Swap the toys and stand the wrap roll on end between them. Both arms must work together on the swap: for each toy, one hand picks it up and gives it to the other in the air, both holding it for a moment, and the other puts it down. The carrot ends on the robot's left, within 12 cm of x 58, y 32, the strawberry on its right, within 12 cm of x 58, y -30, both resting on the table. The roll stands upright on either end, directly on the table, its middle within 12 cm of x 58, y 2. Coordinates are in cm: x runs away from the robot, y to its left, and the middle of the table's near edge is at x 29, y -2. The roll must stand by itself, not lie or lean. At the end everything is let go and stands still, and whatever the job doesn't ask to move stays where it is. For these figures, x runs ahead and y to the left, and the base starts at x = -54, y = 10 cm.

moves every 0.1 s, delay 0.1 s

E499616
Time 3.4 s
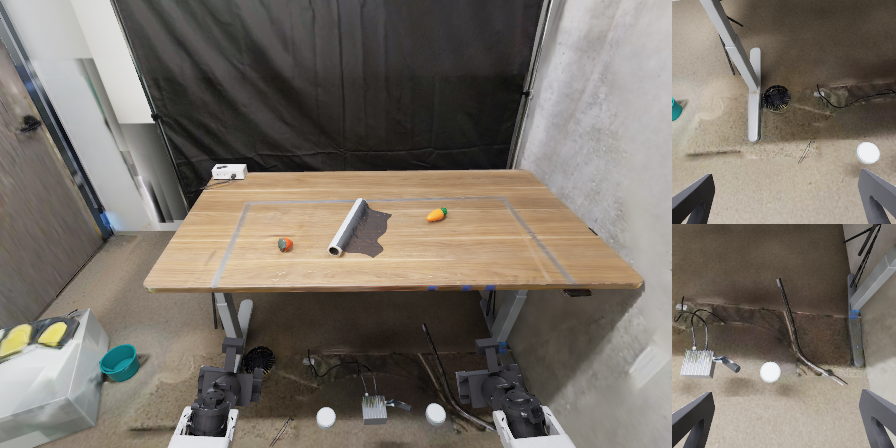C536 R581694360505564576599487505089e578660210 L436693360491564577599514500089e448660210 E500538

R497498501 E500615
R497498501 E500574
R498499500 E500516
hold
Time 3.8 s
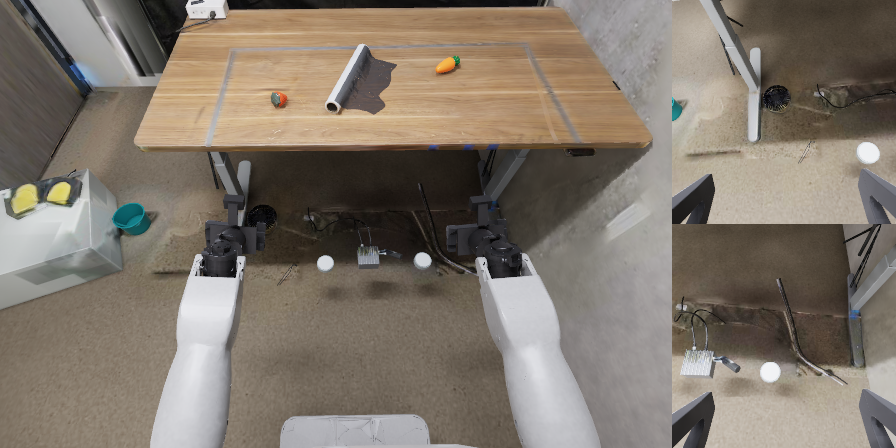C559 R591683357505564576599487504089e587649207 L446682357491564577599514500089e457649207 E500559

hold
R500493500e500493500 L500492500e500493500
R500486500e500486500 L500485500e500486500
R500480500e500480500 L500479500e500480500
R499477500e500477500 L500477500e500477500
R500477500e500476500 L500477500e500476500
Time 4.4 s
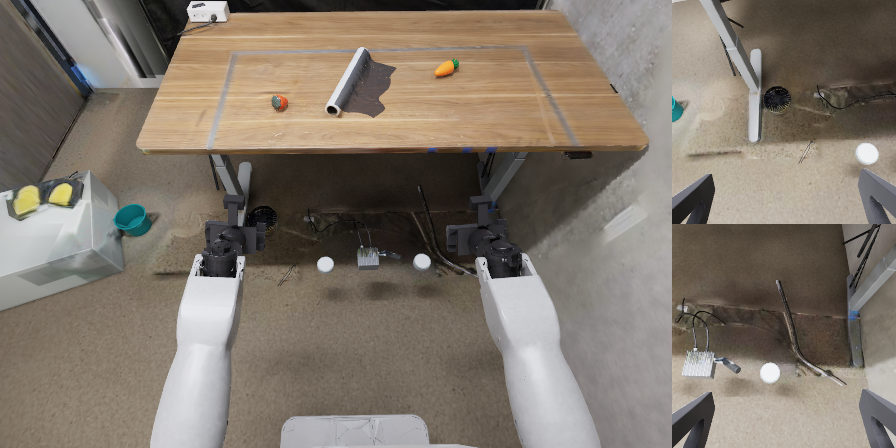C559 R586683361506564576599487504089e582649211 L441682362492564577599514499089e451649211 E500559

R500477500e500476500 L500476500e500476500
R500476500e500477500 L500476500e500477500
R500476500e500477500 L501476500e500477500
R500476500e500477500 L500477500e500477500
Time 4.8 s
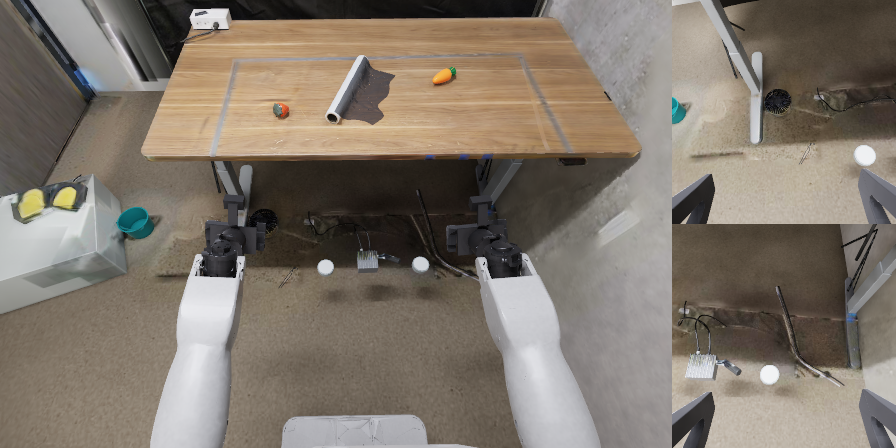C559 R585683354506564576599487504089e580649204 L440682355492564577599514499089e450649205 E500559

R500477500e500477500 L500476500e500476500
R500476500e500476500 L500476500e500476500
R500477500e500476500 L500476501e500476500
R500477500e500477500 L500476500e500477500
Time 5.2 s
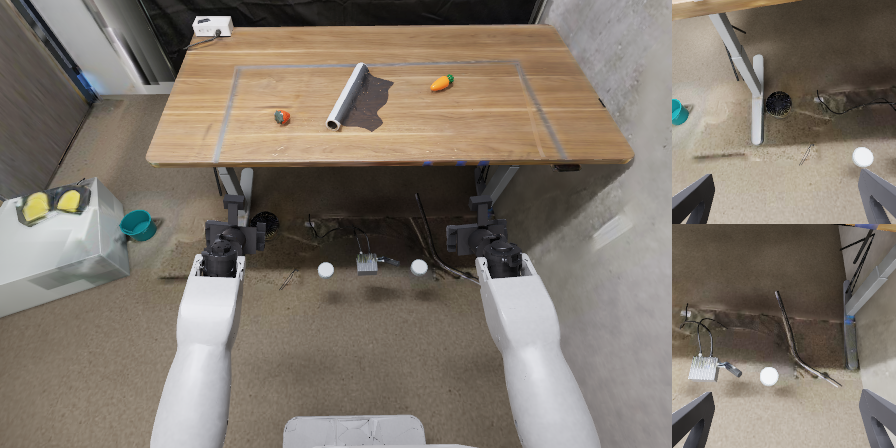C559 R584684356506564576599487504089e579650205 L439683356492564577599514499089e449650206 E500559

R500477500e500477500 L500477500e500477500
R500477500e500477500 L500477500e500477500
R499477500e500477500 L500476500e500477500
R500477500e500477500 L500476500e500477500
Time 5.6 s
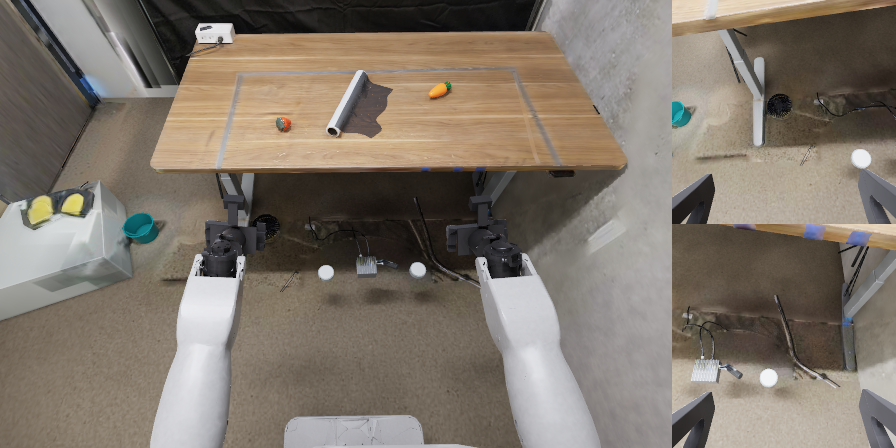C559 R582686361505564576599487505089e579652211 L436685360491564577599514500089e449652210 E500559

R500477500e500477500 L500477500e500476500
R500479500e500479500 L500479500e499479500
R500486500e500486500 L500486500e499486500
R500493500e500493500 L500493500e500493500
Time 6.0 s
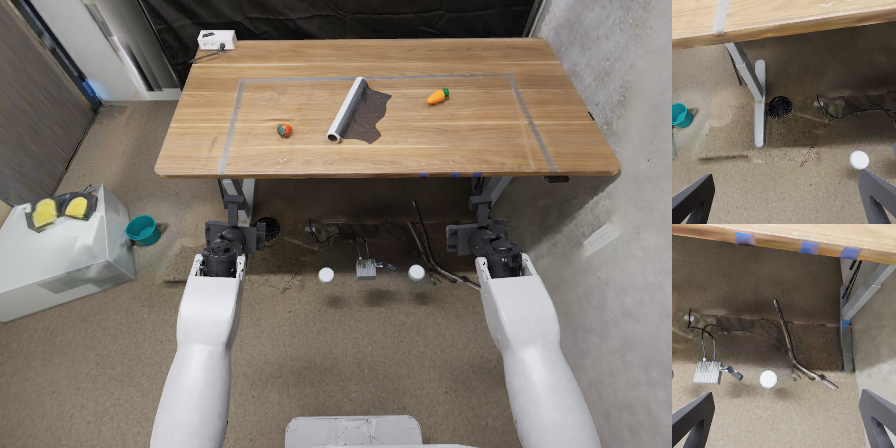C559 R578681361506564576599487503089e572648211 L433680363492564577599514498089e442647212 E500559

R500497500e500497500 L500496500e500497500
Re500498500 L500498500e500498500
Re500499500 L500498500e500499500
L501498501
L501498500
hold
hold
L500498501
L500498501
L500498500
hold
hold
L500498500
L499498500
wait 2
B505500499
B510500499
B515500500
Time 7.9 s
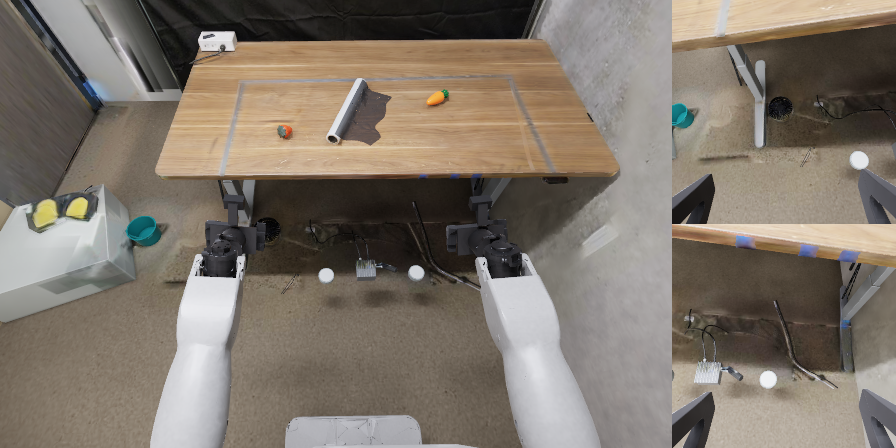C559 R578682361506564576599487503089e572648211 L433680363492564577599514498089e442648213 E500559

B518500500
B519499500
B519499500
B520499500
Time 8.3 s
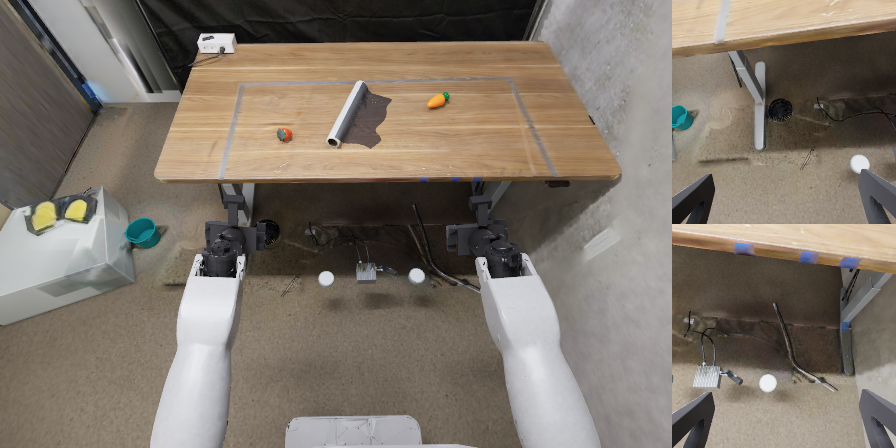C559 R580689359506564576599487503089e575655209 L434687360492564577599514499089e444654209 E500559

B520499500
B520499500
B520499500
B520499500
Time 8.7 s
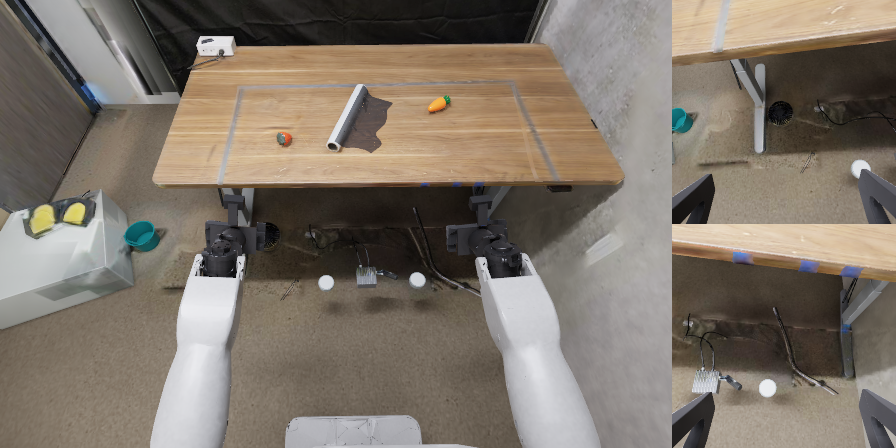C559 R585685360506564576599487504089e581651209 L440683360492564577599514499089e450650210 E500559

B520498500
B520498500
B520498500
B520498500
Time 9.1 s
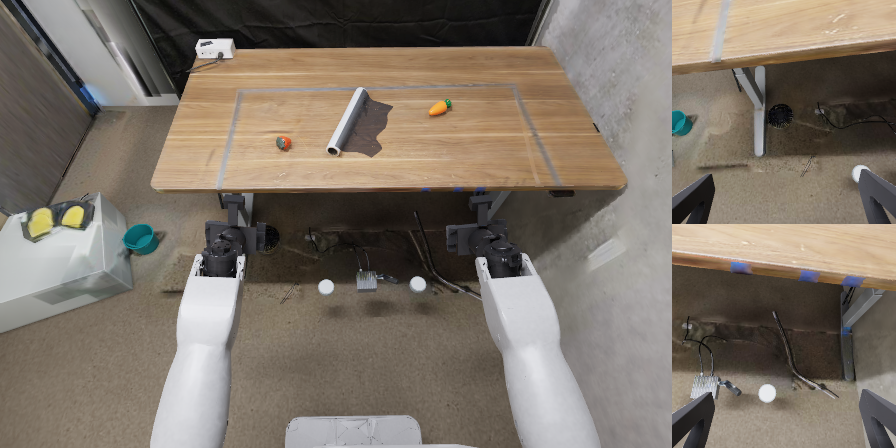C559 R584681357505564576599487504089e581647206 L439679357491564577599514499089e450647206 E500559

B520498500
B520498500
B520498500
B520498500
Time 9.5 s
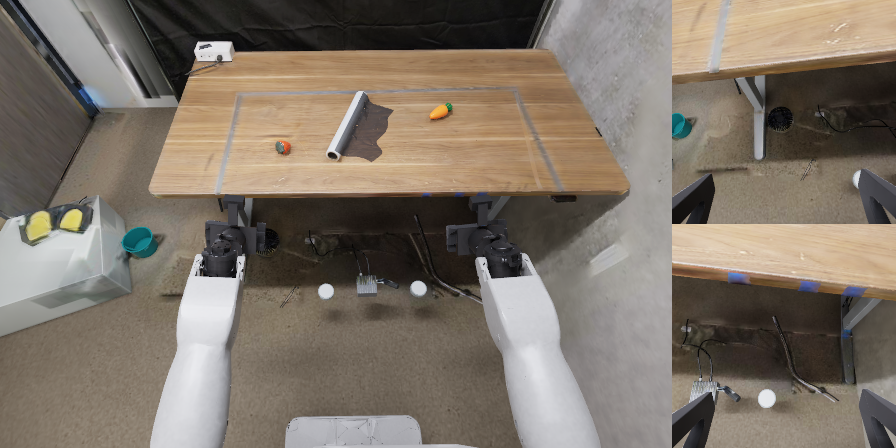C559 R581685361505564576599487504089e577651211 L436684361491564577599514499089e447651211 E500559

B520498500
B520498500
B519498500
B519498500
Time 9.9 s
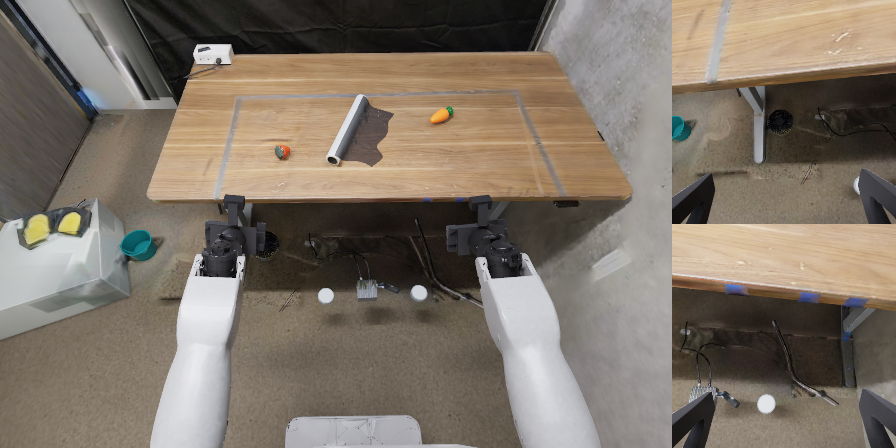C559 R582685358507564576599487503089e576651208 L437684360493564577599514498089e445651210 E500559

B519498500
B520498500
B520498500
B520498500
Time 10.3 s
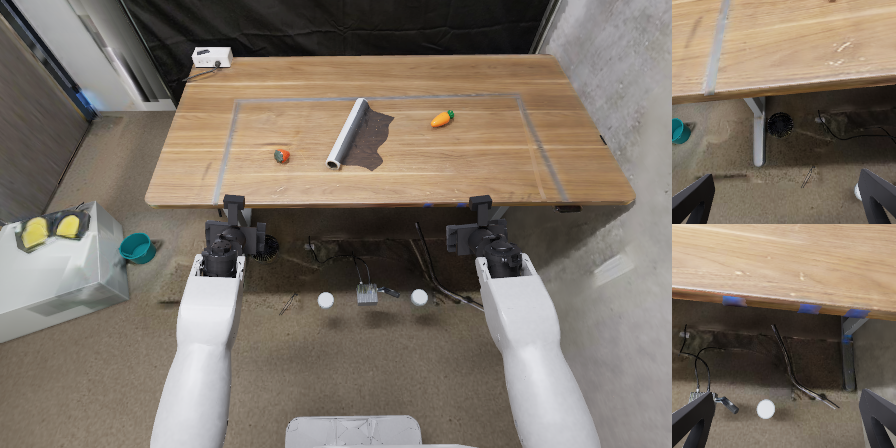C559 R585685362505564576599487504089e581651212 L440684362491564577599514500089e451651211 E500559

B520498500
B520498500
B520498500
B520498500
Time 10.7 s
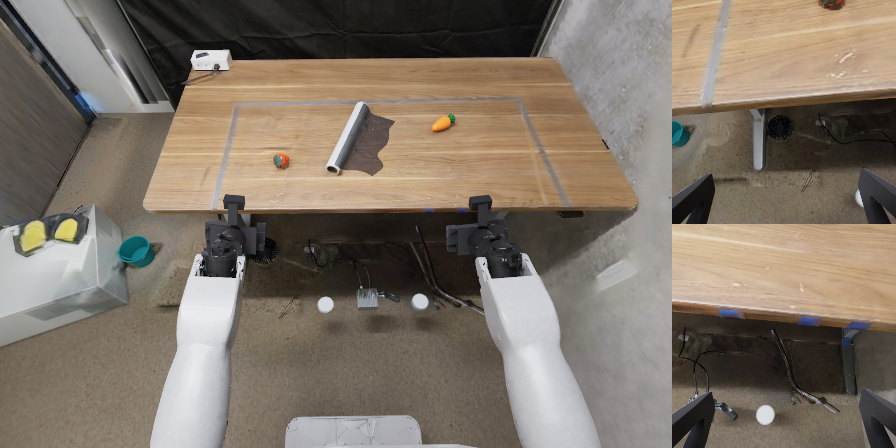C559 R583682364506564576599487504089e578648214 L437680365492564577599514499089e448647214 E500559

B520498500
B520498500
B520498500
B520498500
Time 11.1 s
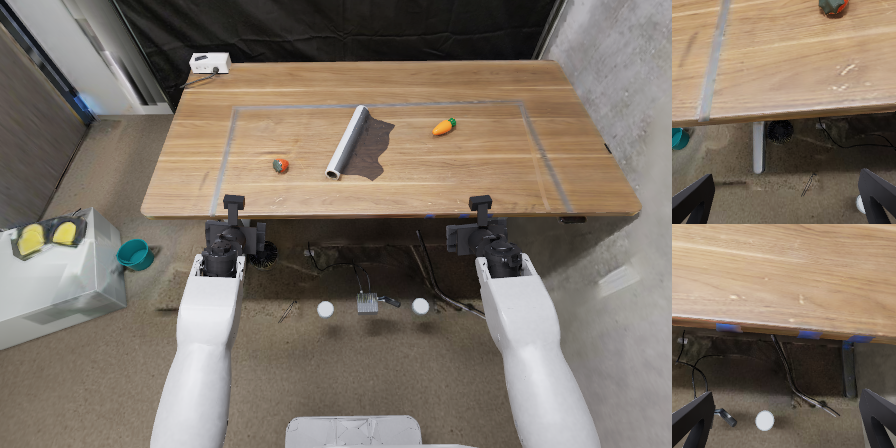C559 R585686361506564576599487504089e581652211 L440685361492564577599514499089e451652211 E500559

B520498500
B520498500
B520498500
B520498500
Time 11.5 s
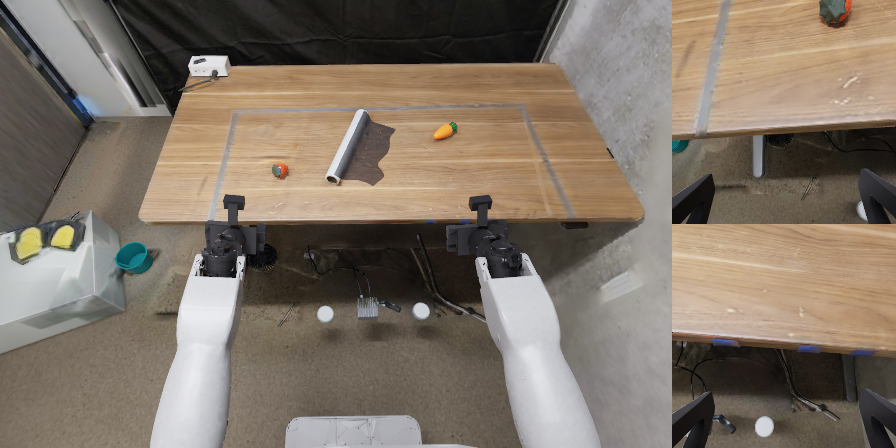C557 R578678367504564577599487506089e576644217 L433677365490564577599514501089e446644215 E500559

B520498500
B519498500
B519498500
B519498500
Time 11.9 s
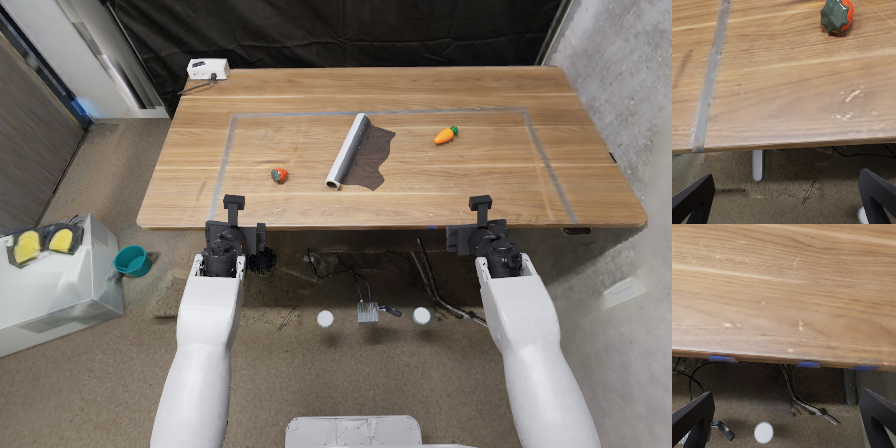C559 R583686359506564576599487504089e579652209 L438685359492564577599514499089e449652209 E500559

B520498500
B520498500
B520498500
B520498500
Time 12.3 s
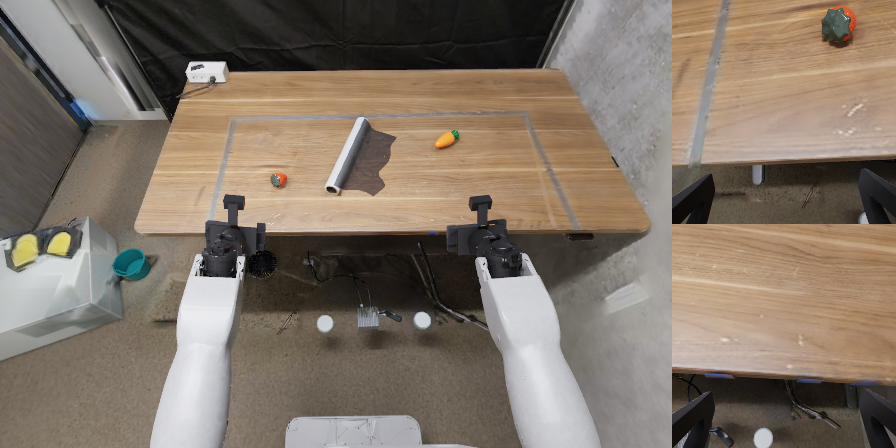C559 R582684356505564576599487504089e578650206 L437683356491564577599514500089e448650206 E500559

B520498500
B520498500
B520498500
B520498500
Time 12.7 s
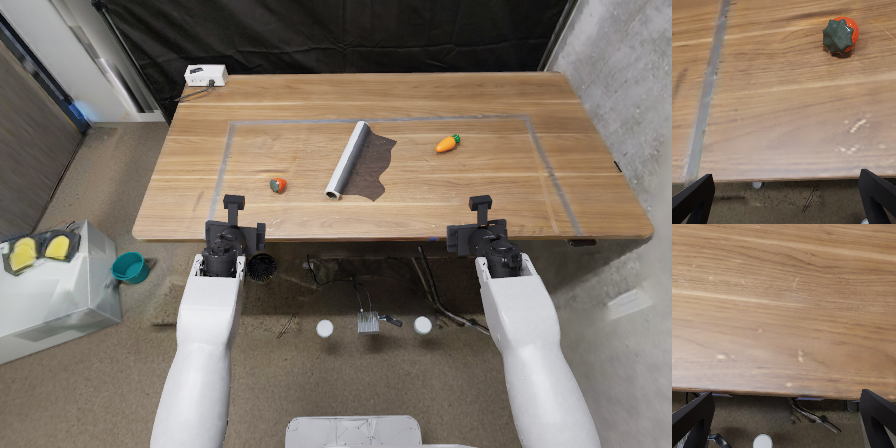C559 R583685363505564576599487504089e580651212 L438683362491564577599514500089e449651212 E500559

B520498500
B520498500
B520498500
B520498500
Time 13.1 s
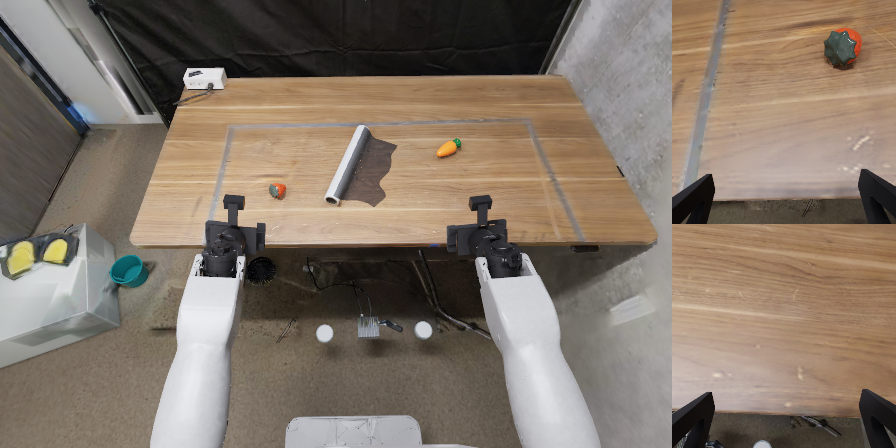C560 R584687358505564576599487505089e582653208 L439685357491564577599514500089e451652207 E500559

B520498500
B520498500
B520498500
B520498500
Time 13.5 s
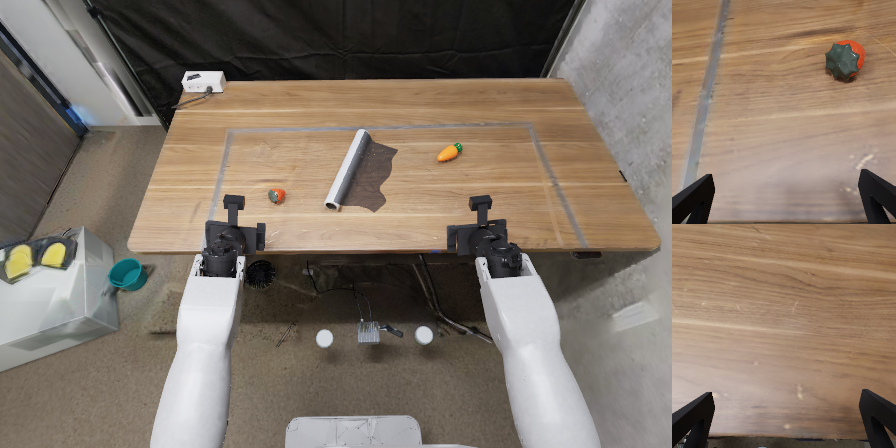C559 R583684359505564576599487504089e579650209 L438682359491564577599514499089e449650208 E500559

B519498500
B519498500
B519498500
B520498500
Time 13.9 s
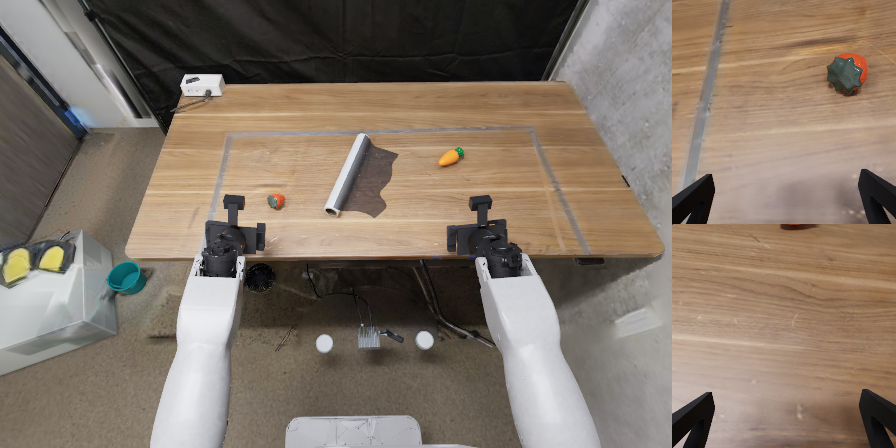C559 R583685359505564576599487504089e579651209 L438684359491564577599514499089e449651209 E500559

B520498500
B520498500
B520497500
B520497500
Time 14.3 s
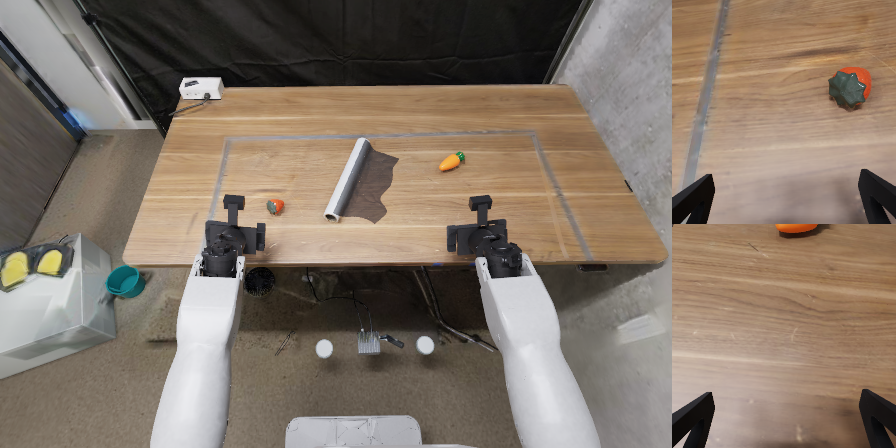C559 R583687357507564576599487502089e575653207 L438685360493564577599514497089e445653210 E500559

B520498500
B520498500
B520498500
B520498500
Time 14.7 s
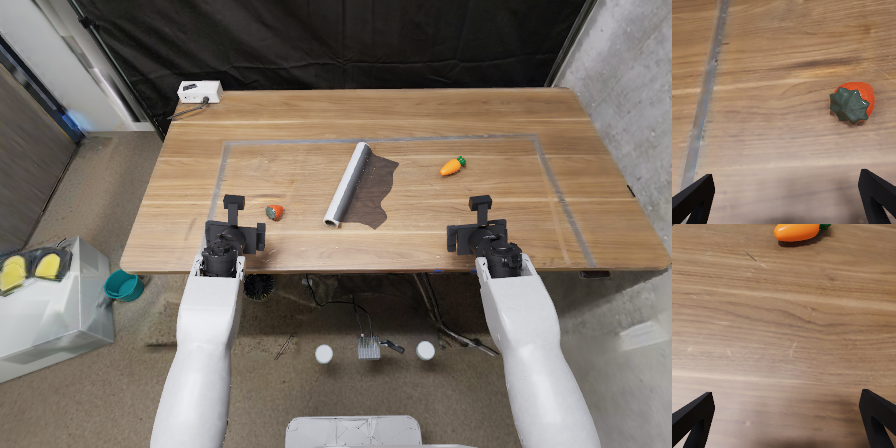C559 R579686362505564576599487504089e576652212 L434685362491564577599514500089e445652211 E500559

B520498500
B520498500
B520498500
B520498500
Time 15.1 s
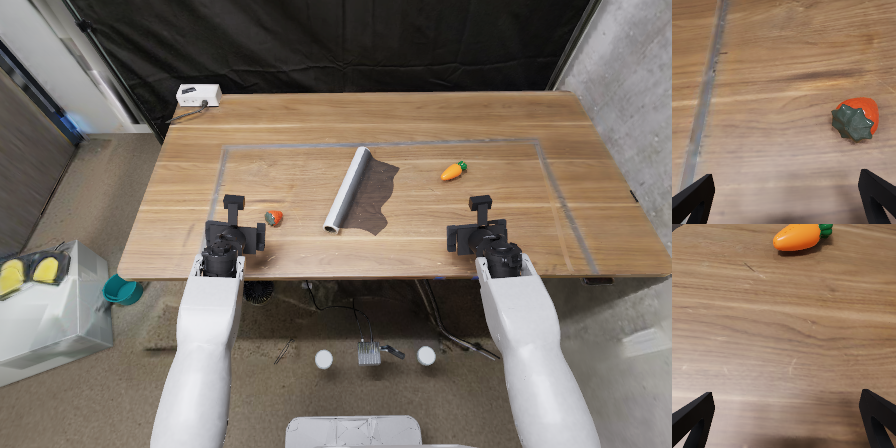C559 R585684356506564576599487504089e581650206 L440683356492564577599514499089e451650206 E500559

B520498500
B520498500
B520498500
B519498500
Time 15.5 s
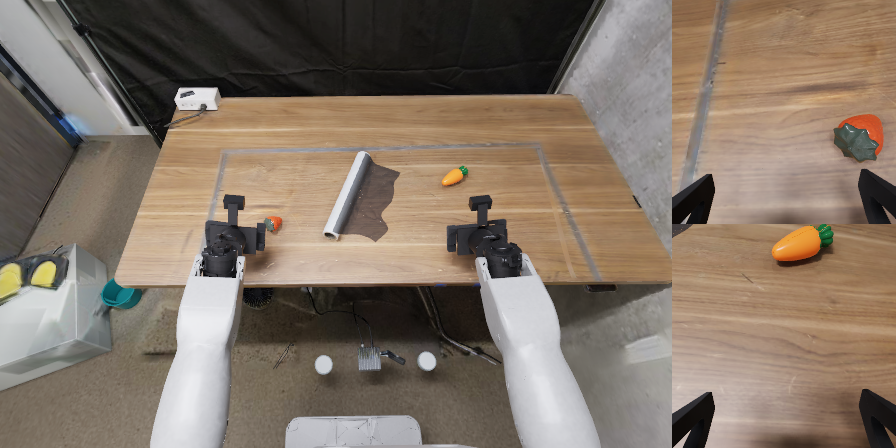C559 R587683362505564576599487505089e584649212 L441682361491564577599514500089e453649211 E500559

B519498500
B519498500
B520498500
B520498500
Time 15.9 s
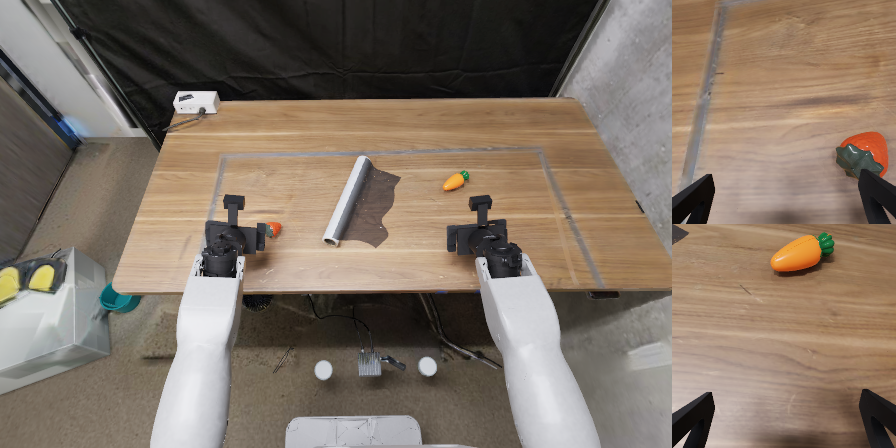C559 R582685359506564576599487504089e577651209 L437684360492564577599514499089e447651209 E500559

B520498500
B520498500
B520498500
B520498500
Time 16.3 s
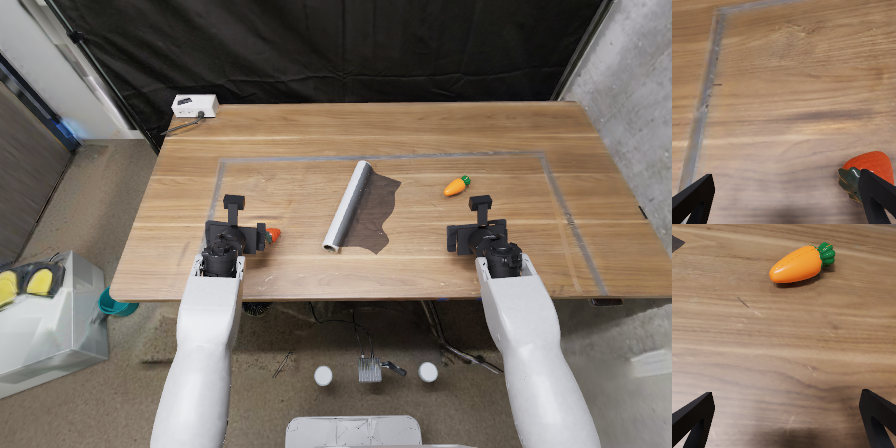C559 R583685362506564576599487504089e578651212 L438684363492564577599514499089e448651213 E500559

B520498500
B520498500
B520498500
B520498500
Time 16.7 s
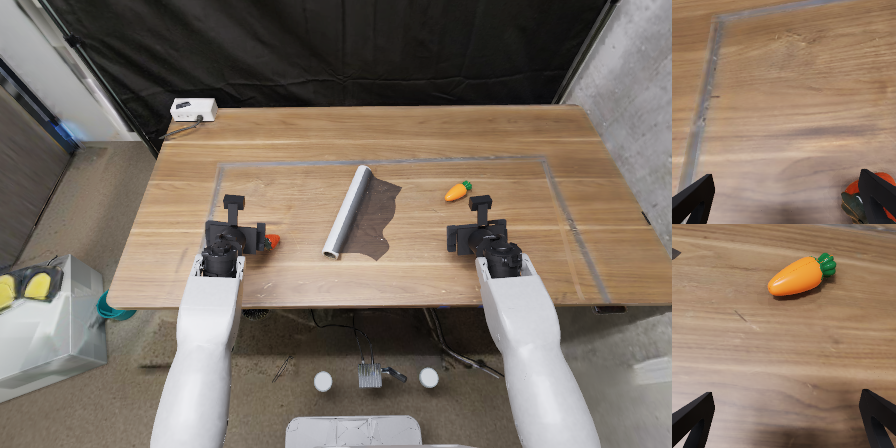C558 R583682362506564576599487504089e579648212 L438681363492564577599514499089e449648212 E500559

B520498500
B520498500
B520498500
B520498500
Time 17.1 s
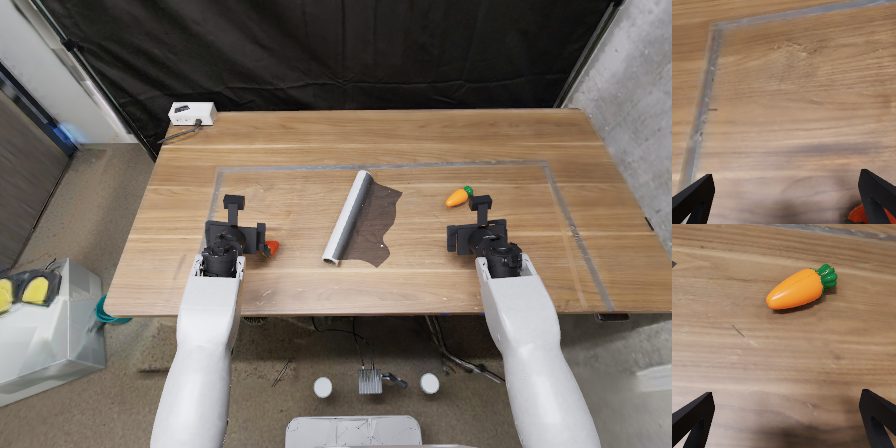C559 R583683360507564576599487502089e577649210 L438682362493564577599514498089e447649212 E500559

B520498500
B520498500
B519498500
B519498500
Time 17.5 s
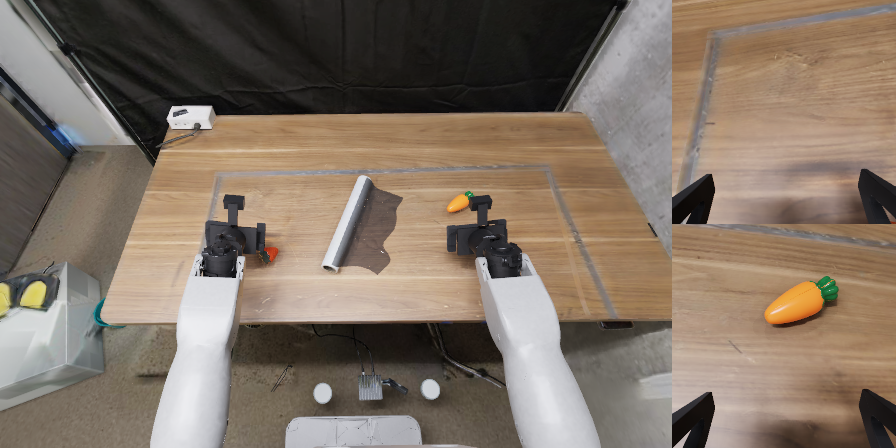C559 R582685360506564576599487504089e578651210 L437683360492564577599514499089e448651210 E500559

B519498500
B515498500
B510498500
B506498500
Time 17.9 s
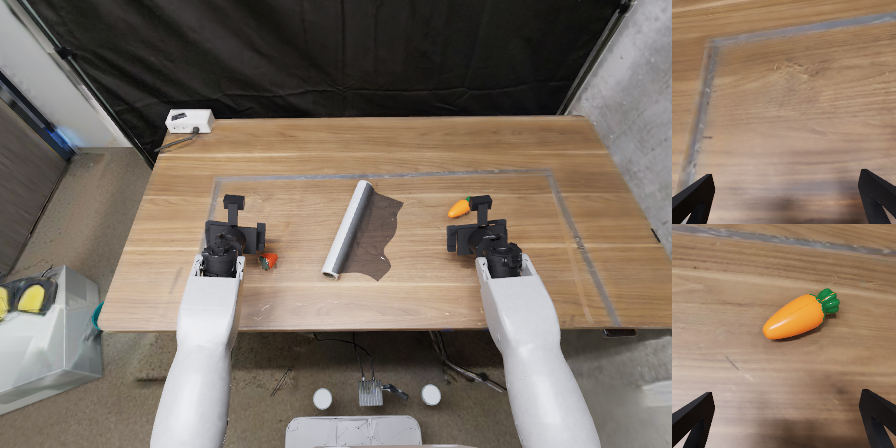C559 R586683362505564576599487504089e582649212 L441682362491564577599514499089e452649212 E500559

hold
hold
hold
hold
R501499507496506502483
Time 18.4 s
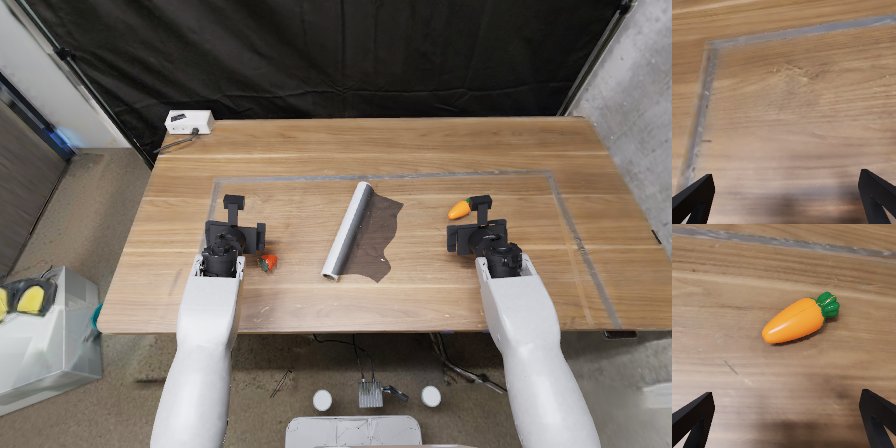C559 R584688358505564576599487505089e580654209 L439687357491564577599514500089e451654207 E500559

R502499515493513505483
R498497522492516507492
R492494525493515508500
R493495523492515507500
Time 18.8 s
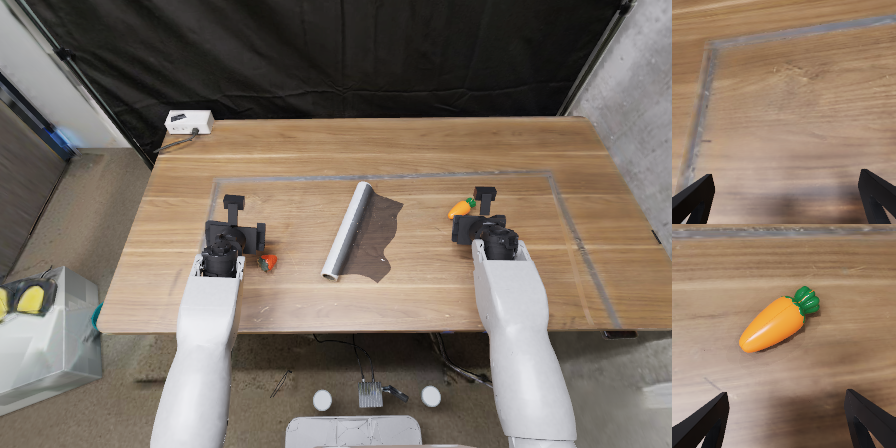C559 R587689363515571569599491489071e570654218 L439687357491564577599514500089e451654207 E500559

R493497523492515507500
R495497523492515507500e515492537
R494496523492515508500e537493536
R503498514493510504500e544496524
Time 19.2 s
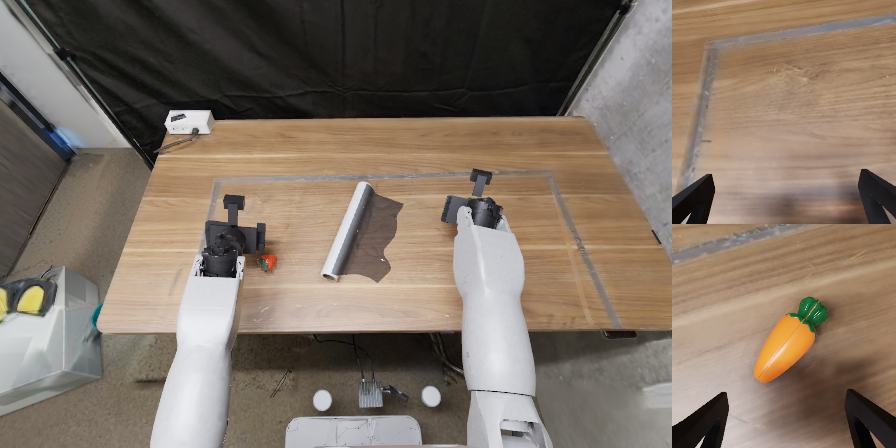C559 R582688371519579559596499471071e559652232 L439687357491564577599514500089e451654207 E500559

R516501512491513502500e521492530
R513499514492513503500e502489533
R504494517495510503500
R492493513498504503500
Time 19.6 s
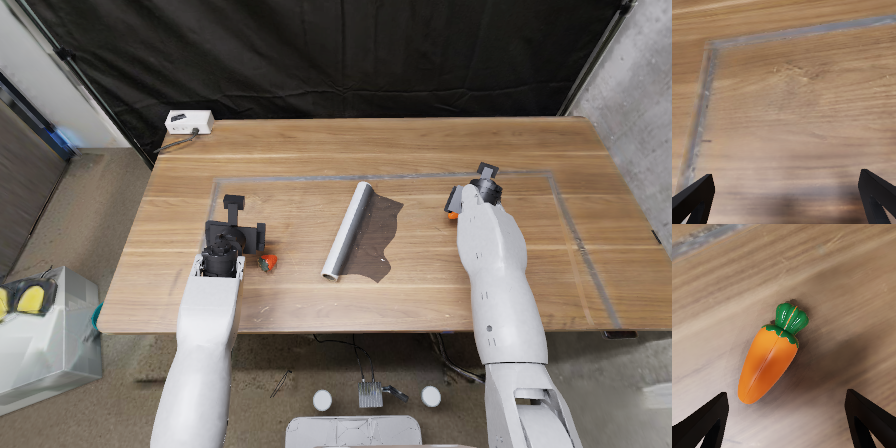C559 R589690374526585546589497455071e566650241 L439687357491564577599514500089e451654207 E500559

R490497509498503503500
R498500505497505502500
R500501506496507502500
R499498508496506503500
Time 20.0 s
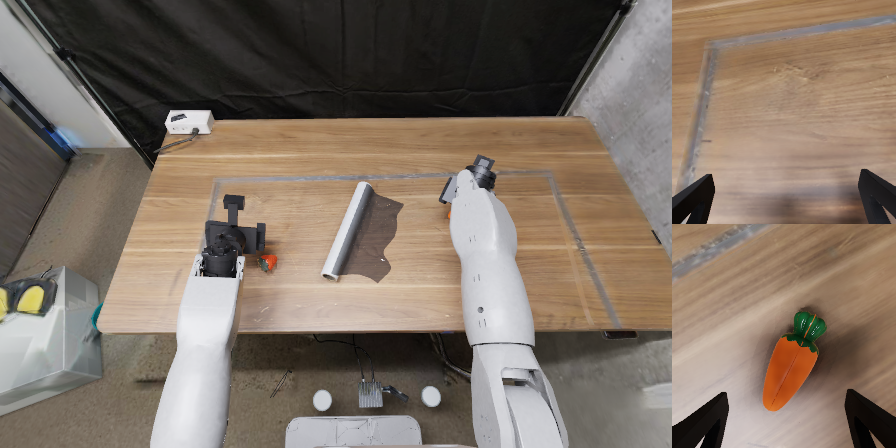C559 R586689377526587541586499449071e561647248 L439687357491564577599514500089e451654207 E500559

R494495511497505504500
R496495508499503502500
R496497504
hold
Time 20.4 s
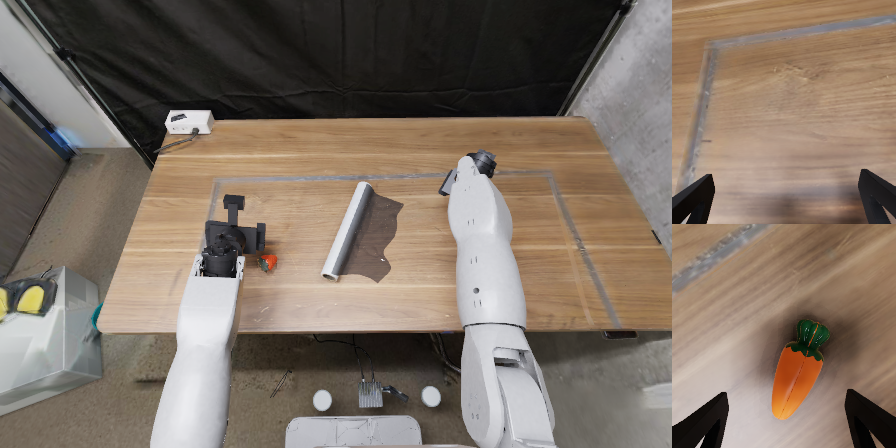C559 R585688381525589537583500445071e557644254 L439687357491564577599514500089e451654207 E500559

hold
hold
hold
hold
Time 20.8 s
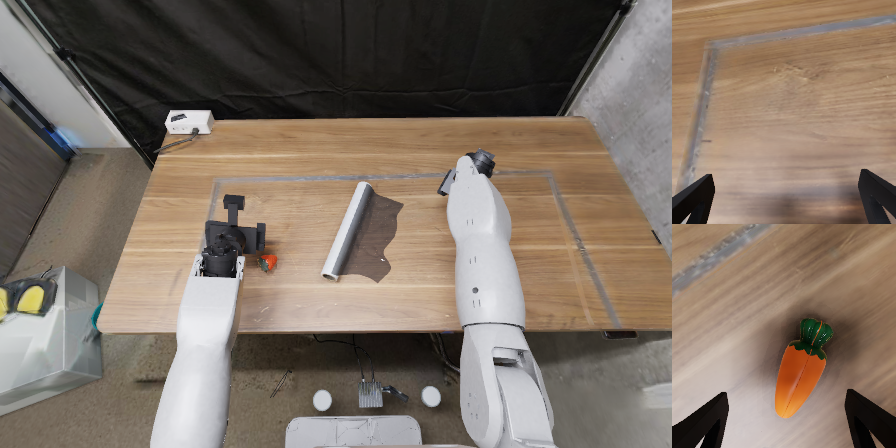C559 R585688381525590537583500445071e557644253 L439687357491564577599514500089e451654207 E500559

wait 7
R500504496505504496500
R500509492510508492500
R498516487512509490500
R497519486511508491500
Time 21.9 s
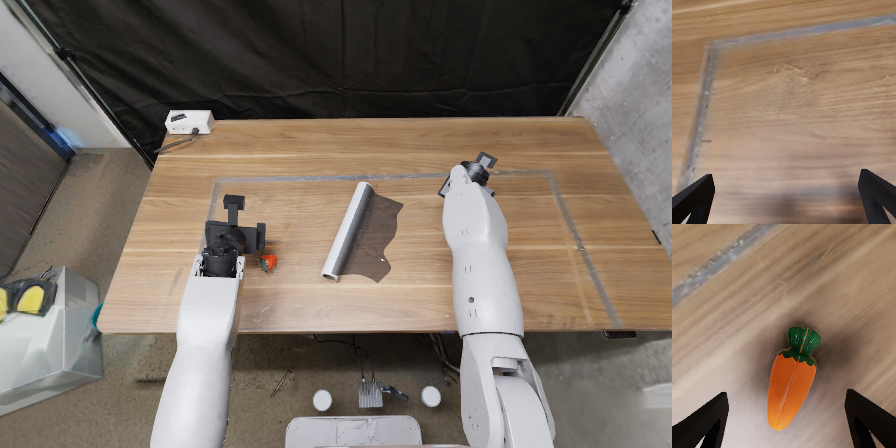C559 R587690380535584543578499438071e557646249 L439687357491564577599514500089e451654207 E500559

R501519493508506493500
R505520500506504495500
R504510504503502497500
R506506506
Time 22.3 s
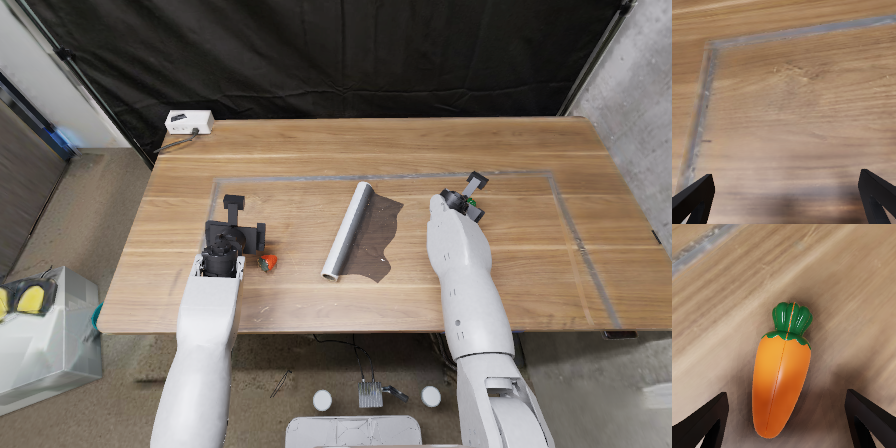C559 R586699376545576547573500431071e557648243 L439687357491564577599514500089e451654207 E500559

R507504509
R508505510e500495509
R507504508e498495507
R503503505
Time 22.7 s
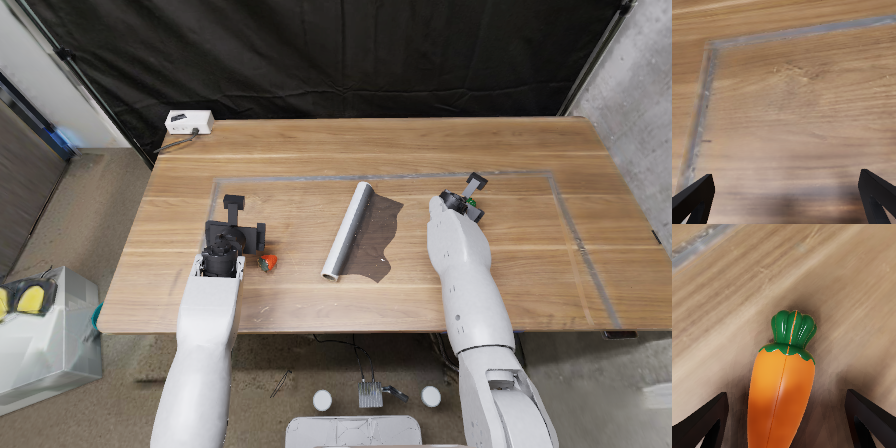C559 R589703379546575547573498432071e558648245 L439687357491564577599514500089e451654207 E500559

R500502506
R499502507
R502502506
R503501506
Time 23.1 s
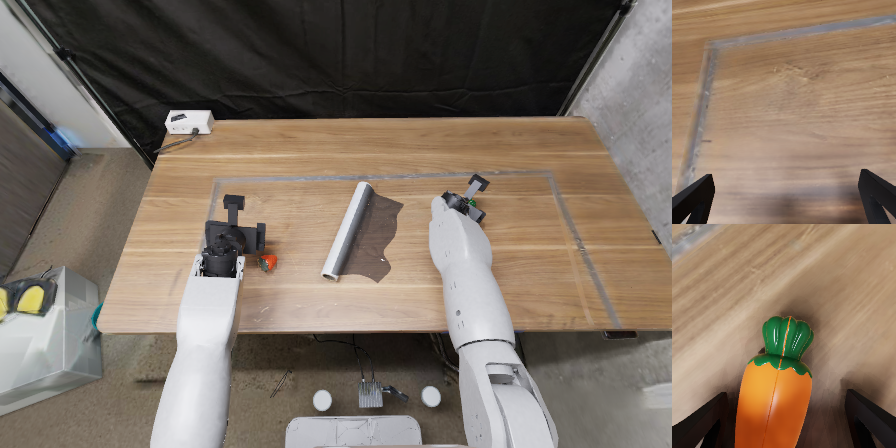C559 R590705380546575547572499431071e558647247 L439687357491564577599514500089e451654207 E500559

R502500505
R502498504
R501497503
R501497502
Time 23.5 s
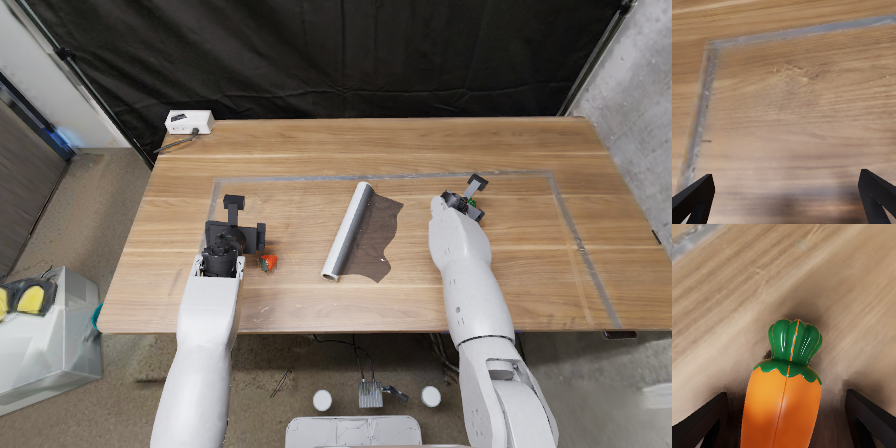C559 R590706381546575547573499431071e558647249 L439687357491564577599514500089e451654207 E500559

R500497502
R500497501
R500497501
R500497501
R500497501
R500498501
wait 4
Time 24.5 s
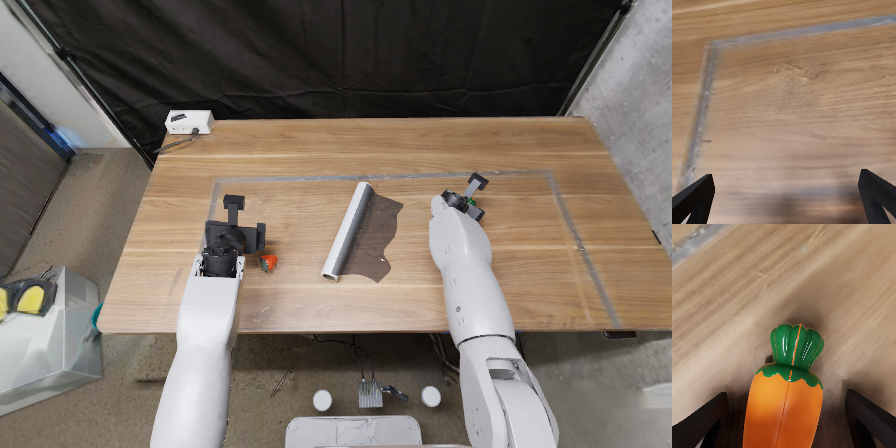C559 R591706381546575548573499431071e558646249 L439687357491564577599514500089e451654207 E500559

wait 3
R500498499501500500495 L500499500500500500495
R500498500501500500495 L500498500500500500495
R500499499500500500490 L501498500500500500490
R500498500500500500490 L500498500500500500490
R500498500500500500490 L500499500500500500492
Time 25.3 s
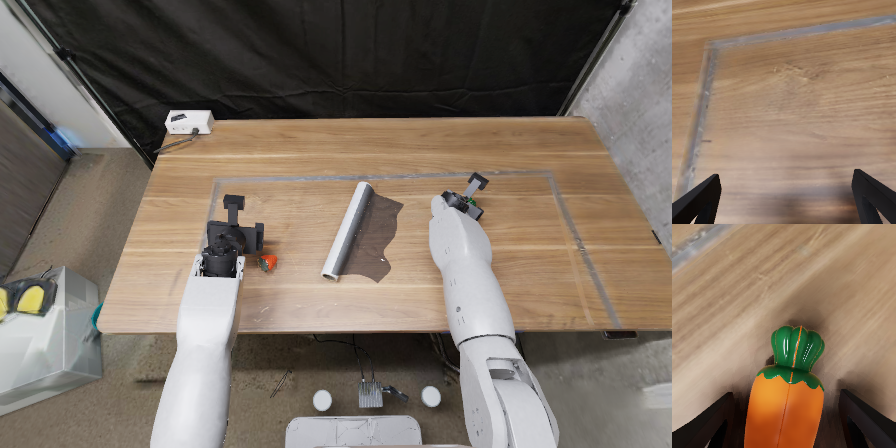C559 R591706382546575548573500431061e558646249 L439687357491564577599514500078e451654207 E500559

R500498499500500500490
R500498499500500500490
R500498500500500500490
R500499500500500500490
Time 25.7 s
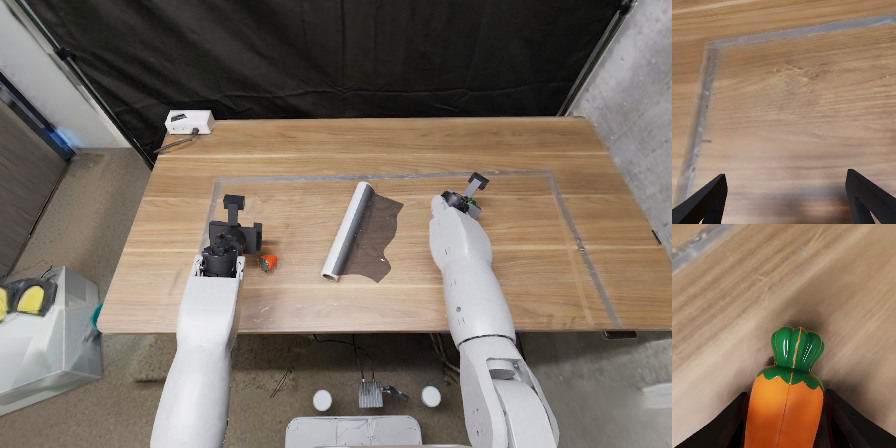C559 R591705382546575548573500431045e558647249 L439687357491564577599514500073e451654207 E500559

R500499500500500500490
R500498500500500500490
R500498500500500500490
R500499500500500500490
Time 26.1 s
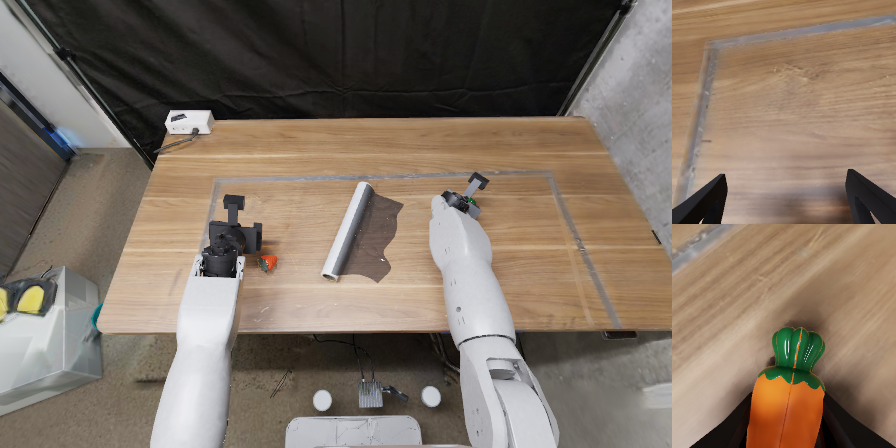C559 R591705382546575548573500431037e558647249 L439687357491564577599514500073e451654207 E500559

R500499500500500500495
R500498500500500500495
R499484500500499499495
R498468499501498499505
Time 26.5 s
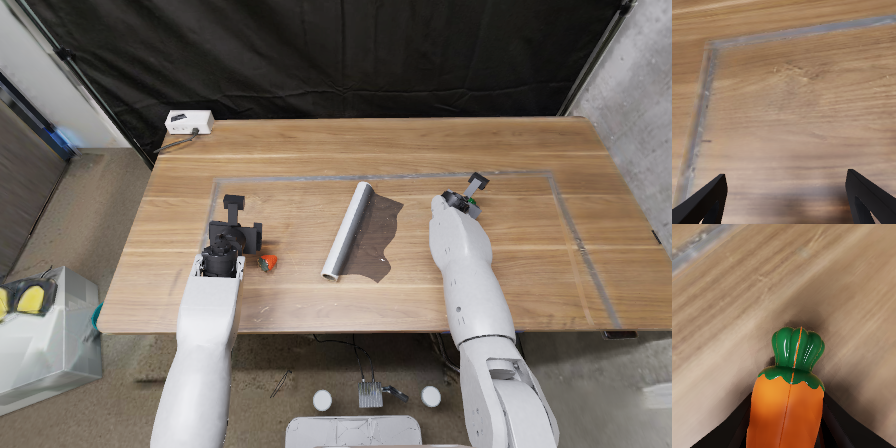C559 R591705382546574549573500431036e558647248 L439687357491564577599514500073e451654207 E500559

R497462500
R493467498502495497500
R488473496503491495500
R483479493504487492500 L500498500
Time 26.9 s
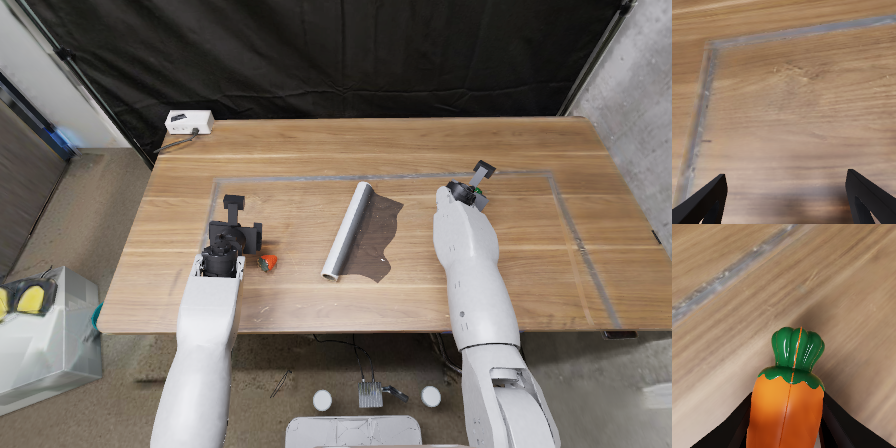C559 R589691382546571553576499435036e559648245 L439687357491564577599514500073e451654207 E500559

R484488490504485491500
R487492489504484490500 L500498500
R487493489505484490500e523507471 L500498500
R487491490506484490500e524505473 L500498500
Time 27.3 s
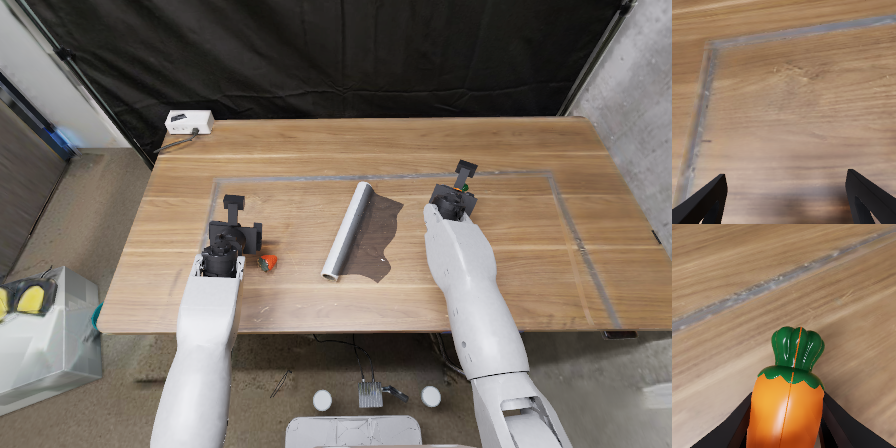C559 R579686380540562568589493454036e566652235 L439687357491564577599514500073e451654207 E500559

R484492490505484490500
R483491491505484490500
R484490491506484490500 L500498500
R485489492506484490500 L500498500
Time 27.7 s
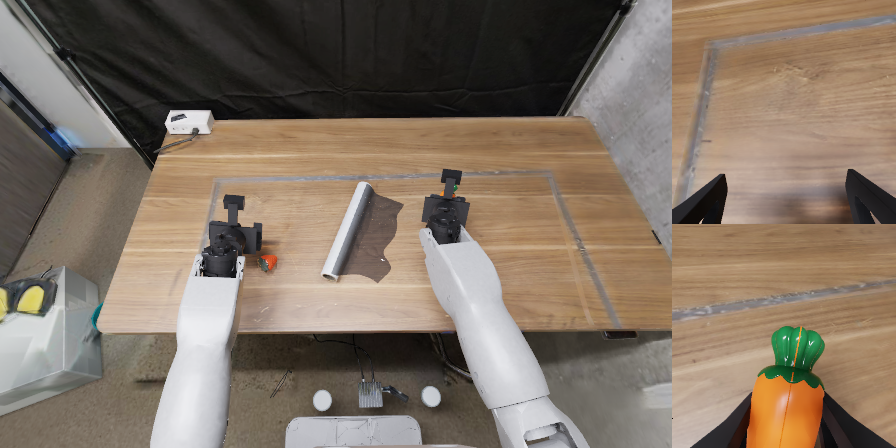C559 R572684376530552580595484475036e576653226 L439687357491564577599514500073e451654207 E500559

R487490492506484489500
R485490492506484490500 L500498500
R484489492506484490500 L500498500
R484489492506484490500 L503496500500502499500
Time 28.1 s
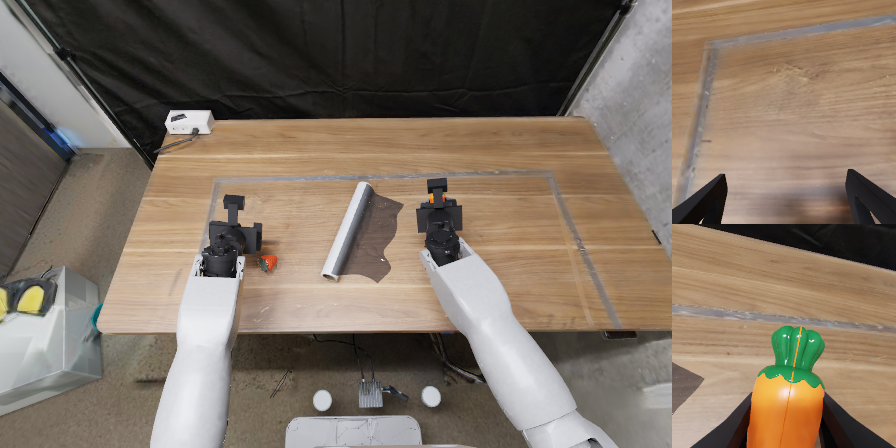C559 R564680373517541589596472495036e589652222 L439687357491564577599514500073e451654207 E500559

R483489493506483490500 L505494499499504498500
R484489493506483490500 L509489498498507497500
R484489494506483489500 L510485498498509496500
R484488494506484489500 L514481497498513495500
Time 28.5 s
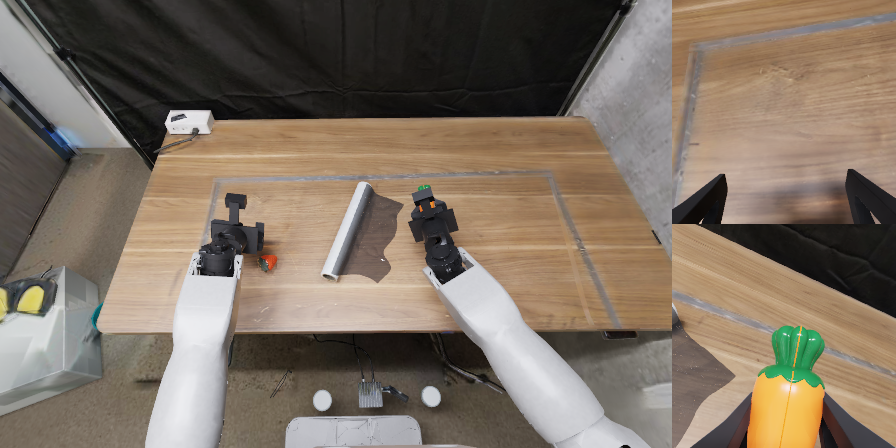C559 R556678369500533594590459515036e602650220 L442685357499565576599510493073e448654207 E500559

R483487494506484490500 L517479496497515494500
R483485495507484491500 L519476496497517493500
R482486495506483490500 L519474498497518493500
R483487495506483490500 L518473498497518494500
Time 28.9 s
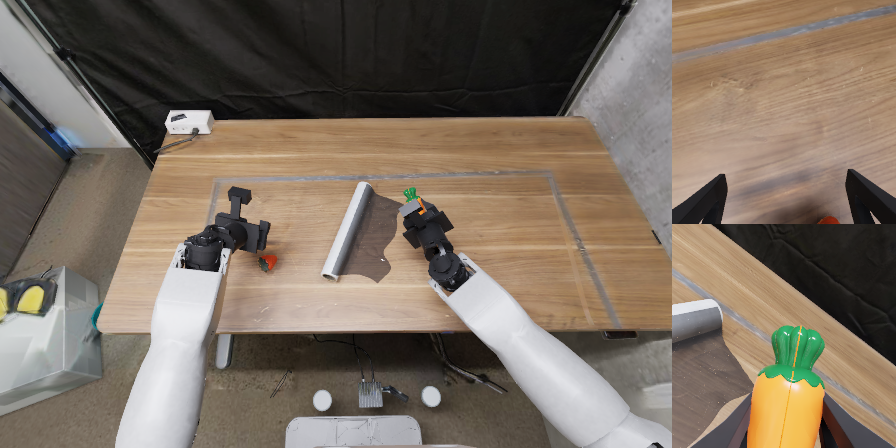C559 R548675366482527595578445530036e612645222 L451679355523567571596498471073e437651208 E500559

R482486496507483490500 L517473498497517494500
R483486496507484490500 L518473497497517493500
R482486495506484490500 L520474497497518493500e462481521
R481485495506483491500 L520475497497518493500e463479524
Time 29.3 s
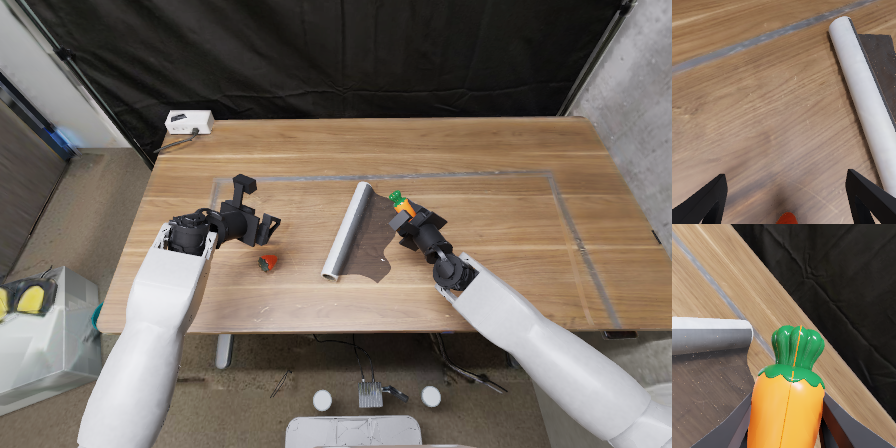C559 R539672363463523590561433542036e621641226 L461669353547566559584485449073e423647214 E500559

R481485495507483491500 L516474498497518494500
R482486496507484490500 L514474499497517494500
R481486495506484490500 L516473500497517493500
R480485495506483491500 L519474499497517492500
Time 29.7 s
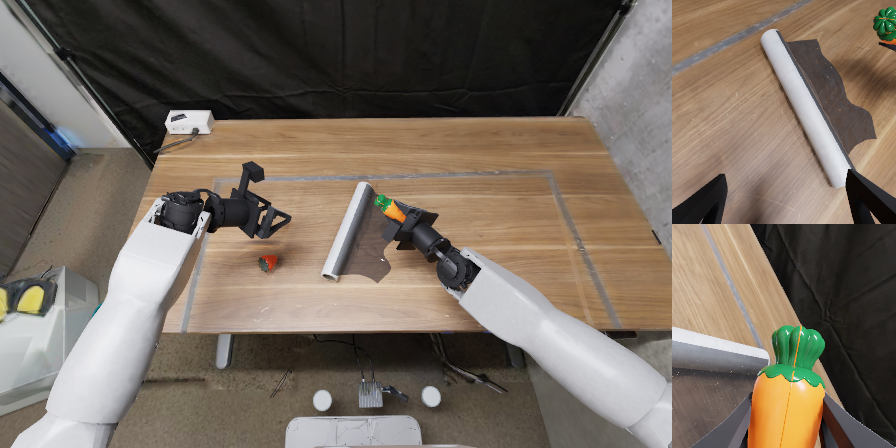C559 R531669359446522581540422548036e627636232 L469660351567562540566474430073e412640223 E500559

R481485496507483491500 L519475499497517493500
R481486496507483490500 L519475499497517493500e483478532
R481486496507484490500 L519474500498517493500e486478533
R481486496506484491500e502491517 L520478501498515494500
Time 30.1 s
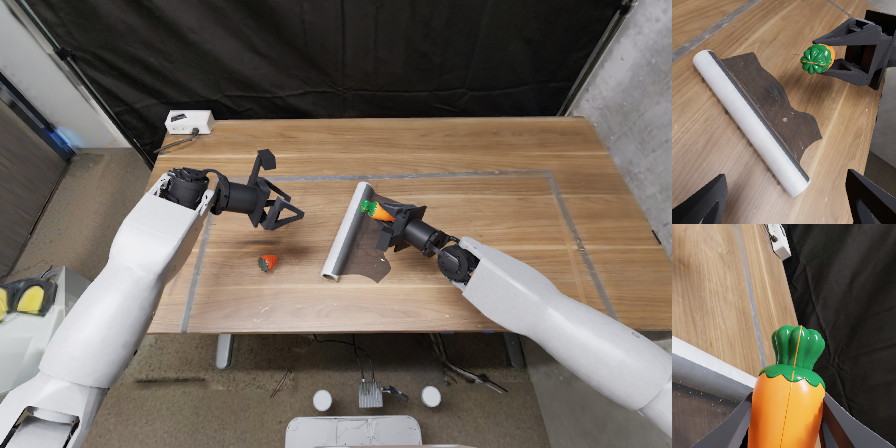C559 R522666356431525568517414549036e630632238 L480652348582554517542462418073e407635234 E500559

R482486496506485492500 L521484503499511495500
R487489497504490495500 L517490502499507497500
R490491499503493496500 L517498500499504498500
R493493499502494497500 L516504499
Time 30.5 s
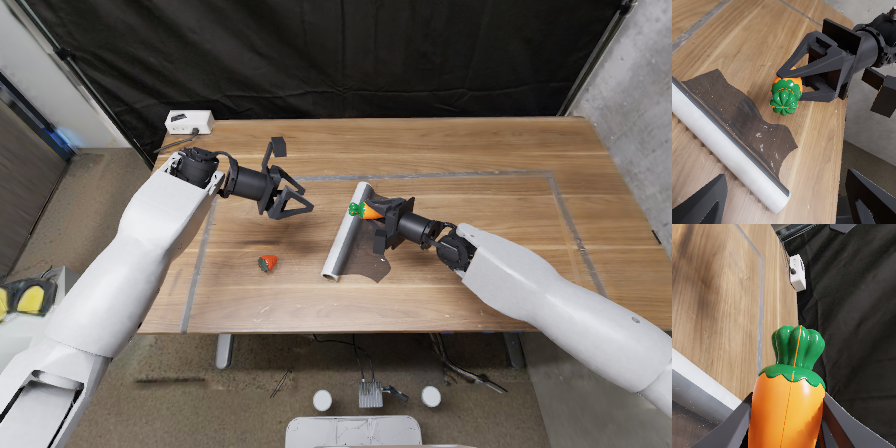C559 R516662354422528557500410544036e631629244 L486647349587550505529459413073e406631243 E500559

R493495497502494497500 L515504499500502499500e502497505
R495495499502496498500 L514503499e500496506
R496495500502497498500 L509501501
R496496500501497498500 L504498504
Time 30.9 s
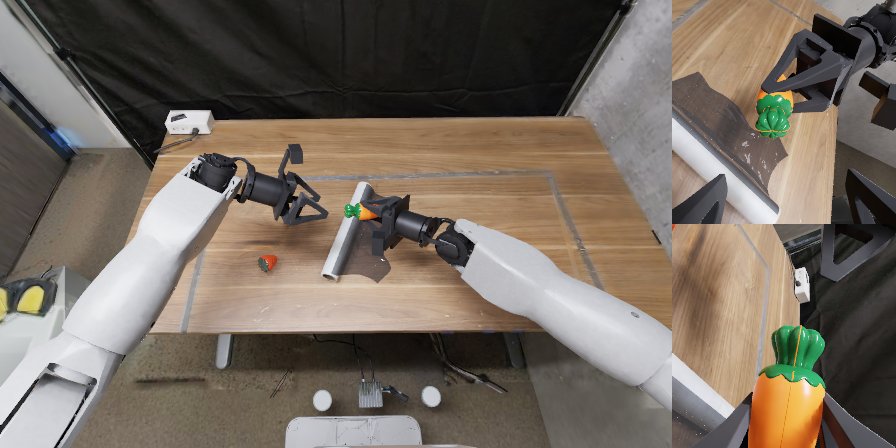C559 R514661353420529552494409542036e631628246 L493650347588548501525457413073e408632245 E500559

R496496499501497498500 L505499503500500499500
R496495500501497498500 L506500501
R496495500501497499500 L508500501
R497496500 L507499500e498495505
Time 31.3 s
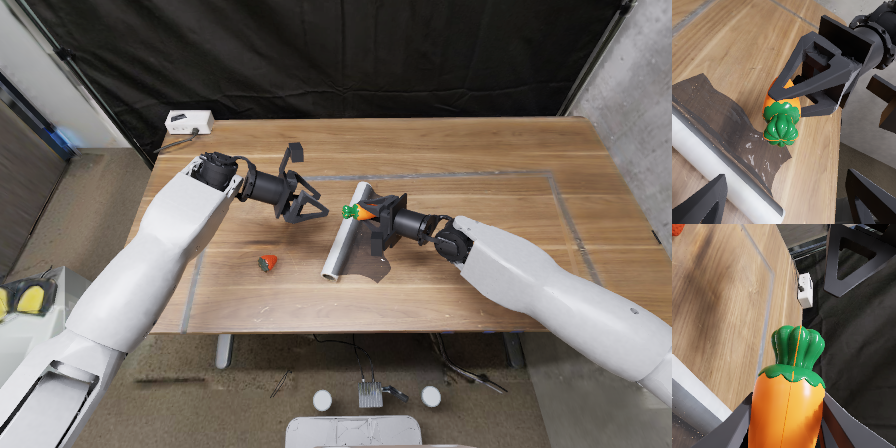C559 R513661352419531549490409541036e631628247 L494650348588548502525458413073e408632246 E500559

R499497500 L504499500e496494504
R499498500 L500498500
R499498500 L496497503
R499498500 L497497502
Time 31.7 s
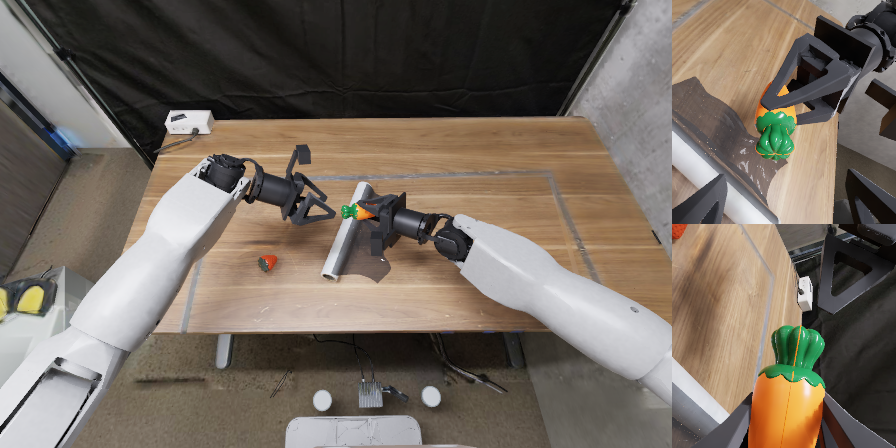C559 R512660352418531548490409540036e631628248 L497651347588547501524457413073e409631246 E500559

L499497501
L499498501
L499498501
L499498500
L499498500
R500498500
hold
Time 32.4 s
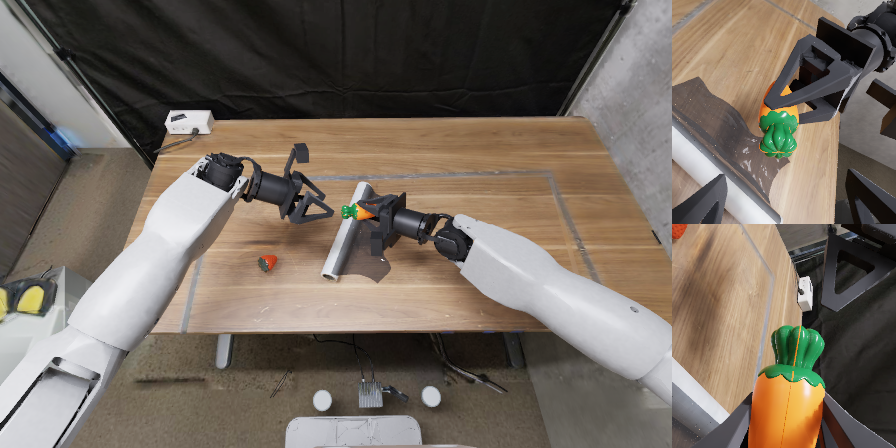C559 R512660352418531548490409540036e631628248 L496650348588548502525457413073e408631247 E500559

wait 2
L513506501
L525513502
L526514502
L529511497
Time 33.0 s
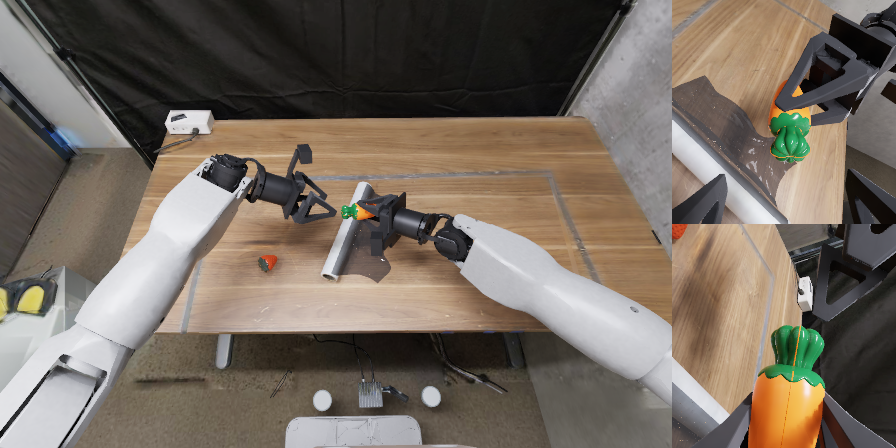C559 R512660352418531548490409540036e631628248 L499654349587549503526458413073e410632247 E500559

L522508500
L518509501e508500506
L512505501e504497506
L510502500
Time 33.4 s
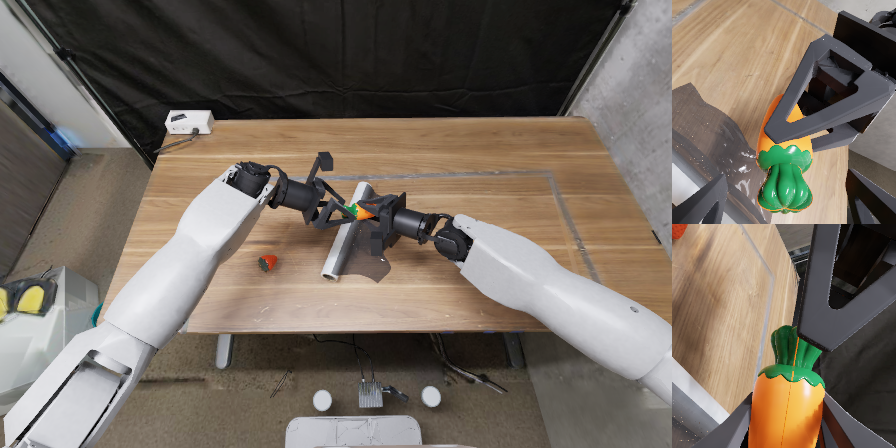C559 R512660352418531548490409540036e631628248 L508658349588548502525458413073e416634249 E500559

L508501501
L509502501
L510502500
L510503499
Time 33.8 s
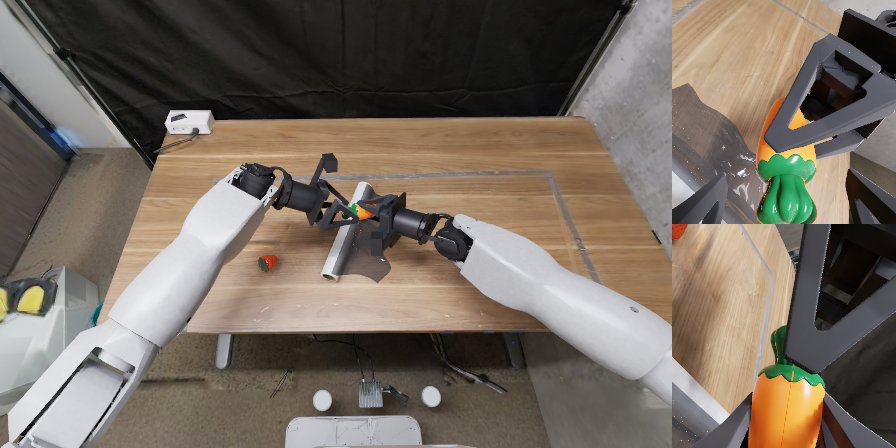C559 R512660352418531548490409540036e631628248 L510659349588548502525458413073e417634250 E500559

L510503499
L508503499e501497505
L506501500e500496504
R500498500 L503498500
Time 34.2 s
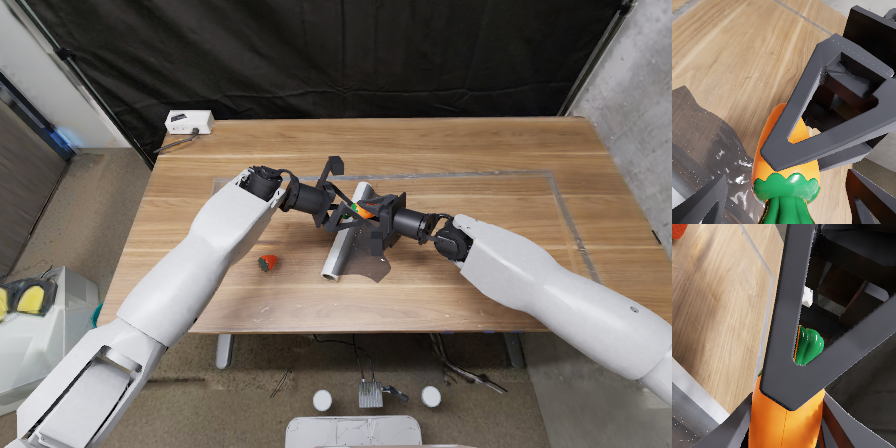C559 R512660352418531548490409540036e631628248 L513661349588548502525458413073e418635250 E500559

L500498501
L500498501
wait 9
L499498500500501500495
L500498500500501500495
L500498500500501500490
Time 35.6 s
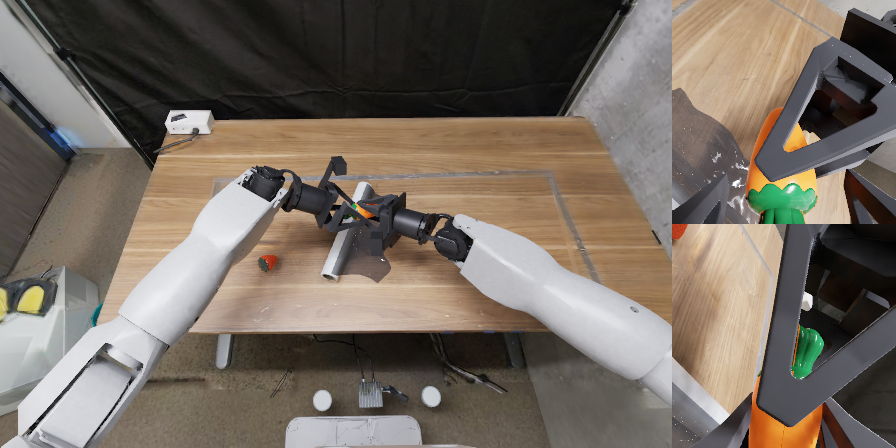C559 R512660352418531548490409540036e631628248 L514661349588548502525458413070e418635251 E500559

L500498499500500500490
L500499499500500500490
L500500499500500500490
L500499499500500500490
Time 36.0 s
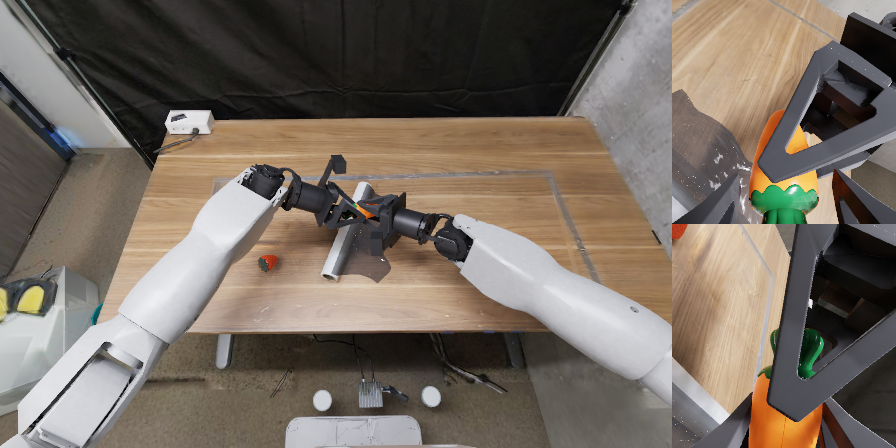C559 R512660352418531548490409540036e631628248 L514660350588548502524458413055e418634251 E500559

L500498500500500500490
L500499500500500500490
L500499500500500500490
L500498500500500500490
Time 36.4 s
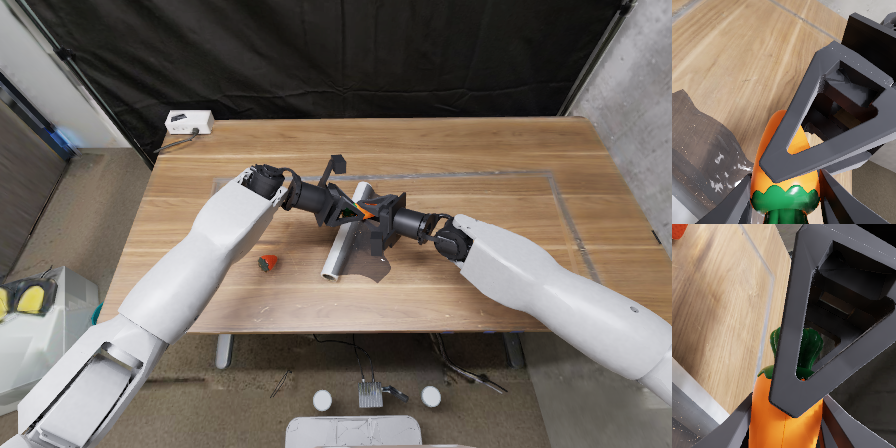C559 R512660352418531548490409540036e631628248 L513660350588548502525458413039e418634251 E500559

L500498499500500500490
L500499499500500500490
L500499499500500500490
L500499499500500500495
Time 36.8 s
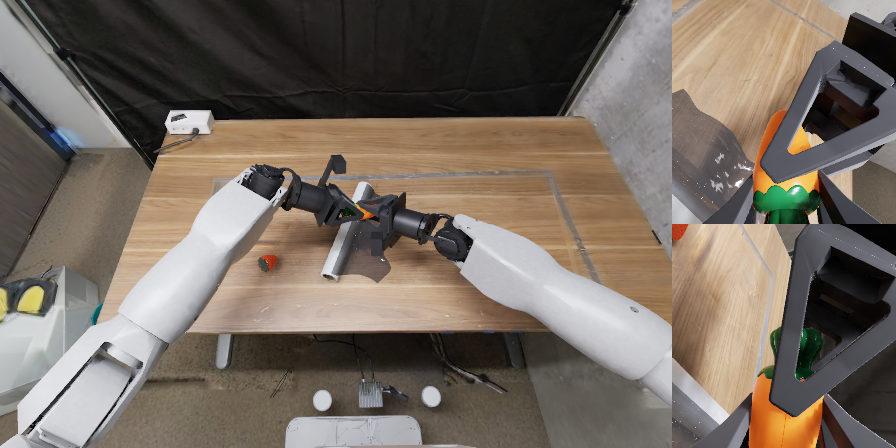C559 R512660352418531548490409540036e631628248 L513660350588548502525458413035e418634251 E500559

L500498500500500500495
L501498500500500500495
L501498500500500500505
hold
L500498500
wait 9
R500498500500500500540
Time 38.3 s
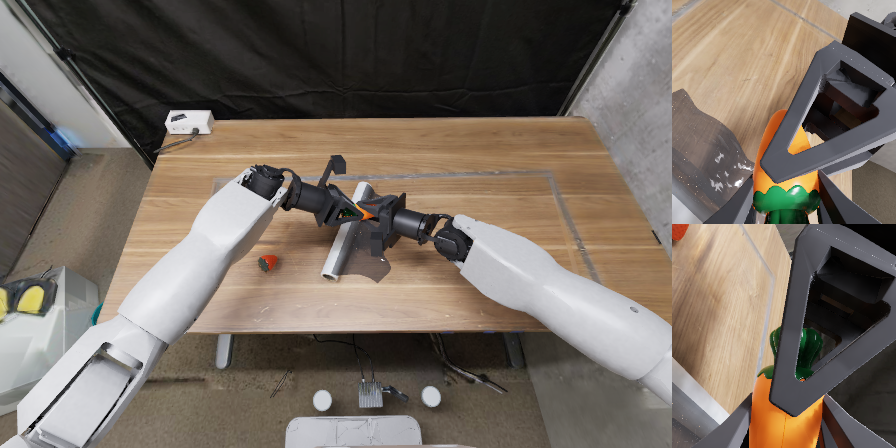C559 R512661352418531548490409540036e631628248 L513660350588548502525458413035e418634251 E500559

R500498500500500500540
R504497498500500500530
R508496496500500500510 L499498501
R515493491 L493497501
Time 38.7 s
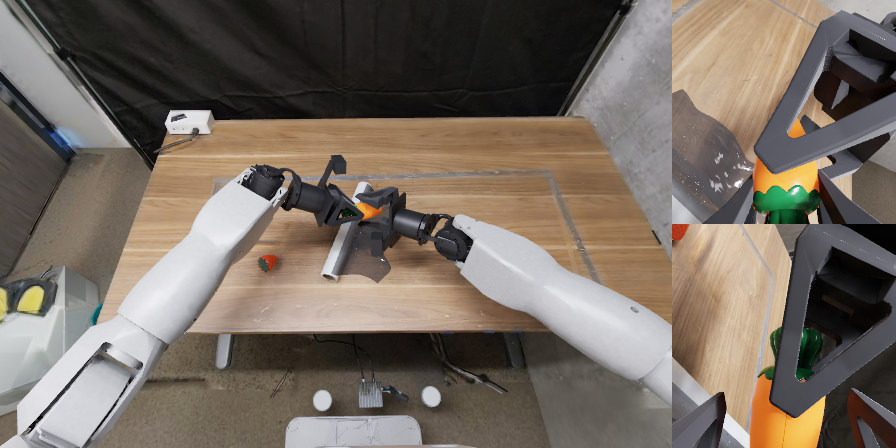C559 R512660352418531548490409540075e632627247 L514660350588548502525458413035e418634251 E500559

R521493488 L487495501
R526491487496500500500 L475498503502500501500e481489498
R528490488493501501500 L466501506504499502500e477487497
R523491491491502502500 L460506508505498503500
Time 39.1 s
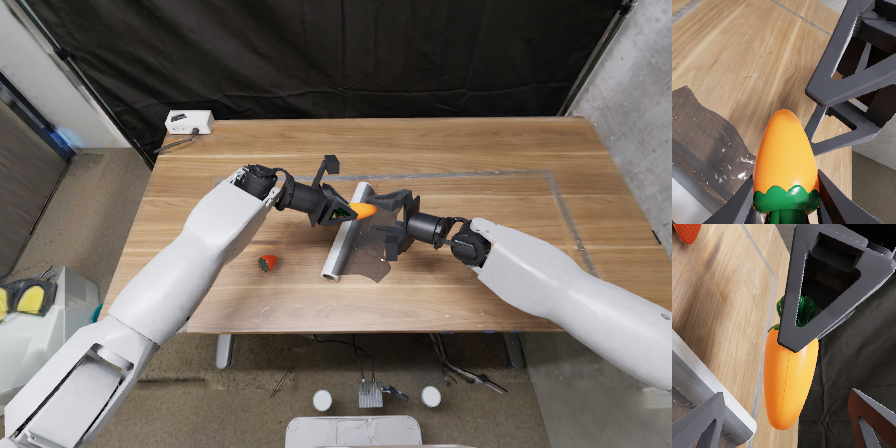C559 R520658348418532547490410543076e638623244 L508660350588548502524459412035e414633250 E500559

R517493494490502502500 L460509509506498504500
R512496495490501502500 L465510508505499503500
R508494498490501502500 L467515507505499503500
R507495499489501502500 L466517509506498503500
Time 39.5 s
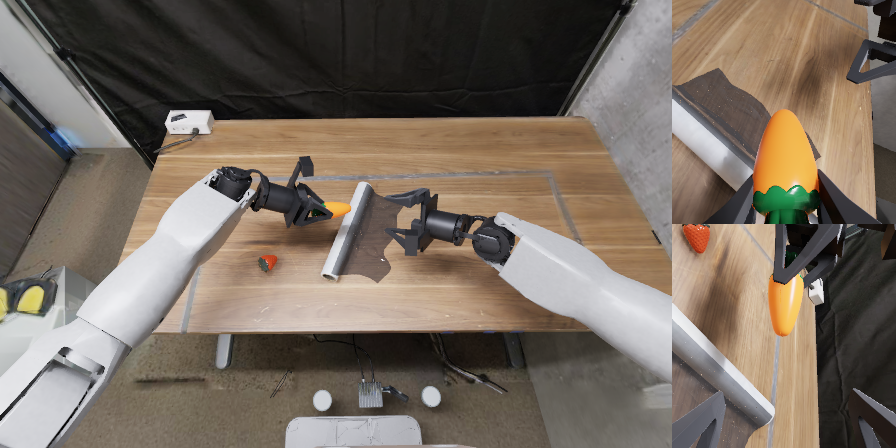C559 R527655346418536544494417555076e643619242 L495663352586551507527467409035e407630248 E500559

R507495501488502503500 L465519510506498504500
R506496502492502502500 L475513506504498503500
R506495503492502502500 L475512507504498503500
R506496502490502502500 L472514508506499503500
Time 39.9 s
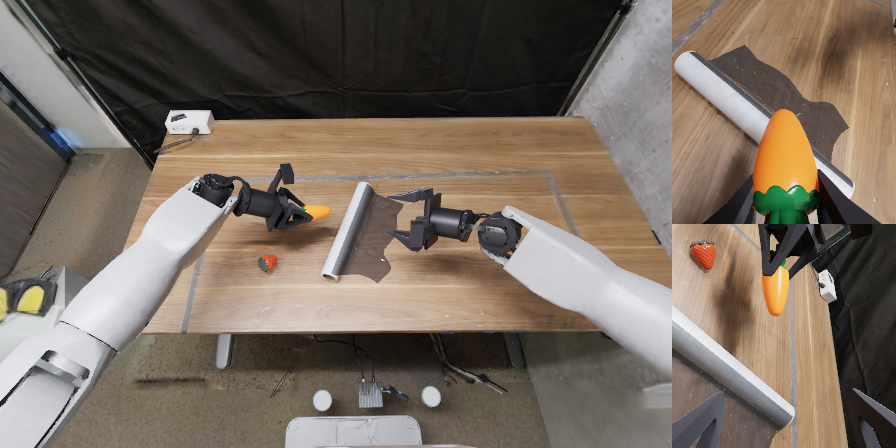C559 R528654345417539540498426567076e644619242 L484670355583554513530475408035e403628246 E500559

R507495503488502503500 L465519510507498503500
R506496503492502501500 L473514507504498503500
R507496503492502501500 L473514507504498503500
R507496502490502502500 L473515508506498503500
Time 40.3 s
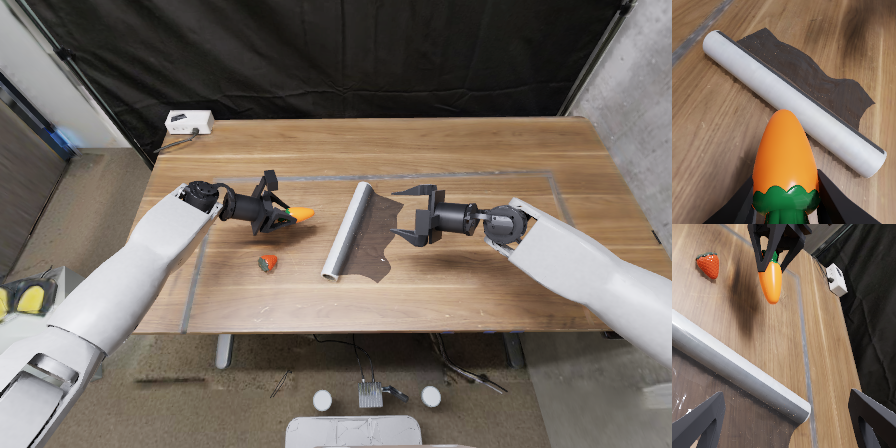C559 R530653346417542536501436577076e644618243 L473676357581556518532483407035e401627244 E500559

R507495502488502503500 L467518510506498503500
R506496504492502502500 L477512507504498502500
R507496503491502502500 L476516506504498503500
R507496502488502503500 L476519507505499503500
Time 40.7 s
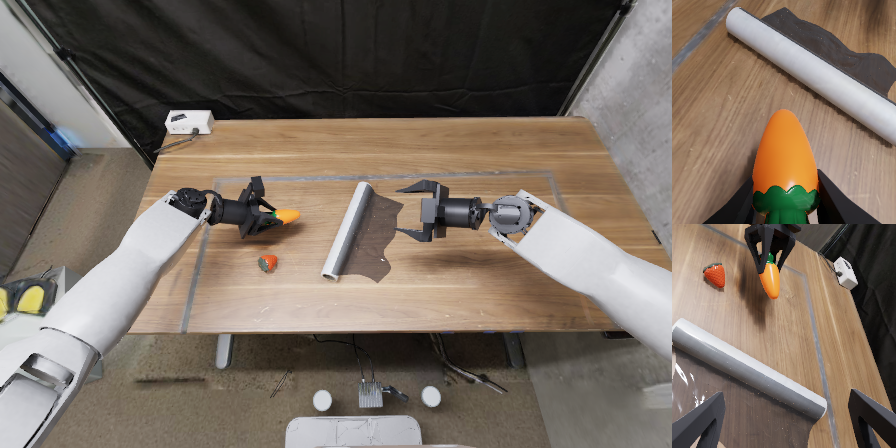C559 R532652346416544532505448585076e644617244 L464683360579557523534491406035e400627244 E500559

R508496503488502502500 L475521507504498503500
R510494505486503503500 L479525507503498502500e509505501
R510493504483503504500e497500503 L484528506504499501500e513507503
R507495503489502502500e497501501 L493520503
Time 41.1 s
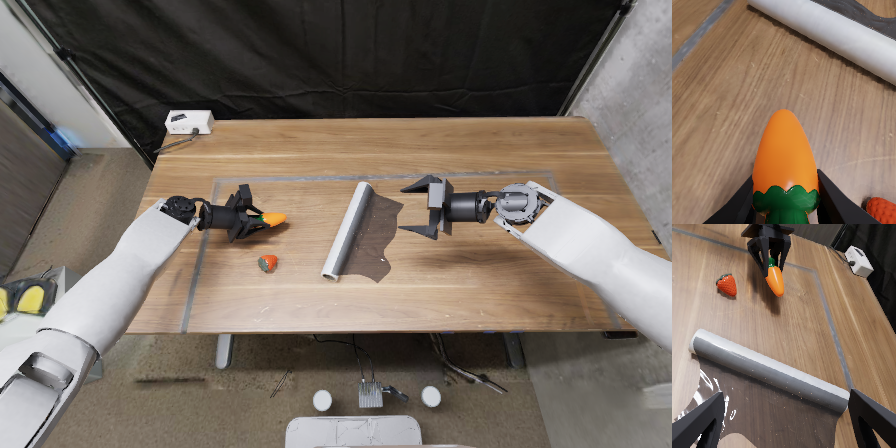C559 R535651347415546525509466593076e644617245 L454691363576559529536499407035e401627244 E500559

R507496503489502503500 L500519499
R505496500484502504500 L501519501
R504498500488502503500 L501515502
R506496504488503503500 L502510501
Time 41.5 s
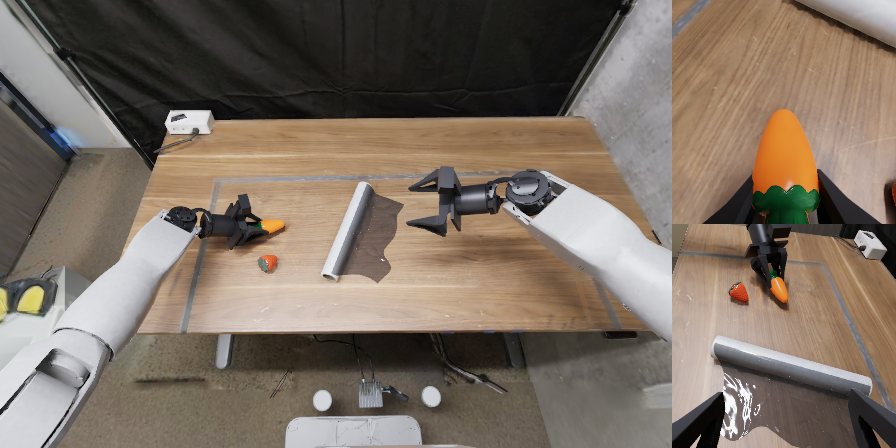C559 R538650347414548519513484598076e644617246 L452700362576558529537499407035e405629245 E500559

R508493503484503504500 L502507502
R510493504481503504500 L501505502
R511492505481503505500 L501502501
R506494504489502503500 L502498501
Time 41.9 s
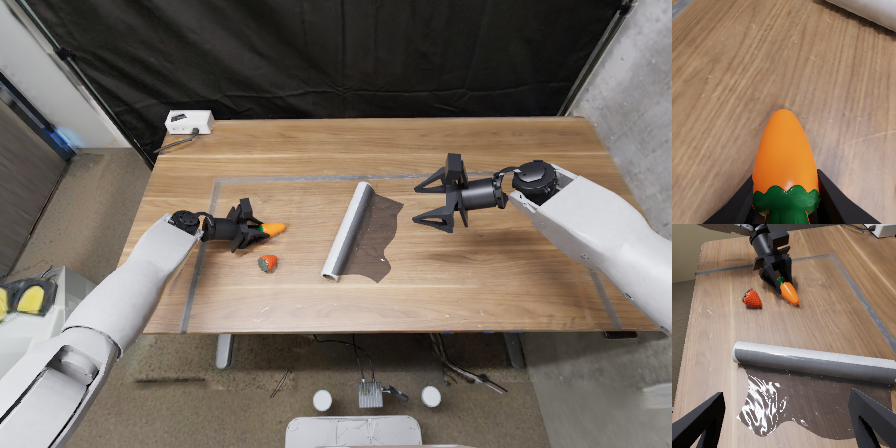C559 R541649348412547512517508598076e643616247 L452703362576558530537499407035e407630246 E500559

R504496504491502502500 L502498501
R504495502488502503500 L502498501
R505495502487502503500 L501498501
R506495503488502503500 L501498501
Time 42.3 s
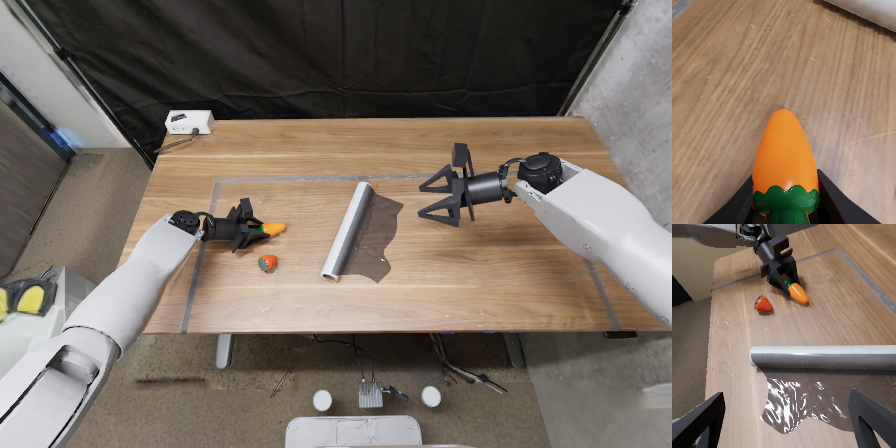C559 R544648349411545507520524595076e643616249 L452703362576558529537499407035e407630246 E500559

R506494503488502503500 L501498501
R506494503488502504500
R504495502493501502500
R501497501
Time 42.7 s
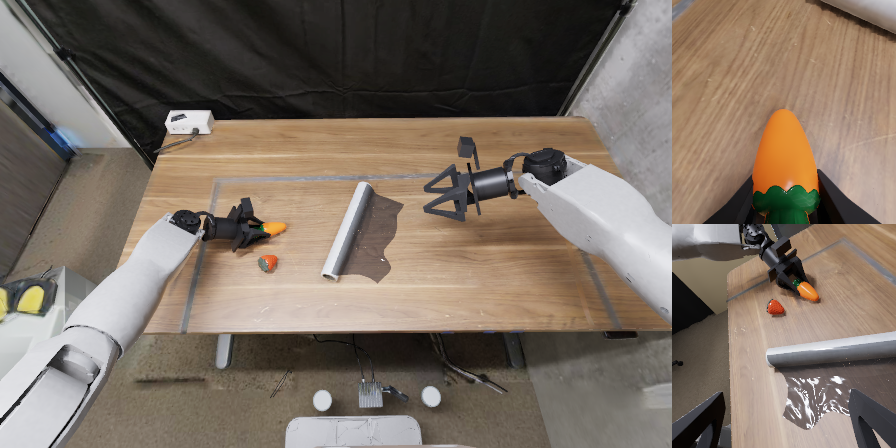C559 R546646349409542502521540589076e642616250 L453703363576558529537499407035e407630246 E500559

R500498500
R500498500
R499498500
R499498500
R500498500
R500498500
R500498500
L500499500500500500540
L499498500500500500540
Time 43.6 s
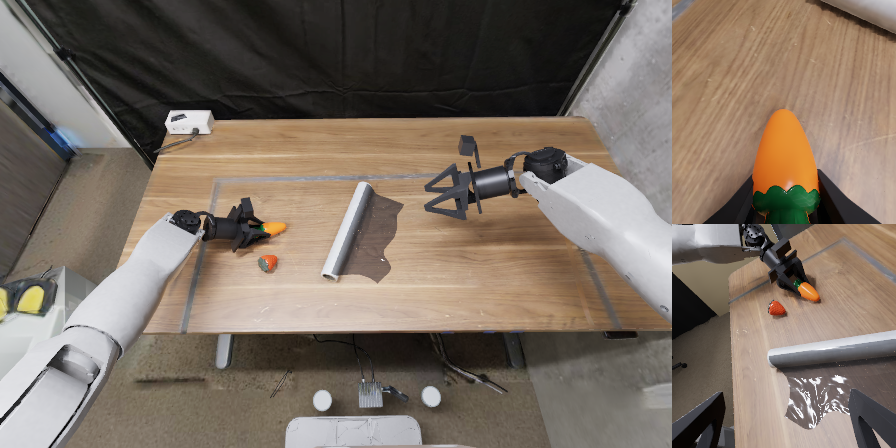C559 R546646350409542502521541589076e642616251 L453703363576558530537499407040e407630246 E500559

L496492498500500500531
L493487497500500500511
L488479494
L481474492500498501500
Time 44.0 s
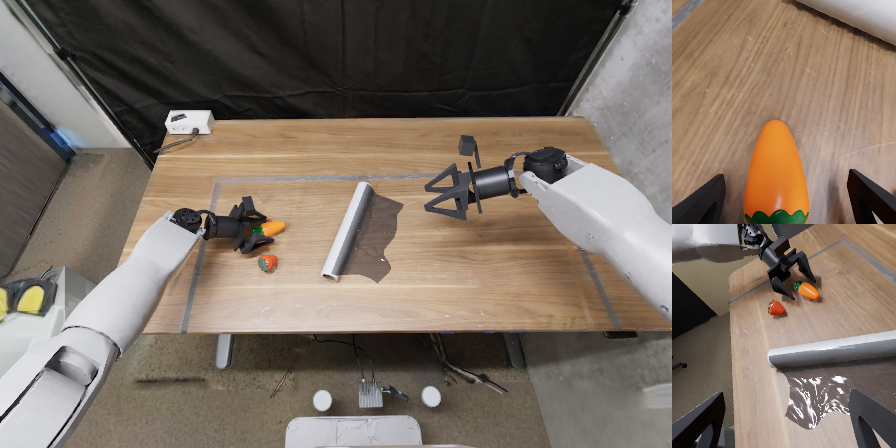C559 R546646350409542502521541589076e642616251 L454700362576558529536500407075e405630245 E500559

L478474483499496503500
L480475475498494504500
L486484464496492504500
L490492458495490505500
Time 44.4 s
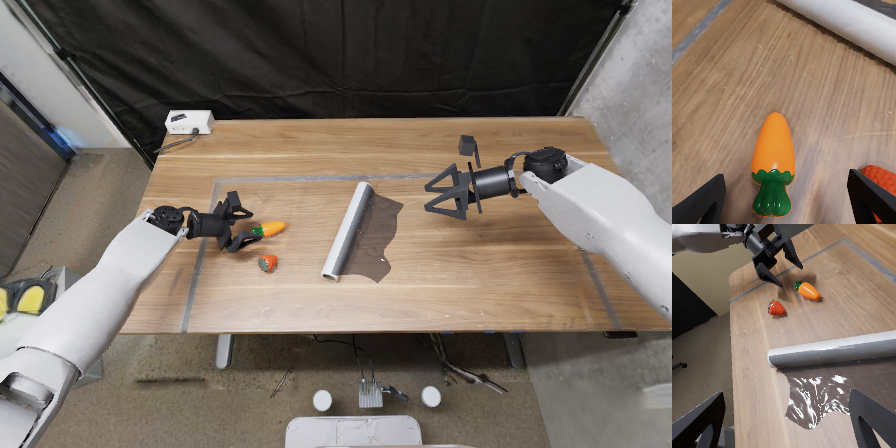C559 R546646350409542502521541589076e642616251 L447690357572560534542500409075e396626235 E500559

L494499465496492504500
L497503464496492504500
L497503465496489505500
L502499463497490504500
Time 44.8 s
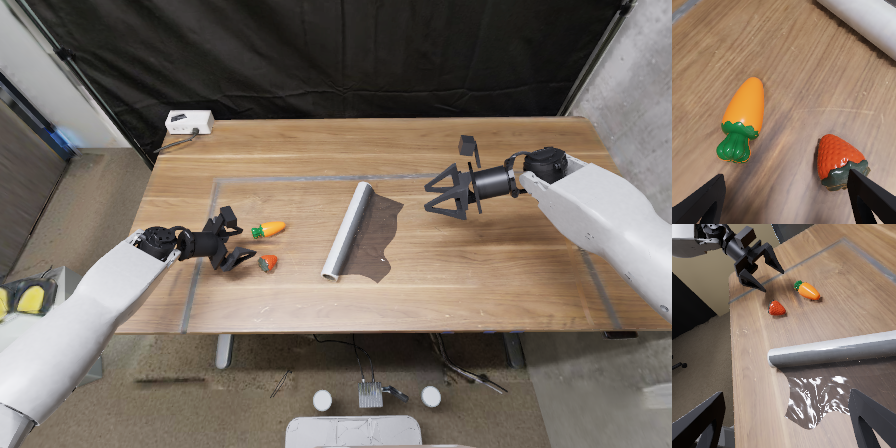C559 R546646350409542502521541589076e642616251 L445689345563566541555499417075e388623221 E500559

L500503470497495503500
L498504476497495503500
L497500482497494503500
L499496483498495502500
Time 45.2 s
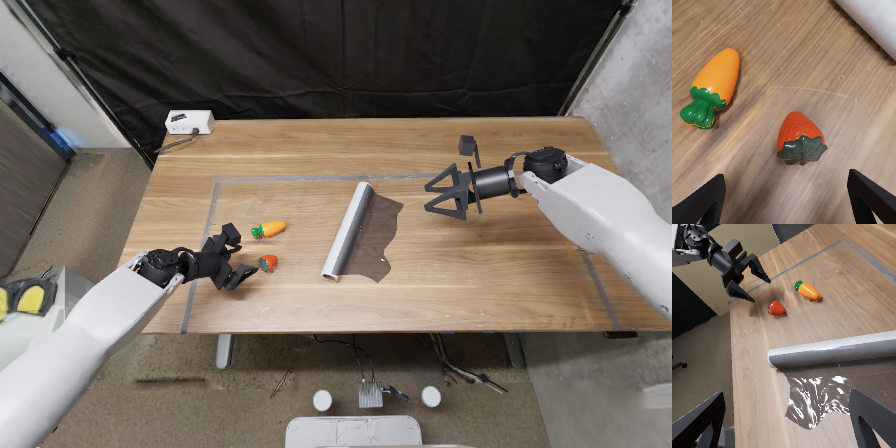C559 R546646350409542502521541589076e642616251 L446690335556570545563499423075e385621211 E500559

L499500483498496502500e499498483
L499501485498497502500e501500485
L500501488499497501500
L502500490499497501500
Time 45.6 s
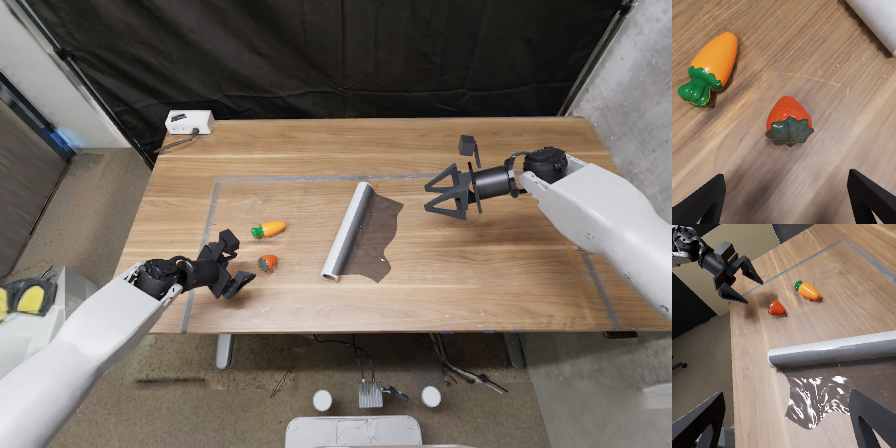C559 R546646350409542502521541589076e642616251 L445690330551573546567500426075e384620206 E500559

L501498491499497501500
L500499491
L500499492499498501500
L499499495
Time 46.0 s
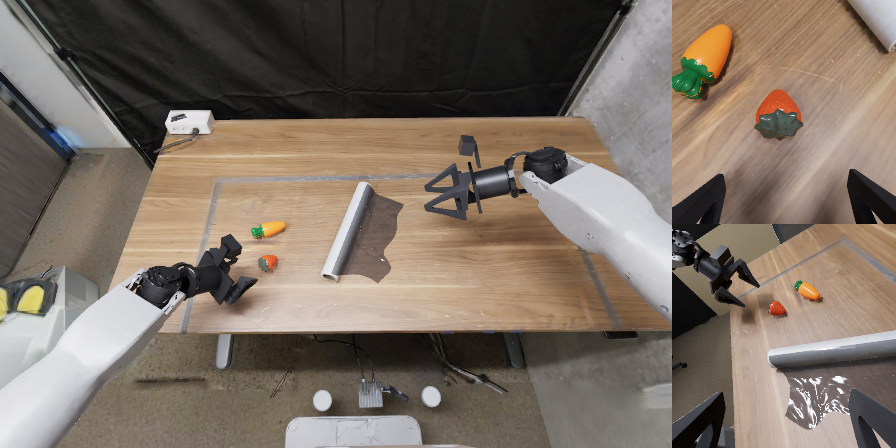C559 R546646350409542502521541589076e642616251 L446690327548574547570500428075e384620203 E500559

L499497498
L498497500
L498497500
L500498499
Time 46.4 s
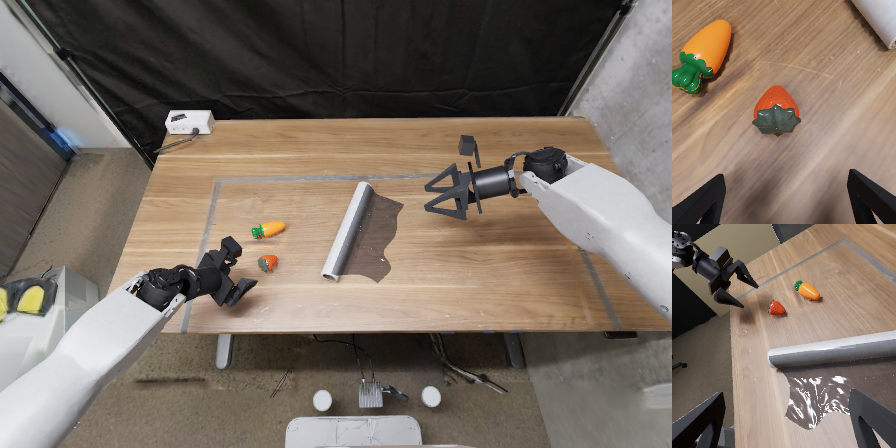C559 R546646350409542502521541589076e642616251 L446690326547574548571500429075e384620202 E500559

hold
hold
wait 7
L506509509500499500500
L511518518500498500500
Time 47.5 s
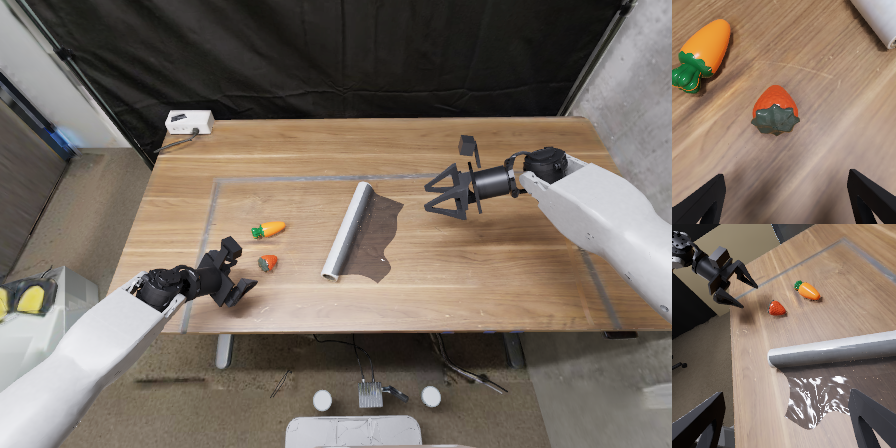C559 R546646350409542502521541589076e642616251 L446691326547574547571500429075e385621202 E500559

L515521523500497499500
L514510515
L509508512
L507510510
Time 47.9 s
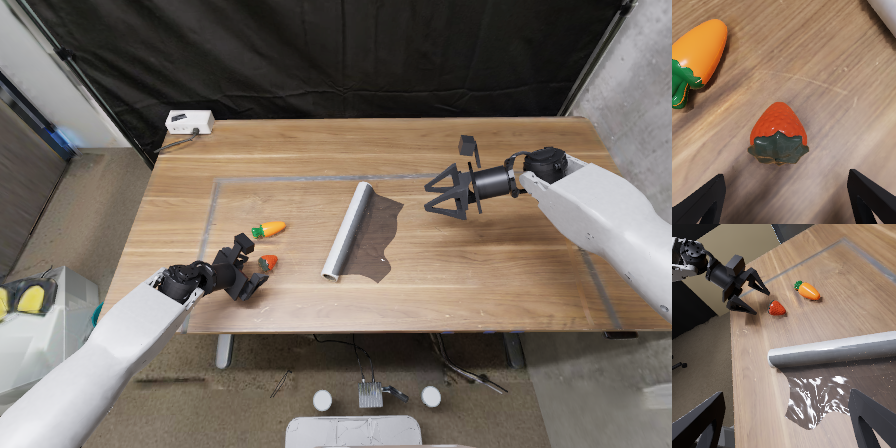C559 R546646350409542502521541589076e642616251 L451697332547574548573499431075e391627207 E500559

L506512510
L509508509
L509506506
L505505505
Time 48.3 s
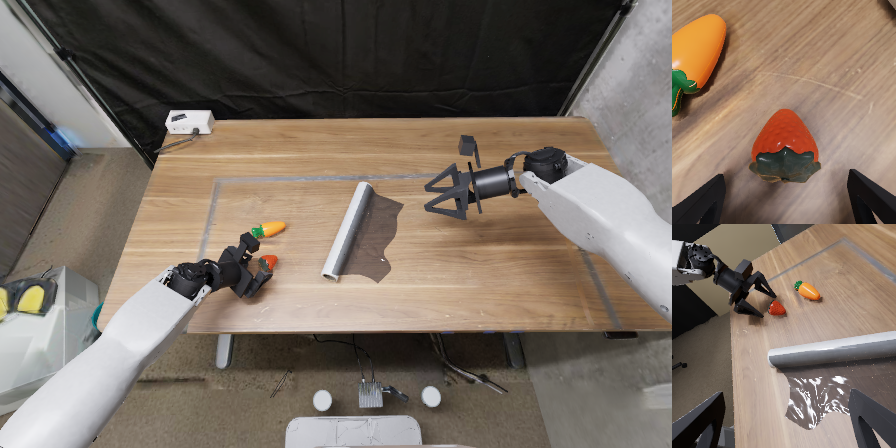C559 R546646350409542502521541589076e642616251 L452702335546574548573499432075e394630210 E500559

L504504505
L504504505
L506504505
L506505505
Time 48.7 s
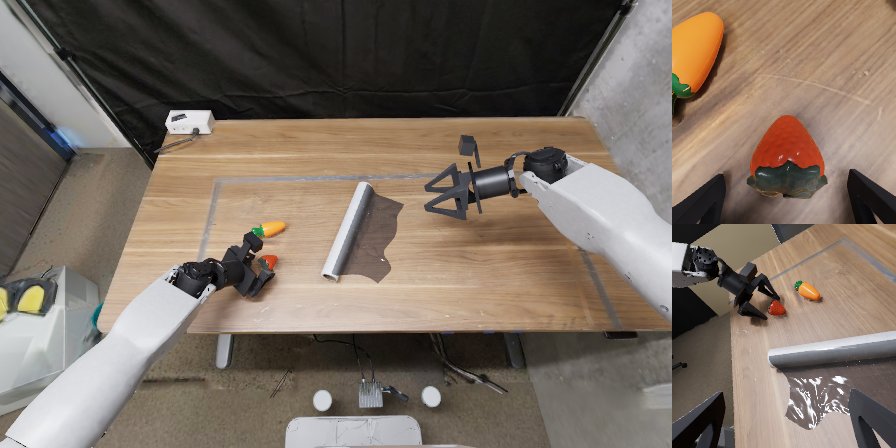C559 R546646350409542502521541589076e642616251 L453704336546574549573499432075e396631211 E500559

L504502503
L502500502
hold
hold
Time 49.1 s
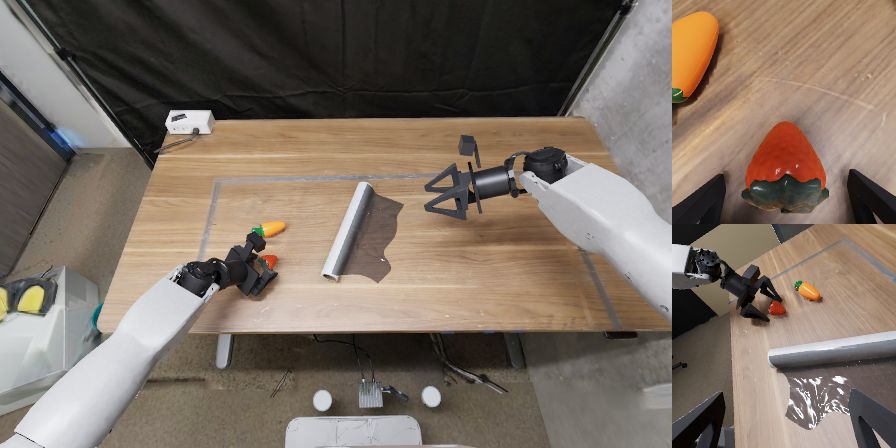C559 R546646350409542502521541589076e642616251 L454705337546574549573499432075e397632212 E500559

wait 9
L500498500500500500495
L500498500500500500495
L500498500500500500490
L500498500500500500490
L500498500500500500490
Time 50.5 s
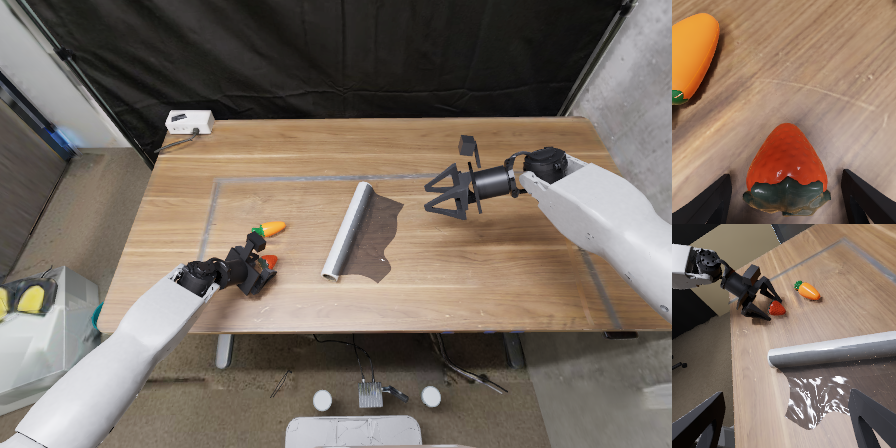C559 R546646350409542502521541589076e642616251 L454705338546574549573500432065e397632212 E500559

L500498500500500500490
L500498500500500500490
L500498500500500500490
L500498500500500500490
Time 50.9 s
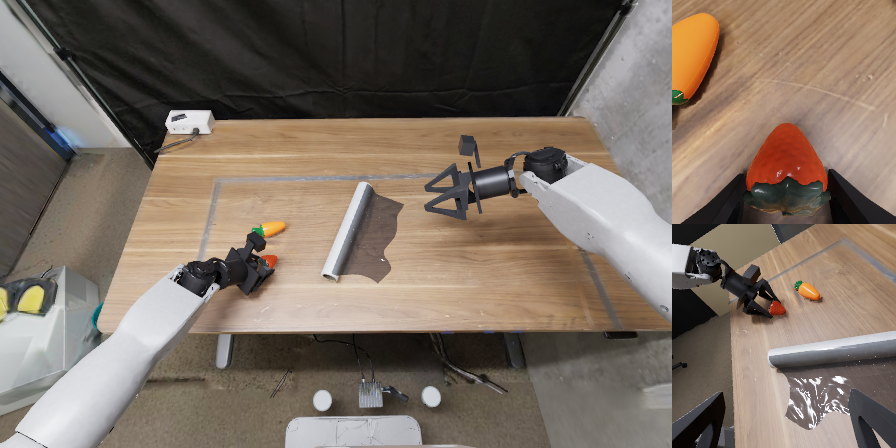C559 R546646350409542502521541589076e642616251 L454705338546574549573500432049e397632212 E500559

L500499500500500500490
L500499500500500500490
L500499500500500500490
L500498500500500500490
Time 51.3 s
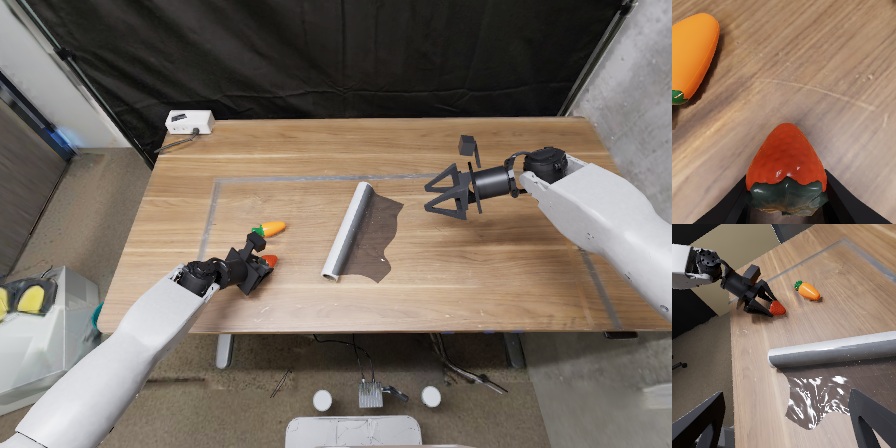C559 R546646350409542502521541589076e642616251 L454705338546574549573500432042e397632212 E500559

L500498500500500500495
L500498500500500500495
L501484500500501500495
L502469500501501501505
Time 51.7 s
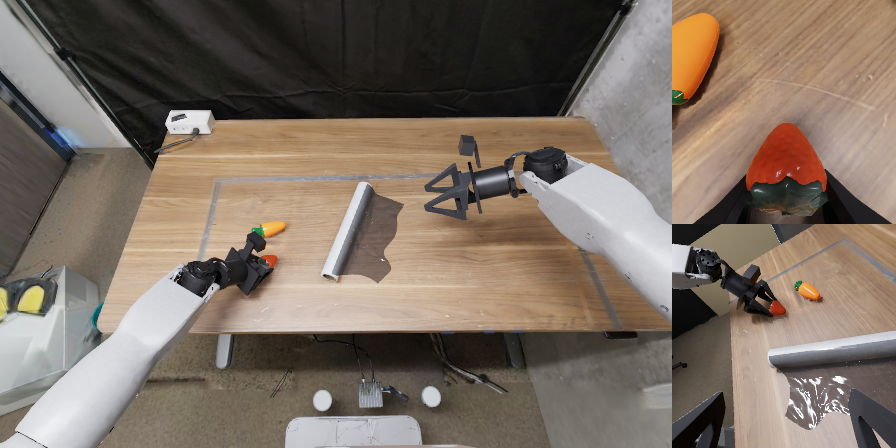C559 R546646350409542502521541589076e642616251 L454705337546574549573499431042e397632212 E500559

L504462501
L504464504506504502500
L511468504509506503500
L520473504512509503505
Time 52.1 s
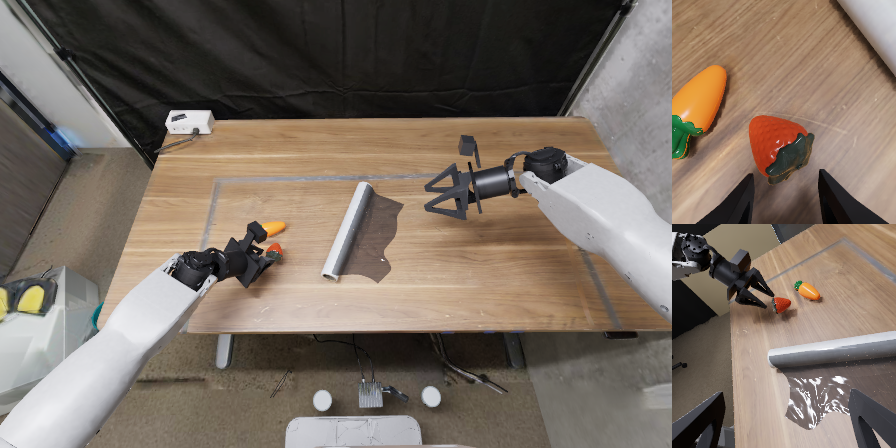C559 R546646350409542502521541589076e642616251 L457692338547572550570504429037e394629212 E500559

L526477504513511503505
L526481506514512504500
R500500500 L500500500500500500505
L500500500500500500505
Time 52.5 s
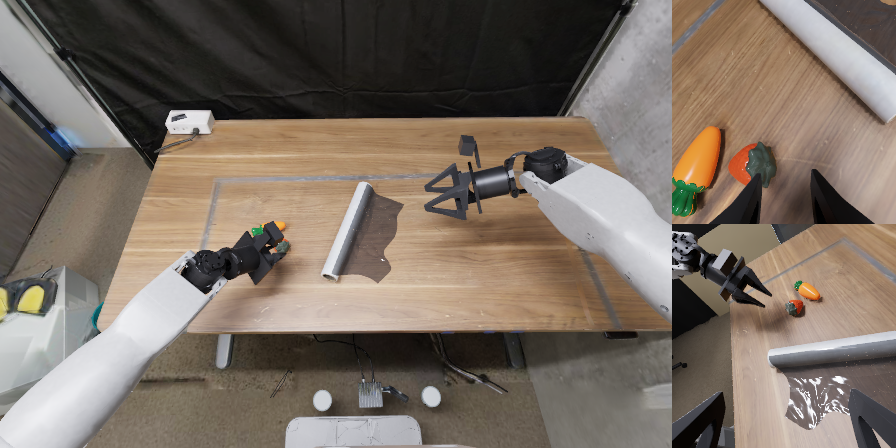C559 R546646350409542502521541589076e642616251 L467686339552566554559518421030e392628214 E500559

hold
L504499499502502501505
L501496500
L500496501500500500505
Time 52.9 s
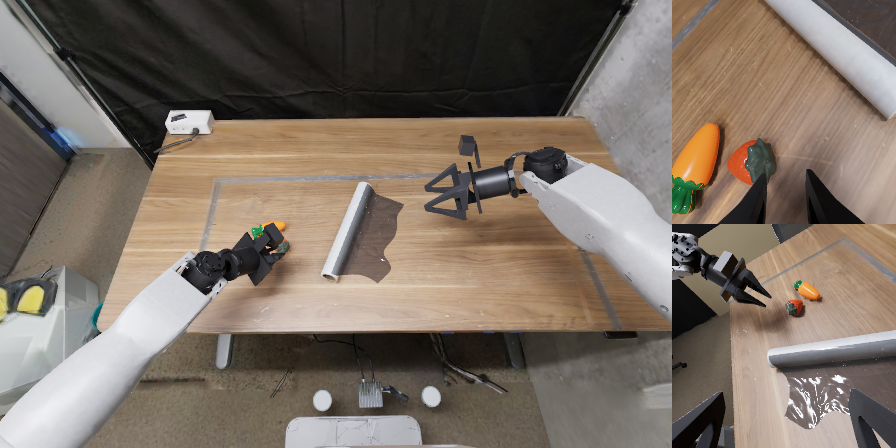C559 R546646350409542502521541589076e642616251 L466687339551567554559519421023e392628214 E500559

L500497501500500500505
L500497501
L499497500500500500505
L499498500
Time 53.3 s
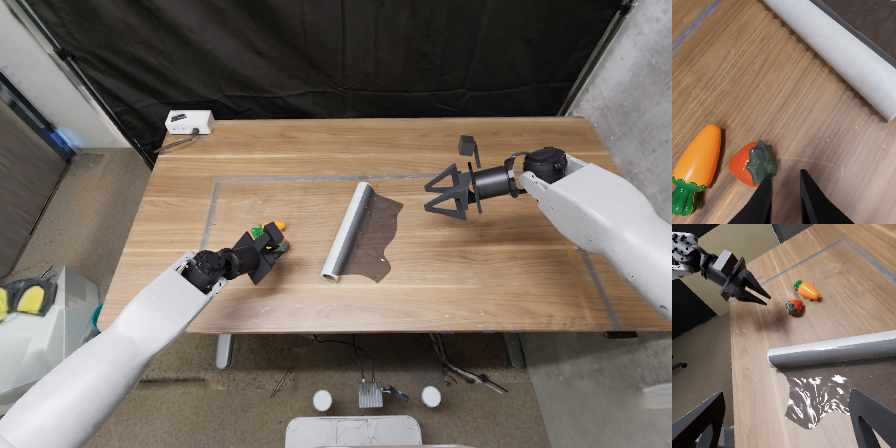C559 R546646350409542502521541589076e642616251 L466687339551567554559519421016e392628214 E500559

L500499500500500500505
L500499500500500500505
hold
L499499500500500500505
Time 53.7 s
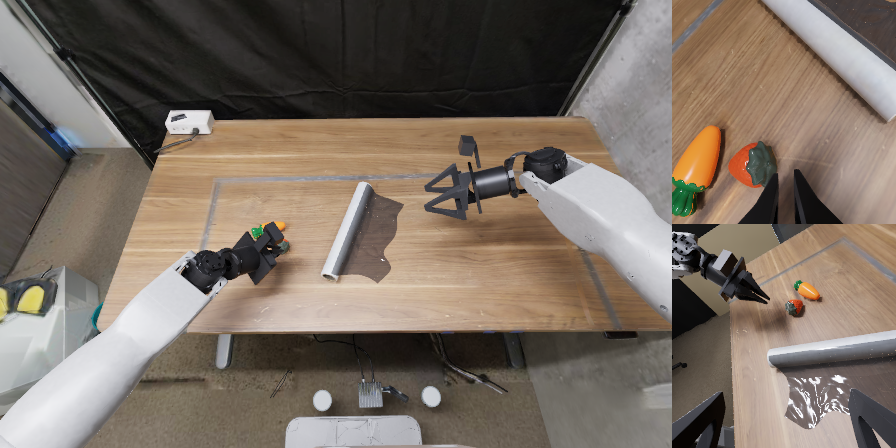C559 R546646350409542502521541589076e642616251 L466686339551567554559519421009e392628214 E500559

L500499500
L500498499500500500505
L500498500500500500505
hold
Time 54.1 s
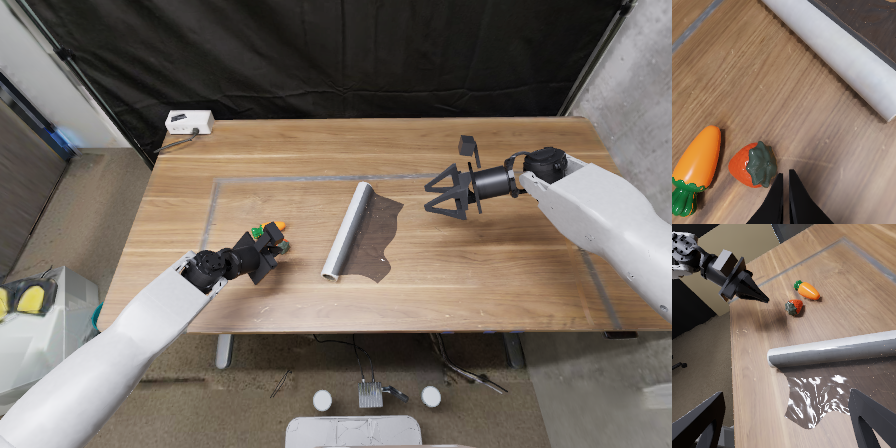C559 R546646350409542502521541589076e642616251 L466686339551567554559519421002e392628214 E500559

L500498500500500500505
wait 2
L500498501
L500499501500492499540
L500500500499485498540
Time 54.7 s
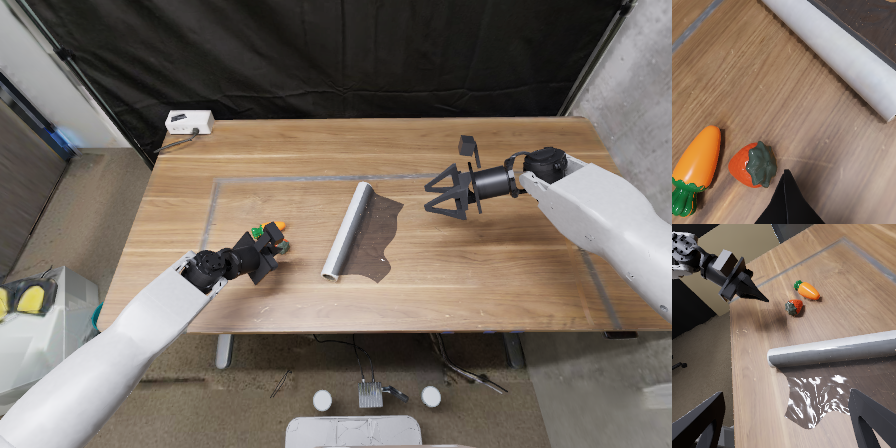C559 R546646350409542502521541589076e642616251 L465686340550567555560519422005e393629213 E500559

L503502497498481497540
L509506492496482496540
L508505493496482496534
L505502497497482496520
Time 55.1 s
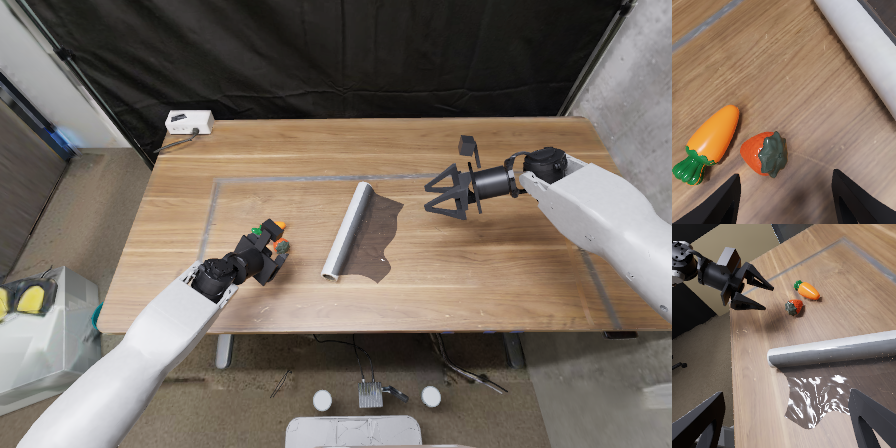C559 R546646350409542502521541589076e642616251 L464687340536567565578515440063e400635207 E500559

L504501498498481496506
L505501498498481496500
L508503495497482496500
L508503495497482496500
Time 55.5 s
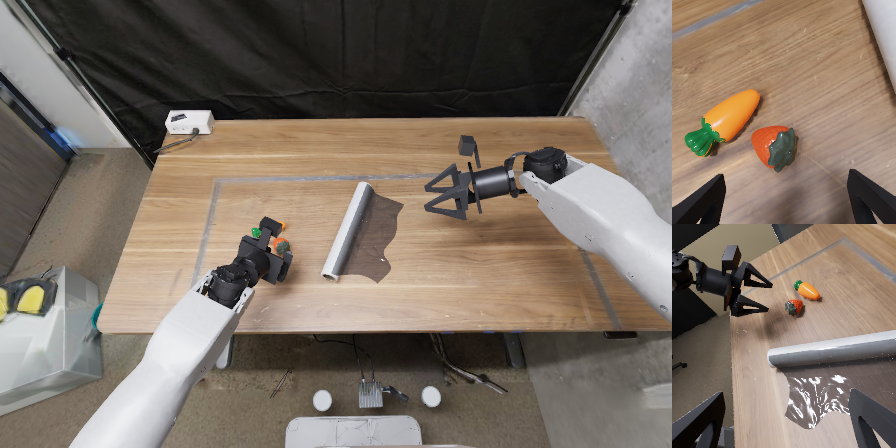C559 R546646350409542502521541589076e642616251 L463687341520567571592511463075e414643201 E500559

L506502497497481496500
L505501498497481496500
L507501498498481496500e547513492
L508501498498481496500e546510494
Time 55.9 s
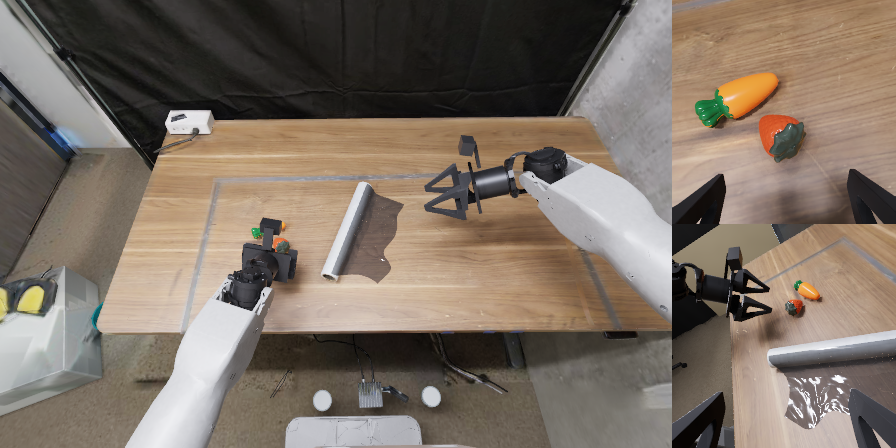C559 R546646350409542502521541589076e642616251 L463688340503569572599507489075e432650197 E500559

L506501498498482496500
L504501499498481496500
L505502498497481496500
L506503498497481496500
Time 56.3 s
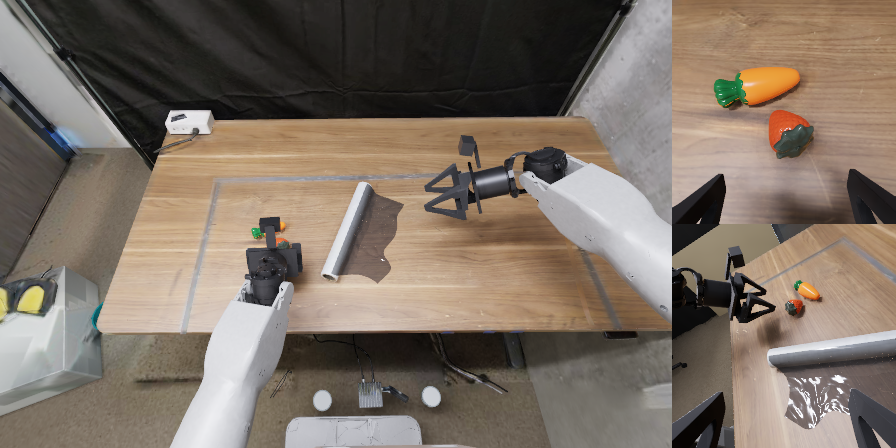C559 R546646350409542502521541589076e642616251 L463688340488571570599503514075e451653196 E500559

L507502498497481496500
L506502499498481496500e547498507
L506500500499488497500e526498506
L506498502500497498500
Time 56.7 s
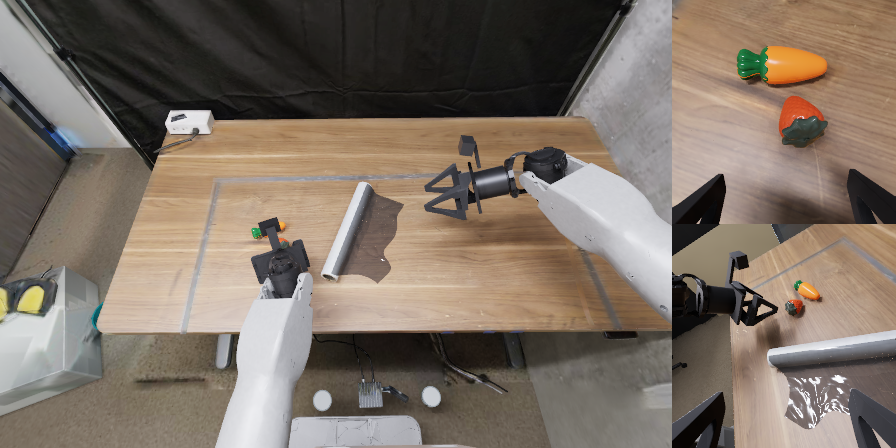C559 R546646350409542502521541589076e642616251 L465690339474574562592500539075e469654197 E500559

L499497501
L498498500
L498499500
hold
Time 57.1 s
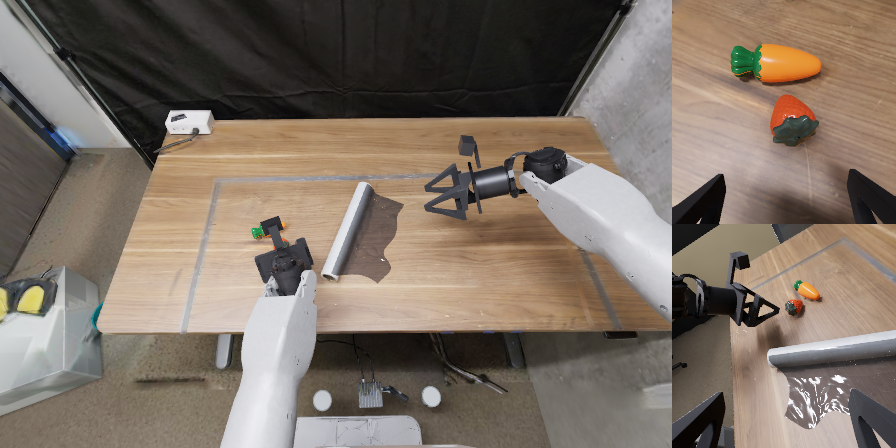C559 R546646350409542502521541589076e642616251 L466690339474575561592499540075e472654198 E500559

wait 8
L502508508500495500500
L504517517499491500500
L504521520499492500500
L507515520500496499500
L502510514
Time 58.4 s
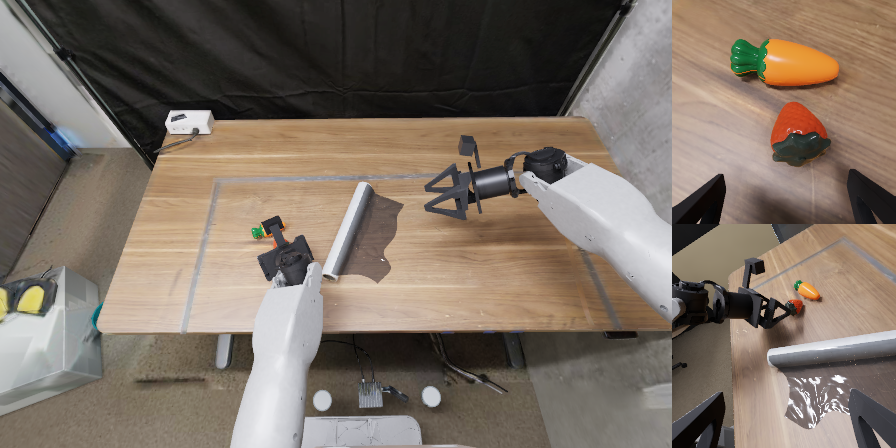C559 R546646350409542502521541589076e642616251 L465697344468575558587500549075e475654204 E500559

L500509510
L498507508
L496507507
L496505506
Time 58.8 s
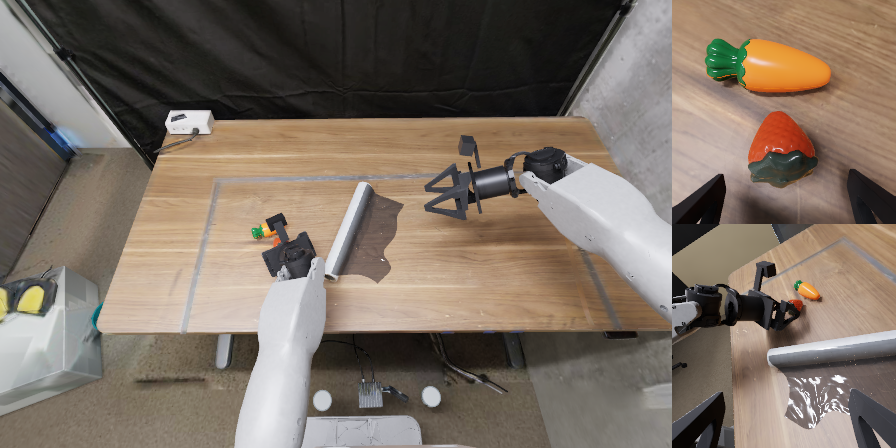C559 R546646350409542502521541589076e642616251 L465702348468575557587500549075e476654208 E500559

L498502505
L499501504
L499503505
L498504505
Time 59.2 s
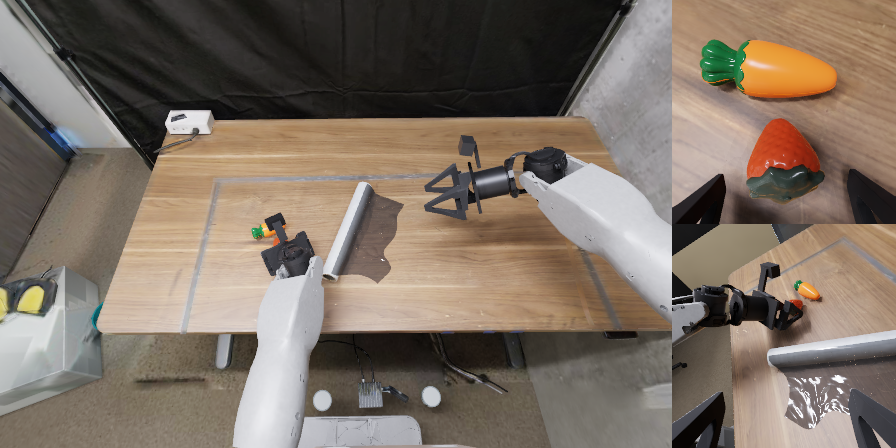C559 R546646350409542502521541589076e642616251 L464704349467575557587500549075e475654210 E500559

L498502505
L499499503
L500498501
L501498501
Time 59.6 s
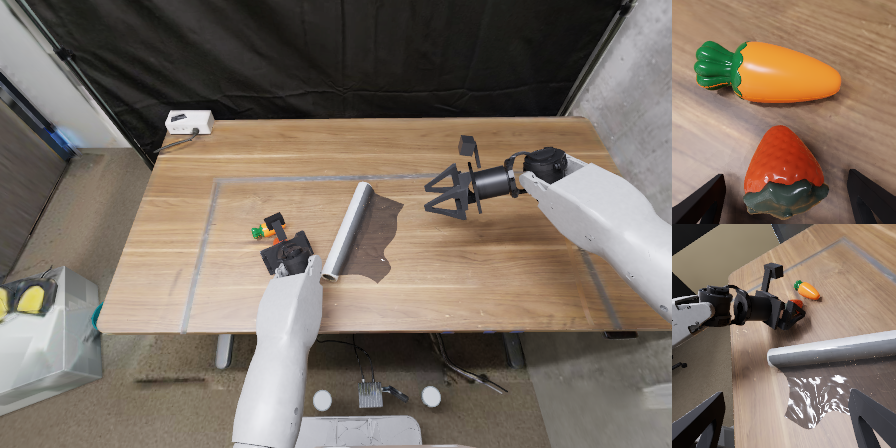C559 R546646350409542502521541589076e642616251 L463705351467575557587500549075e475654212 E500559

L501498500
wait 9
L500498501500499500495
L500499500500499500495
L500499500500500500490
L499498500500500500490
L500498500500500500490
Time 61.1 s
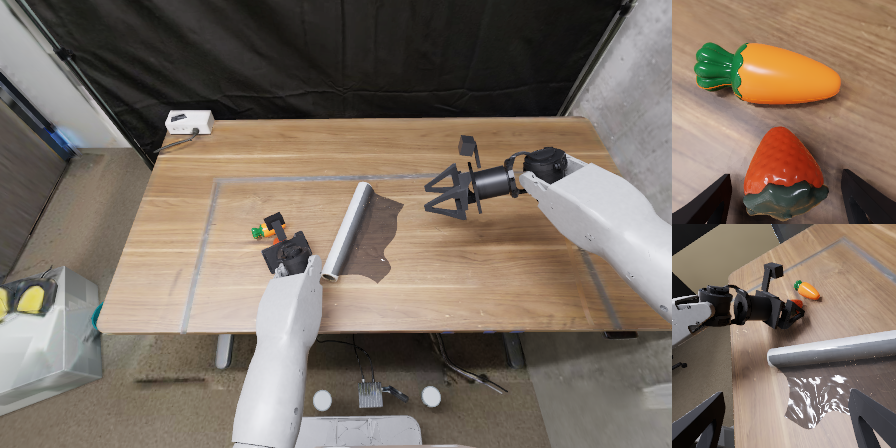C559 R546646350409542502521541589076e642616251 L463705351467575558587500549065e474654212 E500559

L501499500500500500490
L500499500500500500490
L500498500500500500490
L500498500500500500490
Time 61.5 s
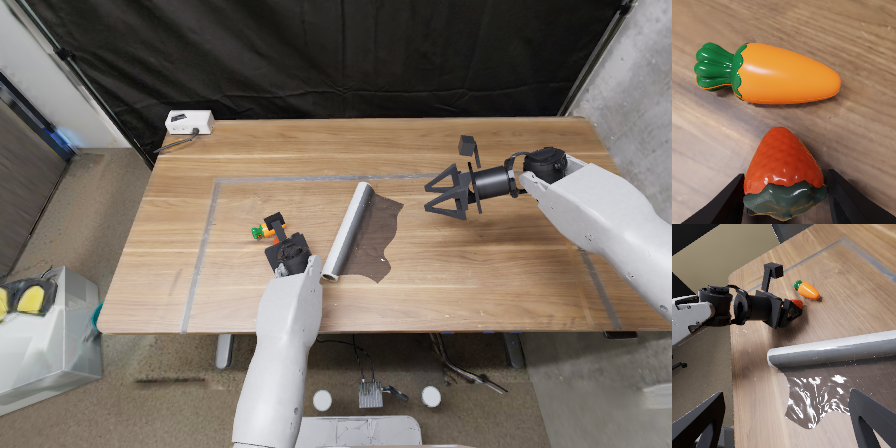C559 R546646350409542502521541589076e642616251 L463705351467575558587500549049e474654212 E500559

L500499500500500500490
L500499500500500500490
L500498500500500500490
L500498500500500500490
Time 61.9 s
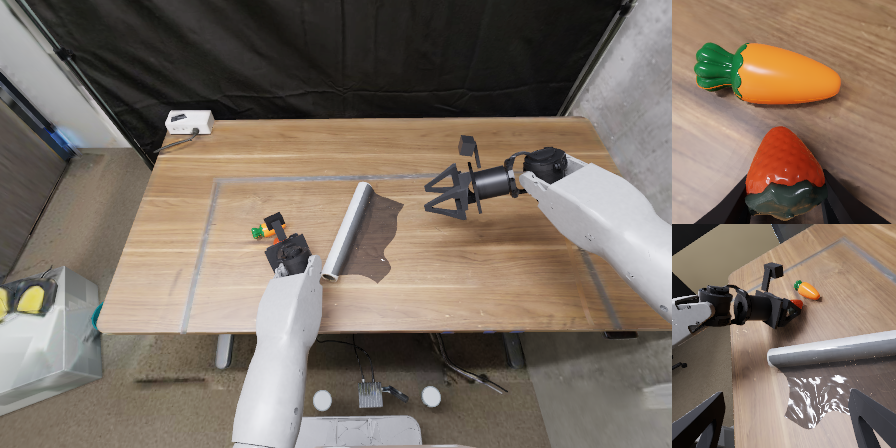C559 R546646350409542502521541589076e642616251 L463705351467575558587500549041e474654212 E500559

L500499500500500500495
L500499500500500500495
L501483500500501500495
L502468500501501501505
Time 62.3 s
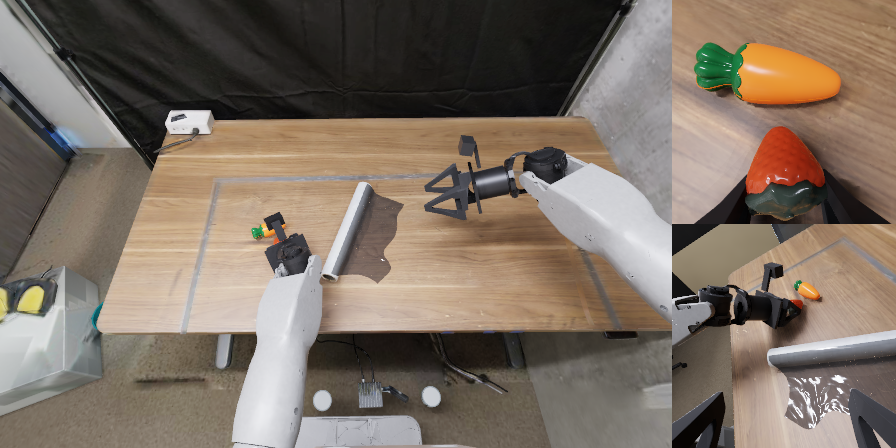C559 R546646350409542502521541589076e642616251 L463705351468575558587500549041e474654211 E500559

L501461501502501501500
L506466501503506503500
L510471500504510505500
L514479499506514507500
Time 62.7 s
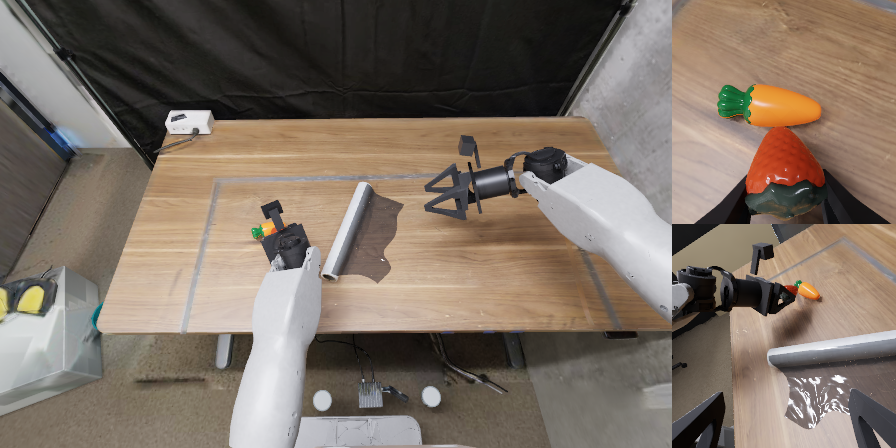C559 R546646350409542502521541589076e642616251 L465691352468572562589501545041e473654210 E500559

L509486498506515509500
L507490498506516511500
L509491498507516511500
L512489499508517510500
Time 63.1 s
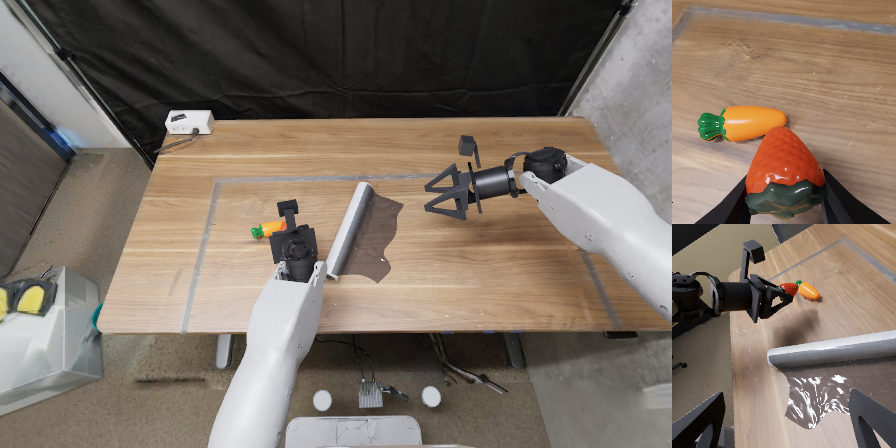C559 R546646350409542502521541589076e642616251 L471686352475563573596509525041e460655206 E500559

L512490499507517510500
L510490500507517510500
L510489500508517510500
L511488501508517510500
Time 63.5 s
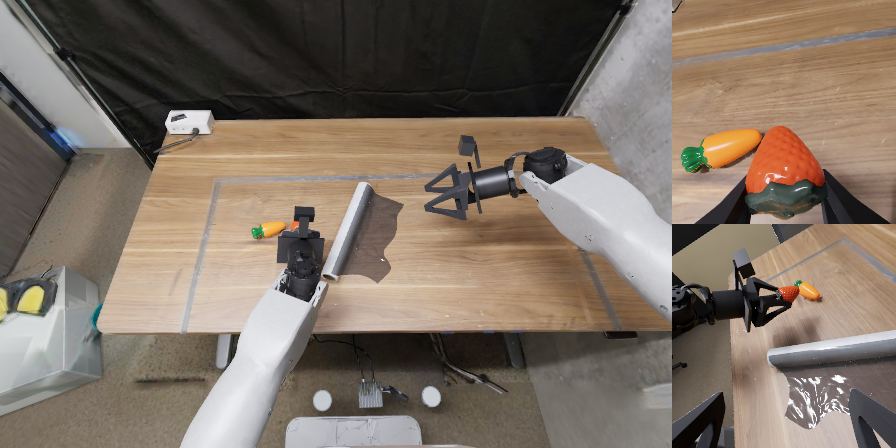C559 R546646350409542502521541589076e642616251 L477683351486553584598520503041e445653205 E500559

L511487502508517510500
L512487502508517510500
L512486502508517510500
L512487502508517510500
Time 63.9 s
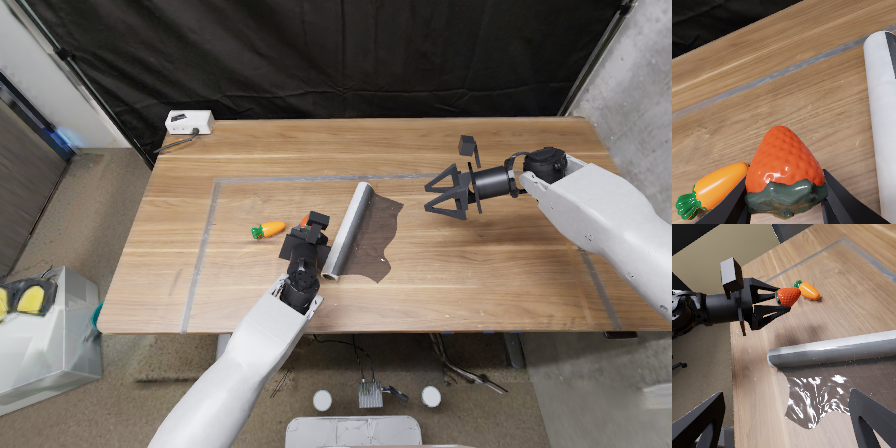C559 R546646350409542502521541589076e642616251 L483680352501543590593534483041e430650208 E500559

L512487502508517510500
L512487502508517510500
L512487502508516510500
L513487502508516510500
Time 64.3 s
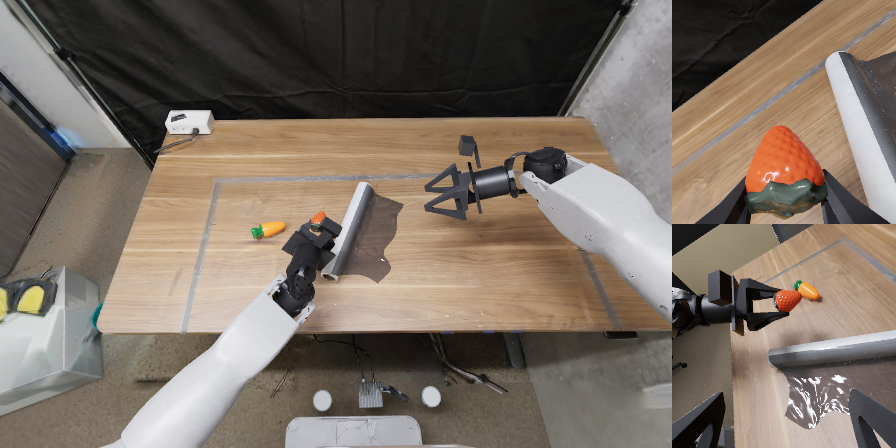C559 R546646350409542502521541589076e642616251 L489676352518534592581548466041e418645213 E500559

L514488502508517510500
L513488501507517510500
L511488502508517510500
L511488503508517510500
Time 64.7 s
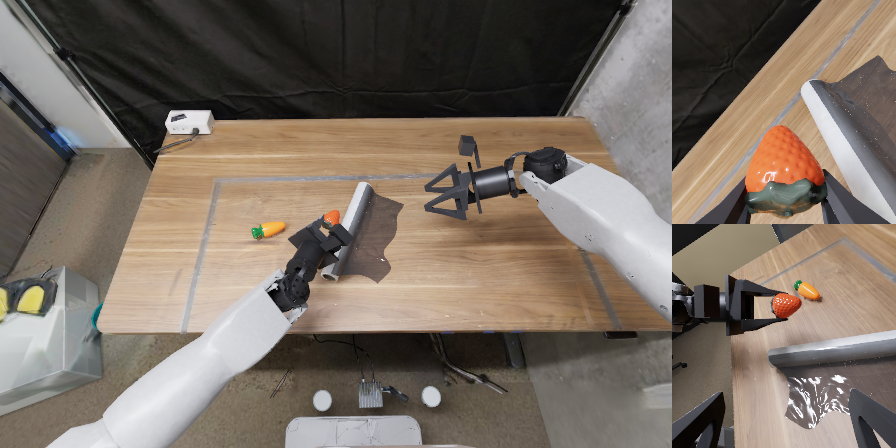C559 R546646350409542502521541589076e642616251 L496672352536529589564562454041e410640219 E500559

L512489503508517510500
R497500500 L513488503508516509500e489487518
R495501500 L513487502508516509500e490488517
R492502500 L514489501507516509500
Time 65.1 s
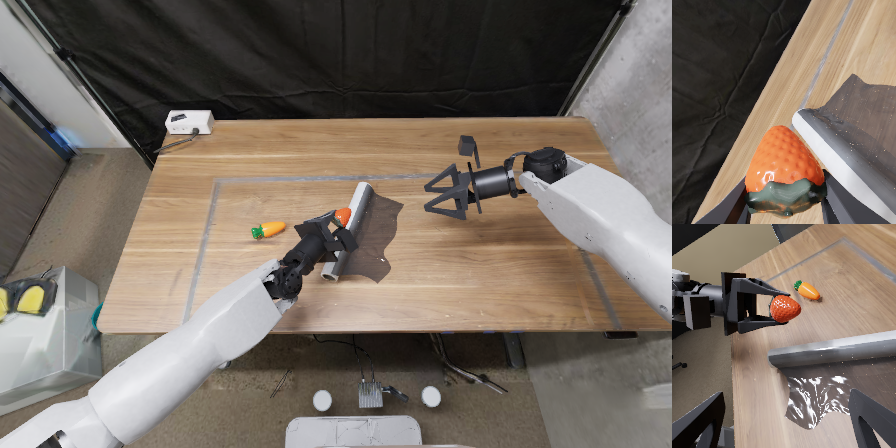C559 R546646350409542502521541589076e641616251 L502668352552525581543574449041e404635227 E500559

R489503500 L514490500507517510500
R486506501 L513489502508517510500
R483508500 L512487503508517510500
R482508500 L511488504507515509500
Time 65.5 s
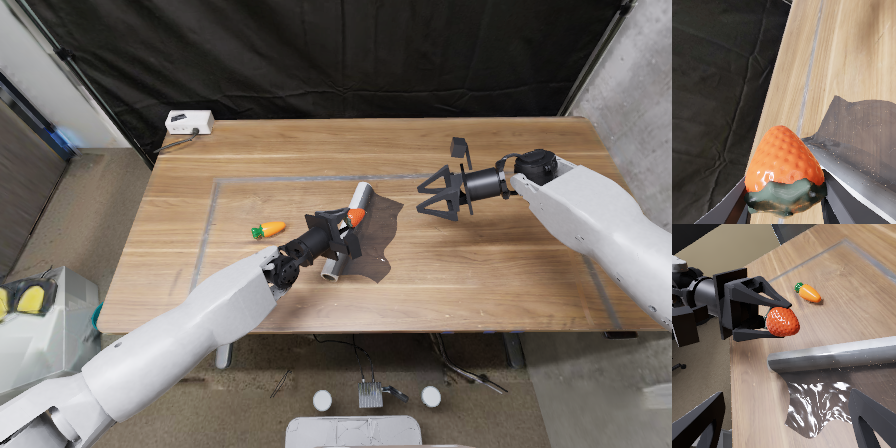C559 R542648350409542502521541589076e639618252 L509665351568526569520584449041e401631234 E500559

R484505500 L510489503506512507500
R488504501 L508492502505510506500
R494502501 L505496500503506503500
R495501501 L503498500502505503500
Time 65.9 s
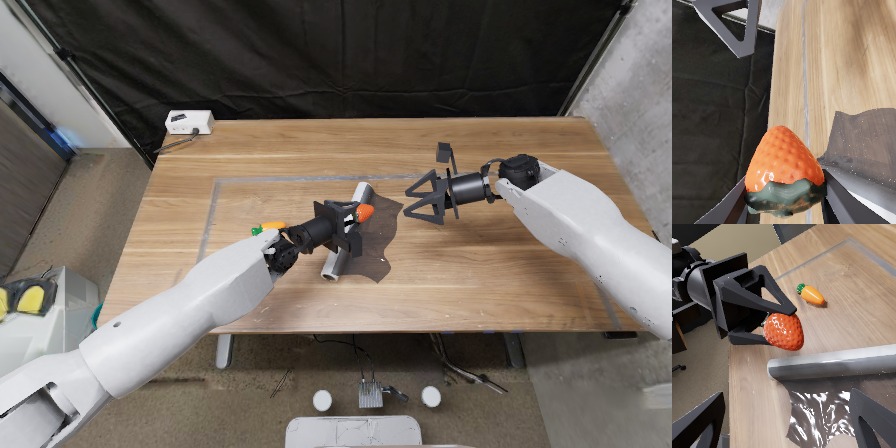C559 R536651350409541502520541589076e636621253 L513662352575527560504589454041e400628241 E500559

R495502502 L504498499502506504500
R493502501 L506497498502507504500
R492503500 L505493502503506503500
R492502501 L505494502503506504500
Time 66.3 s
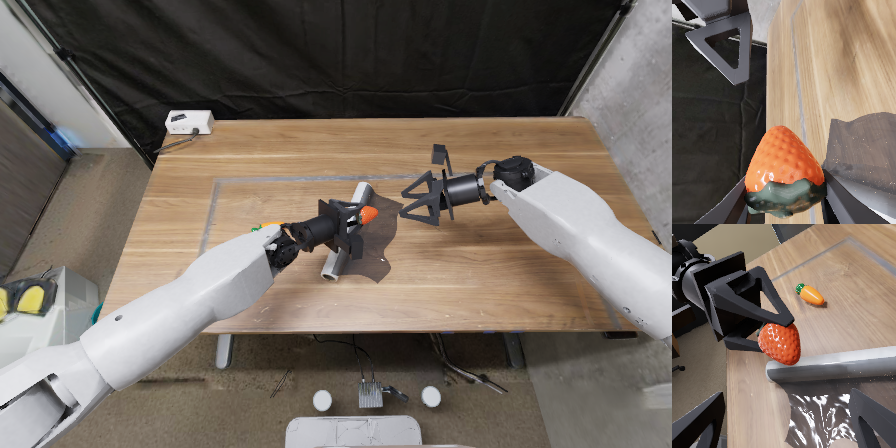C559 R534652350409542502521541589076e634622253 L515661351579529554497590456041e400626243 E500559

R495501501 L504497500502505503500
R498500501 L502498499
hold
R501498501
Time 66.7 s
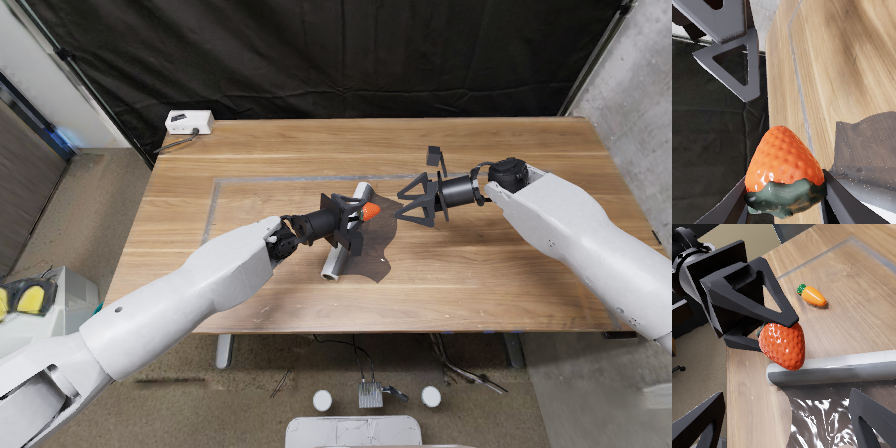C559 R532653350409541502520541589076e633622253 L516660352581530551492591459041e400625245 E500559

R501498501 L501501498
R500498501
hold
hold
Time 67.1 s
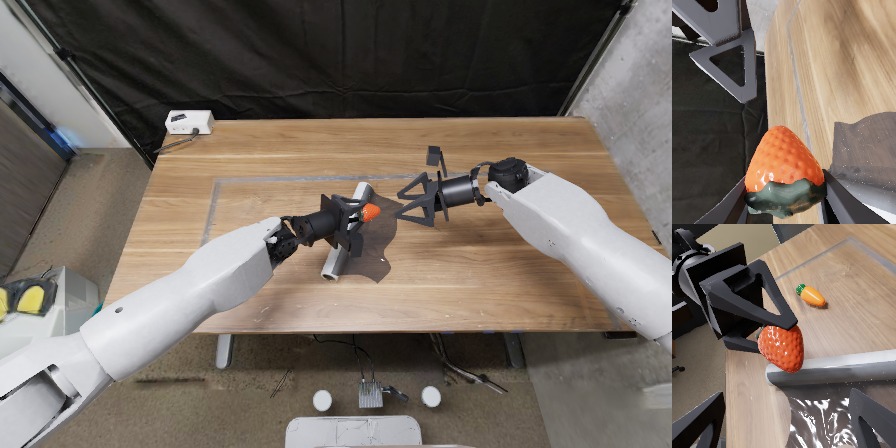C559 R532653350409542502521541589076e633623254 L516660352581531551492591459041e400625245 E500559

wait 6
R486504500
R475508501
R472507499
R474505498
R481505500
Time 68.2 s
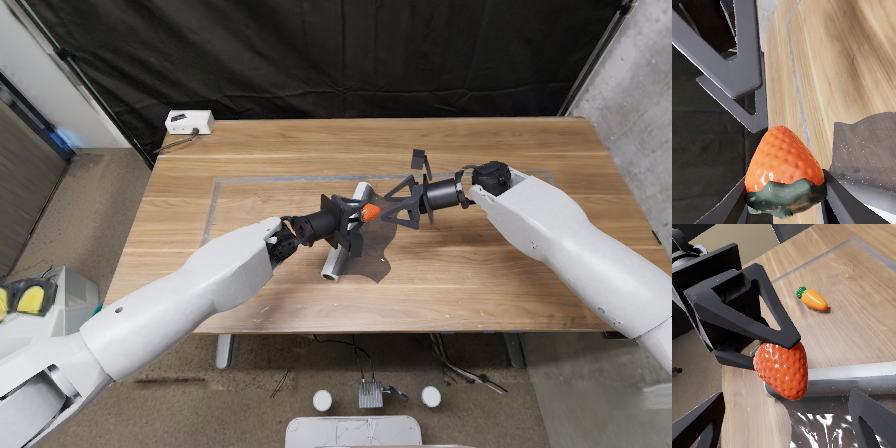C559 R524656349409542502520541589076e629625255 L516661352581531551492591459041e400625245 E500559

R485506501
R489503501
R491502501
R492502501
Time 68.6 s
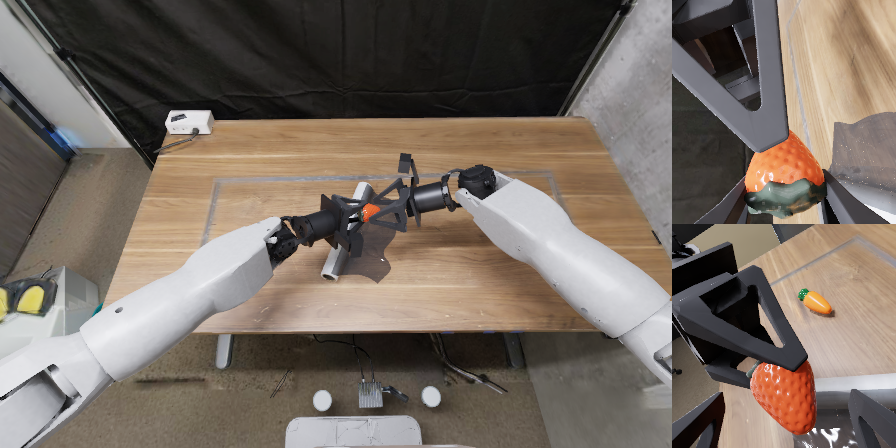C559 R519658350409542502521541589076e625627256 L516661352581531551492591459041e400625245 E500559

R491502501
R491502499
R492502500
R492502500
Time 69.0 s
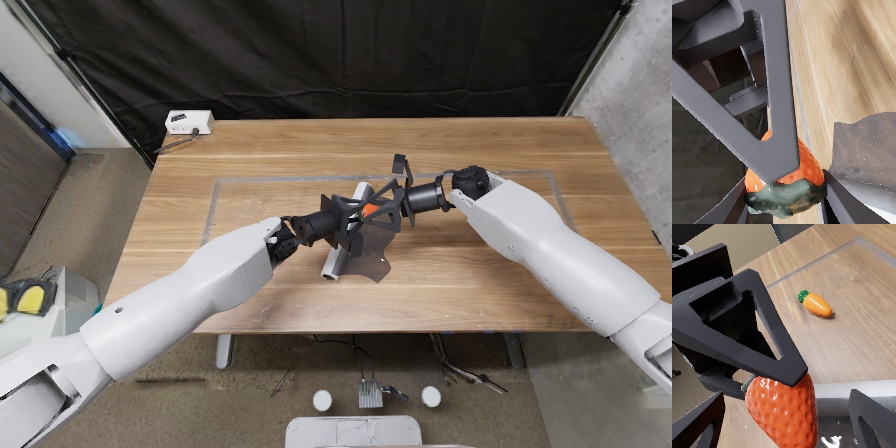C559 R517659350409542502521541589076e623628257 L516661352581531551492591459041e400625245 E500559

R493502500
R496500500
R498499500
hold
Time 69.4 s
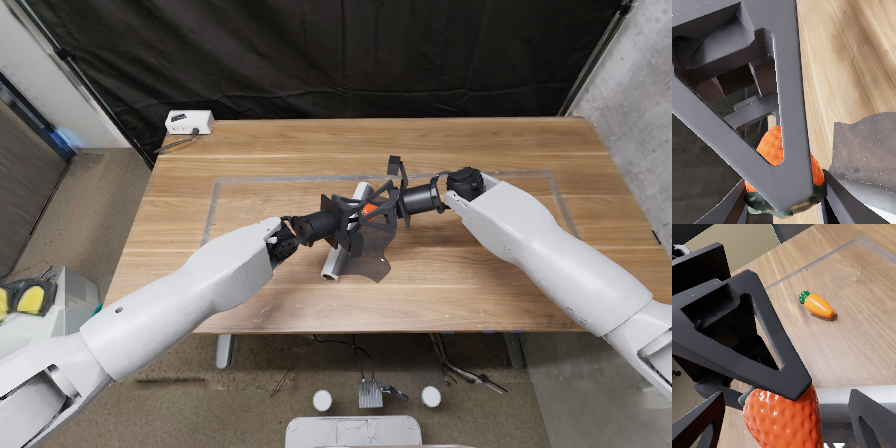C559 R515660350409542502521541589076e621629257 L516661352581531551492591459041e400625245 E500559

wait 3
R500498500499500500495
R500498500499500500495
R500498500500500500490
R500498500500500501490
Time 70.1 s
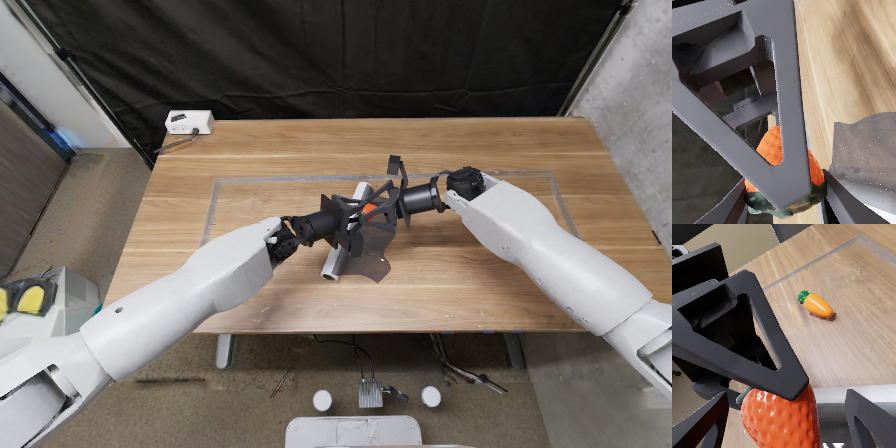C559 R515660350409542502521541589070e621629257 L516661352581531551492591459041e400625245 E500559

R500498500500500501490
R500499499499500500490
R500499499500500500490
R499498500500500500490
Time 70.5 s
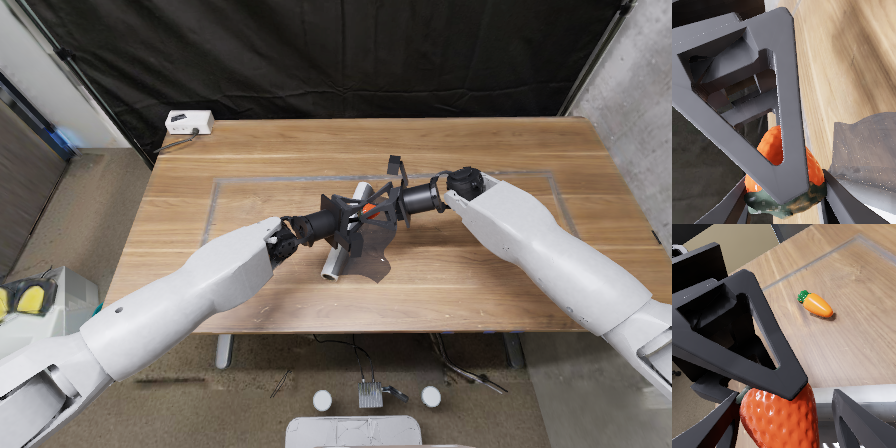C559 R515660350409542502521542589053e621629257 L516661352581531551492591458041e400625245 E500559

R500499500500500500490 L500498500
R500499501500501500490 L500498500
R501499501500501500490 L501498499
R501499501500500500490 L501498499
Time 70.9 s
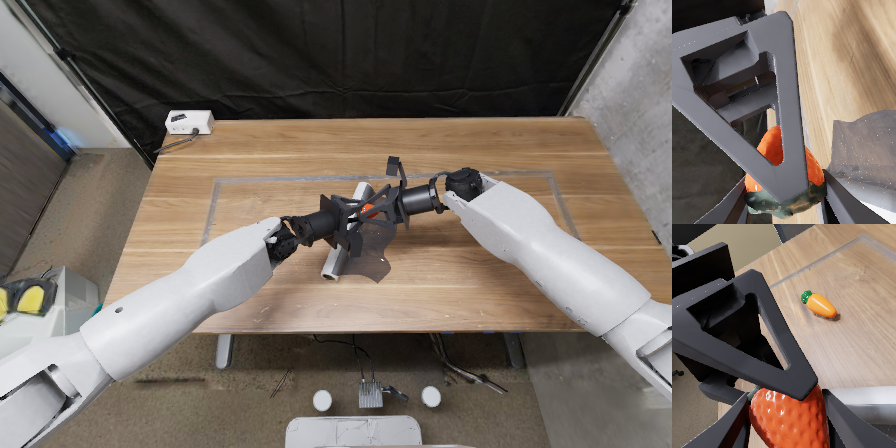C559 R514660349409541501520542588041e621629257 L516661352580531551492591458041e400625245 E500559

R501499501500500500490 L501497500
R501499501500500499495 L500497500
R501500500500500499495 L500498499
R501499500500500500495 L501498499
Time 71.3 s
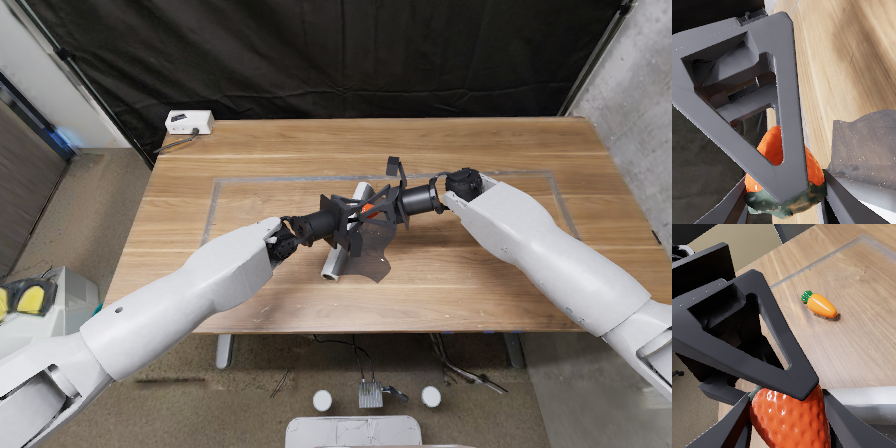C559 R514660349409541501520542588040e621629257 L516661352580531551492591458041e400625245 E500559

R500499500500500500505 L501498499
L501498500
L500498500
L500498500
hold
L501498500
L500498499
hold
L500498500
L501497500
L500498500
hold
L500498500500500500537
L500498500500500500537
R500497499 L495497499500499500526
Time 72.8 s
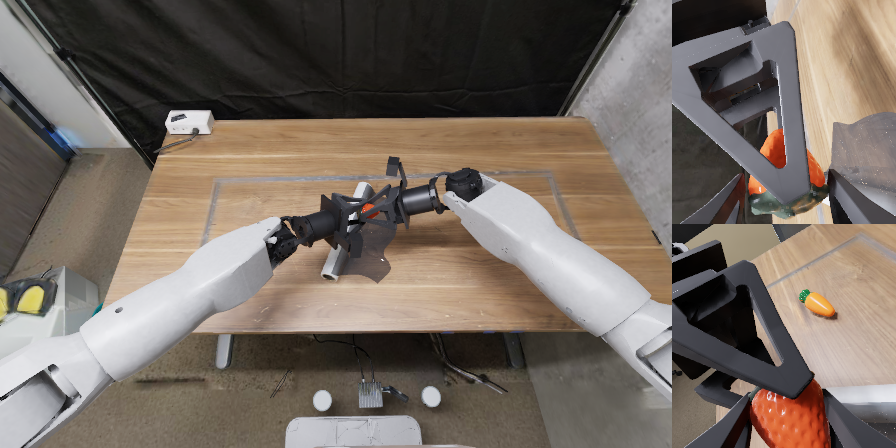C559 R514661350409542502521542588040e621629257 L517660351581531550491591459060e399625245 E500559

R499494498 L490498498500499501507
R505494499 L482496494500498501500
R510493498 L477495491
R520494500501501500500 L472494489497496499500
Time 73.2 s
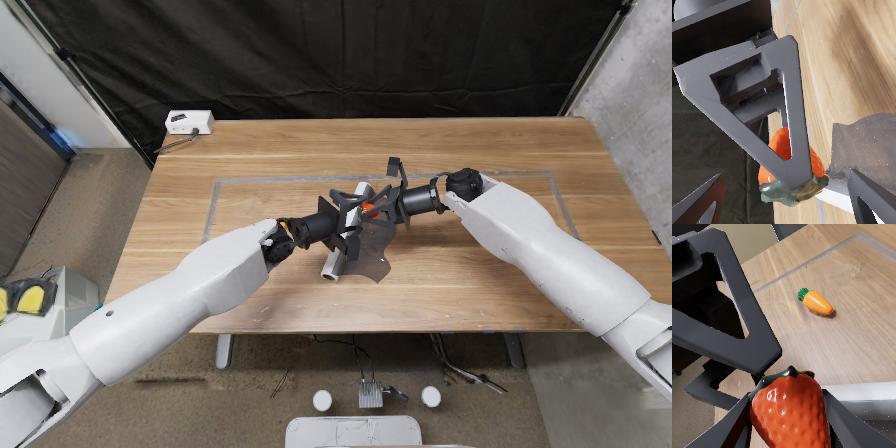C559 R515661350409542502521542588040e622629257 L514659349581531550491591459076e396623243 E500559

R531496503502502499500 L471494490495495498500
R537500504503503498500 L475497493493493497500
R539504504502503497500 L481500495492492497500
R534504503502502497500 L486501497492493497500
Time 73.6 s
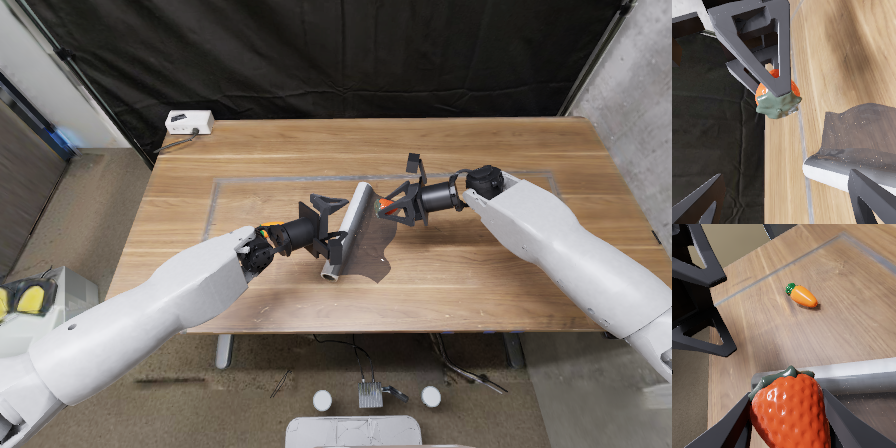C559 R526660352410544506525539589040e628626255 L505657345579531553498588452076e390620237 E500559

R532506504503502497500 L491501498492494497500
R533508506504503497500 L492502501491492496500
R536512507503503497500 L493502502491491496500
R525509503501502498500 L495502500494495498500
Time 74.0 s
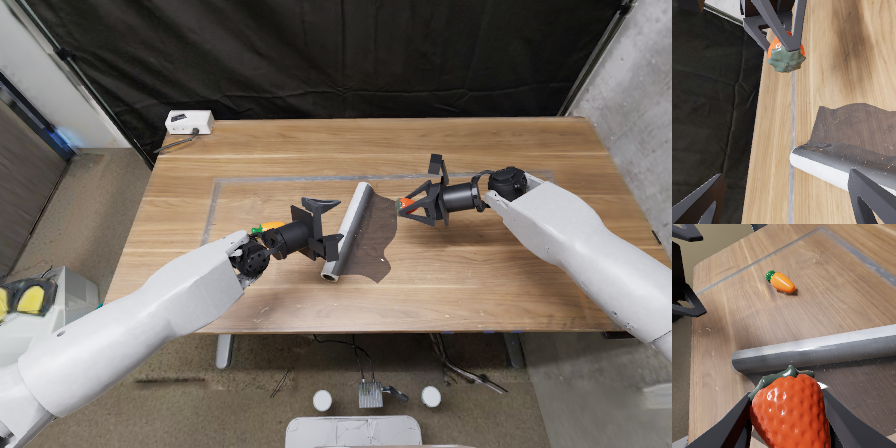C559 R539663355412547511529533590040e633623252 L502657344576532557508582443076e388620234 E500559

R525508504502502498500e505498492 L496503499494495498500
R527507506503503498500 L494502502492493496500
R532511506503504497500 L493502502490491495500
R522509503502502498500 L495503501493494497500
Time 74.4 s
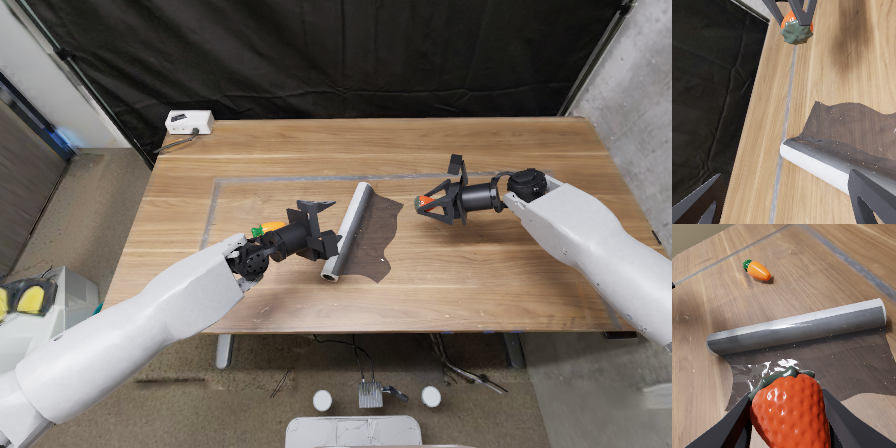C559 R550666359415549517535528589040e636622250 L500658344573534559517575436076e388620232 E500559

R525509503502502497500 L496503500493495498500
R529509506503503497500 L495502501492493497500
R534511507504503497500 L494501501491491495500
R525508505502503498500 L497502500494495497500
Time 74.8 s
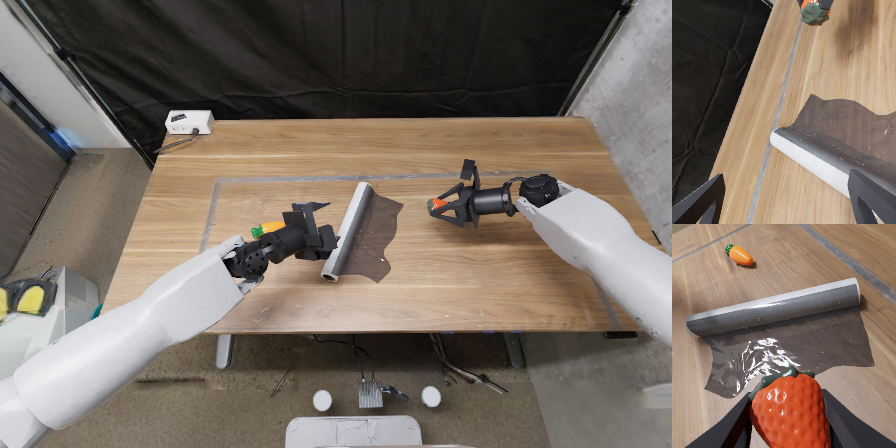C559 R559671361417552522538524589040e638621248 L498658344570537562527567430076e389621231 E500559

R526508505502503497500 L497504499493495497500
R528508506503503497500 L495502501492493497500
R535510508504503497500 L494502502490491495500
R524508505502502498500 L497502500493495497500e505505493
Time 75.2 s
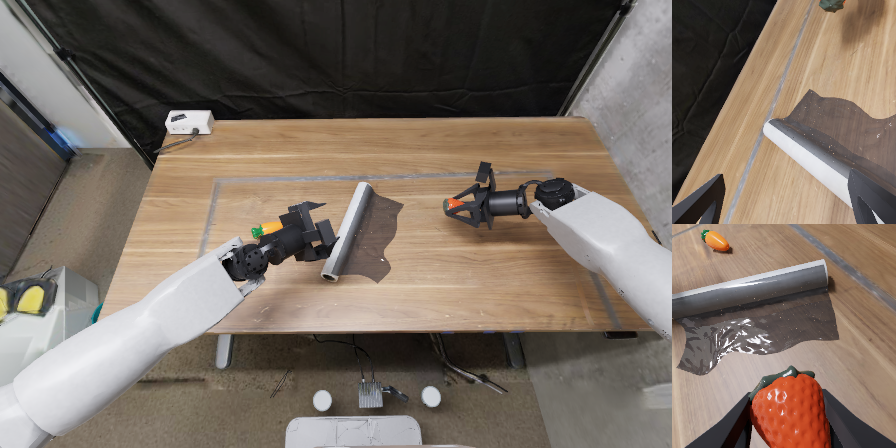C559 R570675364420554528543518588040e640620247 L497659344567539563536557427076e389623229 E500559

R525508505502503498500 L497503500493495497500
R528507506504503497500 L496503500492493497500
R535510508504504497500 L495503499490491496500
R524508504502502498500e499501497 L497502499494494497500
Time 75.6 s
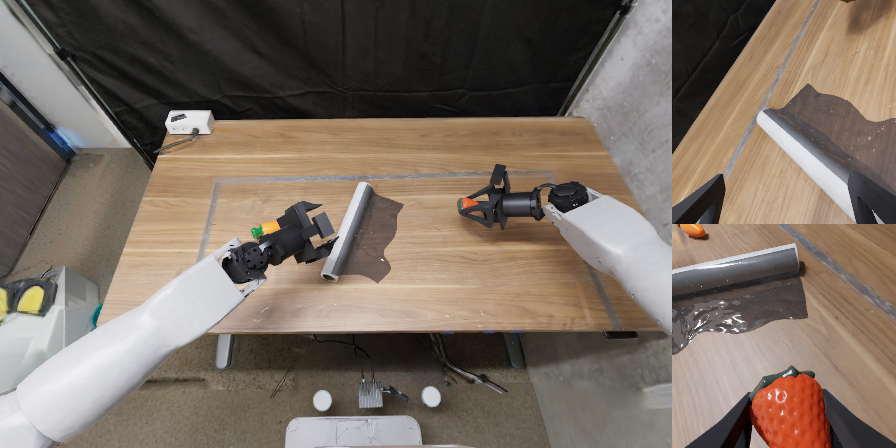C559 R581679367423555533547513587040e642619246 L496660344564542565545547424076e391625227 E500559

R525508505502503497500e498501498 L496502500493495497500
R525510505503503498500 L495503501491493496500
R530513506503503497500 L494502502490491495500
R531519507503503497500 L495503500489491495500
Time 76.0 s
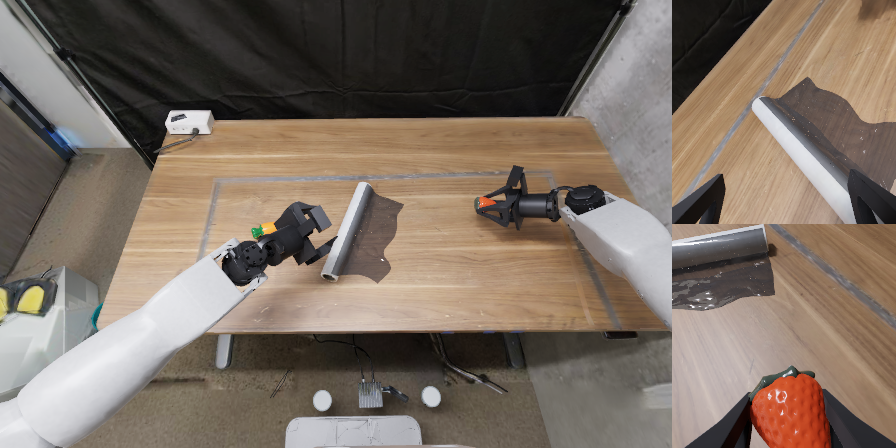C559 R593683370428557539552507585040e642619245 L494660344560545565554537424076e392626225 E500559

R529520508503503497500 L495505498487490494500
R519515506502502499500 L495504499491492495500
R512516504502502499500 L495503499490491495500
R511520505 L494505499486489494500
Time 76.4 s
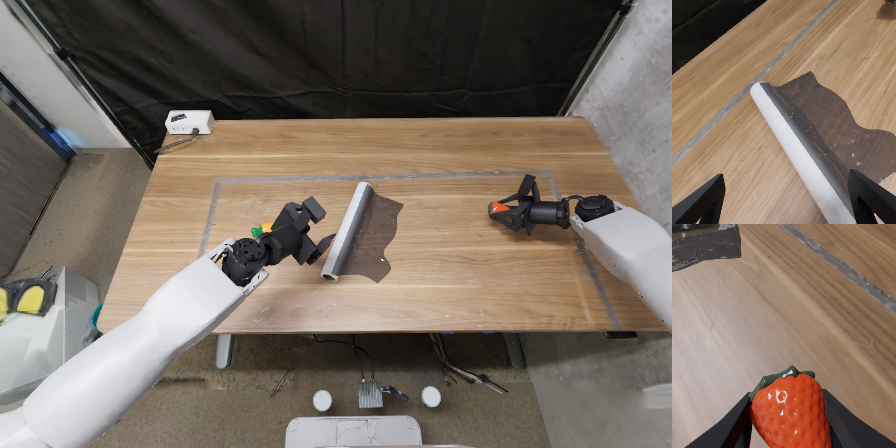C559 R605691372432558544555502583040e640620247 L492662344557550566566521427076e395629222 E500559

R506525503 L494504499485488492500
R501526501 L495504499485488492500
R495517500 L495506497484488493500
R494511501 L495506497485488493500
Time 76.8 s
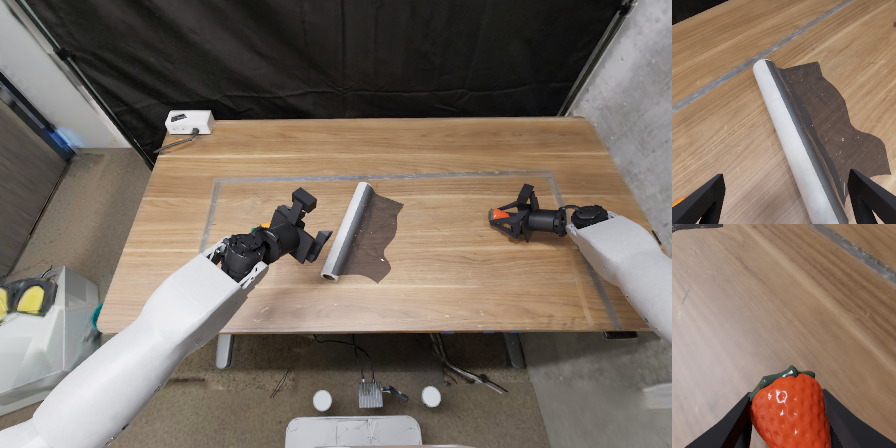C559 R608701373433558546557500582040e635623250 L489663344552557564578500437076e400634219 E500559

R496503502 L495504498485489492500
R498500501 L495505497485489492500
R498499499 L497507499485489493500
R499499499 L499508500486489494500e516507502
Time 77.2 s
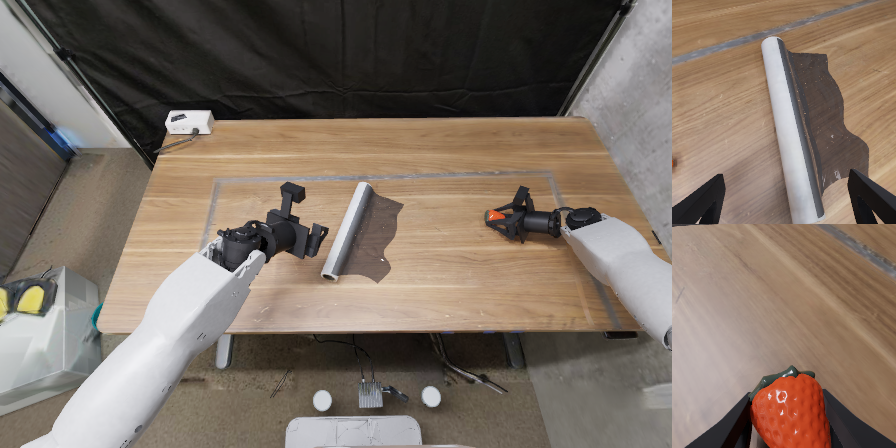C559 R607703374432557546556500583040e633624252 L487664344548564560586480453076e409640216 E500559

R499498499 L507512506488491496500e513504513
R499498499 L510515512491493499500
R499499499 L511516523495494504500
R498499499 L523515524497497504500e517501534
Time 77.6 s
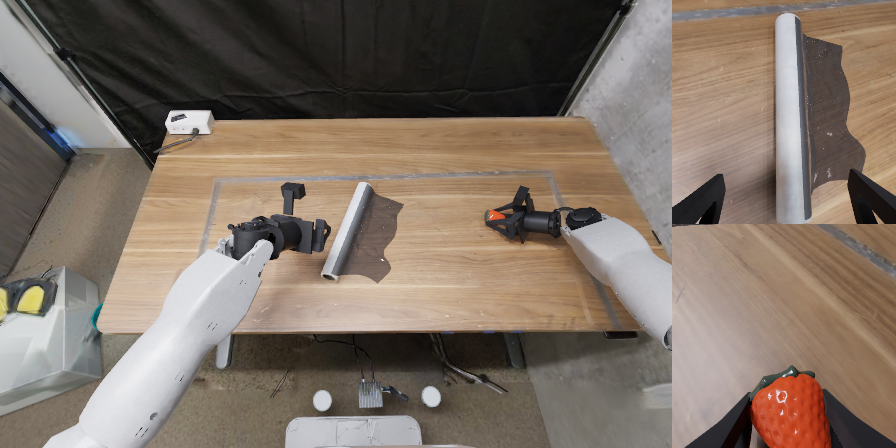C559 R607703374432557546556500583040e633624252 L488670346543571556590471468076e415643220 E500559

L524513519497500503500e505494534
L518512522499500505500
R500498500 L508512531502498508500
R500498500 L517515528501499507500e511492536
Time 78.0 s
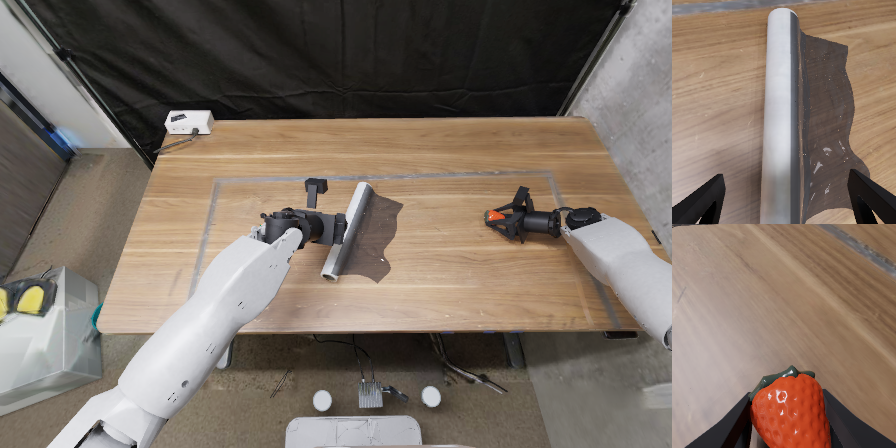C559 R607703374432557546556500583040e633624252 L496676354538575555592476470076e421643231 E500559

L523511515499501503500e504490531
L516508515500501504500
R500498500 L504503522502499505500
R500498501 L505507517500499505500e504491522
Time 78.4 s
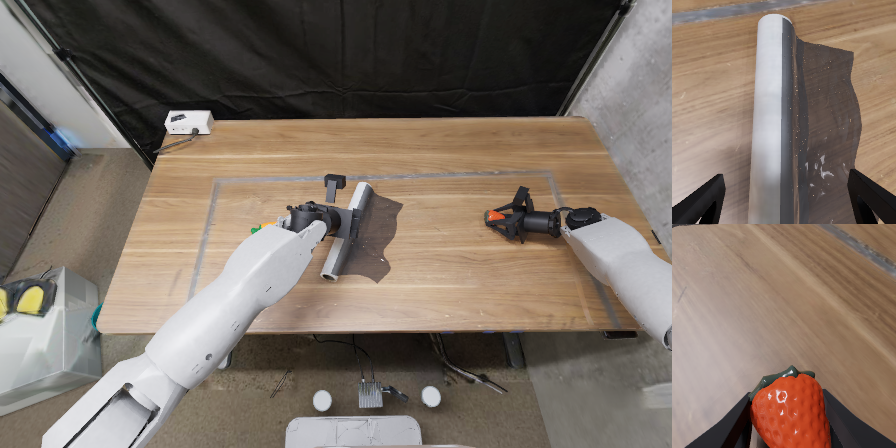C559 R607703374432557546556500583040e633624252 L504681360534576555593481469076e424642241 E500559

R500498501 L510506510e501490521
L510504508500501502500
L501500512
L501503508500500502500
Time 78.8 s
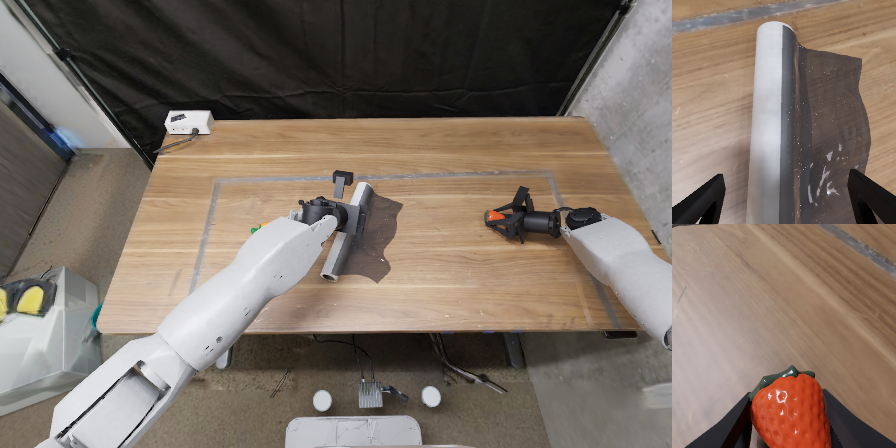C559 R607703374432557546556500583040e633624252 L508684364532577555594484469076e425639248 E500559

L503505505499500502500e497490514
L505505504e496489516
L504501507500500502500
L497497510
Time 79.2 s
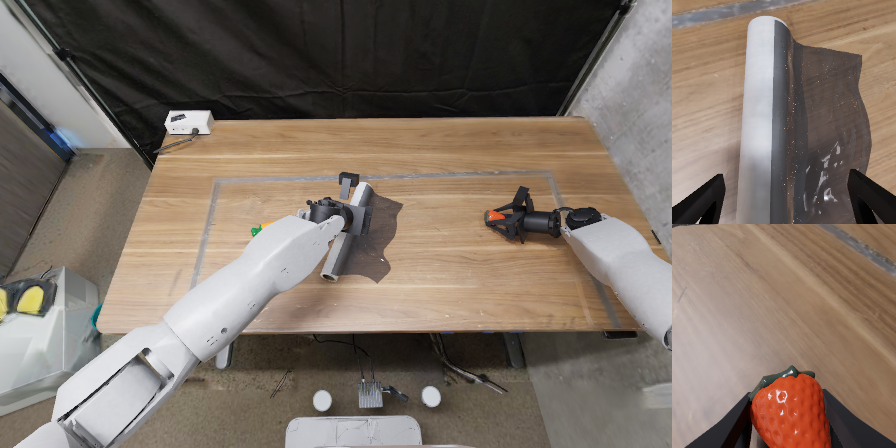C559 R607703373432557546556500583040e633624252 L511686365531578554594485468076e425638252 E500559

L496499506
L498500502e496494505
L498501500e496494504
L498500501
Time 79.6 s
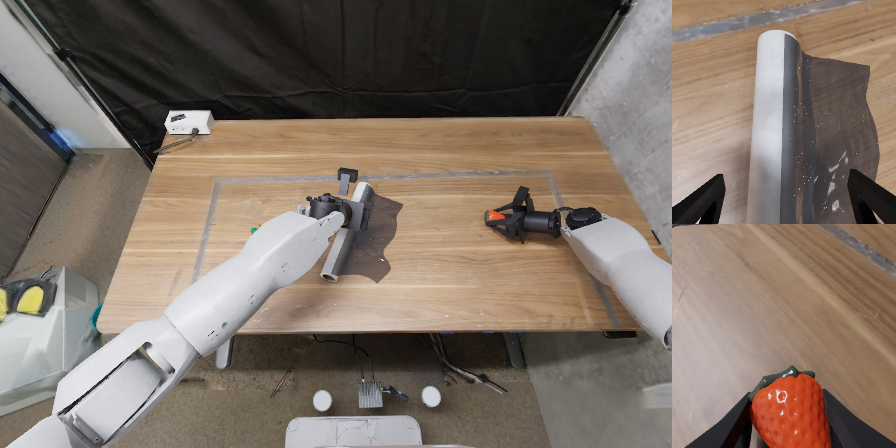C559 R607703373432557546556500583040e633624252 L511686367530578555594486469076e425637253 E500559

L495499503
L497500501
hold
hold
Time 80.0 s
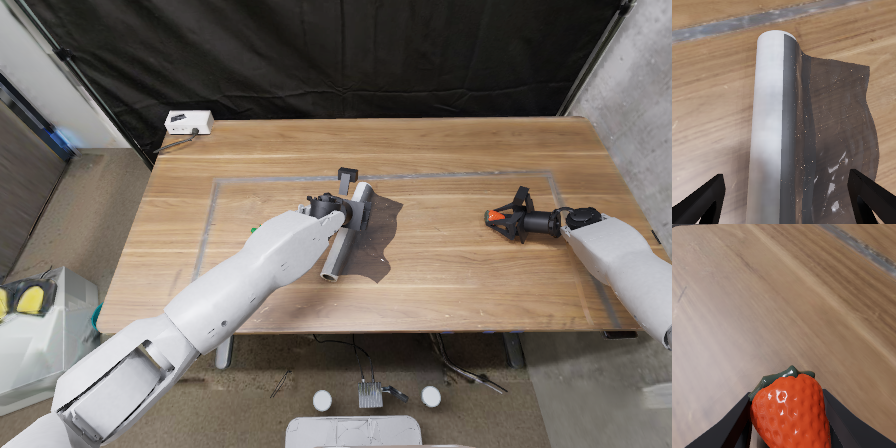C559 R607703374432557546556500583040e633624252 L510686367529578555594486469076e425636254 E500559

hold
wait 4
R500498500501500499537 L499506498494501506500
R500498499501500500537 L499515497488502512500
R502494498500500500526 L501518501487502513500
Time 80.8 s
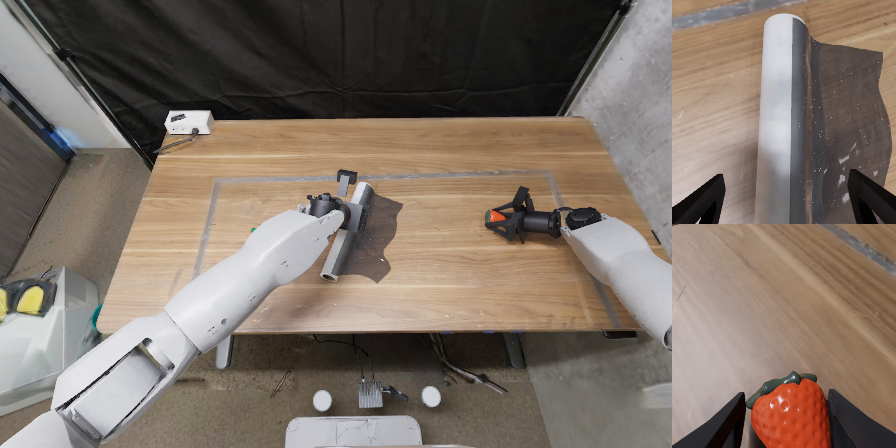C559 R607703374432557546556500583060e633624251 L507689366524583550595491470076e426636256 E500559

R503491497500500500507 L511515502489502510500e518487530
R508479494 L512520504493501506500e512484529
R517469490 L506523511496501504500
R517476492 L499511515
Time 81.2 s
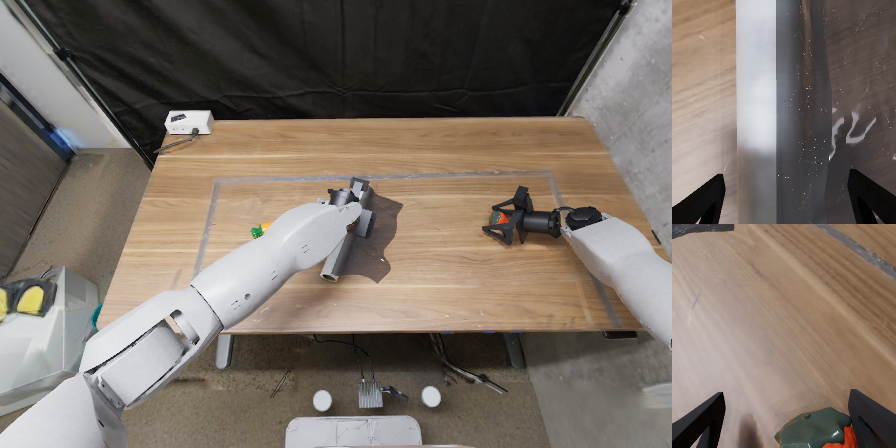C559 R606699372431557545555501584075e636623249 L511699365514592536594498467076e432633265 E500559

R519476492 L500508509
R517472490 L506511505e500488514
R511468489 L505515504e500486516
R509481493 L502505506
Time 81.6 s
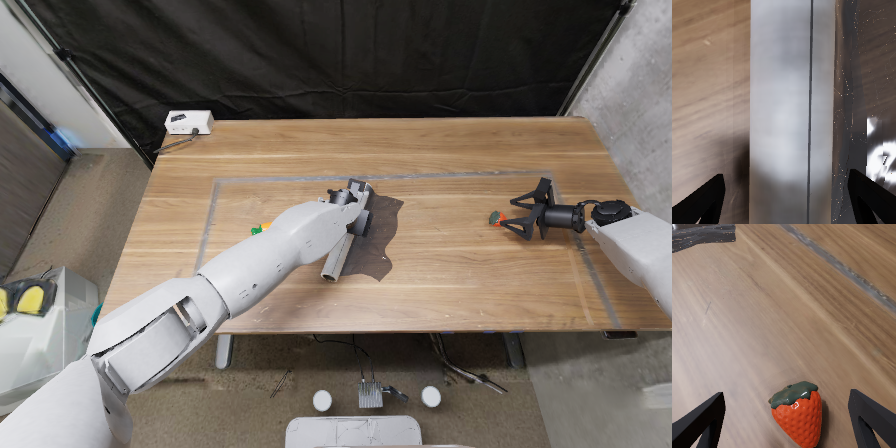C559 R612689369431557546555500583075e644618244 L511705368513592536595499468076e434630269 E500559

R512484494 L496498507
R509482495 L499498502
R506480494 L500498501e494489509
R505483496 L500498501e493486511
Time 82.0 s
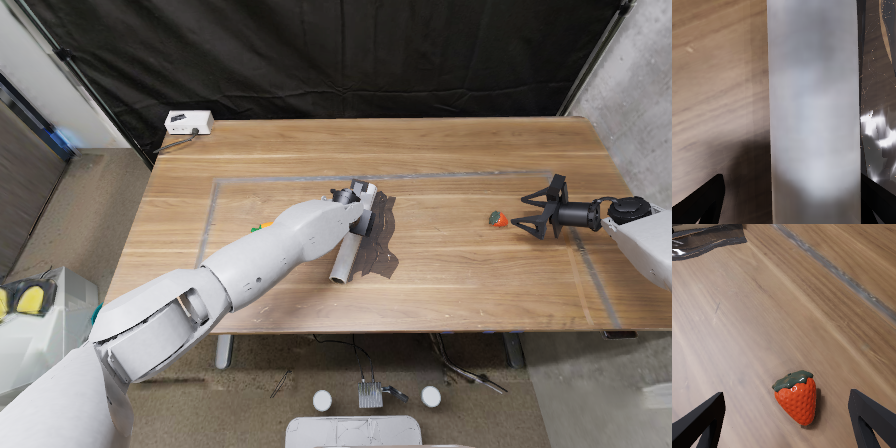C559 R616683367432557546555500583075e649614240 L511706369514592536595499468076e434628272 E500559

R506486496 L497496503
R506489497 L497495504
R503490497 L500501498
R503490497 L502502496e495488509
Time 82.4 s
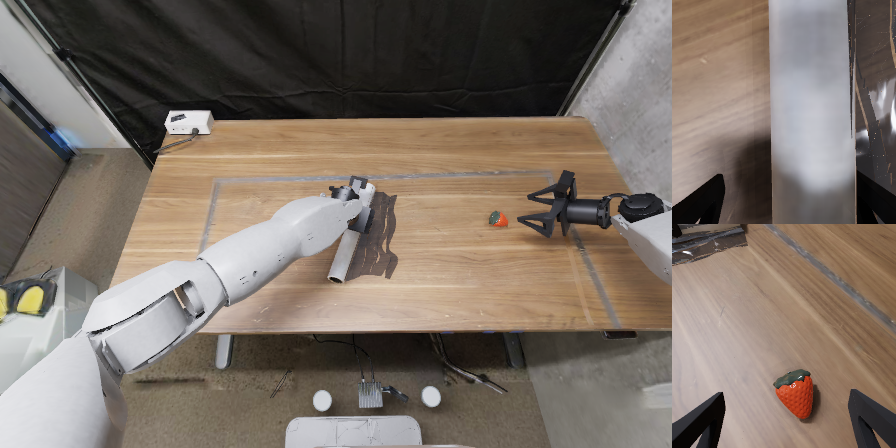C559 R617678366432557546555499583075e651611238 L510705371513592537595499468076e433625274 E500559

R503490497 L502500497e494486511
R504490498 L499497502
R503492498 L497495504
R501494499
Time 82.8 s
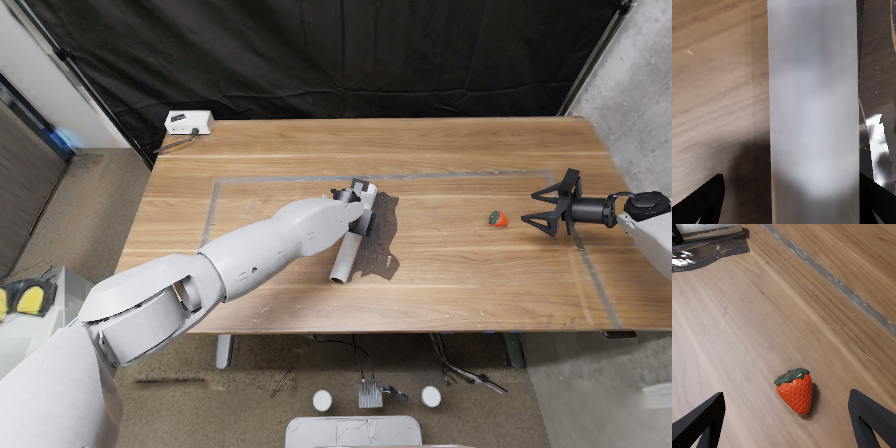C559 R618676365432557546555499583075e653610237 L511705370513592536595499468076e432623276 E500559

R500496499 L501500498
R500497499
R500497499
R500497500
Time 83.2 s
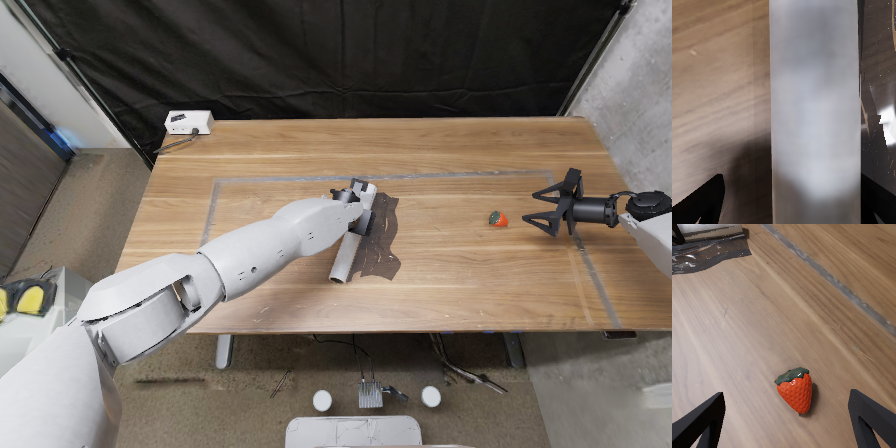C559 R619676365432557546555500583075e653610237 L511706370513592537595499468076e431623276 E500559

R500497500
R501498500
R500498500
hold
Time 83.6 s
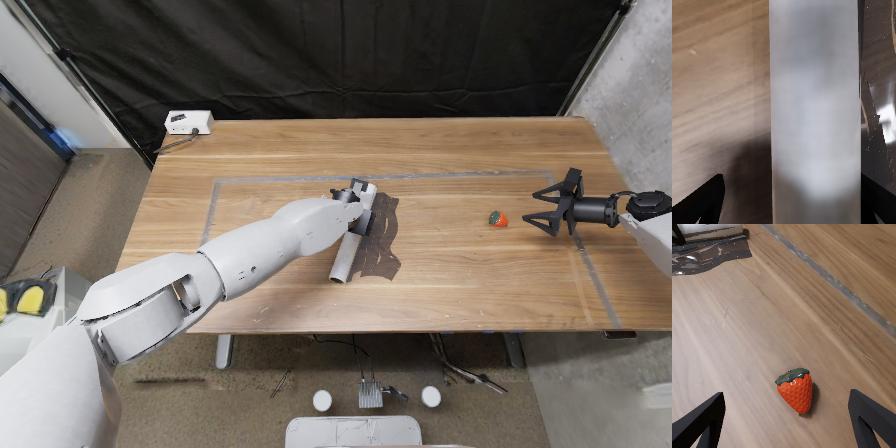C559 R619675365432557546555499583075e653610237 L511706370513592537595499468076e431623277 E500559

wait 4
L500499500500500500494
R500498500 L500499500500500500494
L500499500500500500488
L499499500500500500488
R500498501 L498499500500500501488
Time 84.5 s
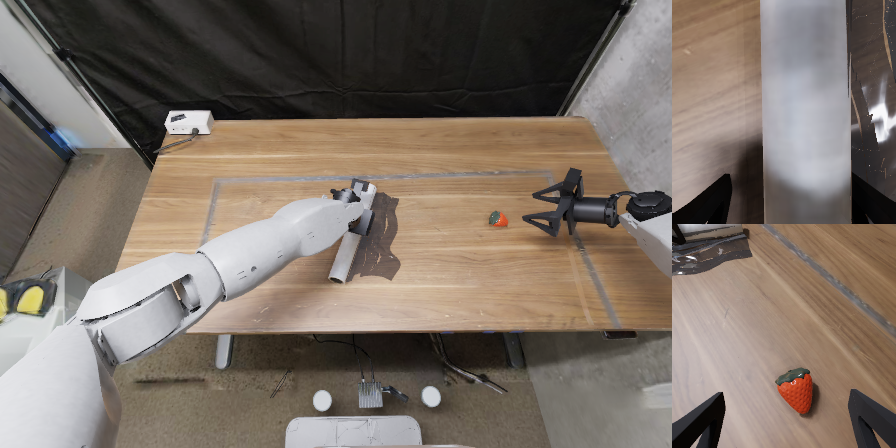C559 R619675365432557546555500583075e653610237 L512705370515592536595498468064e431623277 E500559

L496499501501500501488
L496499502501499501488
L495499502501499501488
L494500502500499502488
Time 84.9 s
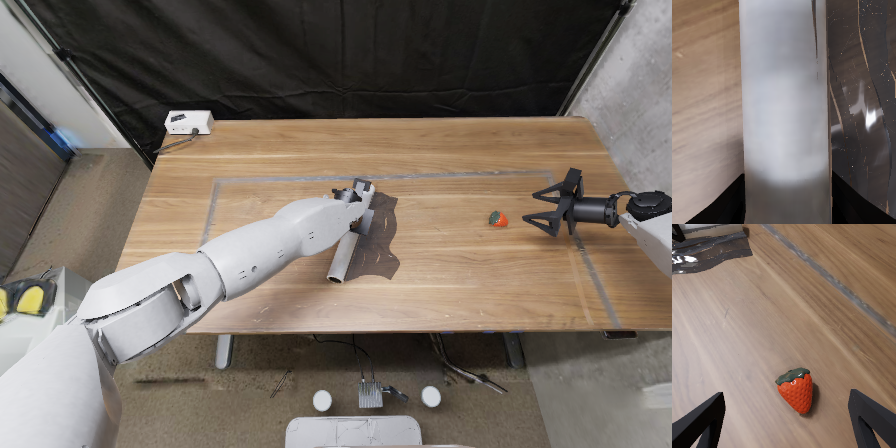C559 R619675365432557546555500583075e653610237 L513705369515592536594497467047e431623277 E500559

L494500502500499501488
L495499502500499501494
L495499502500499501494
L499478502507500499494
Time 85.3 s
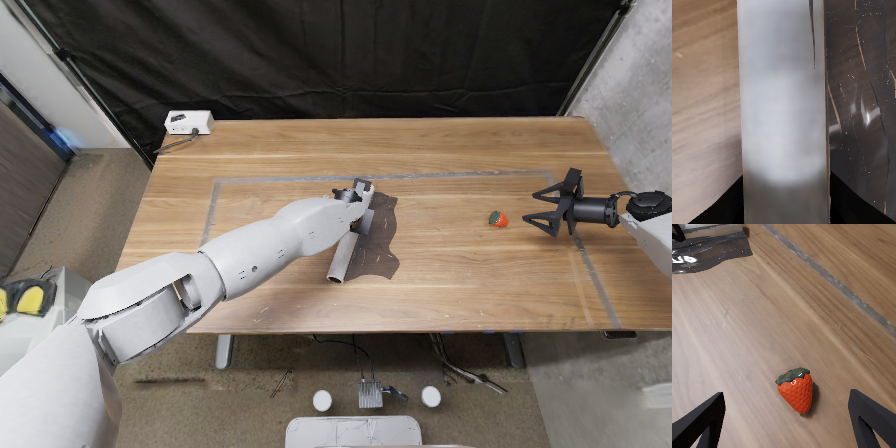C559 R619675365432557546555500583075e653610237 L513705369515592536594497467045e430623276 E500559

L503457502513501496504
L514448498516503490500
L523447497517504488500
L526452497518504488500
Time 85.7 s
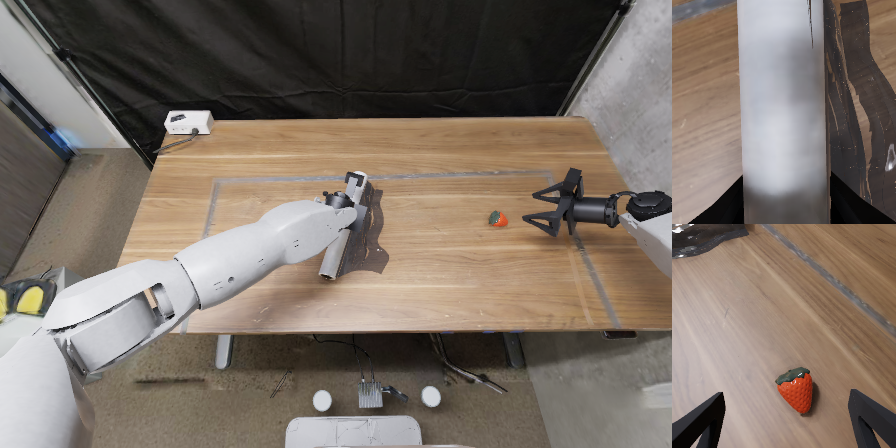C559 R618675365432557545555500583075e653610237 L508694371514584553595504469045e422621273 E500559

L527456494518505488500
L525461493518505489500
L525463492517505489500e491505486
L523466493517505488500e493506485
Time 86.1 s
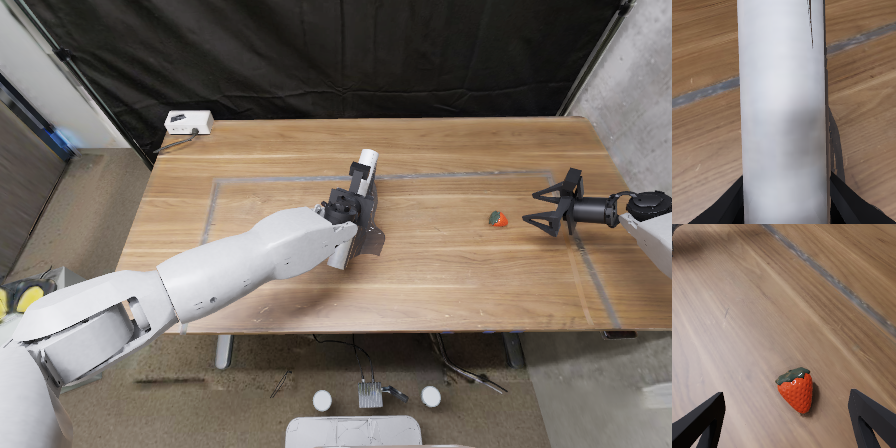C559 R618675365432557545555500583075e653610237 L513678373524564573594503467045e416621269 E500559

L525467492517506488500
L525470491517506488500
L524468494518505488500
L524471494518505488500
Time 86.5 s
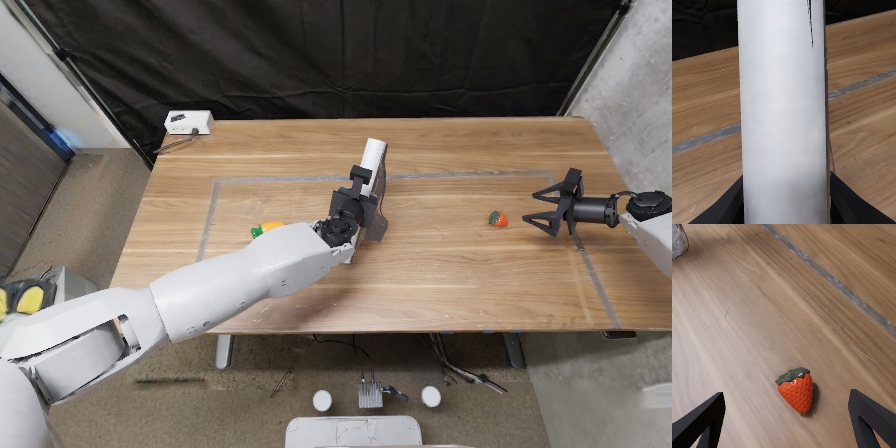C559 R618675365432557545555500583075e653610237 L517668372532540586594502465045e413623264 E500559

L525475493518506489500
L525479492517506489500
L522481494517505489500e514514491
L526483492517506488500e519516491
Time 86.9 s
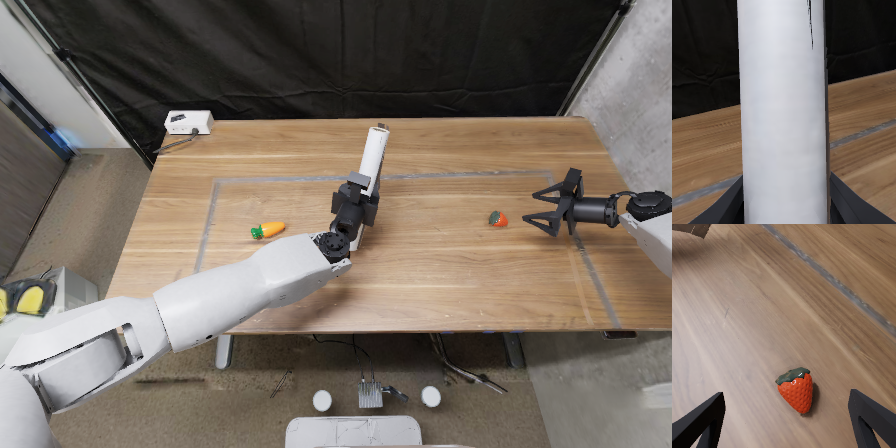C559 R618675365432557545555500583075e653610237 L519661373536512592593503463045e414626261 E500559

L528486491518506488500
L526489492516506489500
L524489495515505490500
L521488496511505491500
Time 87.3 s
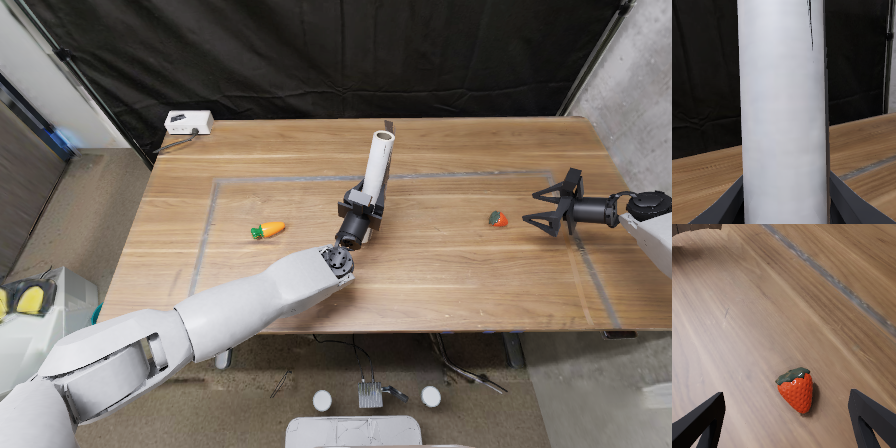C559 R618675365432557545555500583075e653610237 L523659371540484590592502460045e421631259 E500559

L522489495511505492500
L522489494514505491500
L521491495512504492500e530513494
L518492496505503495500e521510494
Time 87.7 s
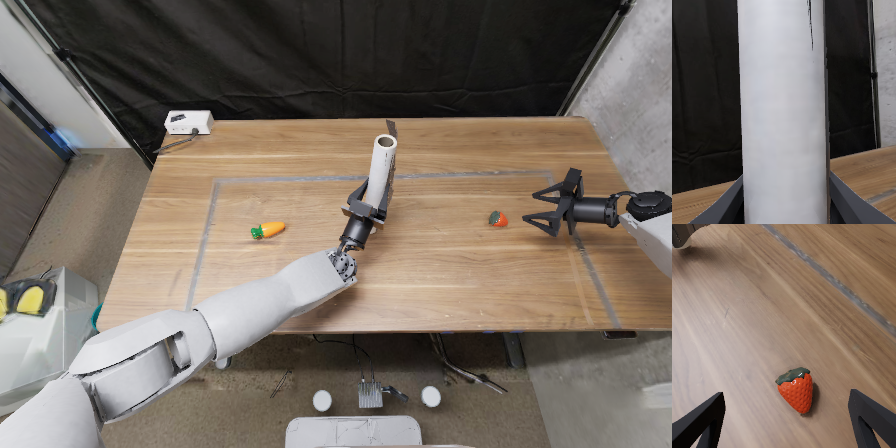C559 R618675365432557545555500583075e653610237 L525658371540465585591502458045e428634259 E500559

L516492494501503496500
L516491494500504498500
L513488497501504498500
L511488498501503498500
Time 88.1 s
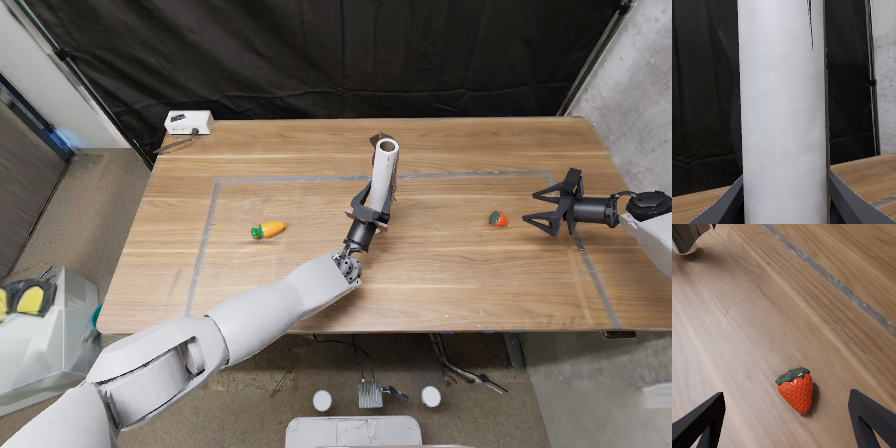C559 R618675365432557545555500583075e653610237 L527659370539463584591501458045e432637257 E500559

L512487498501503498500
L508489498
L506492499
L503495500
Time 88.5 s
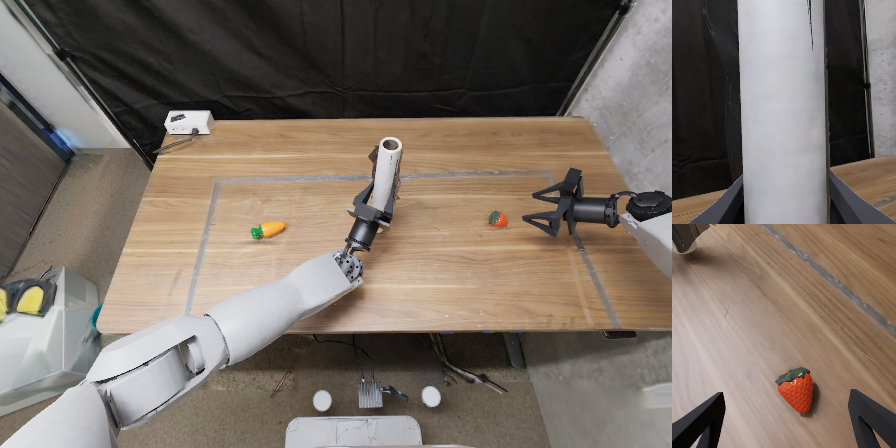C559 R618675365432557545555500583075e653610237 L529657370541462583590500456045e432637257 E500559

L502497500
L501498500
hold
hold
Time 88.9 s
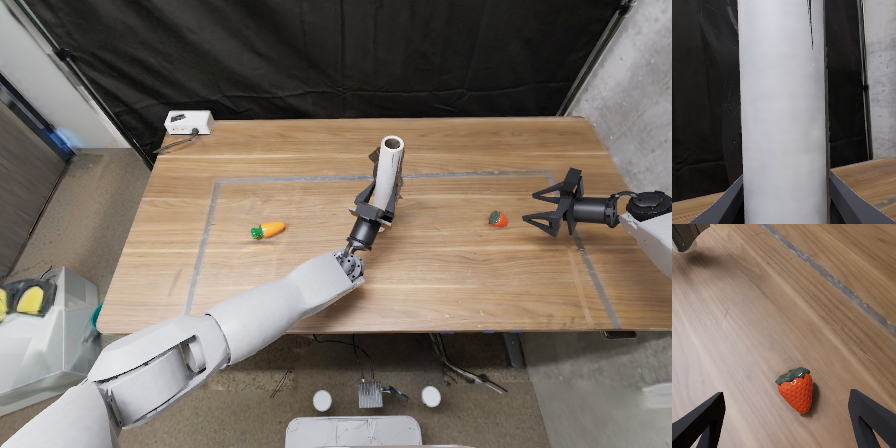C559 R618675365432557545555500583076e653610237 L530657370541462583590500456045e432637258 E500559

hold
L500503500500500500507
L500507500
L500510500
L500512499e510507490
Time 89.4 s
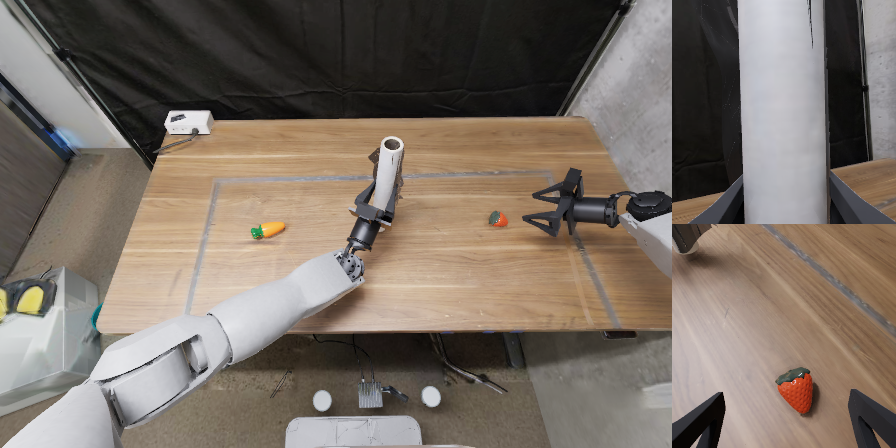C559 R618675365432557545555500583076e653610237 L530658370541461583590500456045e433637257 E500559

L500512498e510508488
L501513496
L503514494
L502509496
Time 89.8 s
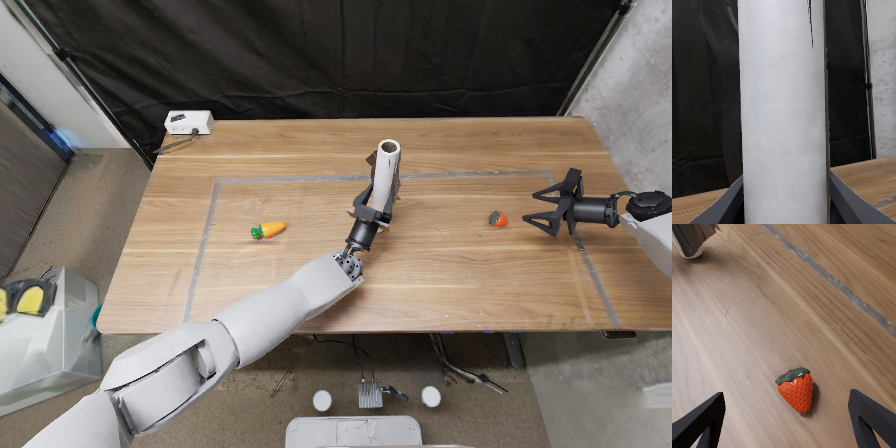C559 R618675365432557545555500583076e653610237 L529661371540461583590500456045e436640255 E500559

L501508498e508505491
L501509499e510506489
L500509498
L503508494
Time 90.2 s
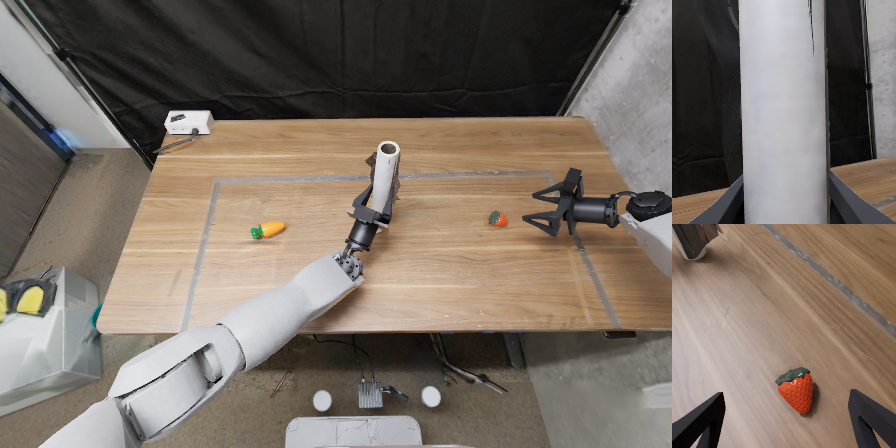C559 R618675365432557545555500583076e653610237 L529662372540460582590500456045e439641254 E500559

L502506495
L502506496
L502506496
L502506496
L502505496
L501505497
L501504497
L501504498
L501503498
L501503498
L501503498
L501502498
L501502498
L501502498
L500502498
L500502498
L500502498
L501502498
L501502498
L500502498499500500540
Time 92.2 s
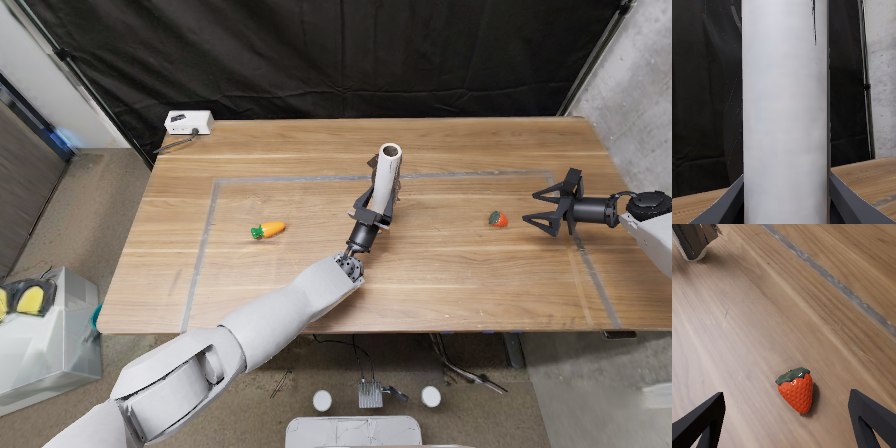C559 R618675365432557545555500583076e653610237 L529662371540460582590500456045e439642253 E500559

L500502498499500500540
L499497500501500499534
L497488507502499499514
L496485510502499499505
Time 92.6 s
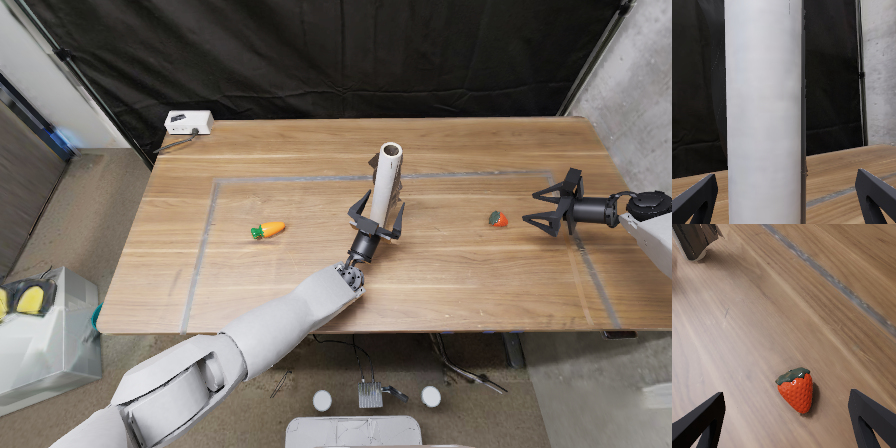C559 R618675365432557545555500583076e653610237 L531668368542463583589500455087e440643251 E500559

L497488507
L499495502
hold
L495500489
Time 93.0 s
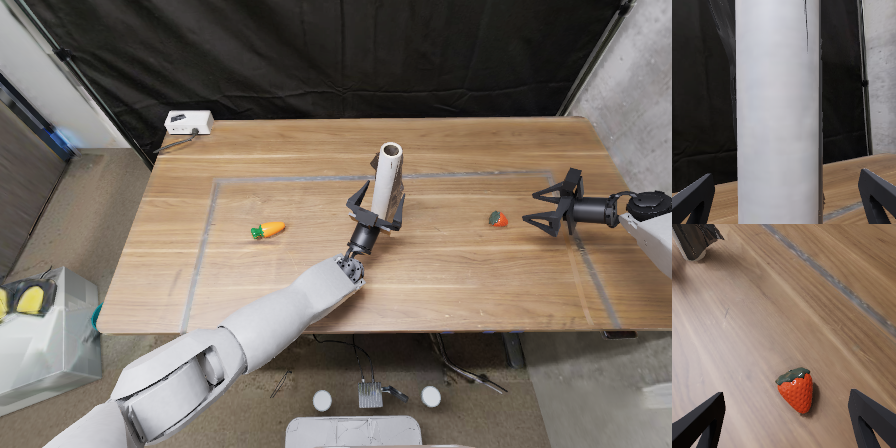C559 R618675365432557545555500583076e653610237 L530664371541461582589500455089e439642252 E500559

L490499480
L485499471
L478502468e476505467
L482502475e483505470
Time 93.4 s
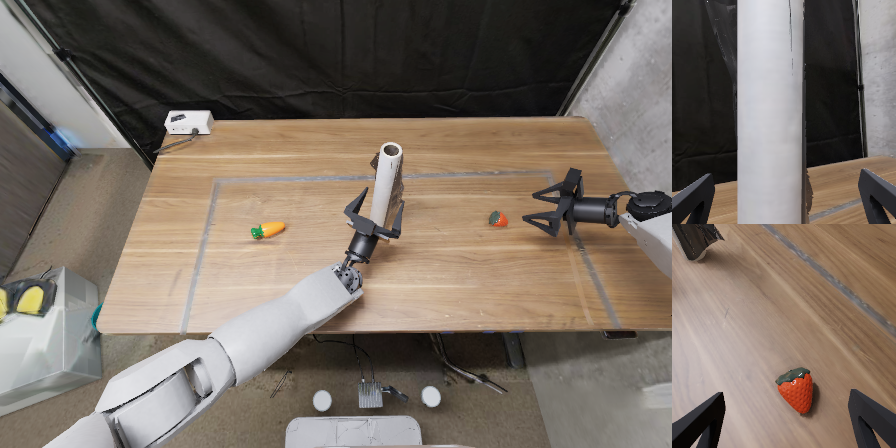C559 R618675365432557545555500583076e653610237 L528662363541460582589499455089e434643248 E500559

L484503472
L486502467
L484496469
L480499469e480499469
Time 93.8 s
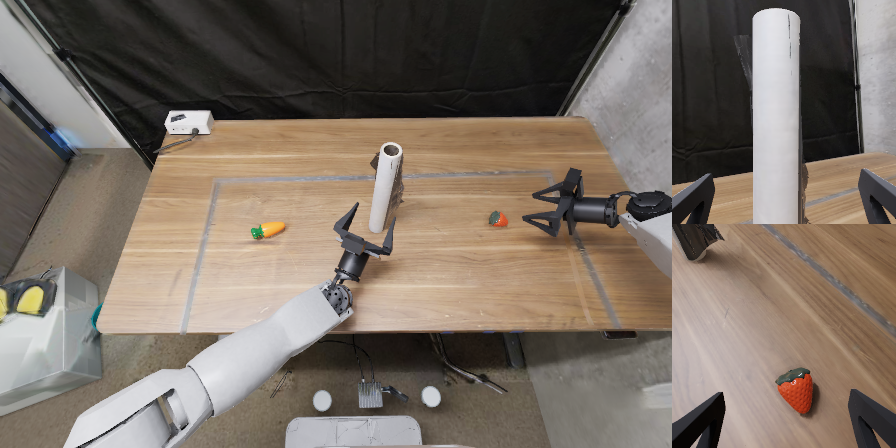C559 R618675365432557545555500583076e653610237 L522662352541461582589499455089e427644237 E500559

L479501469e481500467
L482502468
L491504476
L491501483
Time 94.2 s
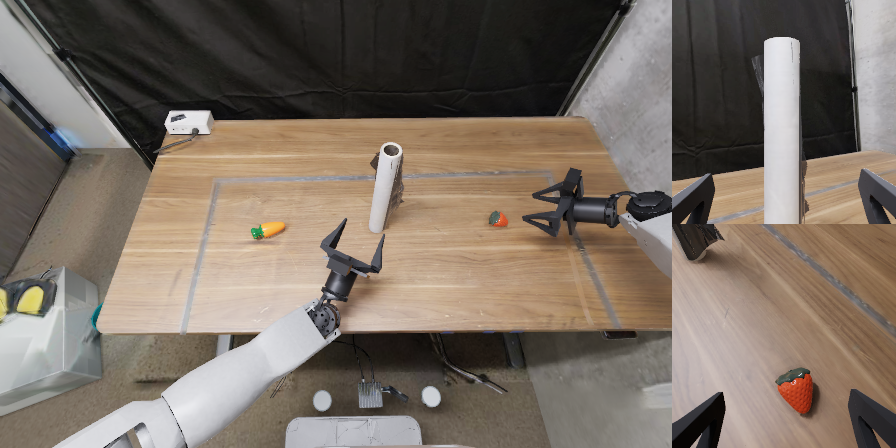C559 R618675365432557545555500583076e653610237 L516662341541461582589499455089e420644226 E500559

L491497486
L492496485e494499483
L491499488e496499483
L494502488
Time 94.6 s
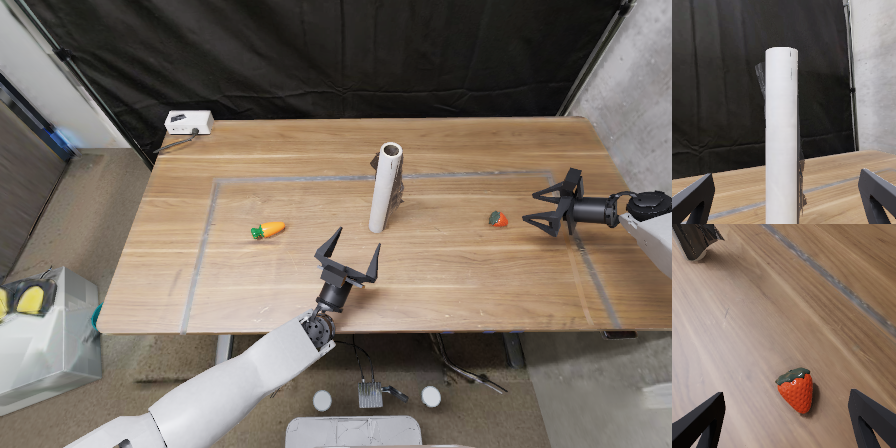C559 R618675365432557545555500583076e653610237 L512661336540460583590499456089e417643222 E500559

L497501489
L497499492
L496499493
L495498493
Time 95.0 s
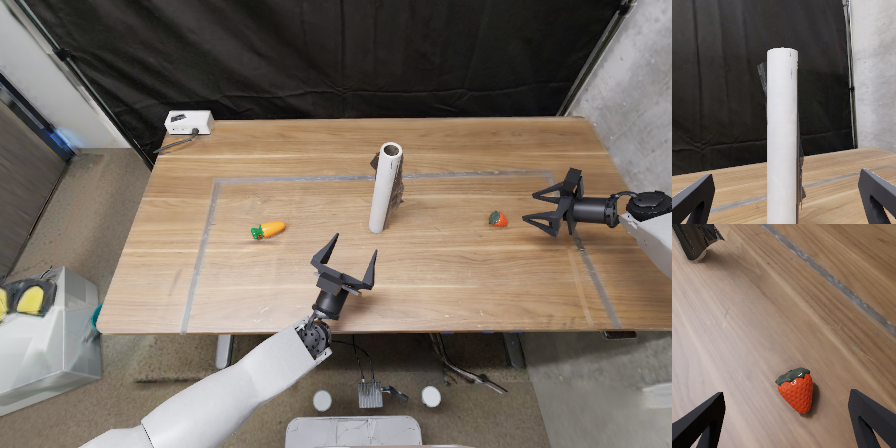C559 R618675365432557545555500583076e653610237 L511661332541461583589499455089e415643218 E500559

L496499493e500500488
L497500495e502500490
L499501497
L502500498
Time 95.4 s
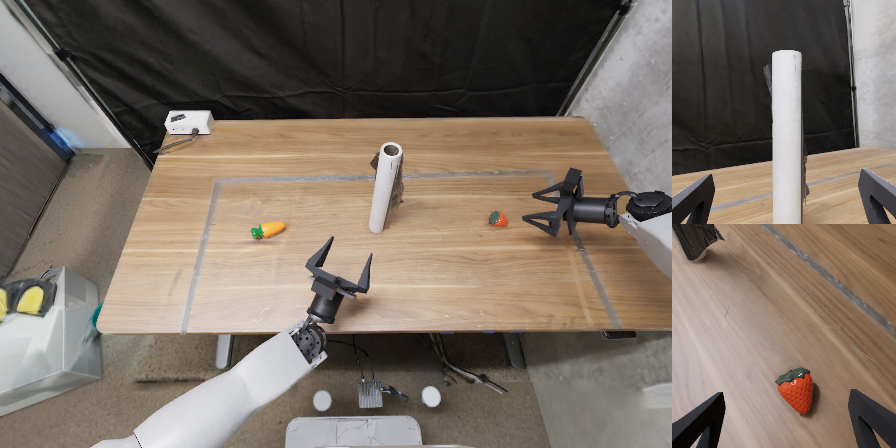C559 R619675365432557545555500583076e653610237 L509662330541461583590500456089e414643215 E500559

L501498500
L501498500
L501498500
L501498500
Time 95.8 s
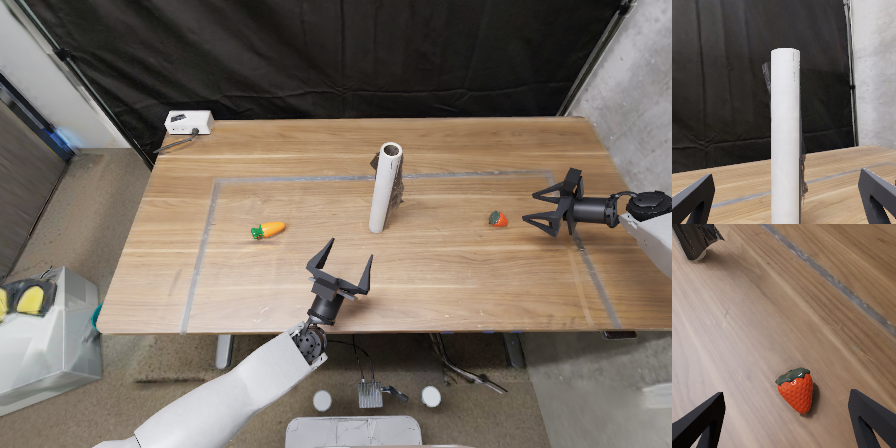C559 R619675365432557545555500583076e653610237 L509662330541462583590500456089e414643214 E500559

L501498500
L501498500
hold
hold
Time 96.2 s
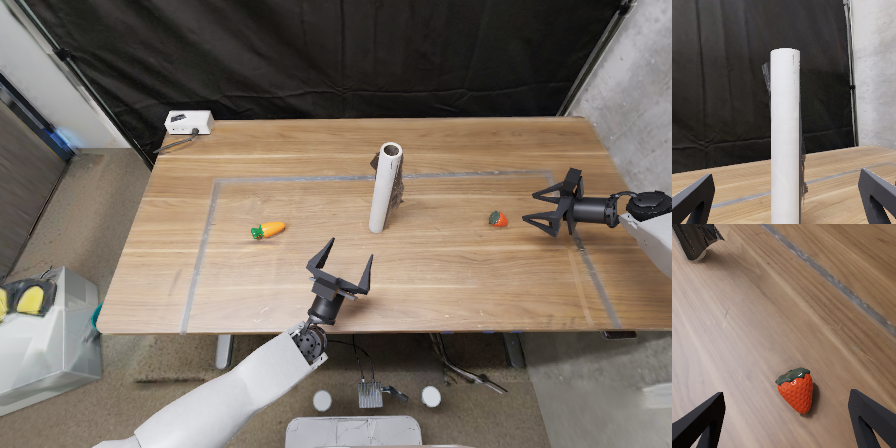C559 R618675365432557545555500583076e653610237 L509662330541462583590500456089e414643214 E500559

hold
hold
hold
hold
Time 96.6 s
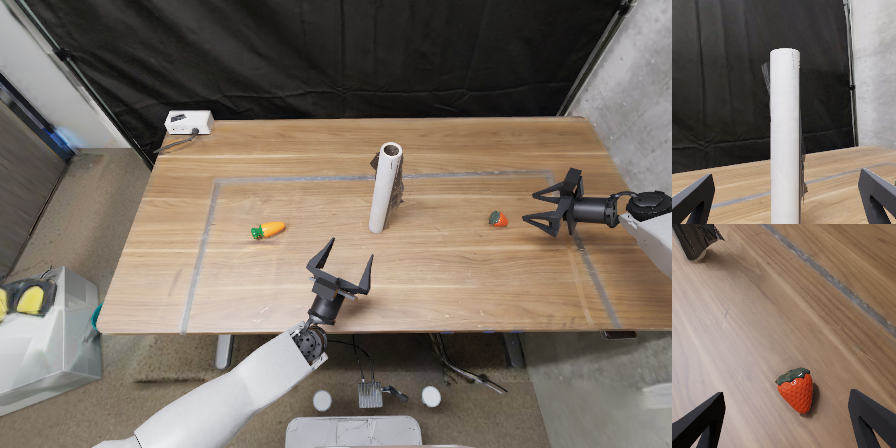C559 R618675365432557545555500583076e653610237 L509662330541462583590500456089e415643214 E500559

done
